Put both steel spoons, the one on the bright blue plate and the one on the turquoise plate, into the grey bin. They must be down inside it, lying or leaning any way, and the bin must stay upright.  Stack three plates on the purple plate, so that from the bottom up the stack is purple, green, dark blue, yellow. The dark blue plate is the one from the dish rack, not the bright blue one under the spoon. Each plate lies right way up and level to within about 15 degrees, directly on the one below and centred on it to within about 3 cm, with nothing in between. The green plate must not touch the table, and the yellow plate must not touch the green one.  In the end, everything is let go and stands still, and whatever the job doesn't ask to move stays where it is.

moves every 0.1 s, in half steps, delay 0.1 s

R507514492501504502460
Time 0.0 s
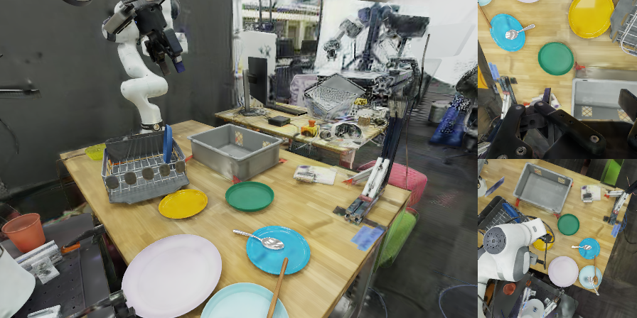C526 R452522425528596506436514575088e368444322

R515528486502510504460
R534560468503522507460
R552588455505532511460
R568616443507542514462
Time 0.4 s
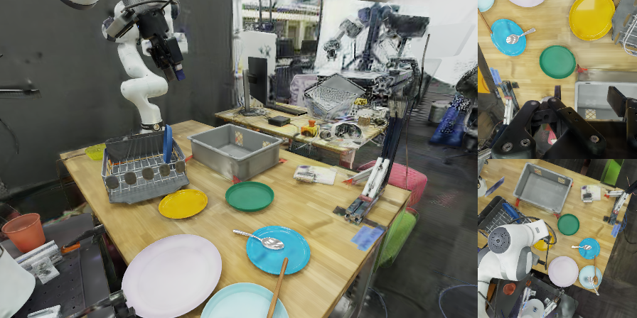C526 R454526423526596504439513578060e370444322

R578636436508550516472
R580646435509554518481
R578650436510556517491
R575650438510556515500
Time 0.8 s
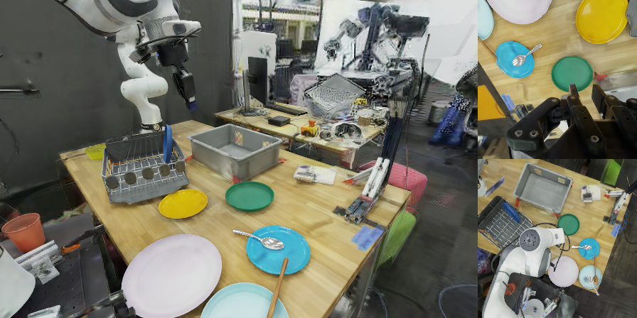C526 R465546412520598501458508591027e377444327

R574648441510556515500
R574648441509556514500
R575650443509558514500
R575652443508558512500
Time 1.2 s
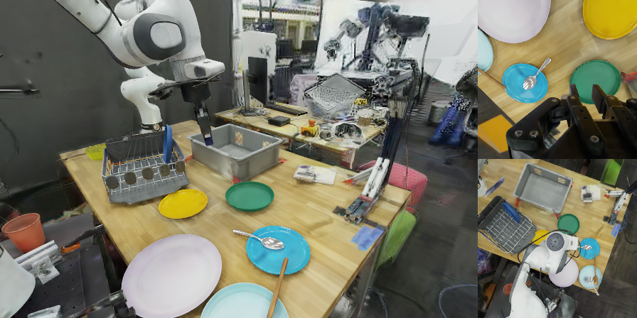C526 R477571401511599499488502599027e393447333

R576654442506558513500
R578654445505558511500
R580654449505558511500
R579646456504554509500
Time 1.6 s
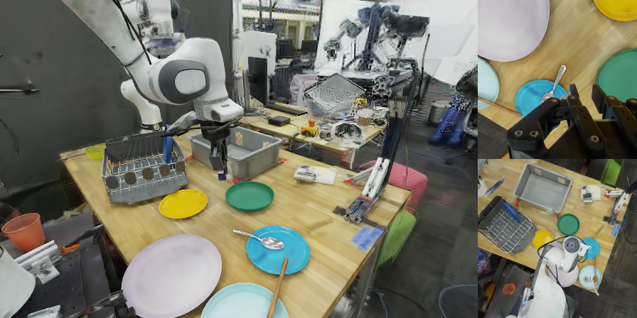C526 R484590392506600499512500599027e407453338

R575638462503550507500
R566616471503544507500
R558598477503538505500
R547570487504528503500
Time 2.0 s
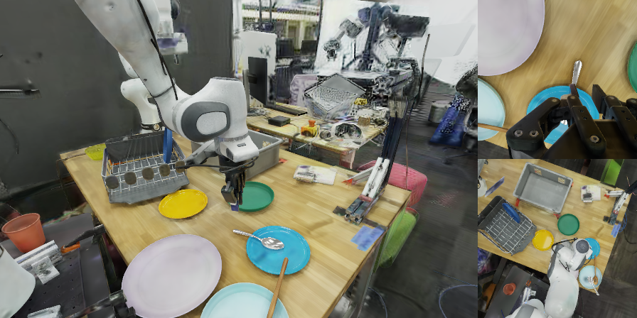C526 R493610384501600499535501594027e422463343

R539550493504522503500
R526528499503516501500
R519512502503510501500
R515504504502508499500
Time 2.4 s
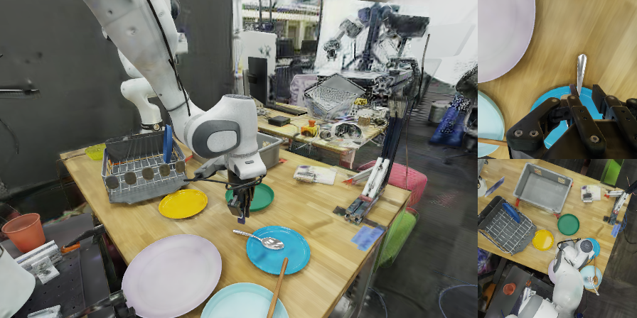C526 R497618382499600499543501590027e428468344

R511500504502506499500
R510500502
R507500501
R507500501
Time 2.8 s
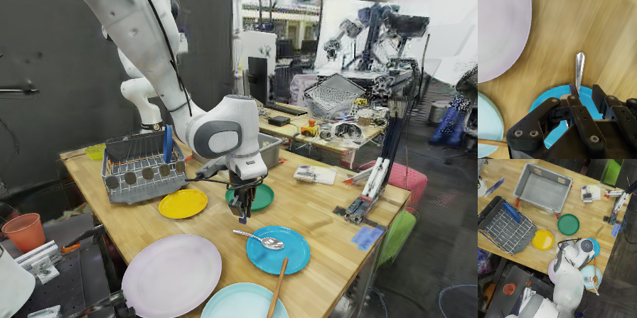C526 R498618383499600499545501589027e428469344

R504502500
hold
hold
hold
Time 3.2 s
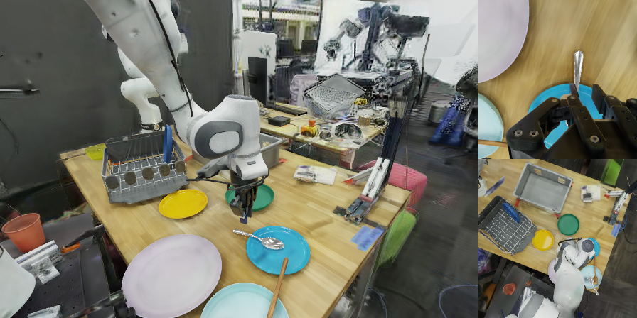C526 R498618383499600500546501589027e429469345

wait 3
R498512501
R498524501
R496546500
R494566501
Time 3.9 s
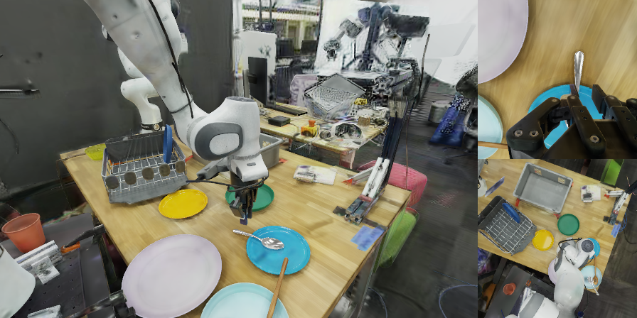C526 R498620383499600500546500589027e430470345

R496568502
R499566503
R502552504
R504538505
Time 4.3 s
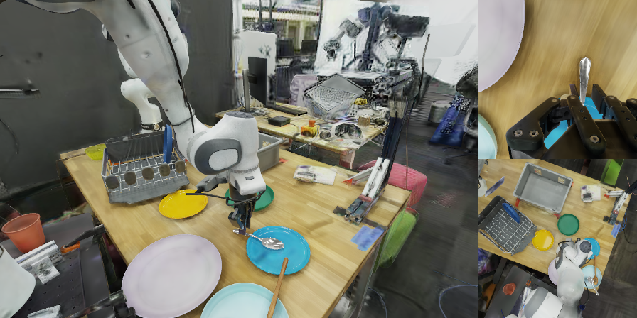C526 R497629382499600500546500589027e433475347

R506522504
R506510504
R504502503
hold
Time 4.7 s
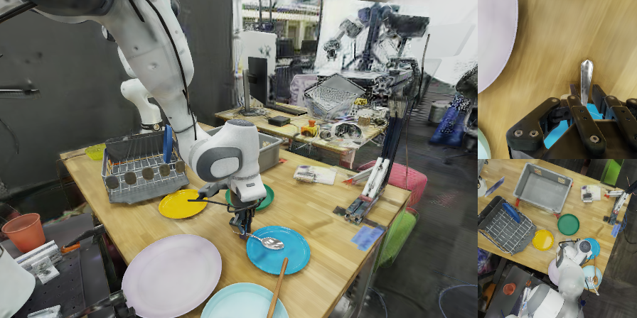C526 R497633383499600500546500589027e435478348

hold
hold
hold
hold
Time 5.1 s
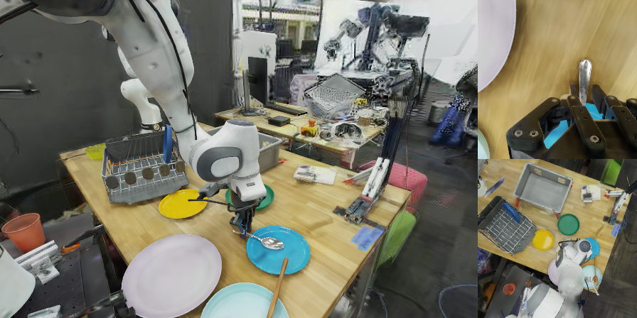C526 R497633383499600500546500589027e435479348

hold
hold
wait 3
R499500498500500500473
R499500498500500500473
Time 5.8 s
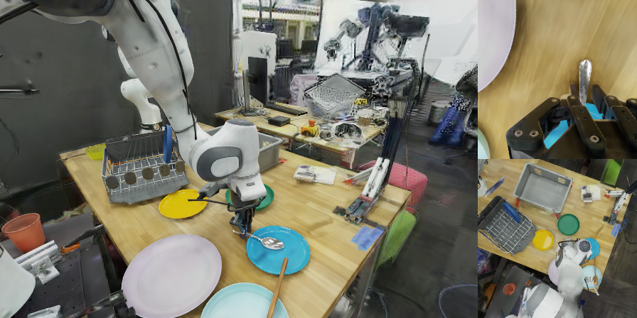C526 R498633383499600500546500589025e435479348

R499500498500500500477
R499500498500500500487
R499500498500500500491
R499500498500500500491
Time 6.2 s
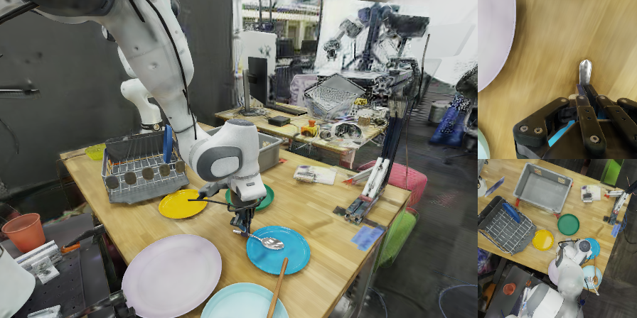C526 R498633383500600500546501589009e435478348

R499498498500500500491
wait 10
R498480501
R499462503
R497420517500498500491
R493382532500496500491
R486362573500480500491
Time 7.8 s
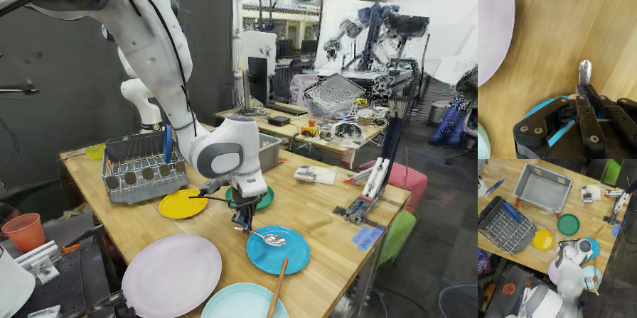C526 R499629384501600500546499589009e433476348

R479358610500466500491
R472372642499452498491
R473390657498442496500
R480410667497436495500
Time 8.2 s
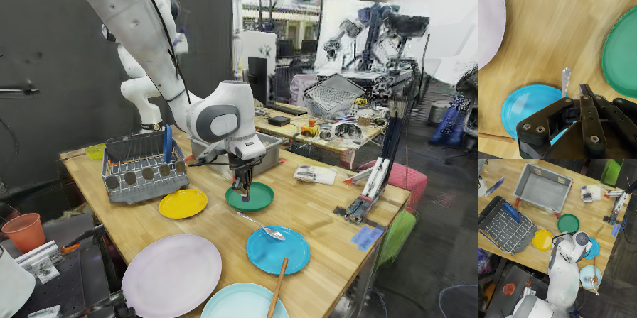C526 R498609400504600502532496595000e425467347

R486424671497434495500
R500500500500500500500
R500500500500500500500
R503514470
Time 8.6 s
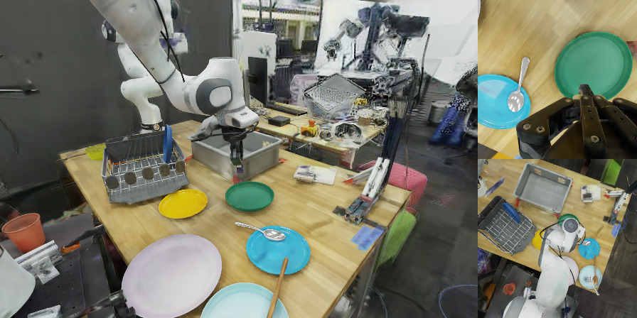C526 R495599417508600504512495599000e421465351

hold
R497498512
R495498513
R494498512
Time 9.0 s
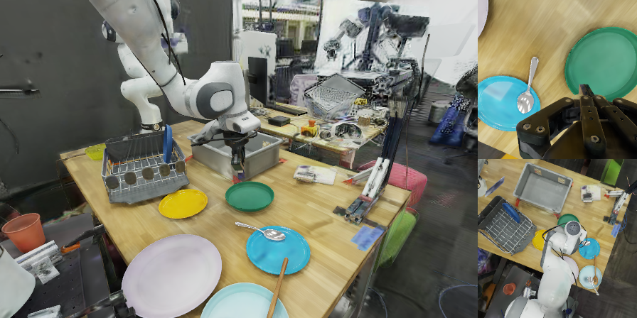C526 R496601414508600503515496599000e421465350

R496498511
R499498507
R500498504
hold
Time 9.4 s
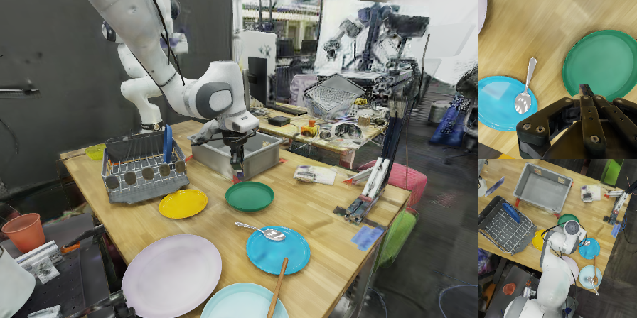C526 R495601415508600503513496599000e421465350

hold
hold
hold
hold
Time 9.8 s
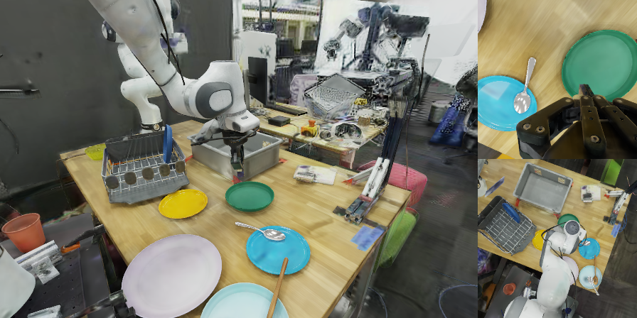C526 R496600415508600504513495599000e421465350

hold
hold
R502510486498504501527
R505518473497508499527
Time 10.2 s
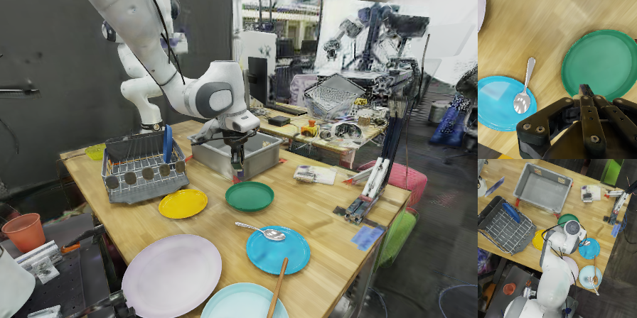C526 R496600415508600504513495599002e421465350

R511538444495518498523
R511558420495528498514
R512574404494534496505
R514584398493536494500
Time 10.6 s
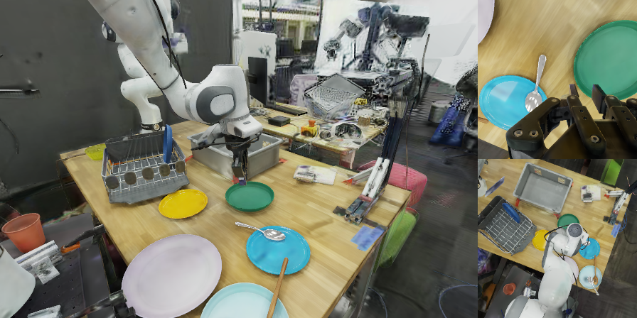C526 R498604407508600501521497598027e421466350

R510578409493534494500
R508568423493530494500
R506552446494522496500
R502540462496516495500
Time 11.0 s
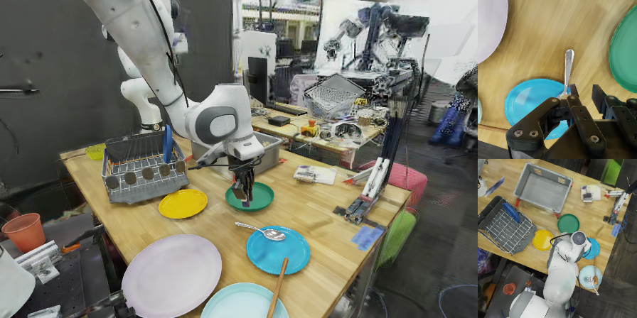C526 R500613393509600497536500593027e424468351

R501526479498510496500
R498518490498506496500
R496514495
R496512497
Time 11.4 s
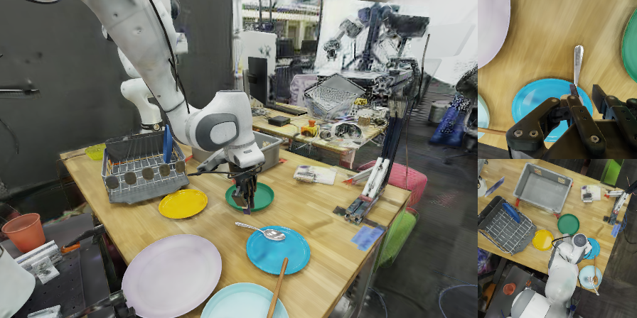C526 R501616390509599496541500591027e425470351

R496512497
R496512497
R496512497
R496510497
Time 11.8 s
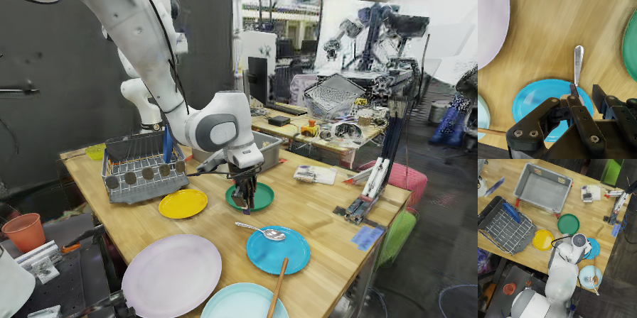C526 R501617390510599495541500591027e425470351

R499506498
hold
hold
hold
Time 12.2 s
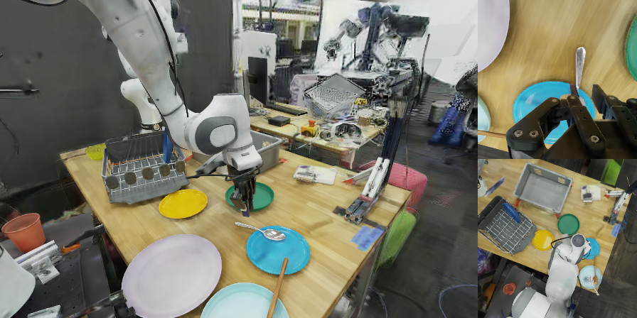C526 R501618390511599495542500591027e426471352

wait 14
R500512500
R501526502
R503552501
R505576502
R508584503
R511584504
R512570503
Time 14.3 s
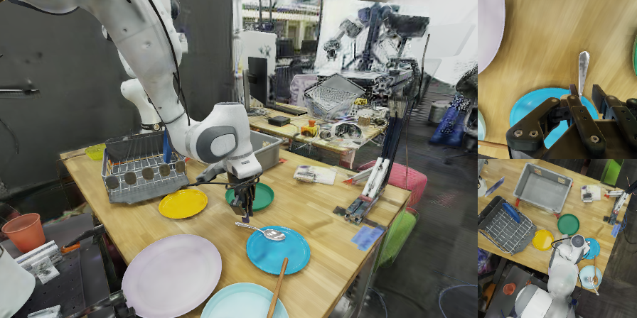C526 R500625390510599495541501591027e428474353

R512556503
R512536503
R512524501
R510514502
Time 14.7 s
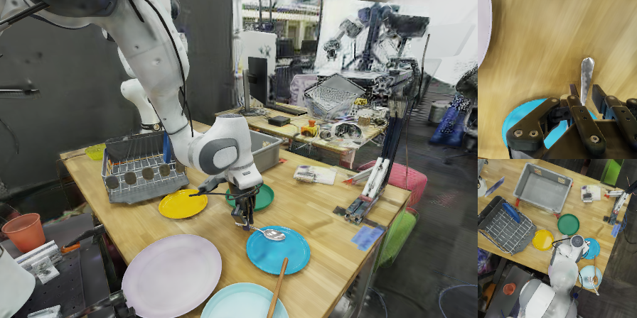C526 R500631390510599495541501591027e431479355

R509512500
R506512499
R506512499
R504512500
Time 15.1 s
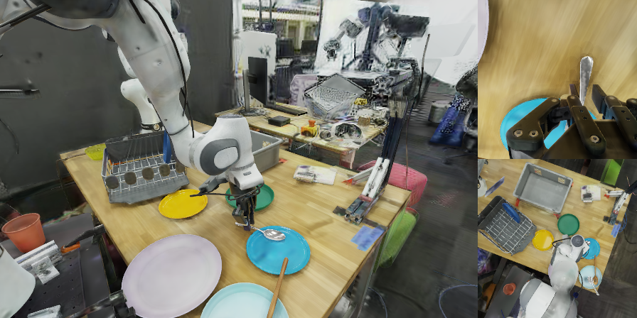C526 R501632390510599495541500591027e432480356

R504510500
R503506501
hold
hold
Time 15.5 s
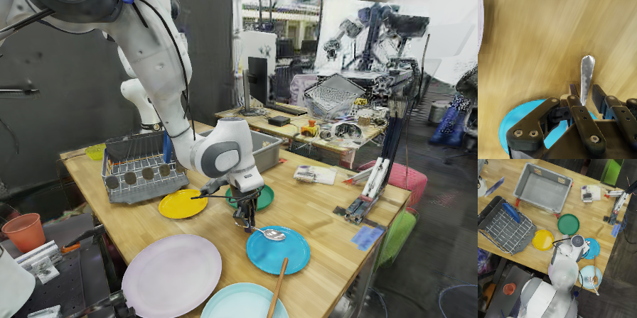C526 R501633390510599495541500591027e433481356

hold
hold
hold
hold
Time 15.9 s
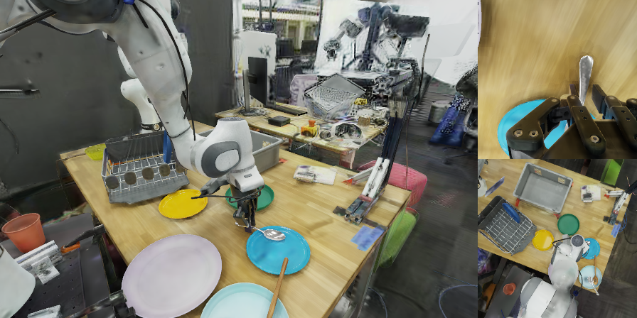C526 R502633390511599495541500591027e432481356

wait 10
R497498499500500500473
R497498499500500500473
R497498499500500500477
R497498499500500500487
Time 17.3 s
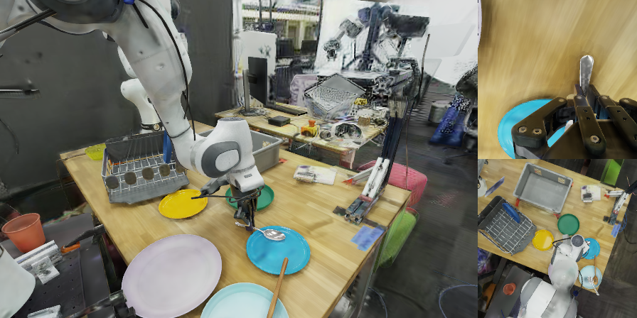C526 R502633390511599495541500591011e432481356

R497498499500500500491
R497498499500500500492
R497498499500500500492
hold
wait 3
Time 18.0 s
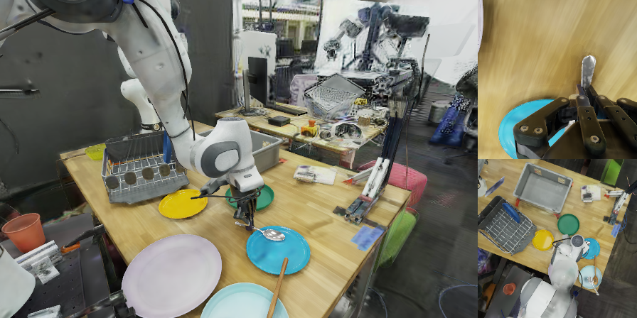C526 R501633390510599495541500591008e432481356

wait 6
R501482502
R501464502
R499424516500498500492
R495388527
R486370564498482501492
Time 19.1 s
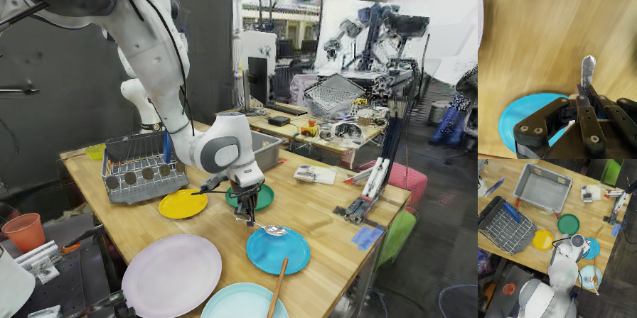C526 R503628391512599496541499591008e430478356

R476366600496468502492
R470380632496452502492
R471396649496442502492
R478414659498436501492
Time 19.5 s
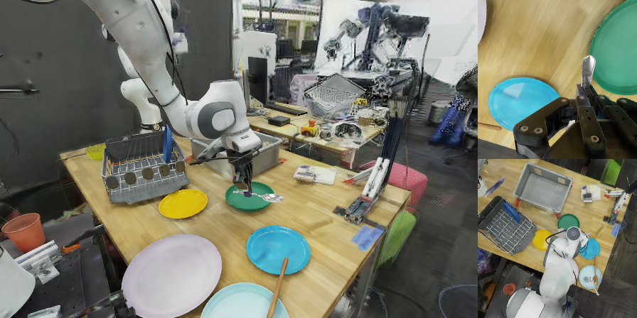C526 R500609406515599498527498596008e422469354

R488428661497432499492
R494440664497430499492
R496448670496428497492
R498460678499428498492
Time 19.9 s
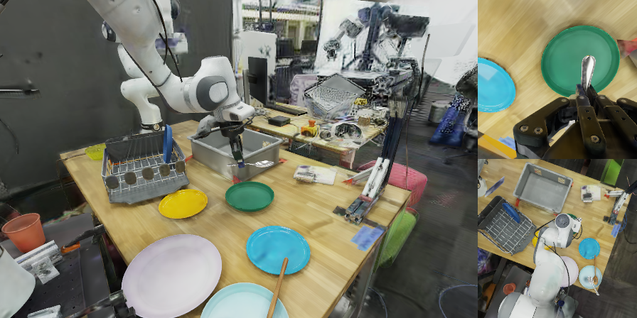C526 R496596430517598504495497600008e418467357

R500472686499426498492
R501488690499426498492
R504498695498424496492
R506518694500424496492
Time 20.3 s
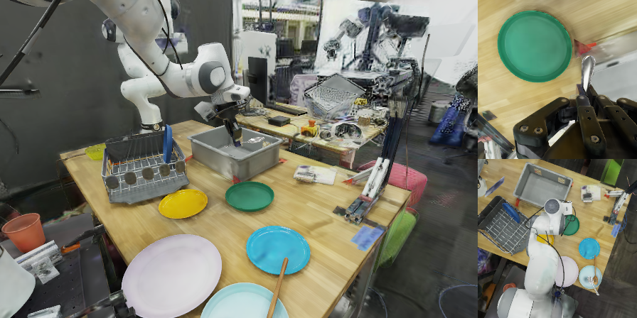C526 R493587455518598511459498591008e419473362

R507534696503426496492
R511580663502440499492
R516620632502454499492
R522652589501472502492
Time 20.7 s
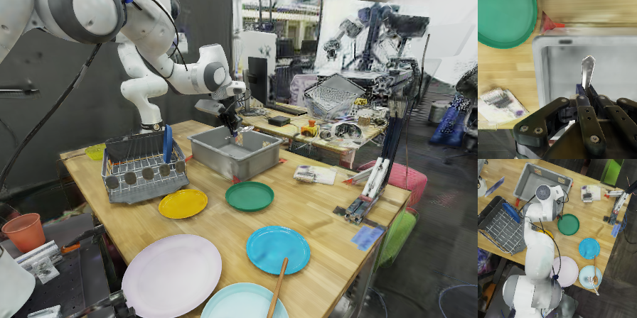C526 R490590480517597518431499572008e423487371

R521668559501484502492
R522666543502490504492
R523658535503494501492
R524638531504496500492
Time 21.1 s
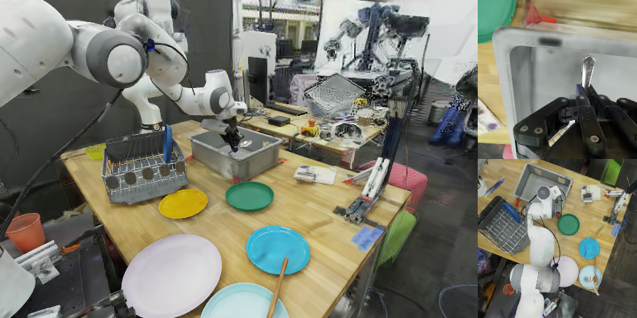C526 R490612487514597517425499566008e426506379

R524620528
R522594523505498497492
R523572520505498496492
R521546517
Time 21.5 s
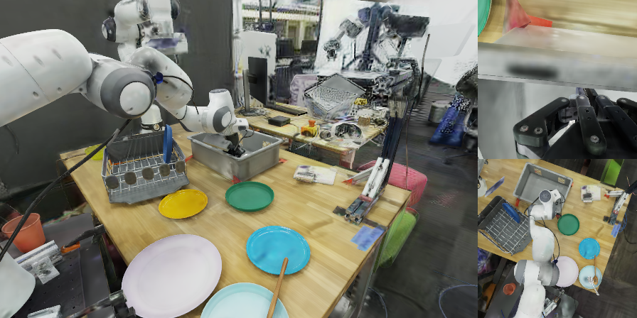C526 R490628489513597518425498566008e426520382

R519528513
R518518509
R516514506
R514514502
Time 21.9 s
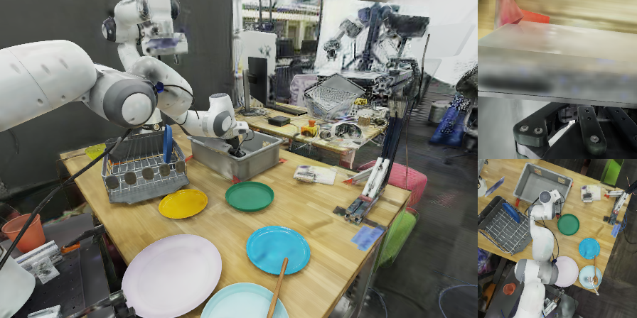C526 R491630490514597519425498566008e426525382

R513518500
R512516501
R508512503
R504504505
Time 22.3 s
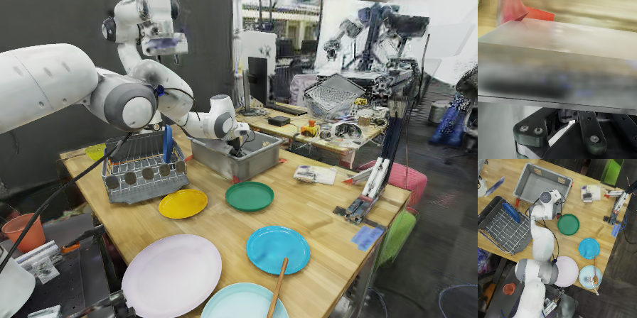C526 R492632490515597519424499565008e426527382

R502498504
R499494503
R498494501
R497496499
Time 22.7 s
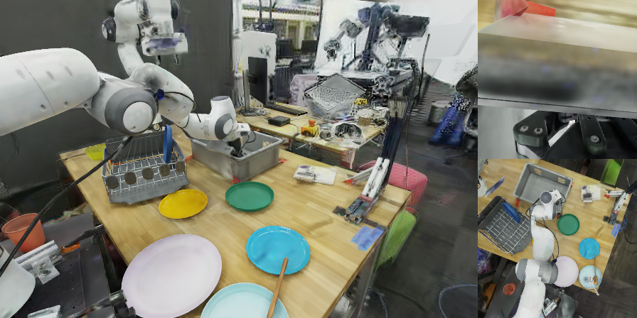C526 R493632491516597520424499565008e425529382

R496500497
R496500495
R496500495
R496500495
R496500495
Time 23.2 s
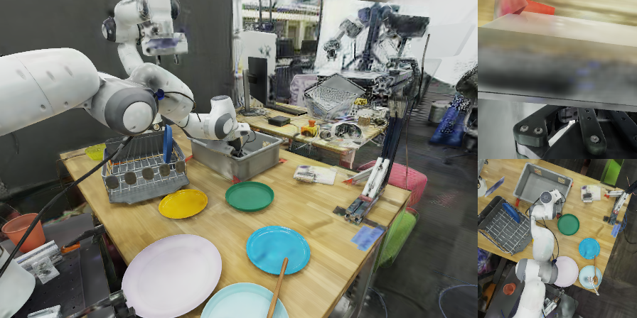C526 R493632491516597520424499565008e425529382

R497500495
R497500495
R497500495
R498500496
R498498496
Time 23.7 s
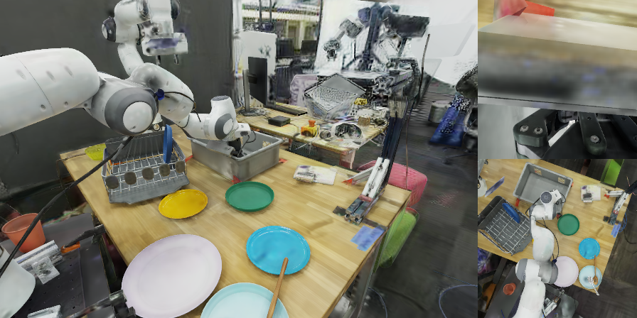C526 R493633491515597520424498565008e425529382

R499498498
R499498498
R499496498498500501519
R499494498498500501519
R499492498498500501518
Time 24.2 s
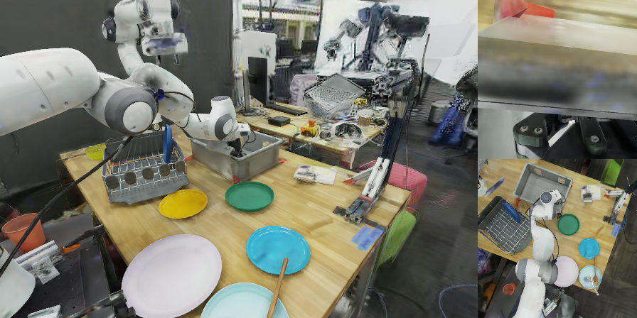C526 R493633491515597520424499565013e425529382

R500492500501500502509
R499478498
R496464497
R496420495
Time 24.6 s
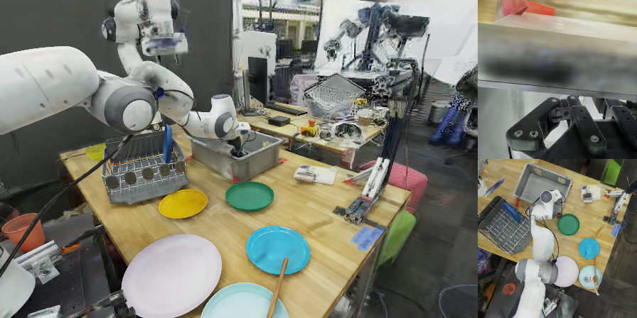C526 R493631491515597520424498565027e425527382

R496382495
R493344490
R488320484
R482330444495496503500
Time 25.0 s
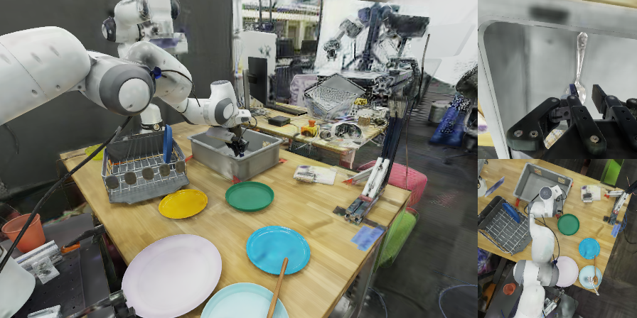C526 R495615492516596521424499565027e426515381

R479348408490494502500
R478408356485488501500
R477458321482486500500
R476496299481484498500
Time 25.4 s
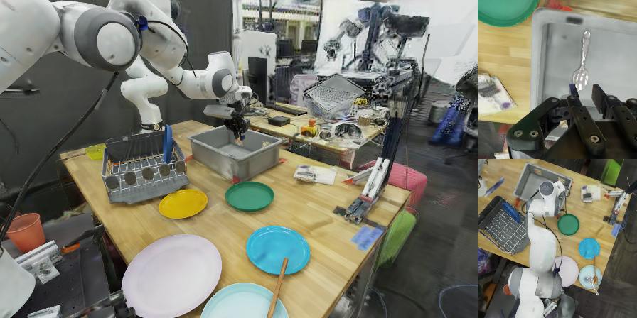C526 R496593480516597516423502563027e426493373

R476510299485482496500
R475512304486478493500
R478506309488478493500
R481502314489476492500
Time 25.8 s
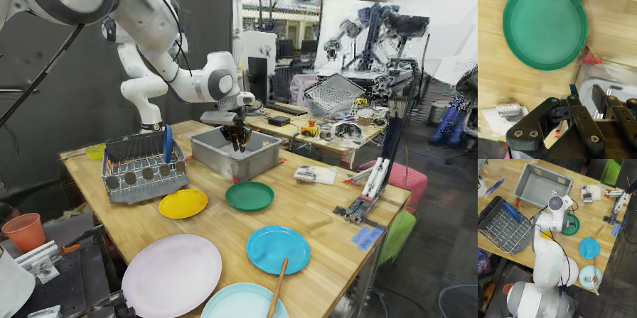C526 R495595450514599507419508558027e425476360

R485498319489476492500
R488498322489476492500
R491500327490474494500
R493500331490474494500
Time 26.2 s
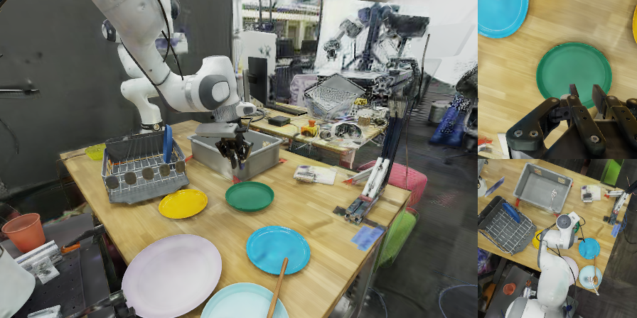C526 R494598420513599500414512550027e422466349

R497502335491474495500
R501502338493474494500
R504504341494472496500
R507506342495472498500
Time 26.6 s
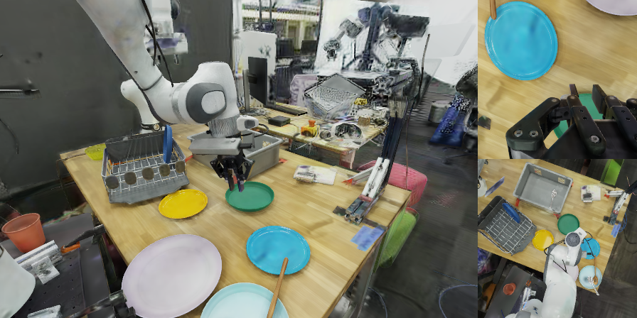C526 R493600390511599493410513541027e418459339

R510506343495472498500
R512508344496472500500
R516508346497472499500
R518510347497470499500
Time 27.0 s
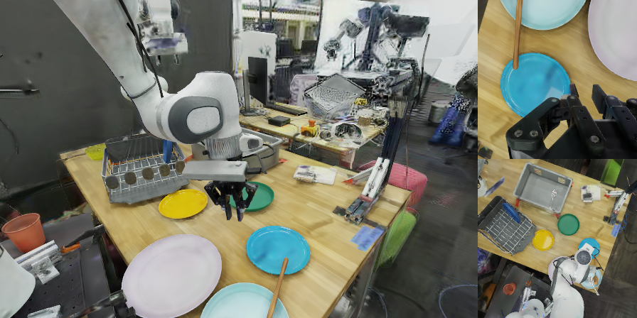C526 R492604362507599489406510531027e417456330

R521512348497470499500
R525514347497470499500
R527516348500470500500
R531518346500470500500
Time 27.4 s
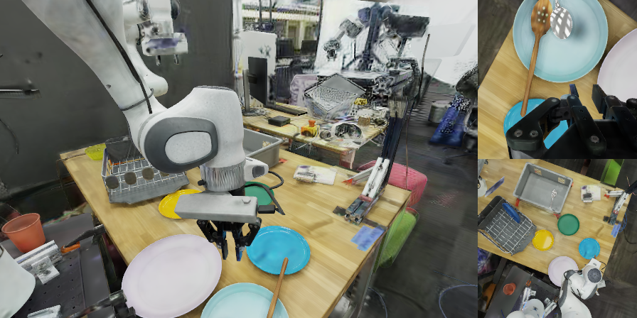C526 R491607334503599487402505521027e417455322

R533522345501470502500
R535526355503472501500
R540530366503472501500
R545530390502476499500
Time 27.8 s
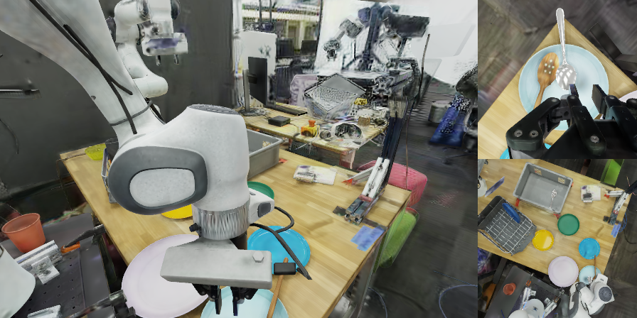C526 R489609307498599486401500511027e417455313

R552530409503478496500
R555526439502482495500
R557522457502484495500
R558516482501486493500
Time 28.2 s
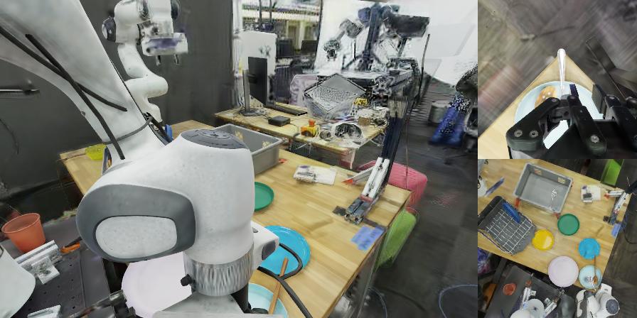C526 R488612292496599487400496505027e419457307

R556512496501488493500
R554508506500490491500
R552506506500492491500
R550506507500492491500
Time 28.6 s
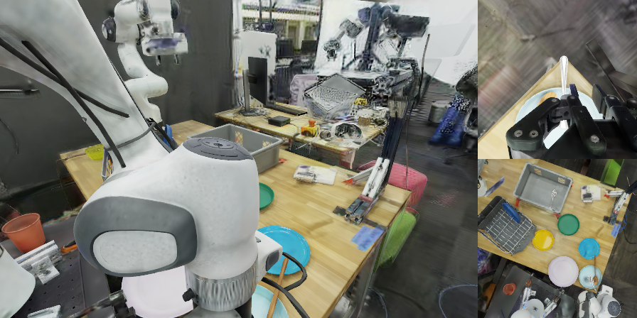C526 R489613289496599487400496503027e421458305

R550506507500492491500
R544506508501492493500
R530508508500496496500
R518506505
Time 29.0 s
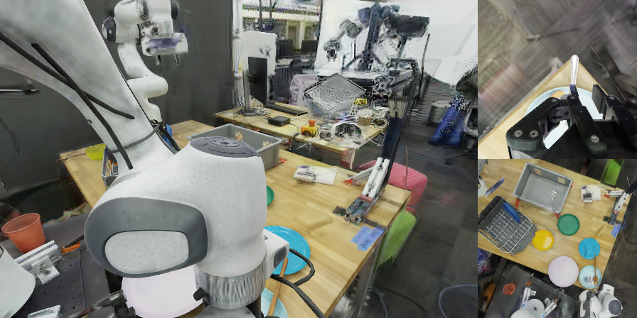C526 R493613290499599487400499500027e422459305

R507504501
hold
R497496499
R496496500
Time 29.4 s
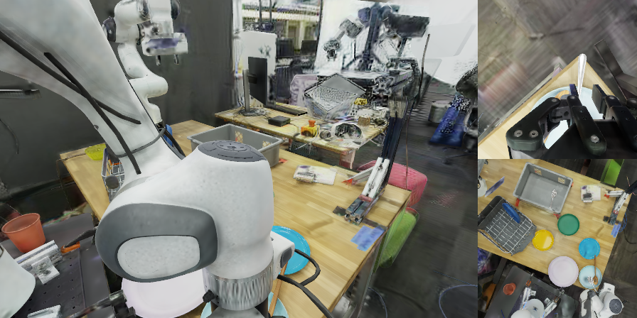C526 R495614290500599487400499499027e424461304

R496496502
R496496502
R496496502
R496496500
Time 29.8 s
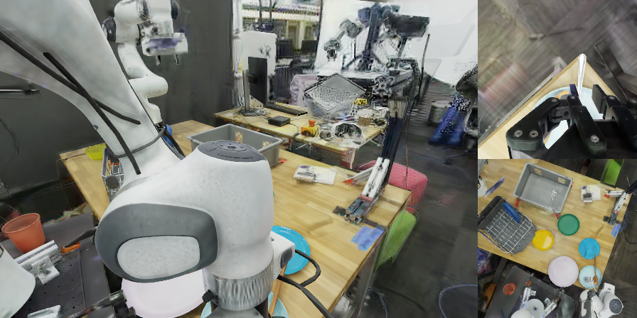C526 R495614290500599487400500500027e424461304

R496496500
R496496500
R496496500
R496496500
R496496500
R496496500
R496496500
R496498500
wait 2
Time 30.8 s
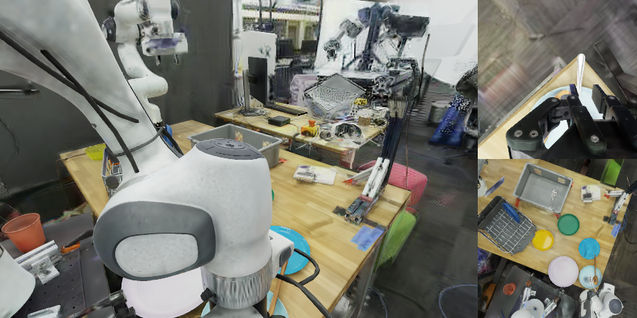C526 R495614290500599487400500500027e423460304

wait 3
R499514498
R496528497
R496554495500498500500
R496576495
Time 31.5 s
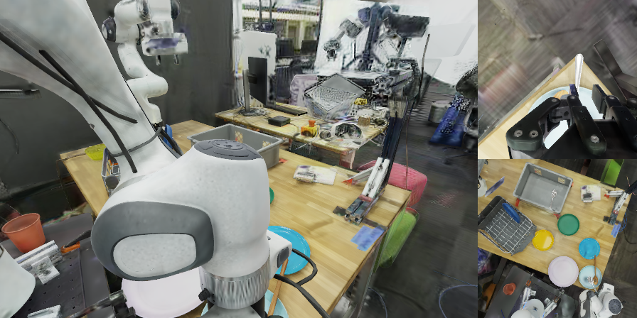C526 R494614290499599487400499499027e424461304

R499586498
R504586500
R511574499
R519560498
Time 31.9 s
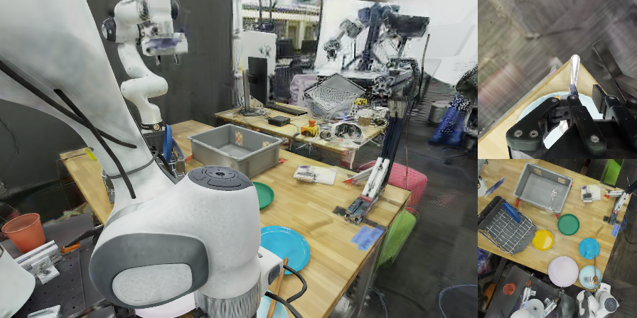C526 R491623290499599487400499499027e428465303

R520542495
R520530495
R520522495
R517518494
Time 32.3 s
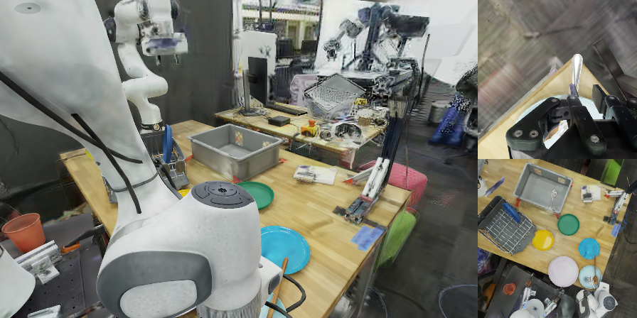C526 R491627290499599487400499499027e432468303

R517516494
R515518495
R514516496
R510514498
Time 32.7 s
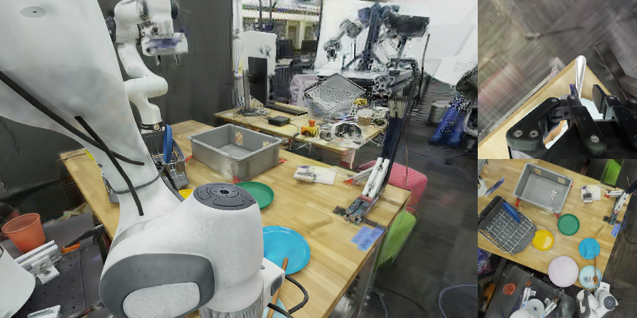C526 R493628290500599487400499499027e432469303

R506510499
R503504501
hold
R498496501
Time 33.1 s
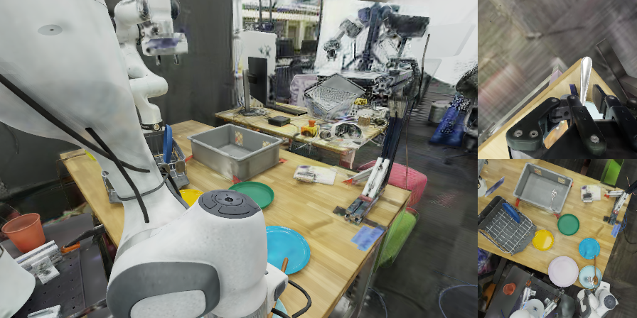C526 R494630290500599487400500499027e434470303

R497494499
R497494499
R497494499
R497494499
R497494499
R497494499
R497494499
R497494499
R496496500
R496498500
R494498501
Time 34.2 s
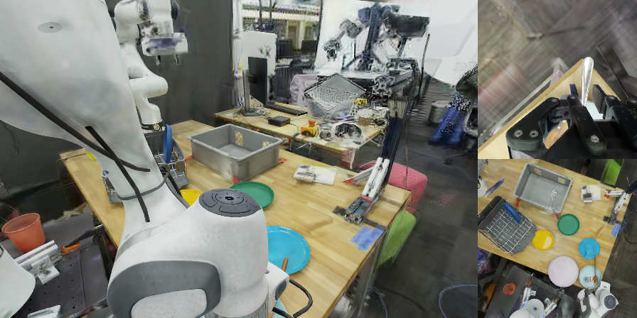C526 R494630290500599487400500499027e434470303

R494500501
R494500501
hold
hold
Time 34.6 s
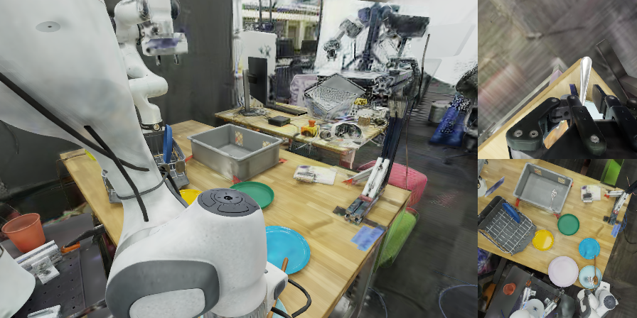C526 R494630290500599487400500499027e434470303

hold
hold
hold
R502500499502500499473
R502500499502500499473
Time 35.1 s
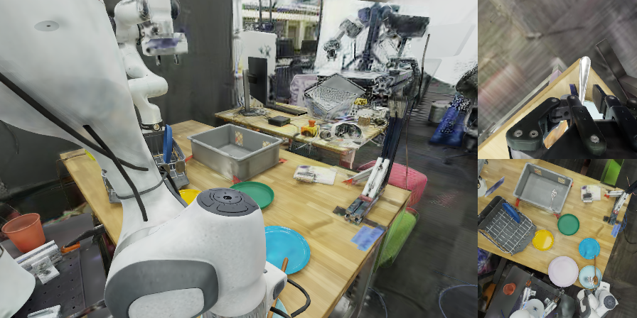C526 R494630290500599487400500499025e434470303

R502500499502500499477
R502500504502500499486
R503500505502498499492
R503500505502498499492
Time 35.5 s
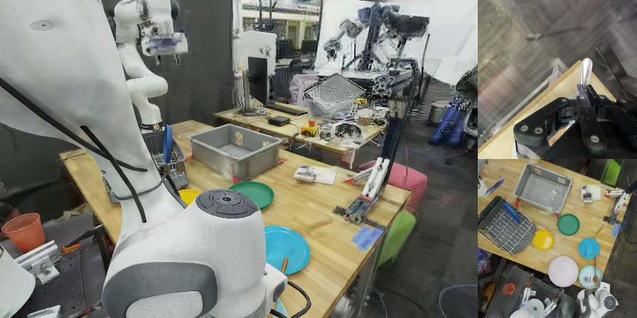C526 R493630289500599487400500500008e434470303

R503500505500498500492
hold
hold
hold
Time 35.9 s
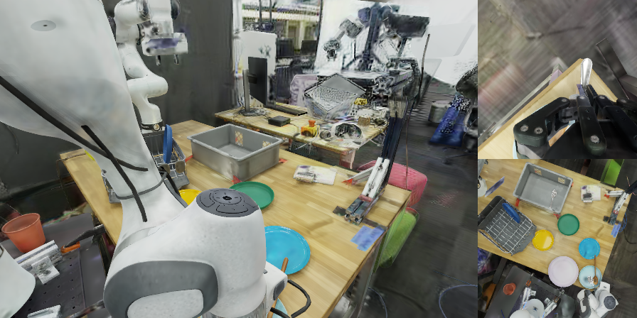C526 R494630290500599487400500499008e433470303

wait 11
R501482497
R501464497
R498424510
R491388524
R482376570503508501492
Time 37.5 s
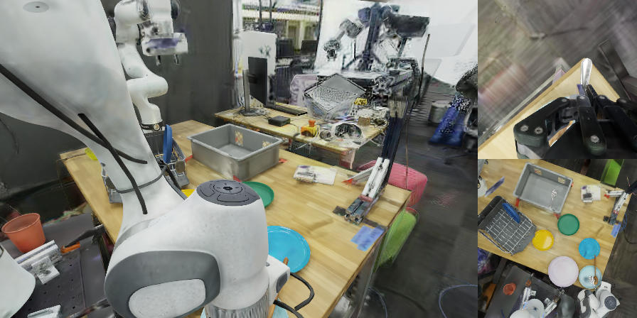C526 R496625290502599487400502498008e431467304

R476374609504512498492
R467396646505518497492
R463418668506522495492
R462436677506526495492
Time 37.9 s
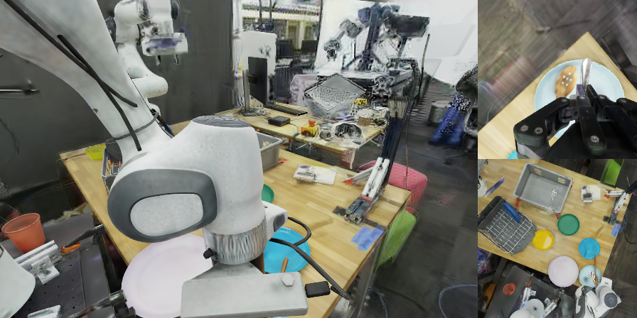C526 R497609305505599488400506501008e420457310

R464446676506528495492
R467450673506528495492
R472450670506530495492
R474452669509530496492
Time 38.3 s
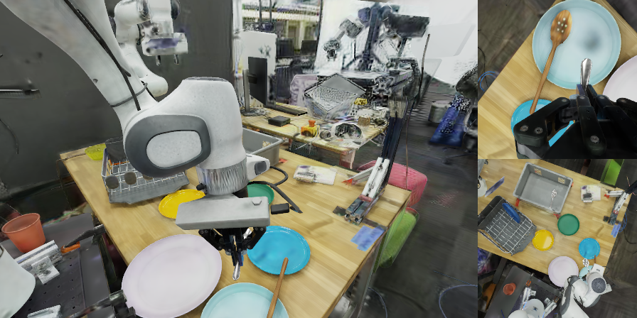C526 R494601333510599491401511511008e412452319

R477454670509530496492
R479458671510528498492
R484460671510528498492
R490464675513528498492
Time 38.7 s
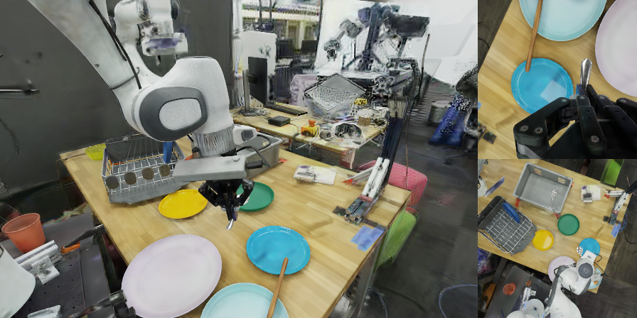C526 R491594360514599495404515522008e408451326

R491466677513528500492
R493472681514528502492
R494478682515528504492
R496488688518528505492
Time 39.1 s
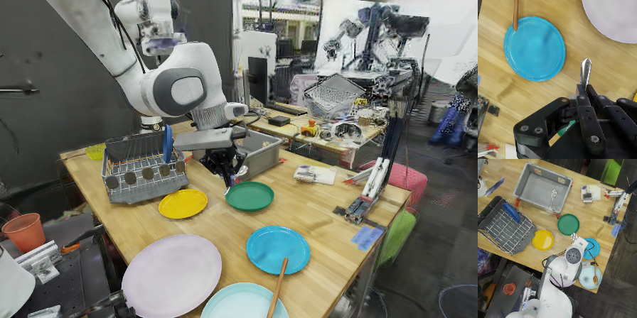C526 R489588385518598500407517533008e406451332

R497494690519528507492
R497500690518526509492
R500504691518526509492
R500506692517526512492
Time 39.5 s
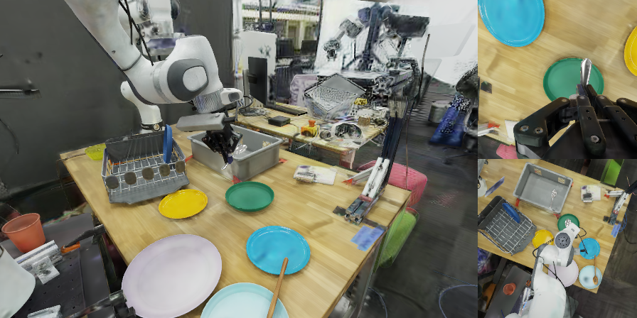C526 R487584413519598508411514544008e409454339

R501510694517524512492
R503514693516524515492
R503518693516524515492
R504522695517522516492
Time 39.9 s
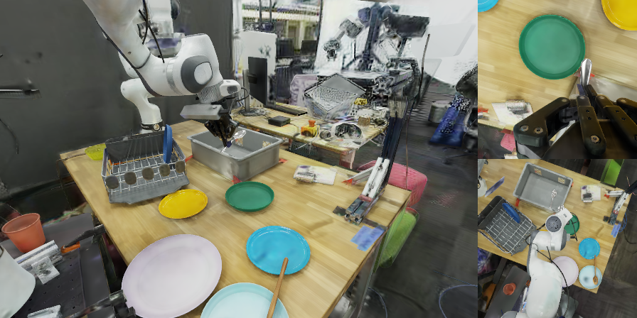C526 R485582440518597516415507553008e415460347

R504524695517522516492
R507528696516522519492
R505532697517522521492
R506550690515522522492
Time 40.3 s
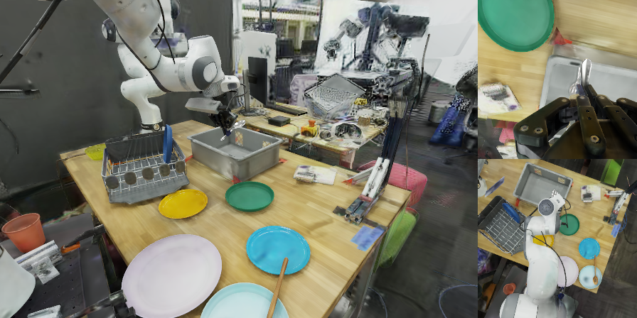C526 R484581467515596524419498559008e421471359

R506568685515520522492
R508606651511518519492
R508638620509516518492
R511662579504512514492
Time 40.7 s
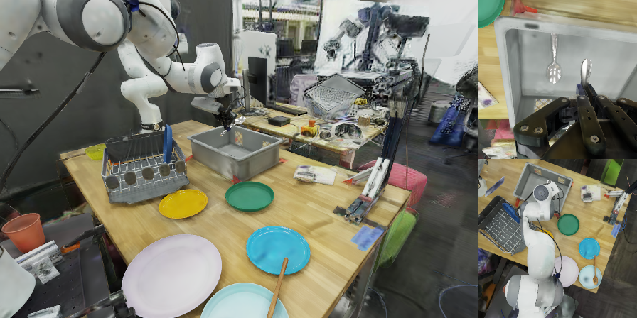C526 R483587491511595530424489564008e425488371

R511672552503510512492
R512670534502508508492
R512662530503506505492
R510642526504506503492
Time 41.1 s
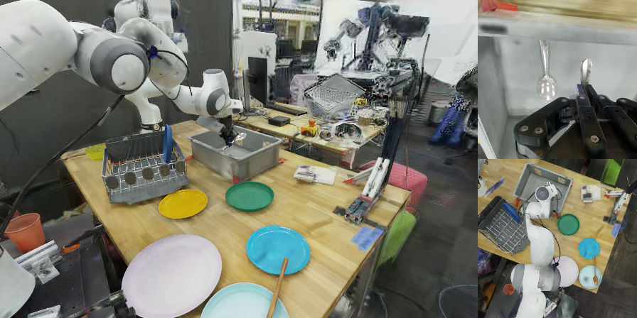C526 R483609497508595530426486566008e426507379

R509626524504504503492
R508598521
R510578515
R508552512
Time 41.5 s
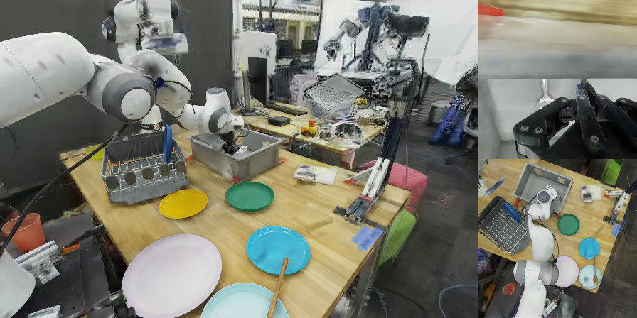C526 R483626499508595531427485566008e426522382

R508536507
R504526505
R503522501
R499524498
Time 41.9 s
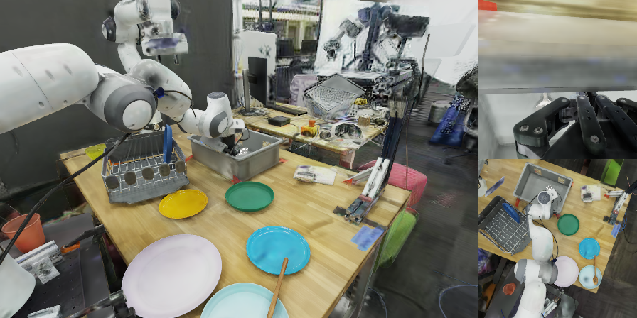C526 R484627501509594532427485566008e425527383

R498524496
R496524497
R496518497
R497510499
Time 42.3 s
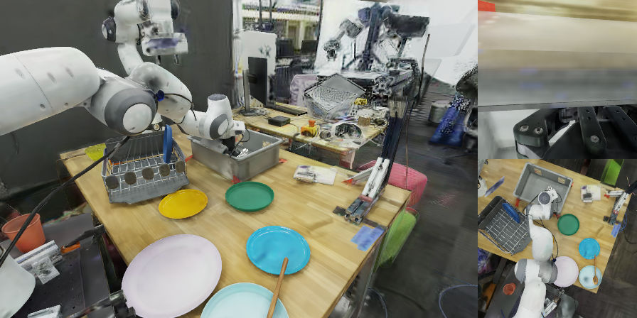C526 R484630500508594532427484567008e425528383

hold
R499496498
R499494498
R499496498
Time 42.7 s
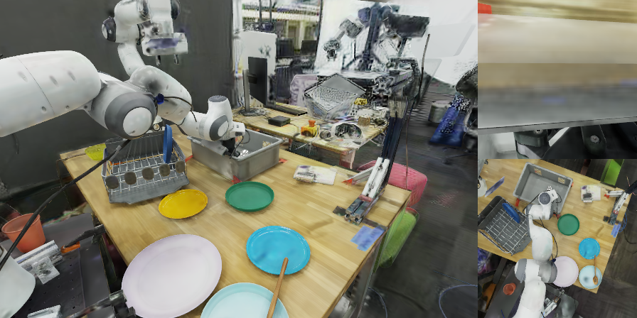C526 R484631501508595532427484567008e424530383

R498498496
hold
hold
hold
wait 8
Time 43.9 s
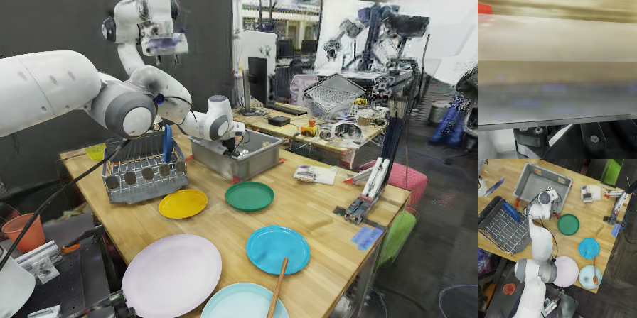C526 R484631501508595531427484567008e424530383

hold
hold
hold
hold
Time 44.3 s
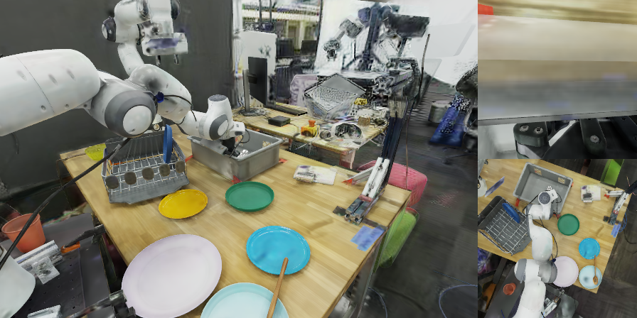C526 R484630500508595531427484567008e424529383

hold
hold
hold
hold
R501498502500500500516
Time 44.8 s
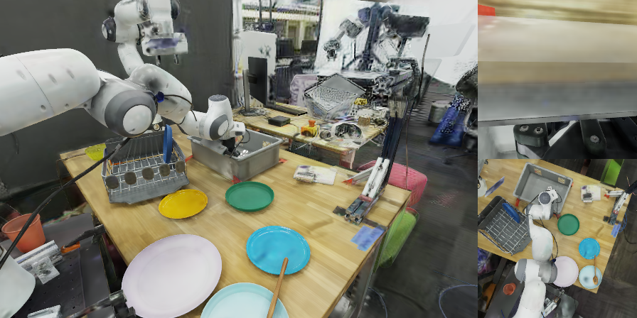C526 R484630500508595531427484567008e424529383

R501496502500500500516
R501496502500500500515
R501496502500500500506
R498480501
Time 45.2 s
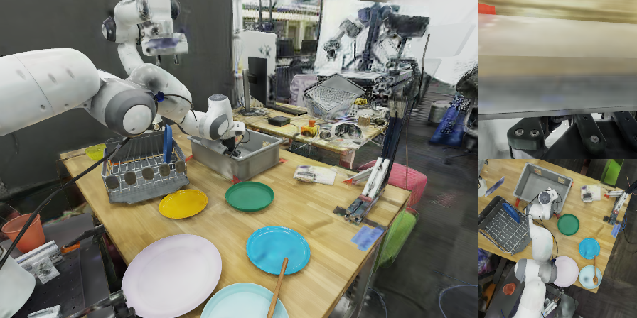C526 R484630500508595531427484567024e425529383

R497466499
R498426496
R497392493
R496354486
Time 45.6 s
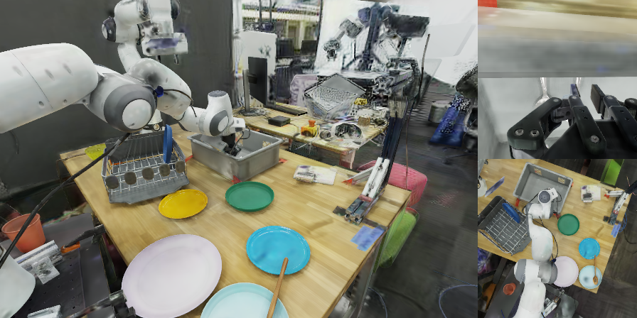C526 R485624501508594532427484566024e425524383

R491332480
R497340446494502507500
R505356413490502511500
R522418370487504515500
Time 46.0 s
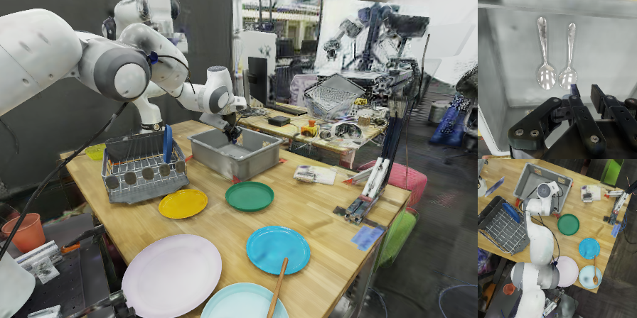C526 R487601500509594532427484567024e426507379

R536472339486502518500
R544514326487500519500
R544536326490498520500
R541540334492498521500
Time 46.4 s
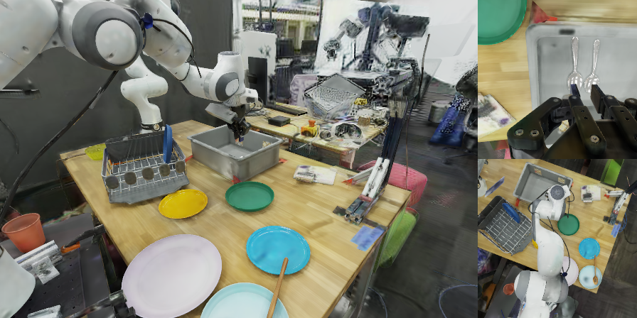C526 R496594477503597525430484570024e431493368

R541538343494498520500
R540536351496496520500
R542534356499496521500
R545536361503498521500
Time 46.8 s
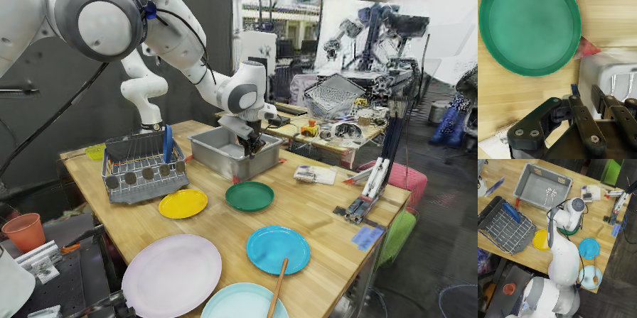C526 R505602451494598521433481572024e438489356

R548540364505498520500
R548540378507498519500
R546542392508498516500
R540538421509498514500
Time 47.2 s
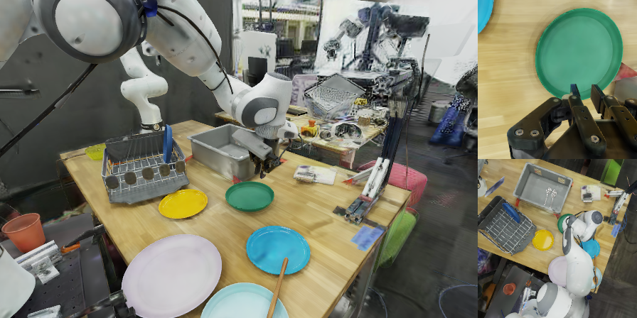C526 R513609426485597520436475572024e443489345

R534536442510498513500
R527528469509498509500
R524520486510498506500
R521510508509498505500
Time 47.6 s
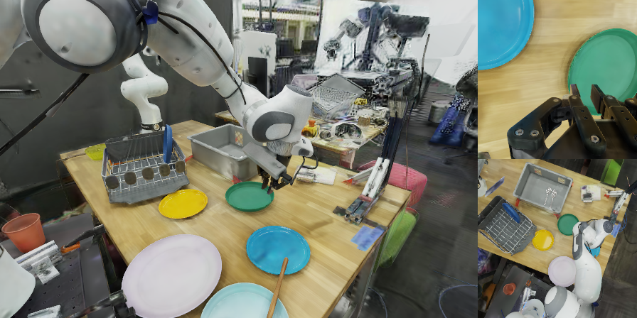C526 R517614412480596521437471572024e447491338

R517504521508498503500
R516500528508498503500
R516500530507498501500
R517500527507498501500
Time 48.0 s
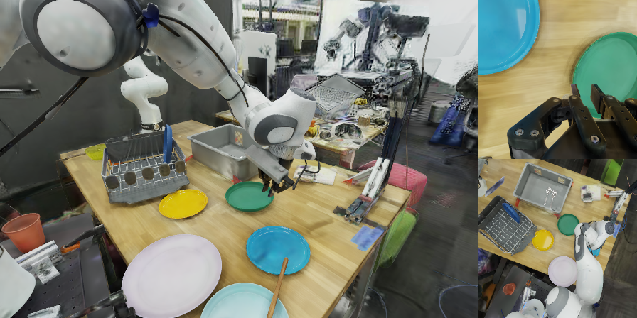C526 R517615410478595521437470572024e447492337

R519502526507500501500
R519502522507500501500
R518500516
R517498508
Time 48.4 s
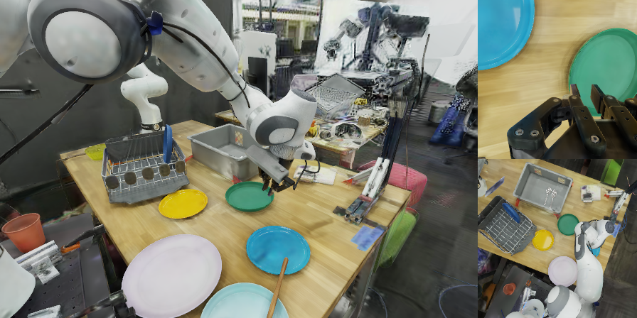C526 R518615413477595523437468571024e448494337

R511494504
R504494500
R500494500
R496498500
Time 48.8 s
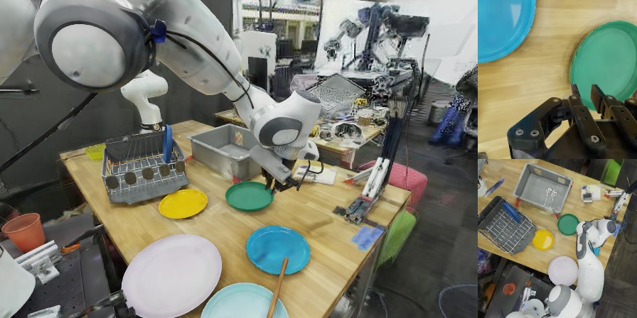C526 R520615414478594525438467571024e449496337

R495498498
R496500497
R496500495
R496500497
R496500497
R496500497
R496500497
R496500497
R496498497
hold
R499498498
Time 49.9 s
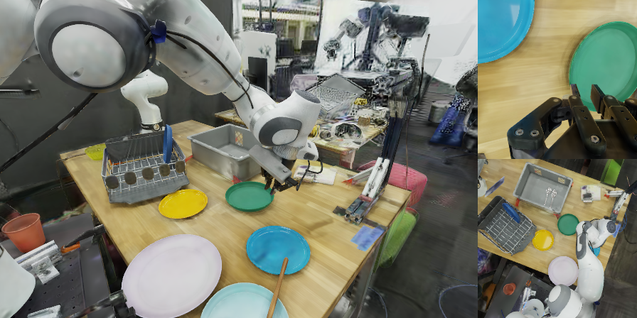C526 R520615414477594525437466570024e449496337

R501496497
R501496497
R501512497
R499530498
R497558499
R500580504
R502586513
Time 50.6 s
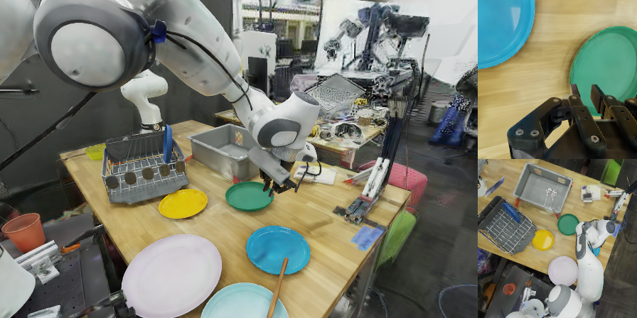C526 R518619413476594523438467571024e449497338

R504586518
R508572521502500495500
R512560521501500493500
R519540517501500493500
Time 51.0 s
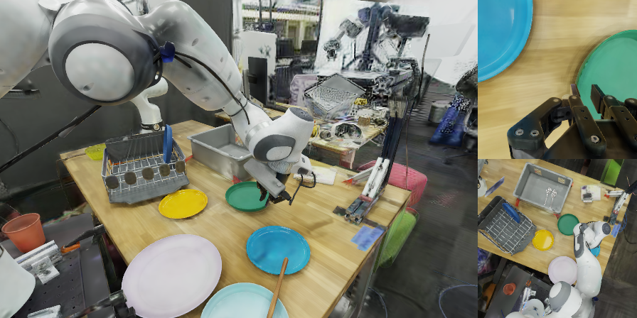C526 R515627413476594523438466571024e450500339

R522528514501500493500
R523520511502500495500
R525518510
R522520509
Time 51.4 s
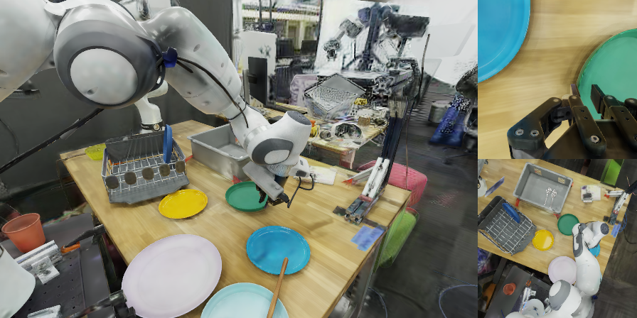C526 R515629414476594523438467571024e450502340

R522520509
R518520509
R512516507
R509510505
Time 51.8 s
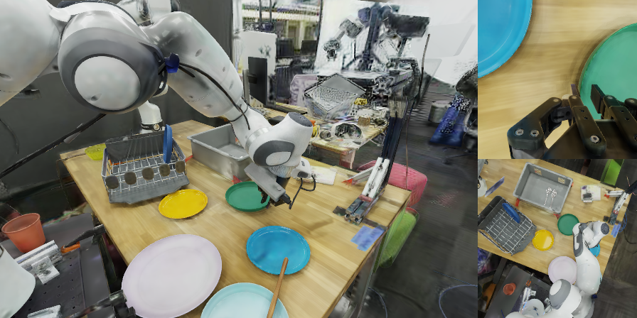C526 R517631415477594524438467571024e451504340

R505504502
hold
R501496497
R498496496
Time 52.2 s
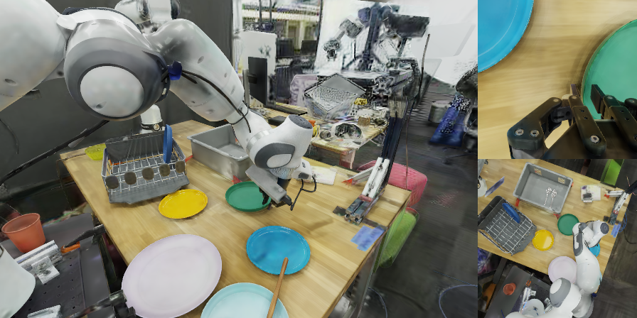C526 R518632416478595524437467571024e451506341

R496496495
R496496495
R496496495
R496496495
R496496495
R496496495
R496496495
R496496495
R496496495
R496496495
R494496496
R495498498
R496498500
hold
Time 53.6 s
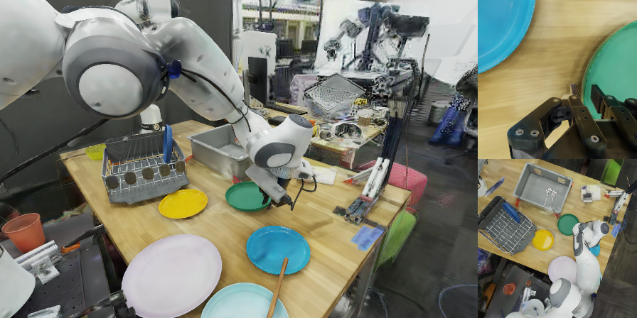C526 R518632415478595524437468571024e451505340

hold
hold
hold
R500500500500500500476
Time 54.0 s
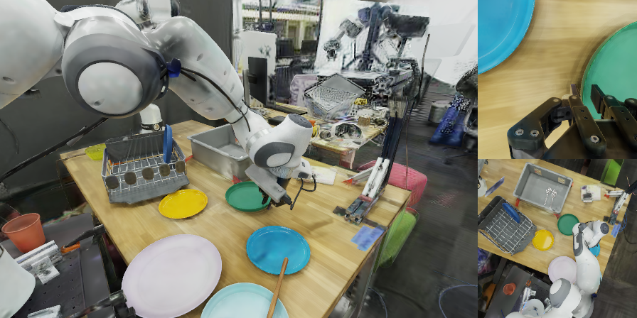C526 R517632415478595524437468571024e451505340

R501500502500500500476
R500500500500500500480
R500500500500500500490
R500500500500500500495
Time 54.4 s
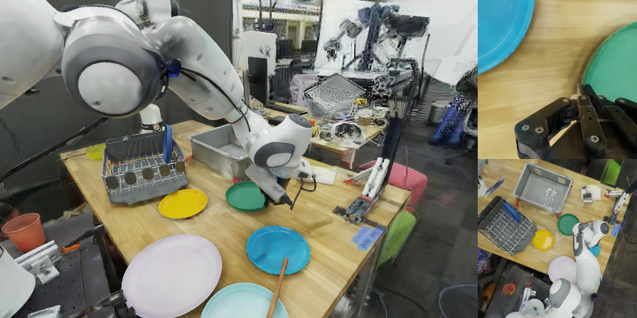C526 R517632415478595524437468571005e451505340

R503500501500500500495
R503500501500500500495
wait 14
R498484501
R498466501
R497424499
R494382496
R462380454501496502495
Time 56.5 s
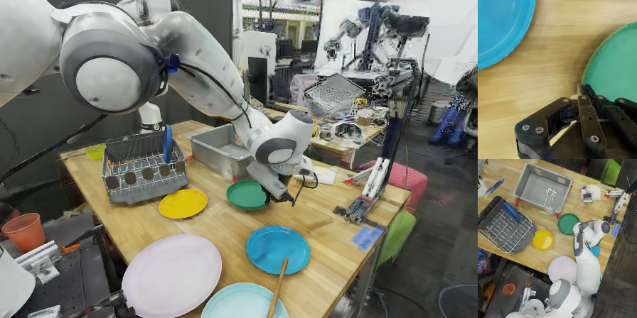C526 R519625416479595523437468571005e450500339

R430390409501490502495
R396430365501484502495
R375460340502478504495
R367482331503476501495
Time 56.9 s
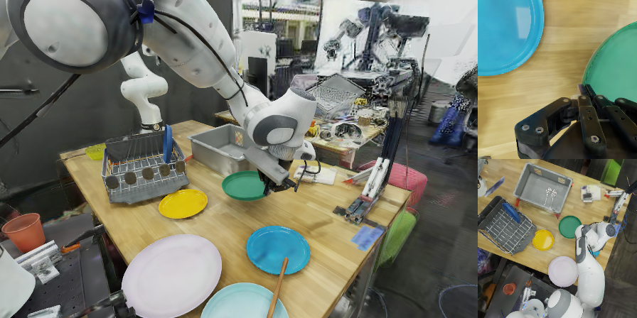C526 R515613405477595521434469568005e446488333

R367492335506476499495
R370498343507476497495
R372500346507478497495
R376502351506478495495
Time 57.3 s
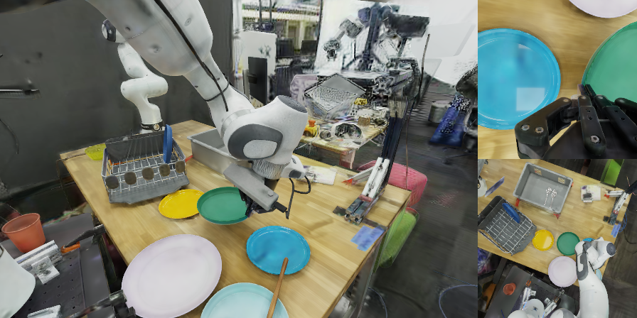C526 R499614379472594517427467560005e440475321

R380506353506478495495
R389508364506478493495
R399510375507480492495
R416508398506482490495
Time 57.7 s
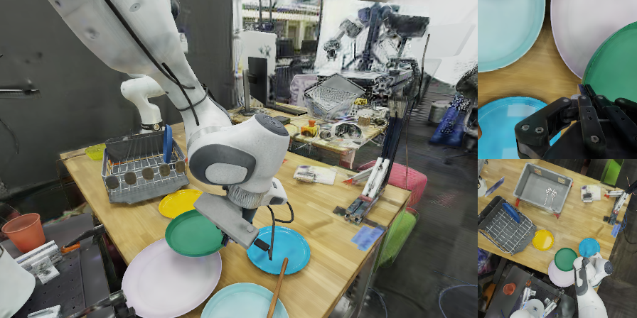C526 R483618356469594515422466552005e433468312

R430508414505484491495
R450502437503486492495
R466500452502488490495
R482496471502492490495
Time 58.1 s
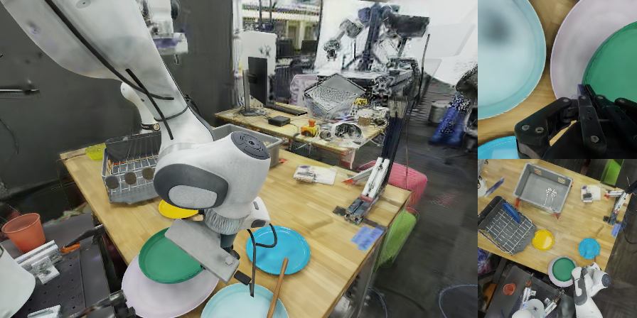C526 R473620343467593515419464546005e429464308

R492494484502494490495
R498494490502494490495
R502494495502496490495
R502494495500496491495
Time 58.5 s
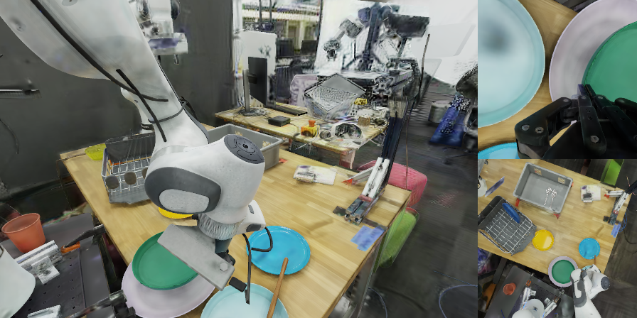C526 R471620341468593515418465545005e428463307

R502494495500496491495
R500494496501496493495
R500494496
R499496498
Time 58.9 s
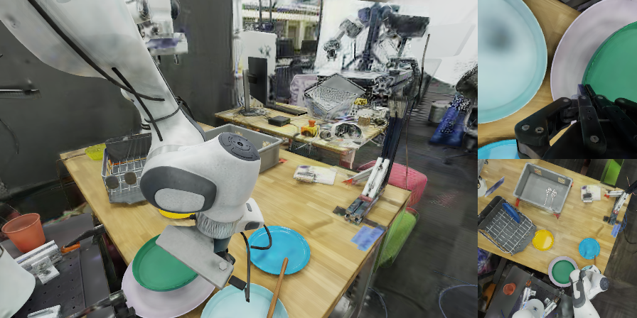C526 R471620341470594514416467543005e427463307

hold
hold
R501500506
R503500505
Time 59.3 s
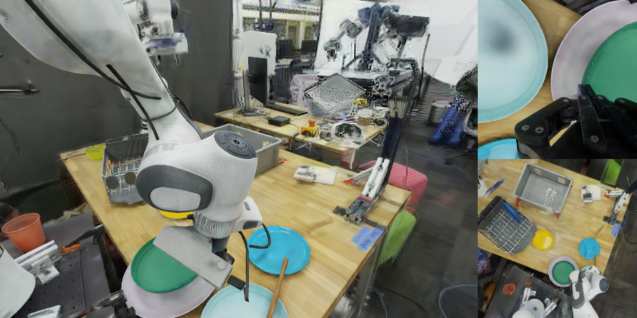C526 R471619340471595514415468543005e426462308

R503500505
R503500505
R503500505
R502500504
R502502504
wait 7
R501514502502500504495
R498526501
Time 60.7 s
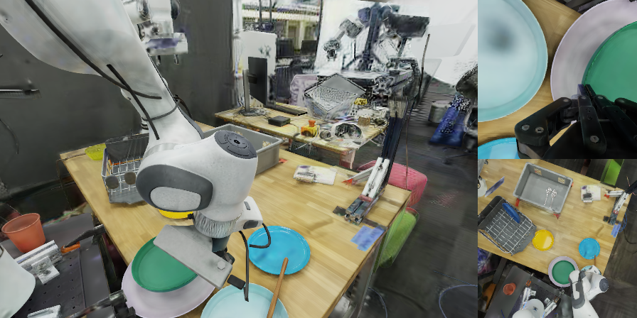C526 R471619340471595514416468543005e426462307

R497542499501498506495
R498554496501498506495
R501554493
R505550491
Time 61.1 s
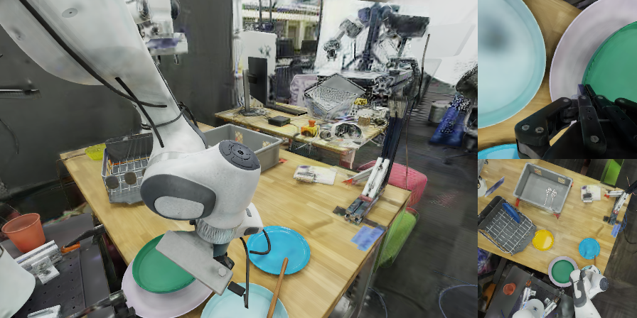C526 R470623341469593517417465543005e429465306

R505536491
R506522490495496498495
R506514488495496498495
R505508487495496498496
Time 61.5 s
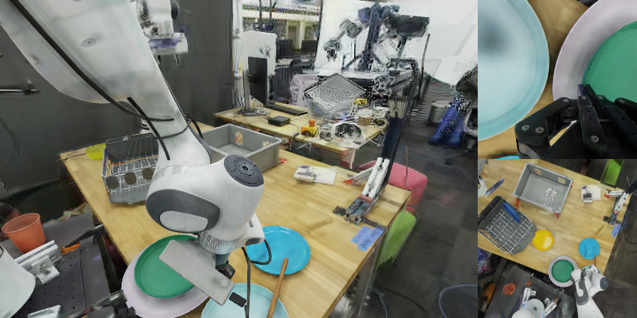C526 R471628342467593518418463543005e433469305

R503508488495496498496
R502508486495494498495
R501506488495496498495
R501504493
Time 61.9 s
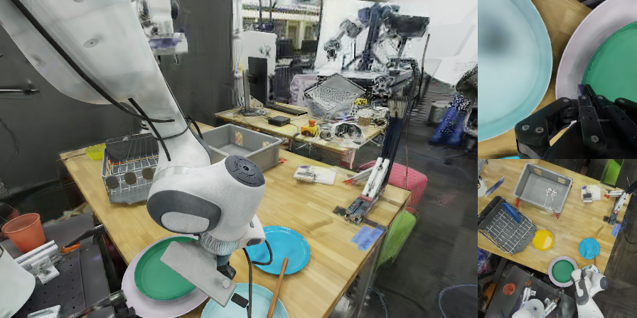C526 R471628341468593517417463542005e433469305

hold
hold
hold
hold
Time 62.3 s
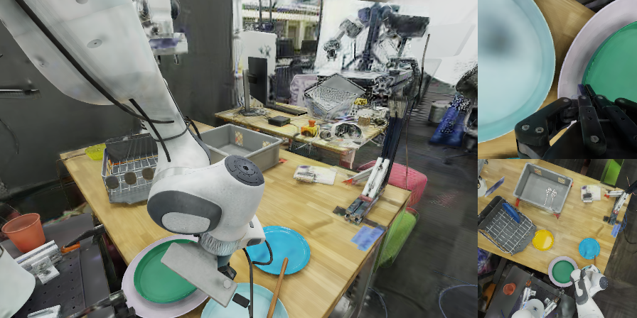C526 R471628340468593515416464541004e433469305

hold
hold
R498498501500500500514
R498498501500500500513
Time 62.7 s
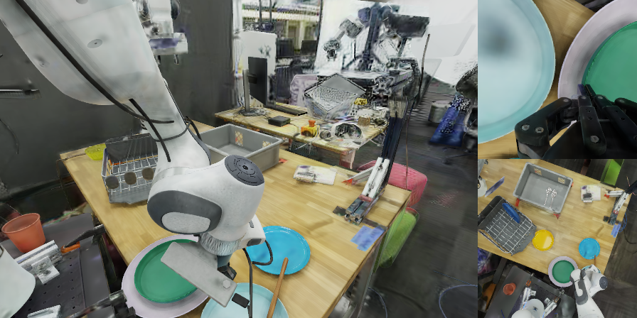C526 R471628340468593515417465542005e433469305

R498496501500500500512
R498496501
R505478497
R511462495
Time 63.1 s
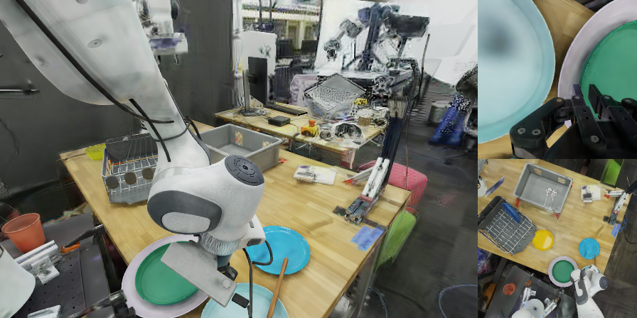C526 R471628340468593515417465542018e433469306

R512422506497496499500
R504386518494492501500
R474378566485480501500
R444386606477472498500
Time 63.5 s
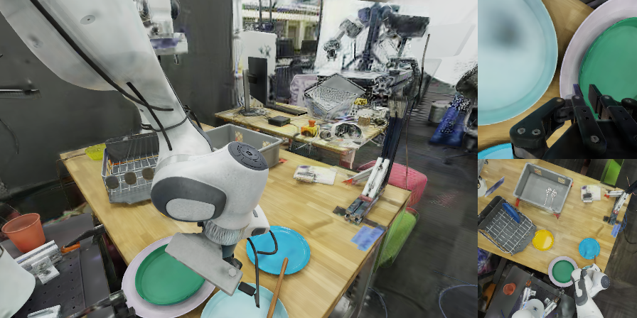C526 R475620343469594512414467540018e429464310

R416402640471464496500
R398416650466460494500
R396424645464458490500
R404428634465460486500
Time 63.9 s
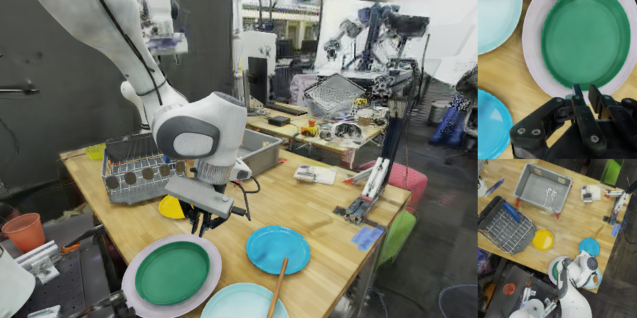C526 R466609364471596497408473528018e421457322

R411430629465462481500
R419432627467462478500
R424432634469464473500
R429434640472464469500
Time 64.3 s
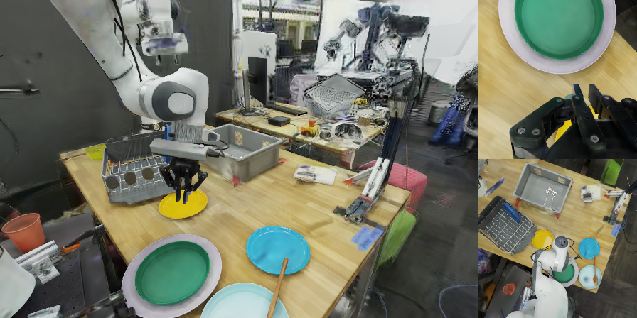C526 R452601388484596477402486512018e412454335

R431436643476464467500
R432438645478466464500
R433442649482468462500
R433450653486468462500
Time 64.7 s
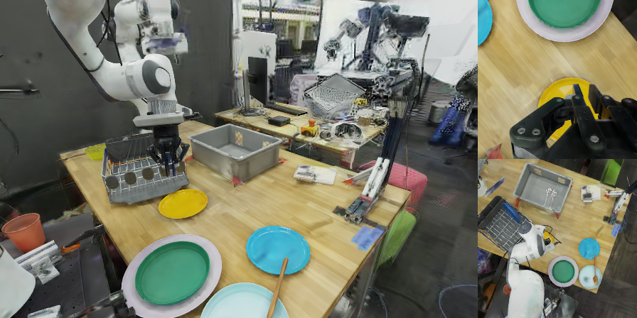C526 R440592410509594466400506492018e405454345

R431456659492468460500
R432462661496468460500
R430464661502470457500
R430466661506470457500
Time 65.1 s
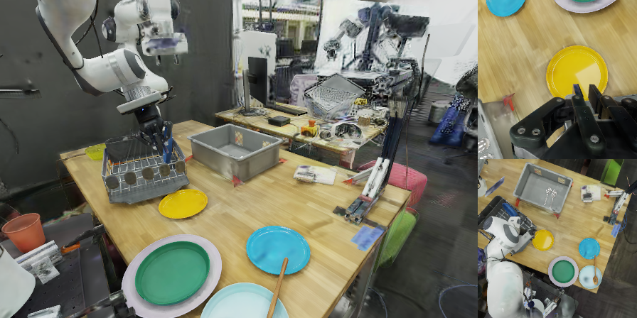C526 R429584435537588470408529474018e401458356

R433466662513472456500
R436468663517472457500
R436470663522472458500
R438472662525470459500
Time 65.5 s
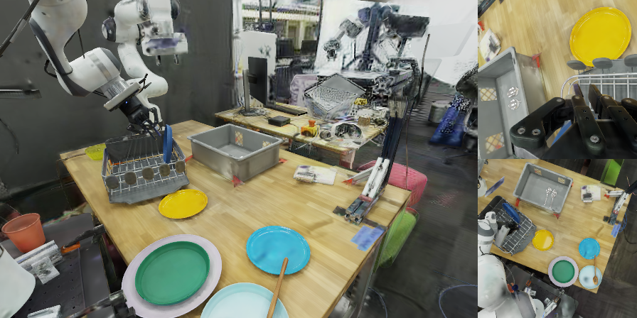C526 R417578460560579487424553463018e396464367

R441476652527472463500
R447478640528474465500
R458484617524480471500
R467486598519484475500
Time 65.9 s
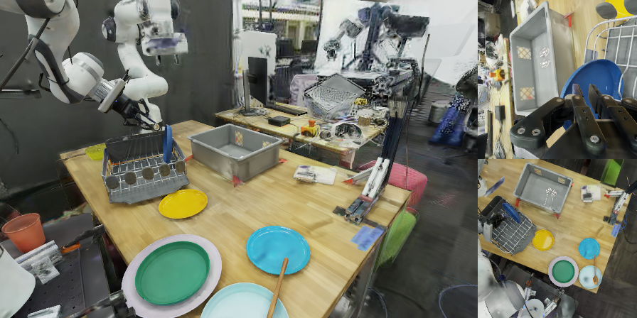C526 R406573483575566512442572462018e390470376

R481490571513490481500
R489494552508494485500
R500498529503500492500
R506500513499502494500
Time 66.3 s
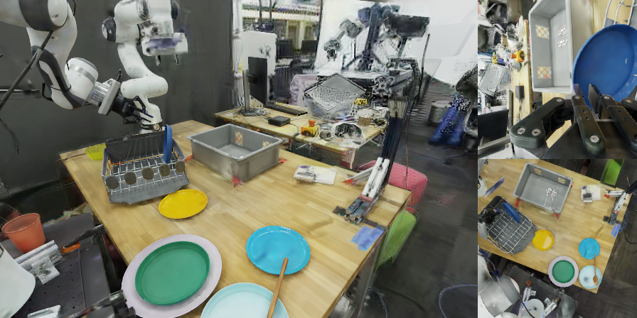C526 R401571495579557524452581465018e386474381

R510500502498504496500
R510502498496504497500
R508502494496504497500
R506502495496504497500
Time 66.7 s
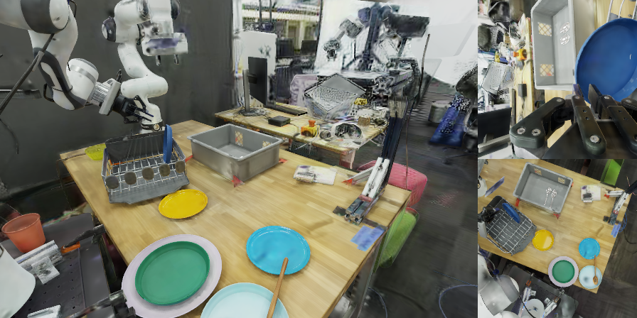C526 R402571496579556525453581466018e386475382

R505504496496504497500
R503504496
hold
hold
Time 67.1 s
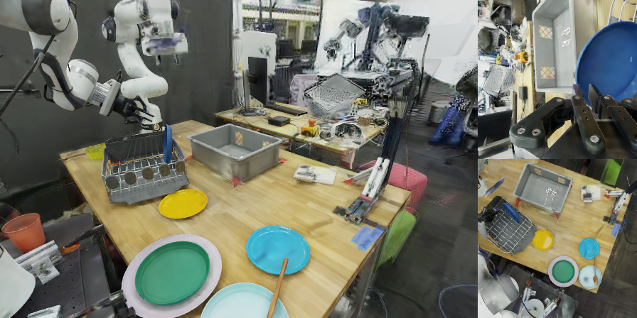C526 R402571496580555523454582466018e385476382

hold
hold
hold
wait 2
R513510500498500501511
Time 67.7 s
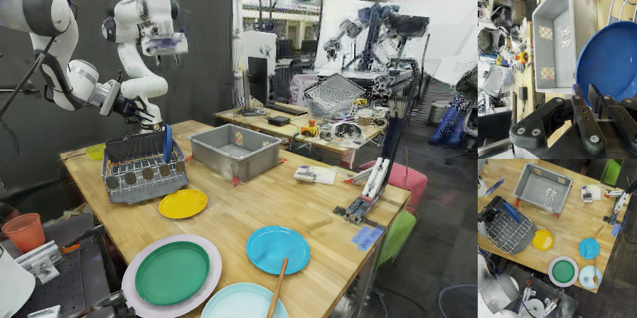C526 R402571496580555523454582466018e385476383

R529520504498500501511
R553538513498502501508
R569552520
R568556527
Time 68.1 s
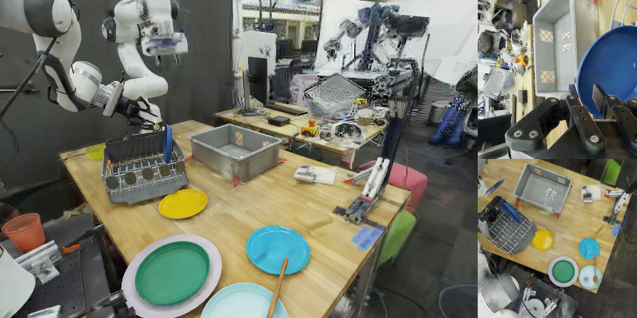C526 R407573496581554521454582466029e386477383

R561554531503496501500
R546544531503494501500
R533534528504494503500
R516522525504494503500
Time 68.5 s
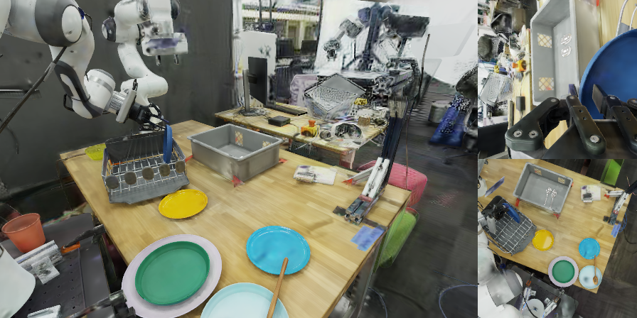C526 R417580497582554518454582466029e389482386

R508512523504492503500
R502506519504492503500
R501504517504492503500
R501504515504492503500
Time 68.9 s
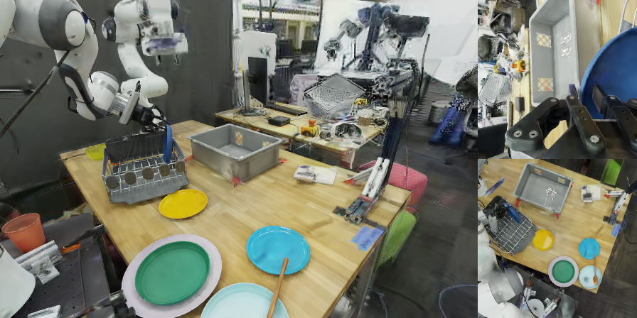C526 R418581498582554518454582466029e389483387

R501504515504492503500
R501506511504494503500
R503506505
R500504500
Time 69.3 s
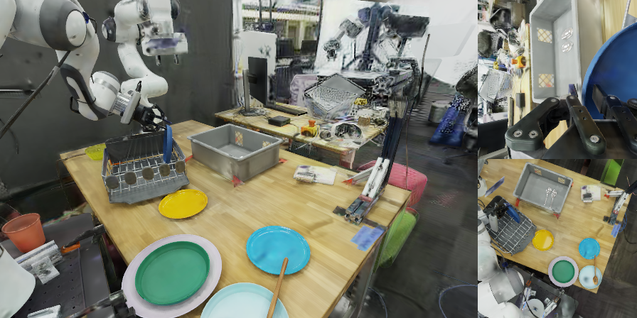C526 R418582500581554521454582466029e390483387

R497502499
R496500497
R496500495
R496500495
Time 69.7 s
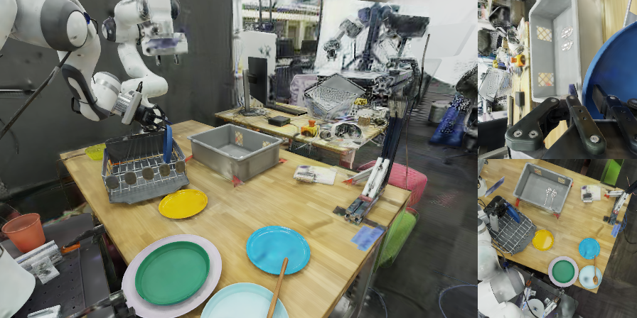C526 R419582501581555522454582466029e391484387

R497500495
R500498496
R501498497
R503498496
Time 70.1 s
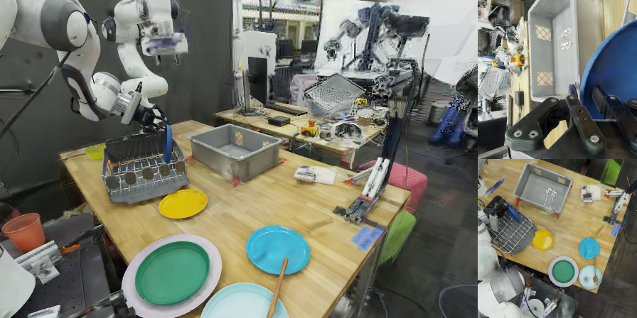C526 R418582500580555522454582465029e391484387

R501498497
hold
R499496498
R499496498
R501496497
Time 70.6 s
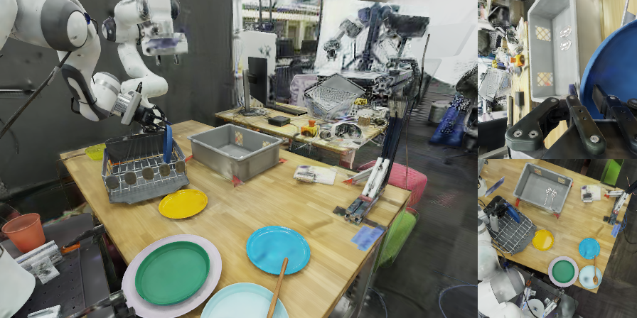C526 R418583500580555522453582466029e391484387

R501496497
R501496497
R501496497
R501496497499500498471
R501496497499500498471
R501496497499500498475
R501496497499500498485
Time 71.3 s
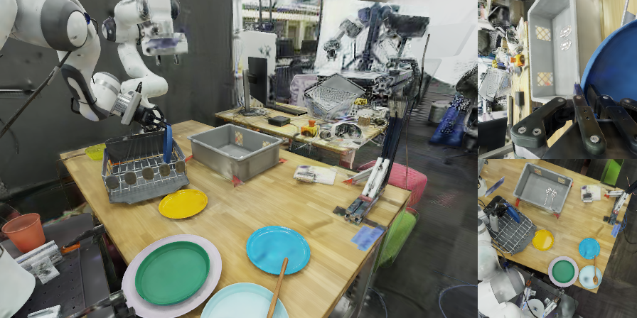C526 R418582500581555522454582466012e391484387

R501500497499502498492
R501500497500502500492
R502500499500502500492
hold
R504486500
R507474501
R512454503
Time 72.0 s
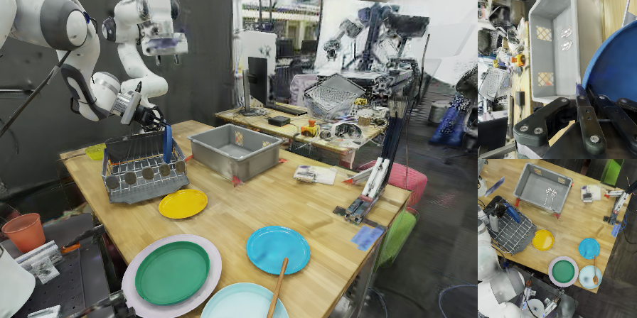C526 R418582500581555522454582466008e391483386

R516434506
R523406507
R528386507
R536364496494500507492
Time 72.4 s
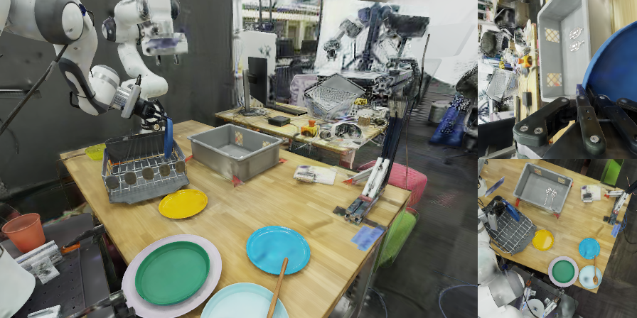C526 R421573501582553523455583468008e390479384

R540350486493502512492
R547384431491508527492
R551426383488514539492
R552472343488516550492
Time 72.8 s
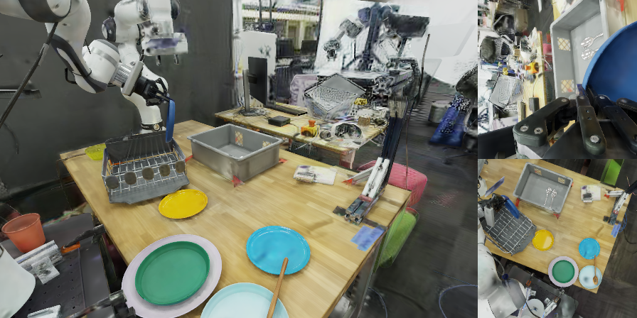C526 R428553497580558517449580469008e392470375

R549498324490516553492
R548512316493516554492
R542516314495516555492
R540524317498516556493
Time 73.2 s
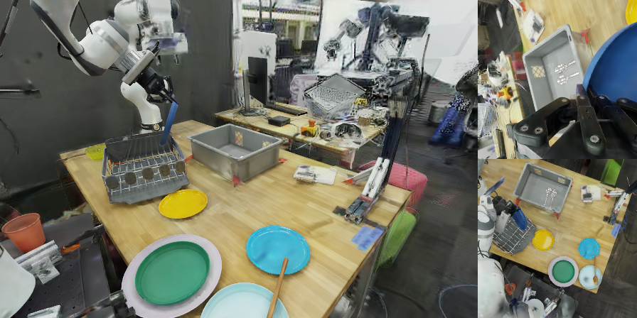C526 R437553472563577504426562472008e394457359

R538528323500516555493
R538534329503514554493
R540538337506514550493
R543542344508514549493
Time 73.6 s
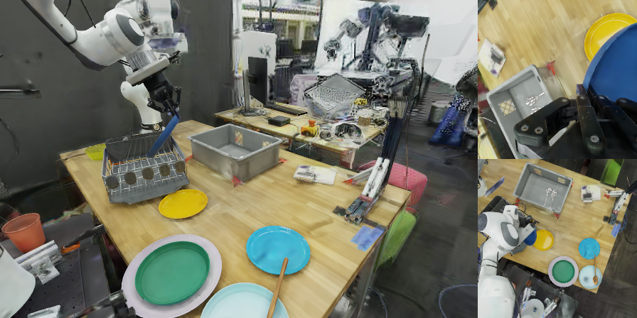C526 R444560444538592493409536481007e390449344

R546546350511514546493
R548550358512512543493
R550556363513512542493
R551562370514510540493
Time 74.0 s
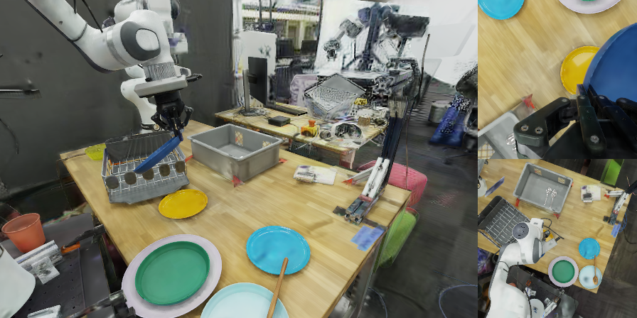C526 R450570417511599490401510491007e387446337

R555566374515510537493
R559572377516510534493
R561578380517510532493
R563588386516508528493
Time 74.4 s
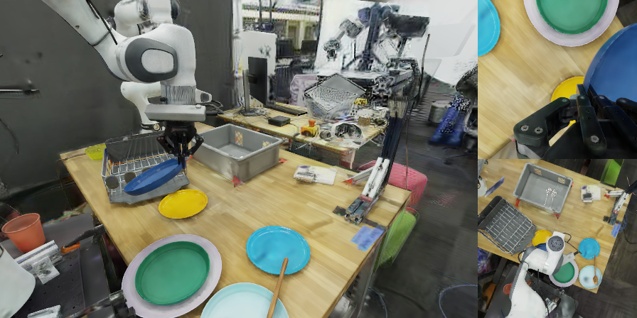C526 R456581392489599491401489499007e391447333

R567596389514508524493
R570604391514506520493
R573610392514504515493
R573608401514504511493
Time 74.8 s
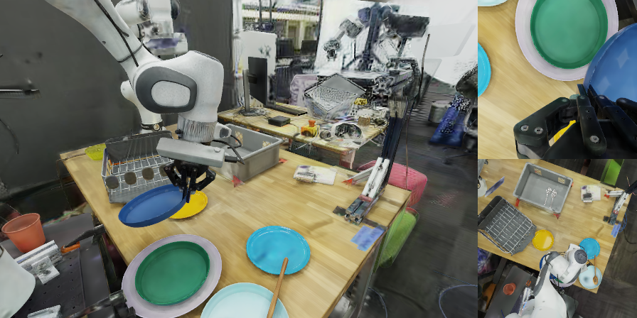C526 R461595370474596494403474504007e402449332

R573604408512502507493
R572590428512502506493
R570578442510500502493
R567558464509498500493
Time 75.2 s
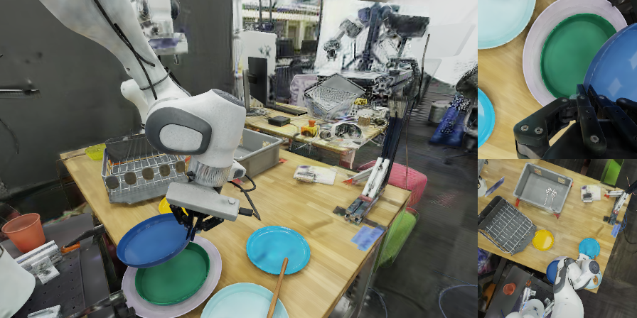C526 R465609353467594498406467507007e415455329

R562544477507498497493
R556528491506496495493
R550518503506496493493
R545510507506496493493
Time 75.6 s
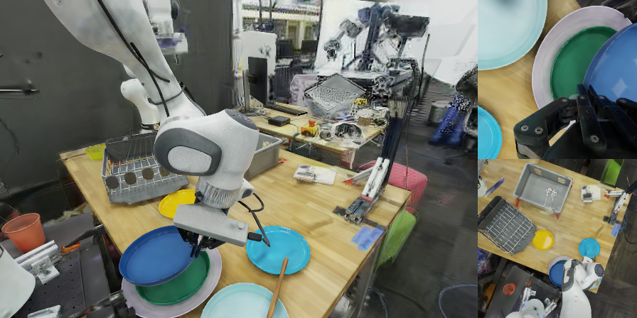C526 R467615348464593499407464507007e422459328

R544508508506496493493
R544506508505496491493
R543506506506496493493
R536506505504496494493
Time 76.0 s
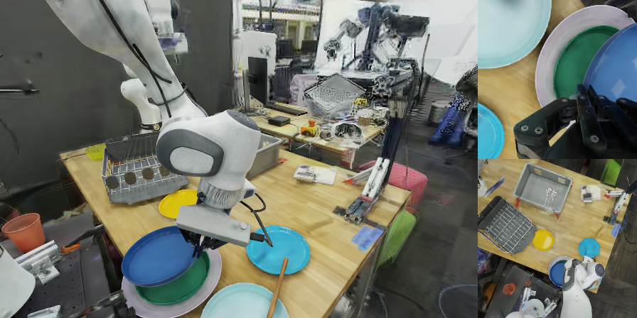C526 R469615348465594500406465506007e423459328

R524508504
R513506500
R504504500
hold
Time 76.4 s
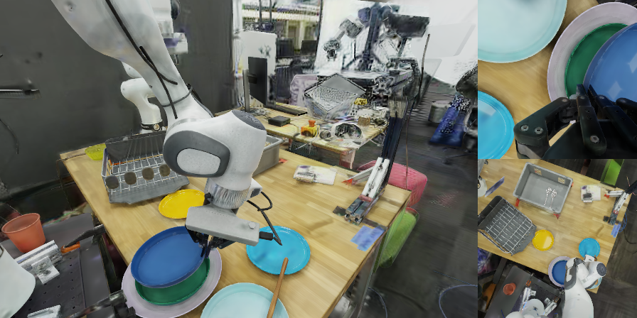C526 R473616349467594501406467504007e424461328

hold
R497496499
R497496499
R497496499
R497496499
R497496499
R497496499
R497496499
R497496499
R497496499
R497496499
R497496499
R497496499
R496498500
R496498500
R496500500
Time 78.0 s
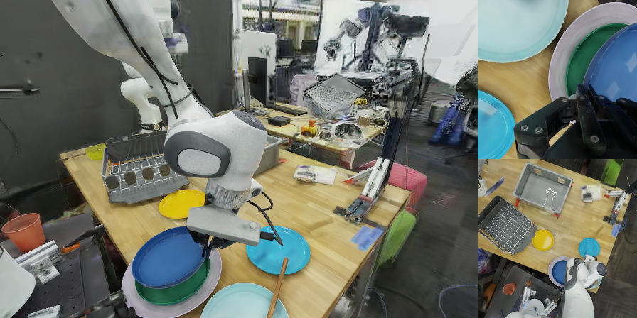C526 R474616349467595501406467504007e425461328

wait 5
R499508503503500505493
R499518503502498510493
R497536504506496517493
R498556505508494523493
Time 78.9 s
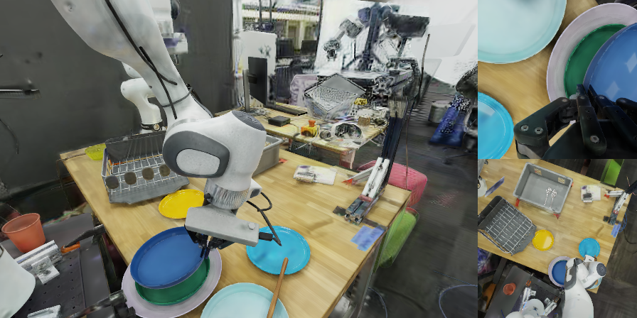C526 R473616348466594501406466504007e425461328

R505562506508496521493
R510562506508498516493
R511548508507500510493
R509532509506500508493
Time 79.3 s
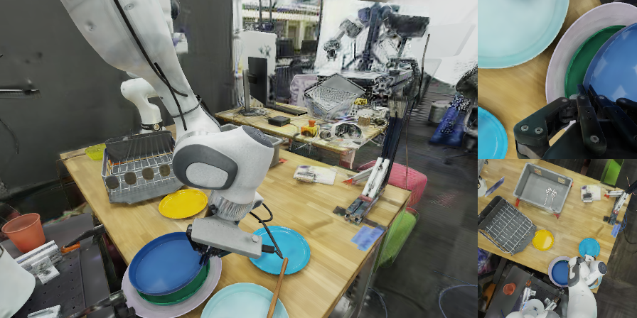C526 R472622348461592501408461502007e430465328

R511518508505500506493
R511512508504500505493
R509510509504500505493
R506510508505500506493
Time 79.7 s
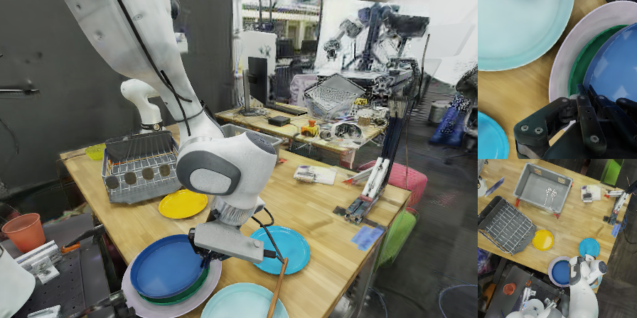C526 R472624348460592501408460502007e432467328

R503510507505500506493
R503508507504500505493
R501506506
R499502507
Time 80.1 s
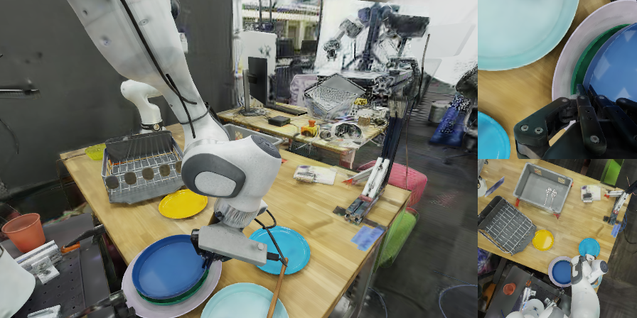C526 R473625348458591502409458501007e434469328

R498498505
R499496503
R497496499
R498496496
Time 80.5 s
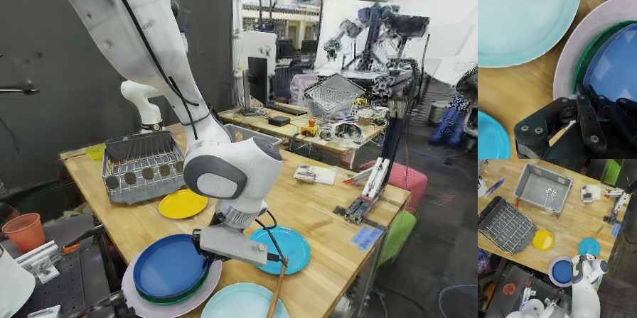C526 R473626349458591503409458501007e434470328

R498496496
R498496496
R498496496
R497496499
R497496499
R497496499
R497496499
R497496499
R497496499
R496498497
R496498497
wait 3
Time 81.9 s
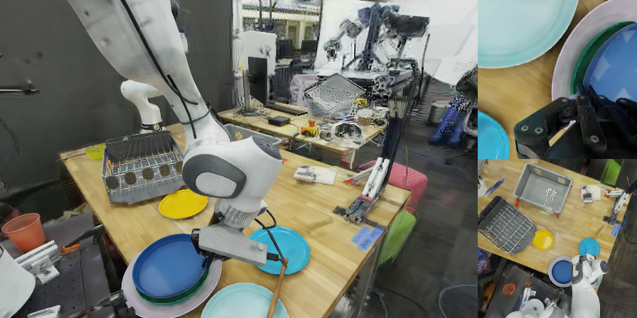C526 R473625349458591503409458501007e434469328

hold
hold
R502500499500500500514
R502498499500500500511
R502498499500500500510
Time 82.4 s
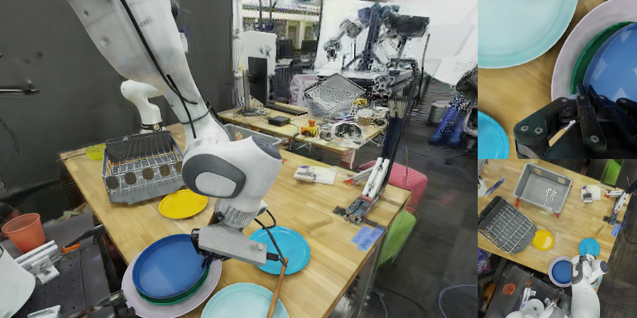C526 R473625349458591503409458501012e434469328

R502498499
R508482498
R515468499
R521434512501504502500
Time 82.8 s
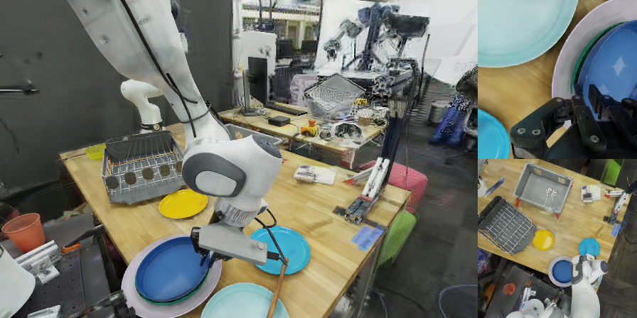C526 R473624349458591503409458501018e433468328

R528406527501508502500
R513414578503522505500
R496434626502534510500
R476466664503542516500
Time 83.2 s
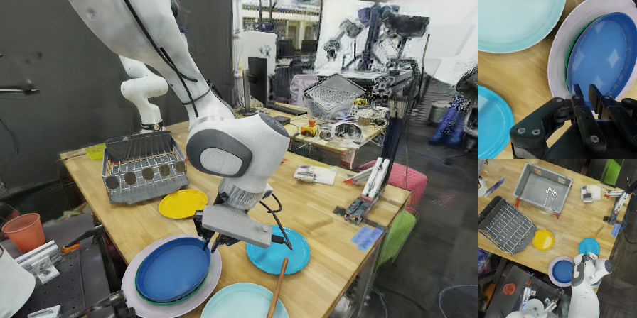C526 R475613354457590507410456505018e429464328

R467490682502544519500
R466510684501544521500
R471522682502546523500
R477534670501544526500
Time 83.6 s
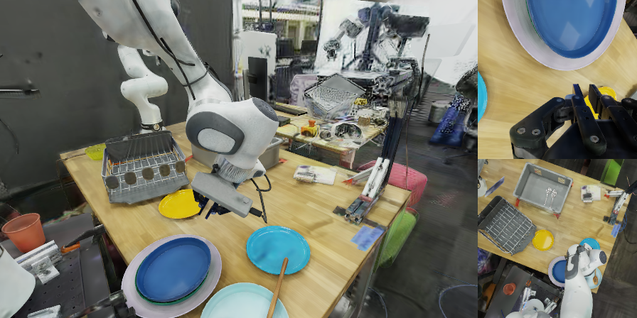C526 R469608380452586518416449521018e427463332

R484542658501540526500
R491546635500534522500
R496548617500530520500
R503542590501524515500
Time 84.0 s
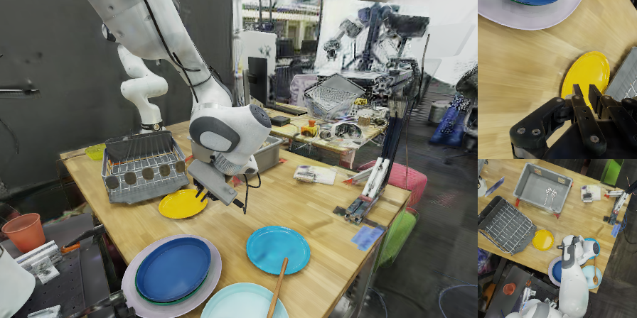C526 R463610401447580528427440534018e431469337

R508538569499520512500
R513530547499516507500
R515526533497512504500
R516522524498510501500
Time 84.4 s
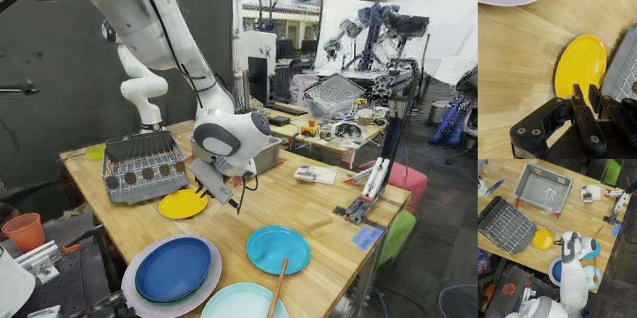C526 R462613409445577532433436538018e434473340

R513520518498508501500
R513520518498506501500
R512520516498506501500
R510520515
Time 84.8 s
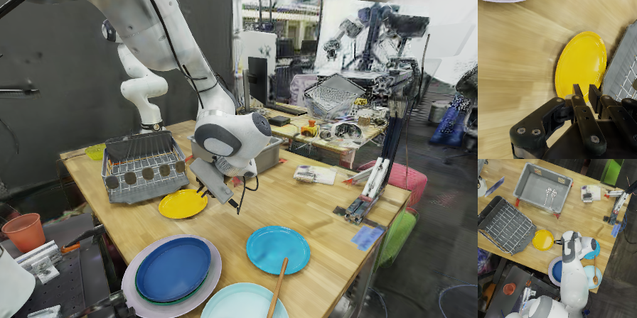C526 R463613410445576533435436540018e435474340

R507518510
R503512507
R503504501
hold
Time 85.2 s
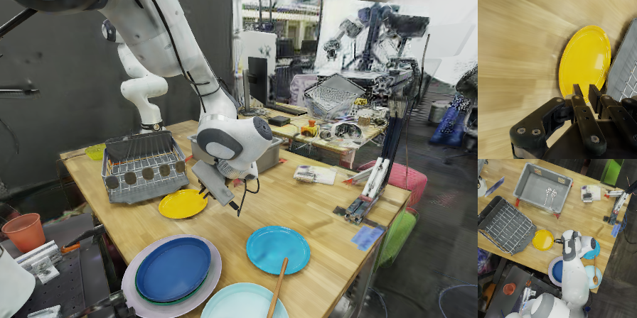C526 R463616412445576534436435541018e437476340

R501496497
R498496496
R498496496
R497496495
R497496495
R497496495
R497496495
R497496495
R497496495
R497496495
R496496495
R496498495
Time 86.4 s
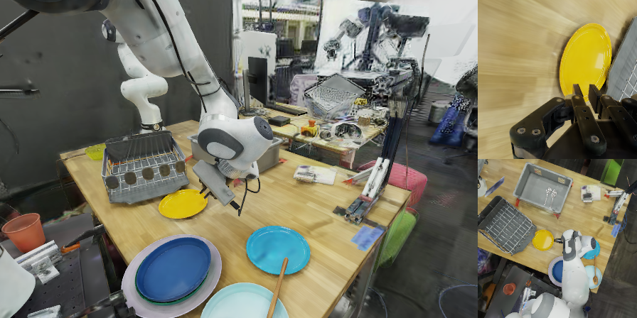C526 R464615412445576534435436541018e437476341

R496500495
R496500495
hold
hold
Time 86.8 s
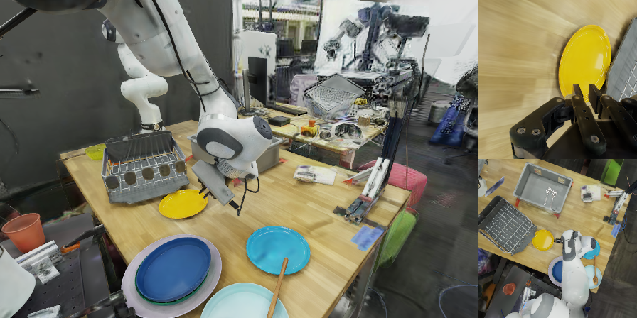C526 R463615412445577534435436541018e436476340

hold
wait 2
R500516500500500500506
R496532502500500500506
R493558503
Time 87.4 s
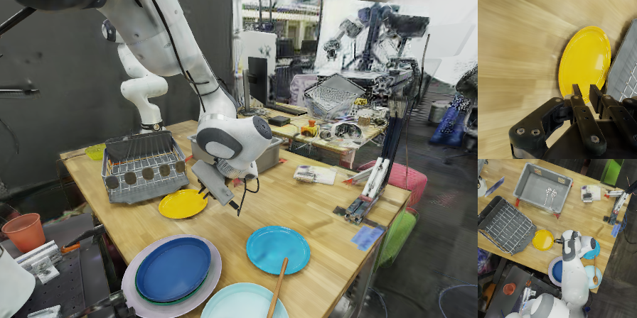C526 R463615411445577533435436541022e437476341

R489584510
R487590515
R483588519
R486570522
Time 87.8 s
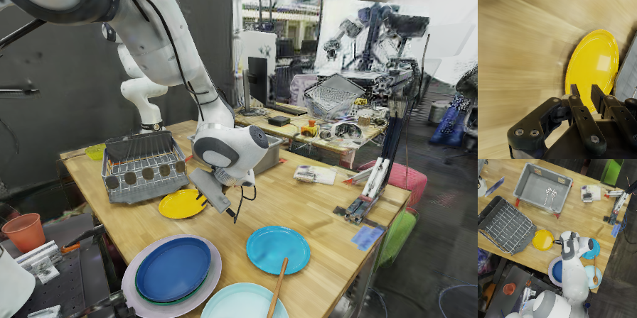C526 R460623411445577533436436542024e439479342

R494552525
R500534524
R505524524
R507522523
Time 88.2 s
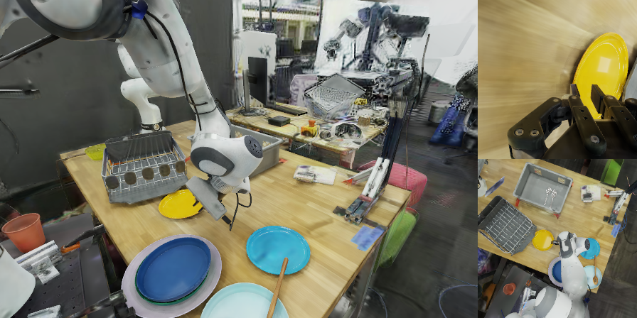C526 R457629412445577532436436542024e440483343

R508522521
R507522519
R509522518
R509520518
R509520518
R509520518
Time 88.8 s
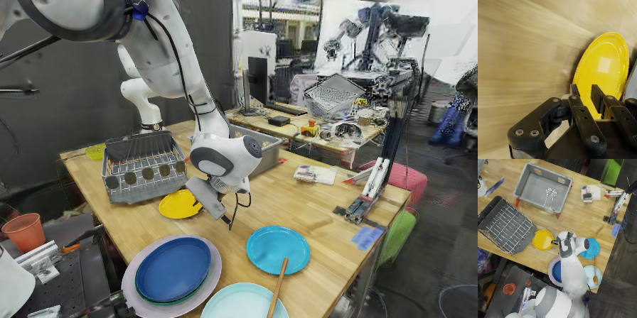C526 R457629412445577532435436542024e441484344

R508518516
R504514514
R504508509
R503500505
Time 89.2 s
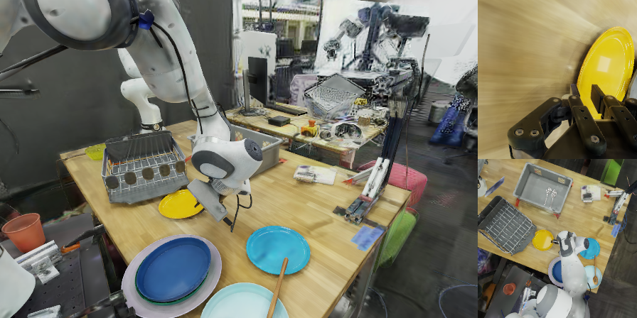C526 R458632414445577533435436541024e442486344

R502496504
R500494500
R497494499
R496494497
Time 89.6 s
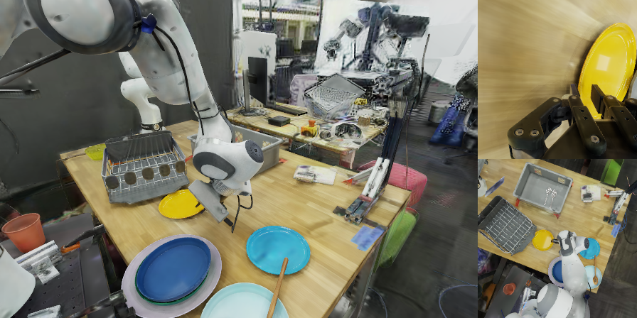C526 R458632415445577534435436541024e442487344

R496494497
R496494497
R496496497
R496496497
R497496495
R497496495
R497496495
R497496495
R497496495
R498498496
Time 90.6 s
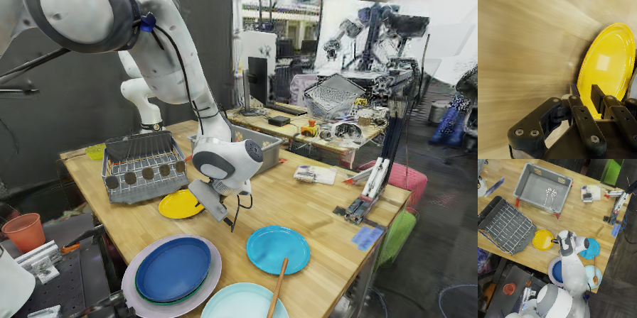C526 R458632415445577534435436541024e442486344

hold
hold
hold
hold
R504504498500500500476
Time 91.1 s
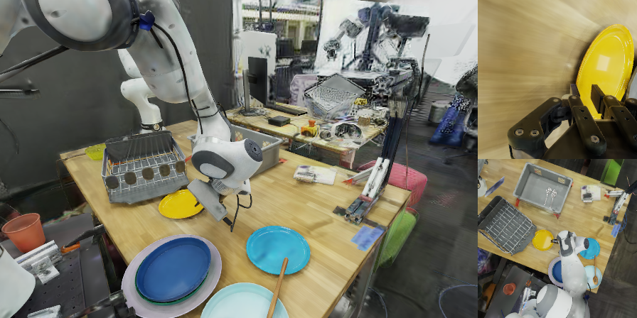C526 R458631415445577533435436541024e442486344

R505508497500500500476
R505510497500500500480
R507514497500500500489
R505512497
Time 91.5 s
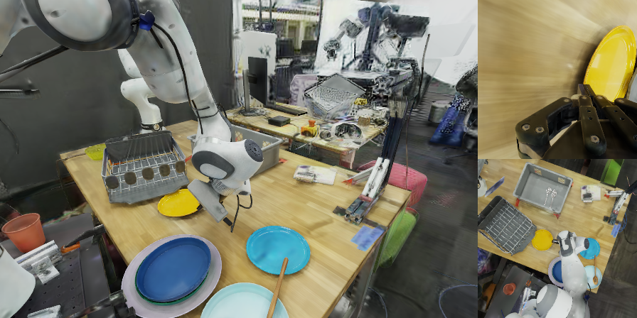C526 R458631414445577533435436541003e442486344

R505512497
R506512499
R504512500
R504512500
R504512500
R504512500
R505510502
R505510502
R505508502
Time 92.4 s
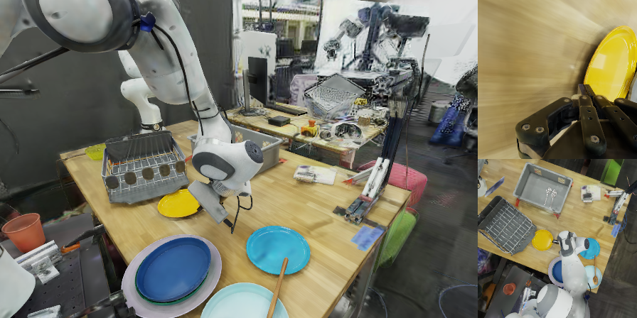C526 R458632414445577533435436541003e442486344

R504504503
R504502503
hold
hold
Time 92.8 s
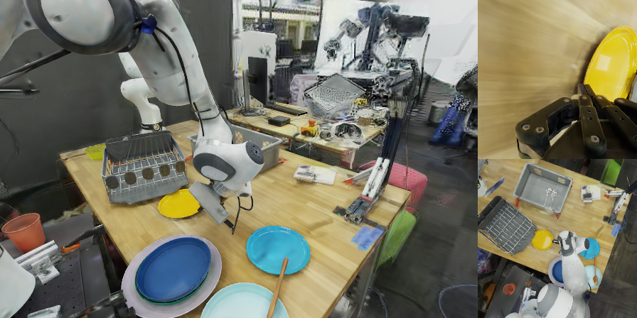C526 R459633414445577534435436540003e443487344

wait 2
R505500487
R512498474
R514478465503500505497
R517458457504500509497
R509418463512498521497
R501380475516496530497
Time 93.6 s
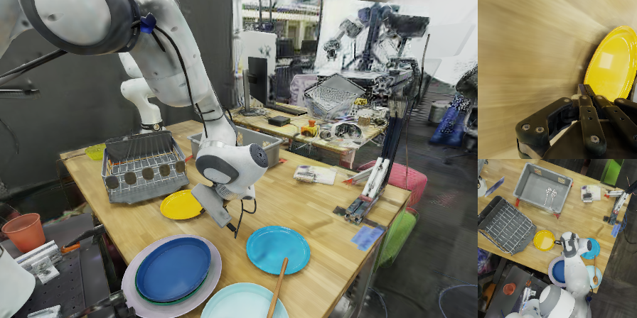C526 R462631410444574536438433541003e443486340

R501364446518494529497
R504362414516494524497
R504386372511492515497
R501410344506490508497
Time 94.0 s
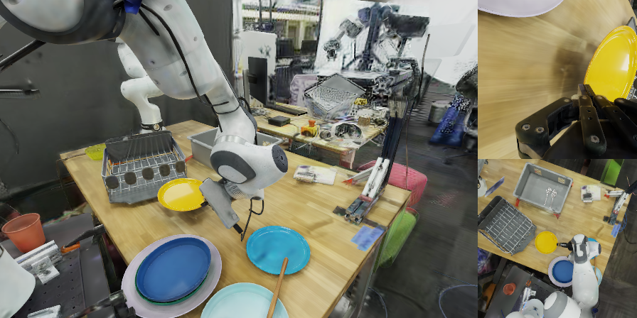C526 R465618402435564541446423535003e444483333

R496434325502488504497
R490446321499488503497
R488456322499488503497
R490462325499488503497
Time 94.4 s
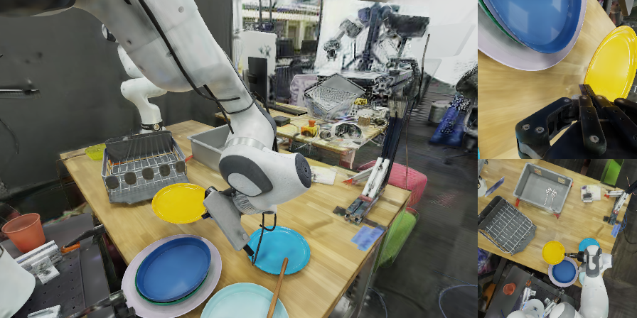C526 R469612378433562541447422532003e442478323

R491468341501488502497
R491472354501488502497
R490476381501488502497
R491476402501490502497
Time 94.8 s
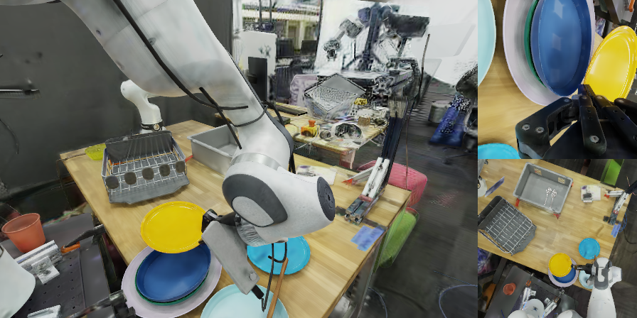C526 R471612353432562538446422531003e441477315

R494476432501490502497
R495476452501492502497
R493474472499492503497
R491476486500492504497
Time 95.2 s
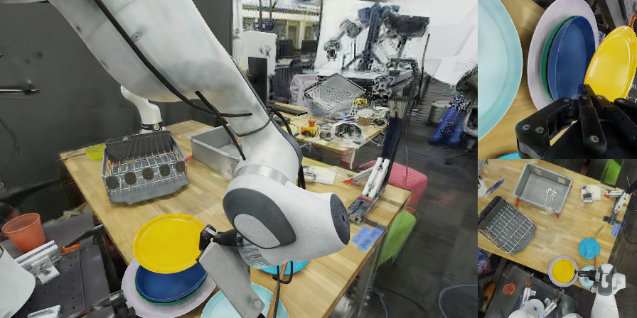C526 R471613342432563537445422530003e441477312

R488476494502494504497
R489476496502494504497
R489476496502494504497
R489476496502494504497
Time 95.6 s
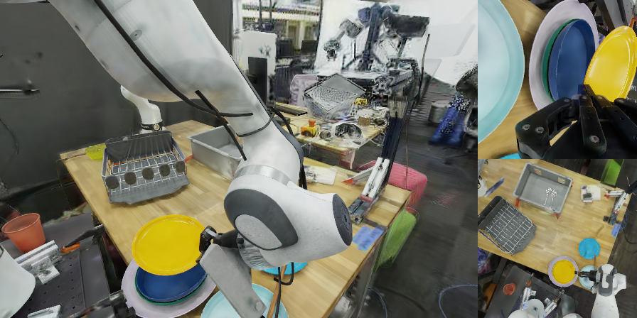C526 R471612341431563537445422530003e441477312

R492480497
R495484498
R496488500
R497490499
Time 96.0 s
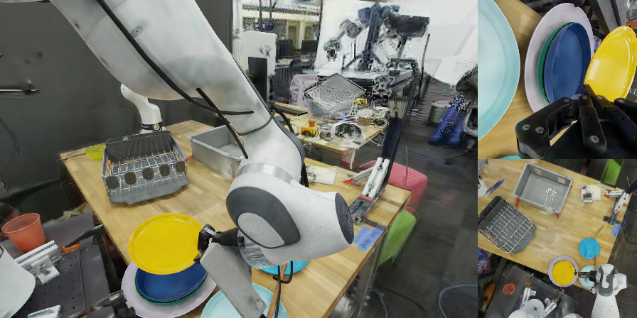C526 R470611341429561536446421528003e441477312

R498494501
R496496502
R495500503
R494502501
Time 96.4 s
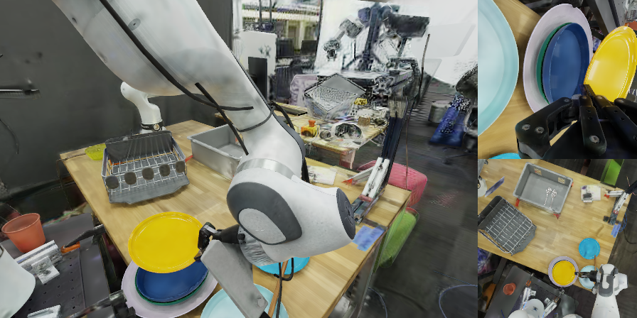C526 R471609341429561535445421528003e440476312

R496502500
hold
hold
hold
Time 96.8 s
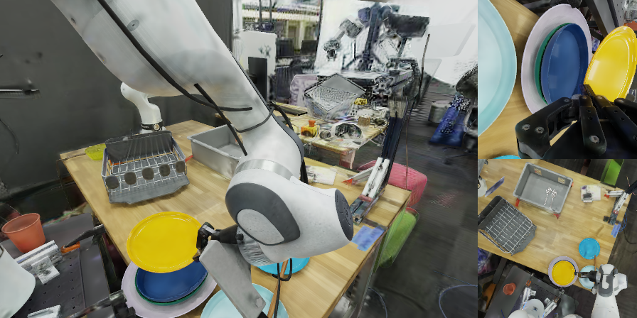C526 R470610341429561535446421528003e440476312

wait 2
R503508501497500495497
R504514498495498489497
R507528497492496479497
R510538498491494471497
R510546498491494471497
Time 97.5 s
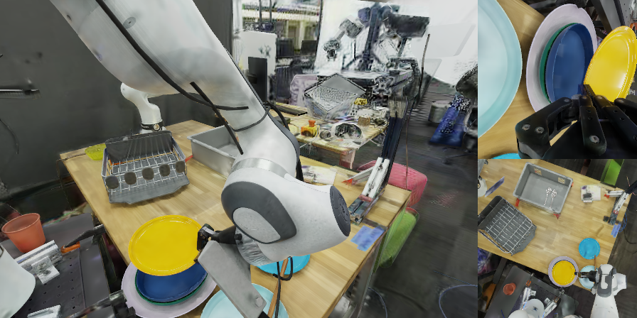C526 R471612341432565534441424529003e440475312

R507548497492494473497
R504544498493494481497
R502540499496496486497
R502528499497498493497
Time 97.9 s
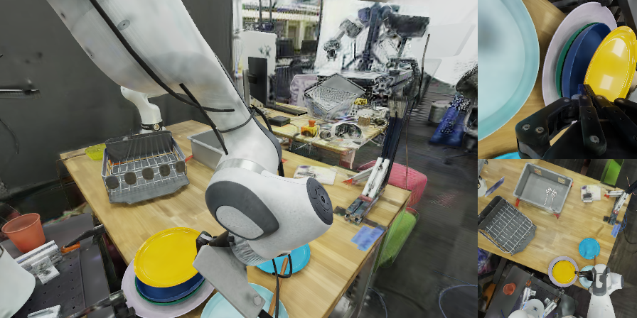C526 R472618340440574530432433530003e438473313

R504518498
R506514499
R508512498
R506512499
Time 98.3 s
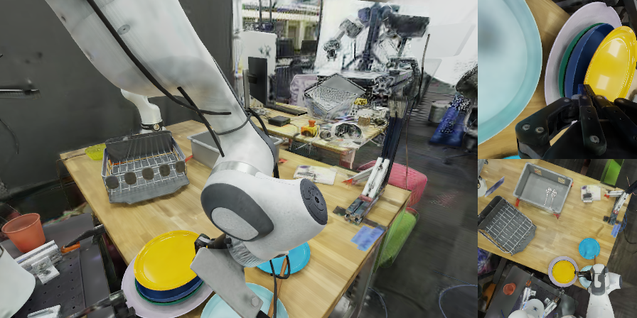C526 R471619340441575529431434530003e438473313

R506512499
R504510500
R504510498
R501508497
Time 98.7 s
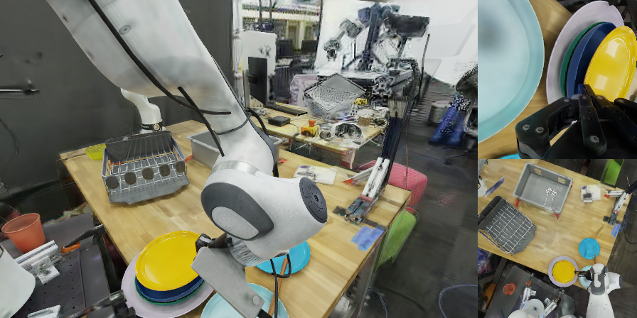C526 R472620341442576529430435530003e438473314

R501508497
R501506497
R502504499
hold
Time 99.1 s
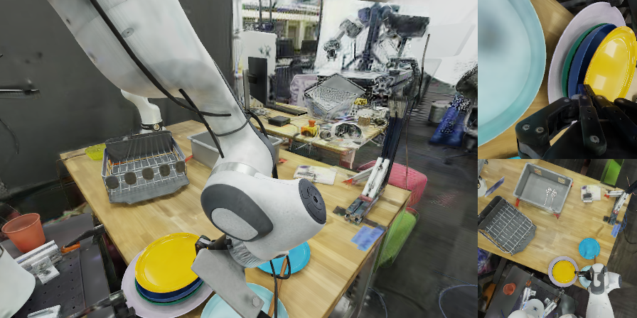C526 R472621340441576528430435530003e439474314

R504498500
R505498502
R505498502
R503498501
hold
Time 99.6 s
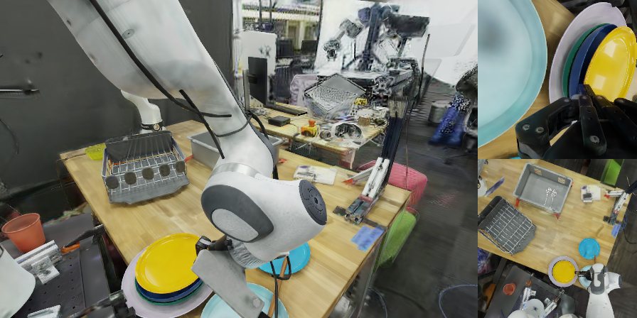C526 R472621340442576528430435530003e439474314

hold
hold
R499498503503500501514
R499496503503500501514
R499496503501500502512
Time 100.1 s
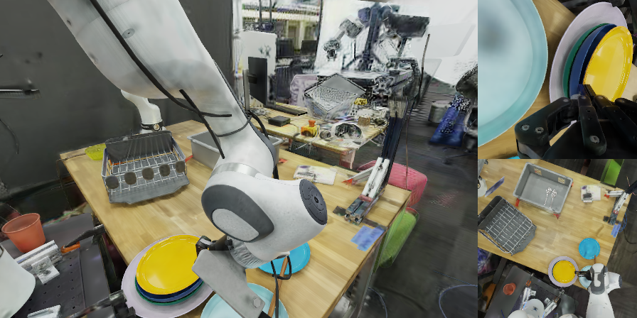C526 R472621340442576528430435530009e439474314

R499494503
R511478495
R523464489
R532436483
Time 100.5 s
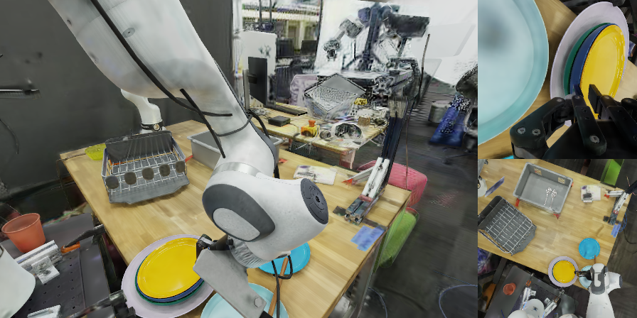C526 R473620340442576529430435530017e439474314

R536412478
R529410477
R521416479
R506442484
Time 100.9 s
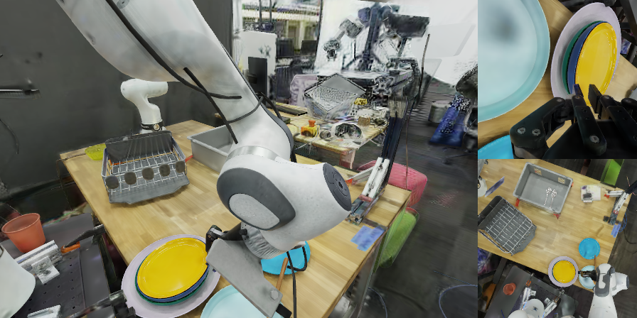C526 R479612338442576530430435529017e437472314

R497464488
R489480492
R488488493
R488488493
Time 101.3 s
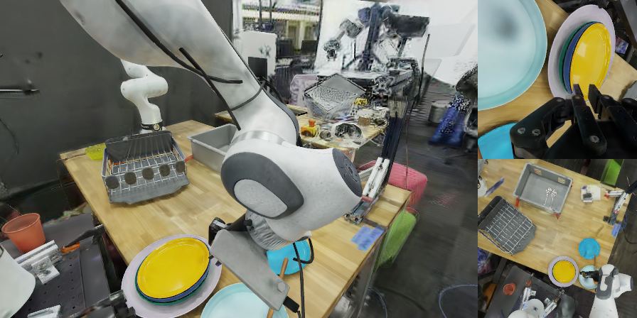C526 R481607337442576530429435529017e435470313

R488488493
R490488494
R494490496
R495492498
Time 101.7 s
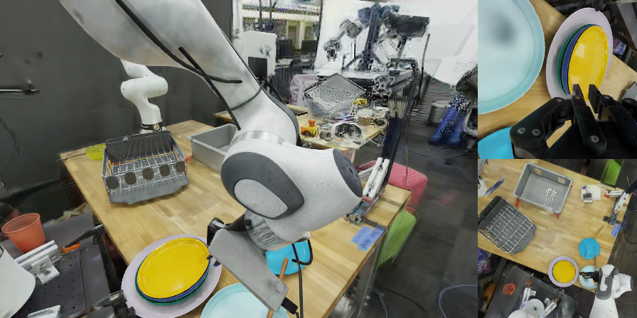C526 R480607337441575529431434530017e435470313

R496494500
R496498502
R496500502
R497500504
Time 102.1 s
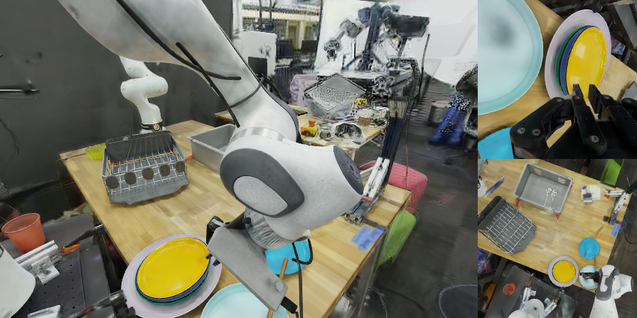C526 R480606336441576529431434530017e435469313

hold
hold
hold
hold
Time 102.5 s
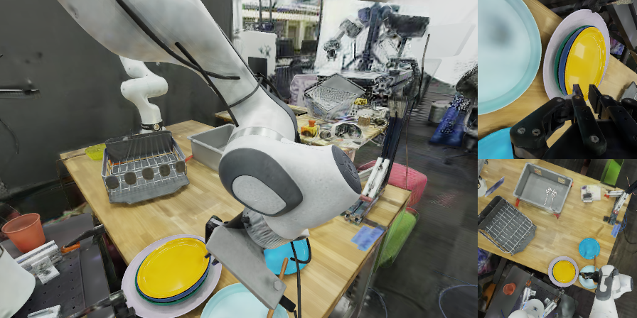C526 R479605337441575529431434530017e434469313

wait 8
R504488498499500494540
R504474498497500493540
R505440497493500486540
R505410496490500478540
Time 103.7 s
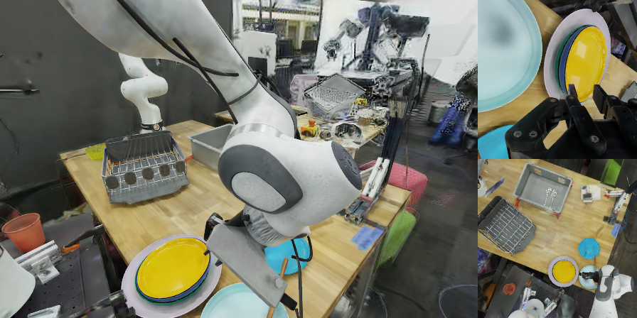C526 R480604336442577528430436530034e432467314

R506388495487500473540
R502376495486500471540
R497386495487500473531
R495404494487500477522
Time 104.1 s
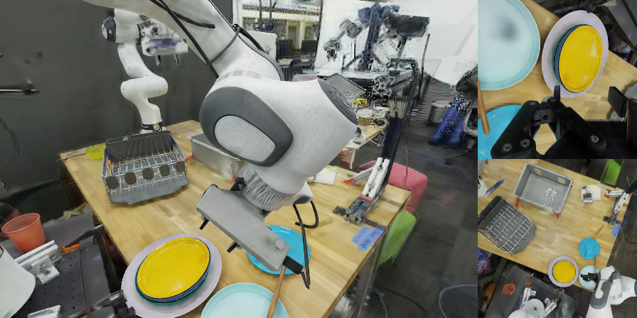C526 R483589336451584524423446533071e422458316

R494432496490500483513
R495456498494500487500
R496480502497500493500
R496496502
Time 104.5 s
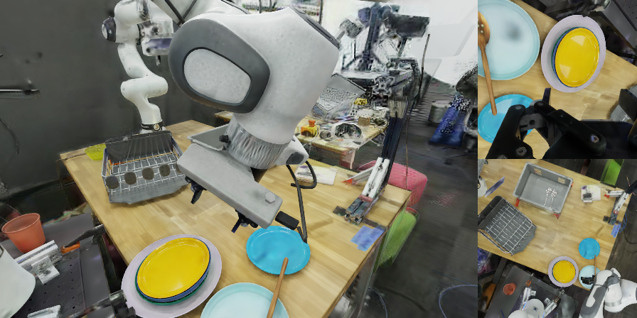C526 R482577335459589520419454536089e410451318

R499504503
R502506504
R504504503
R504502505
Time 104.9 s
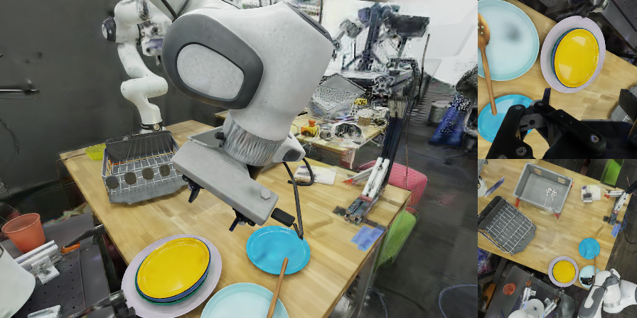C526 R482577335459589520418455536089e408450318

R504502505
R504502503
hold
hold
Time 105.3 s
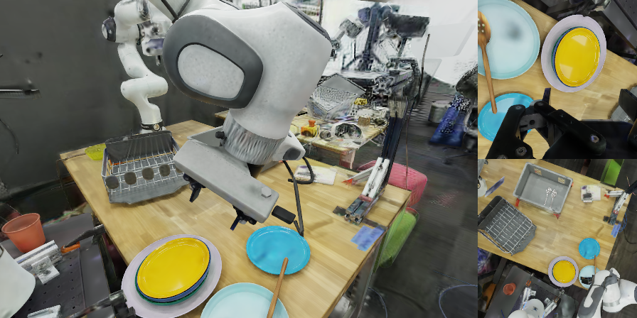C526 R482577336460590520418455536089e408450318

hold
hold
hold
hold
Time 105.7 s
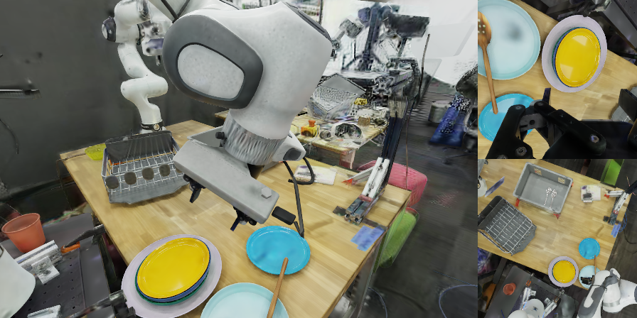C526 R482577335460590520418456536089e408450318

hold
hold
hold
hold
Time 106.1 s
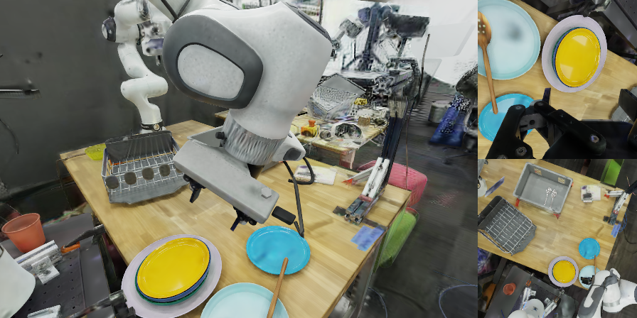C526 R482577335460590520418456536089e408450318

hold
hold
hold
hold
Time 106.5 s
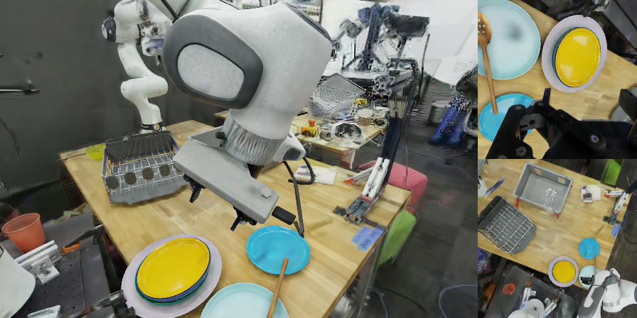C526 R482577335460590520418456536089e408450318

hold
hold
hold
hold
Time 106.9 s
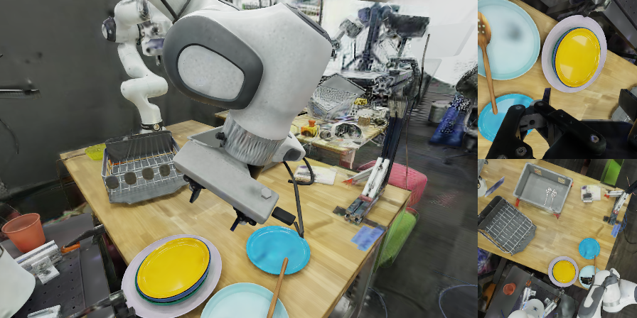C526 R482577335460590520418455536089e408450318

done
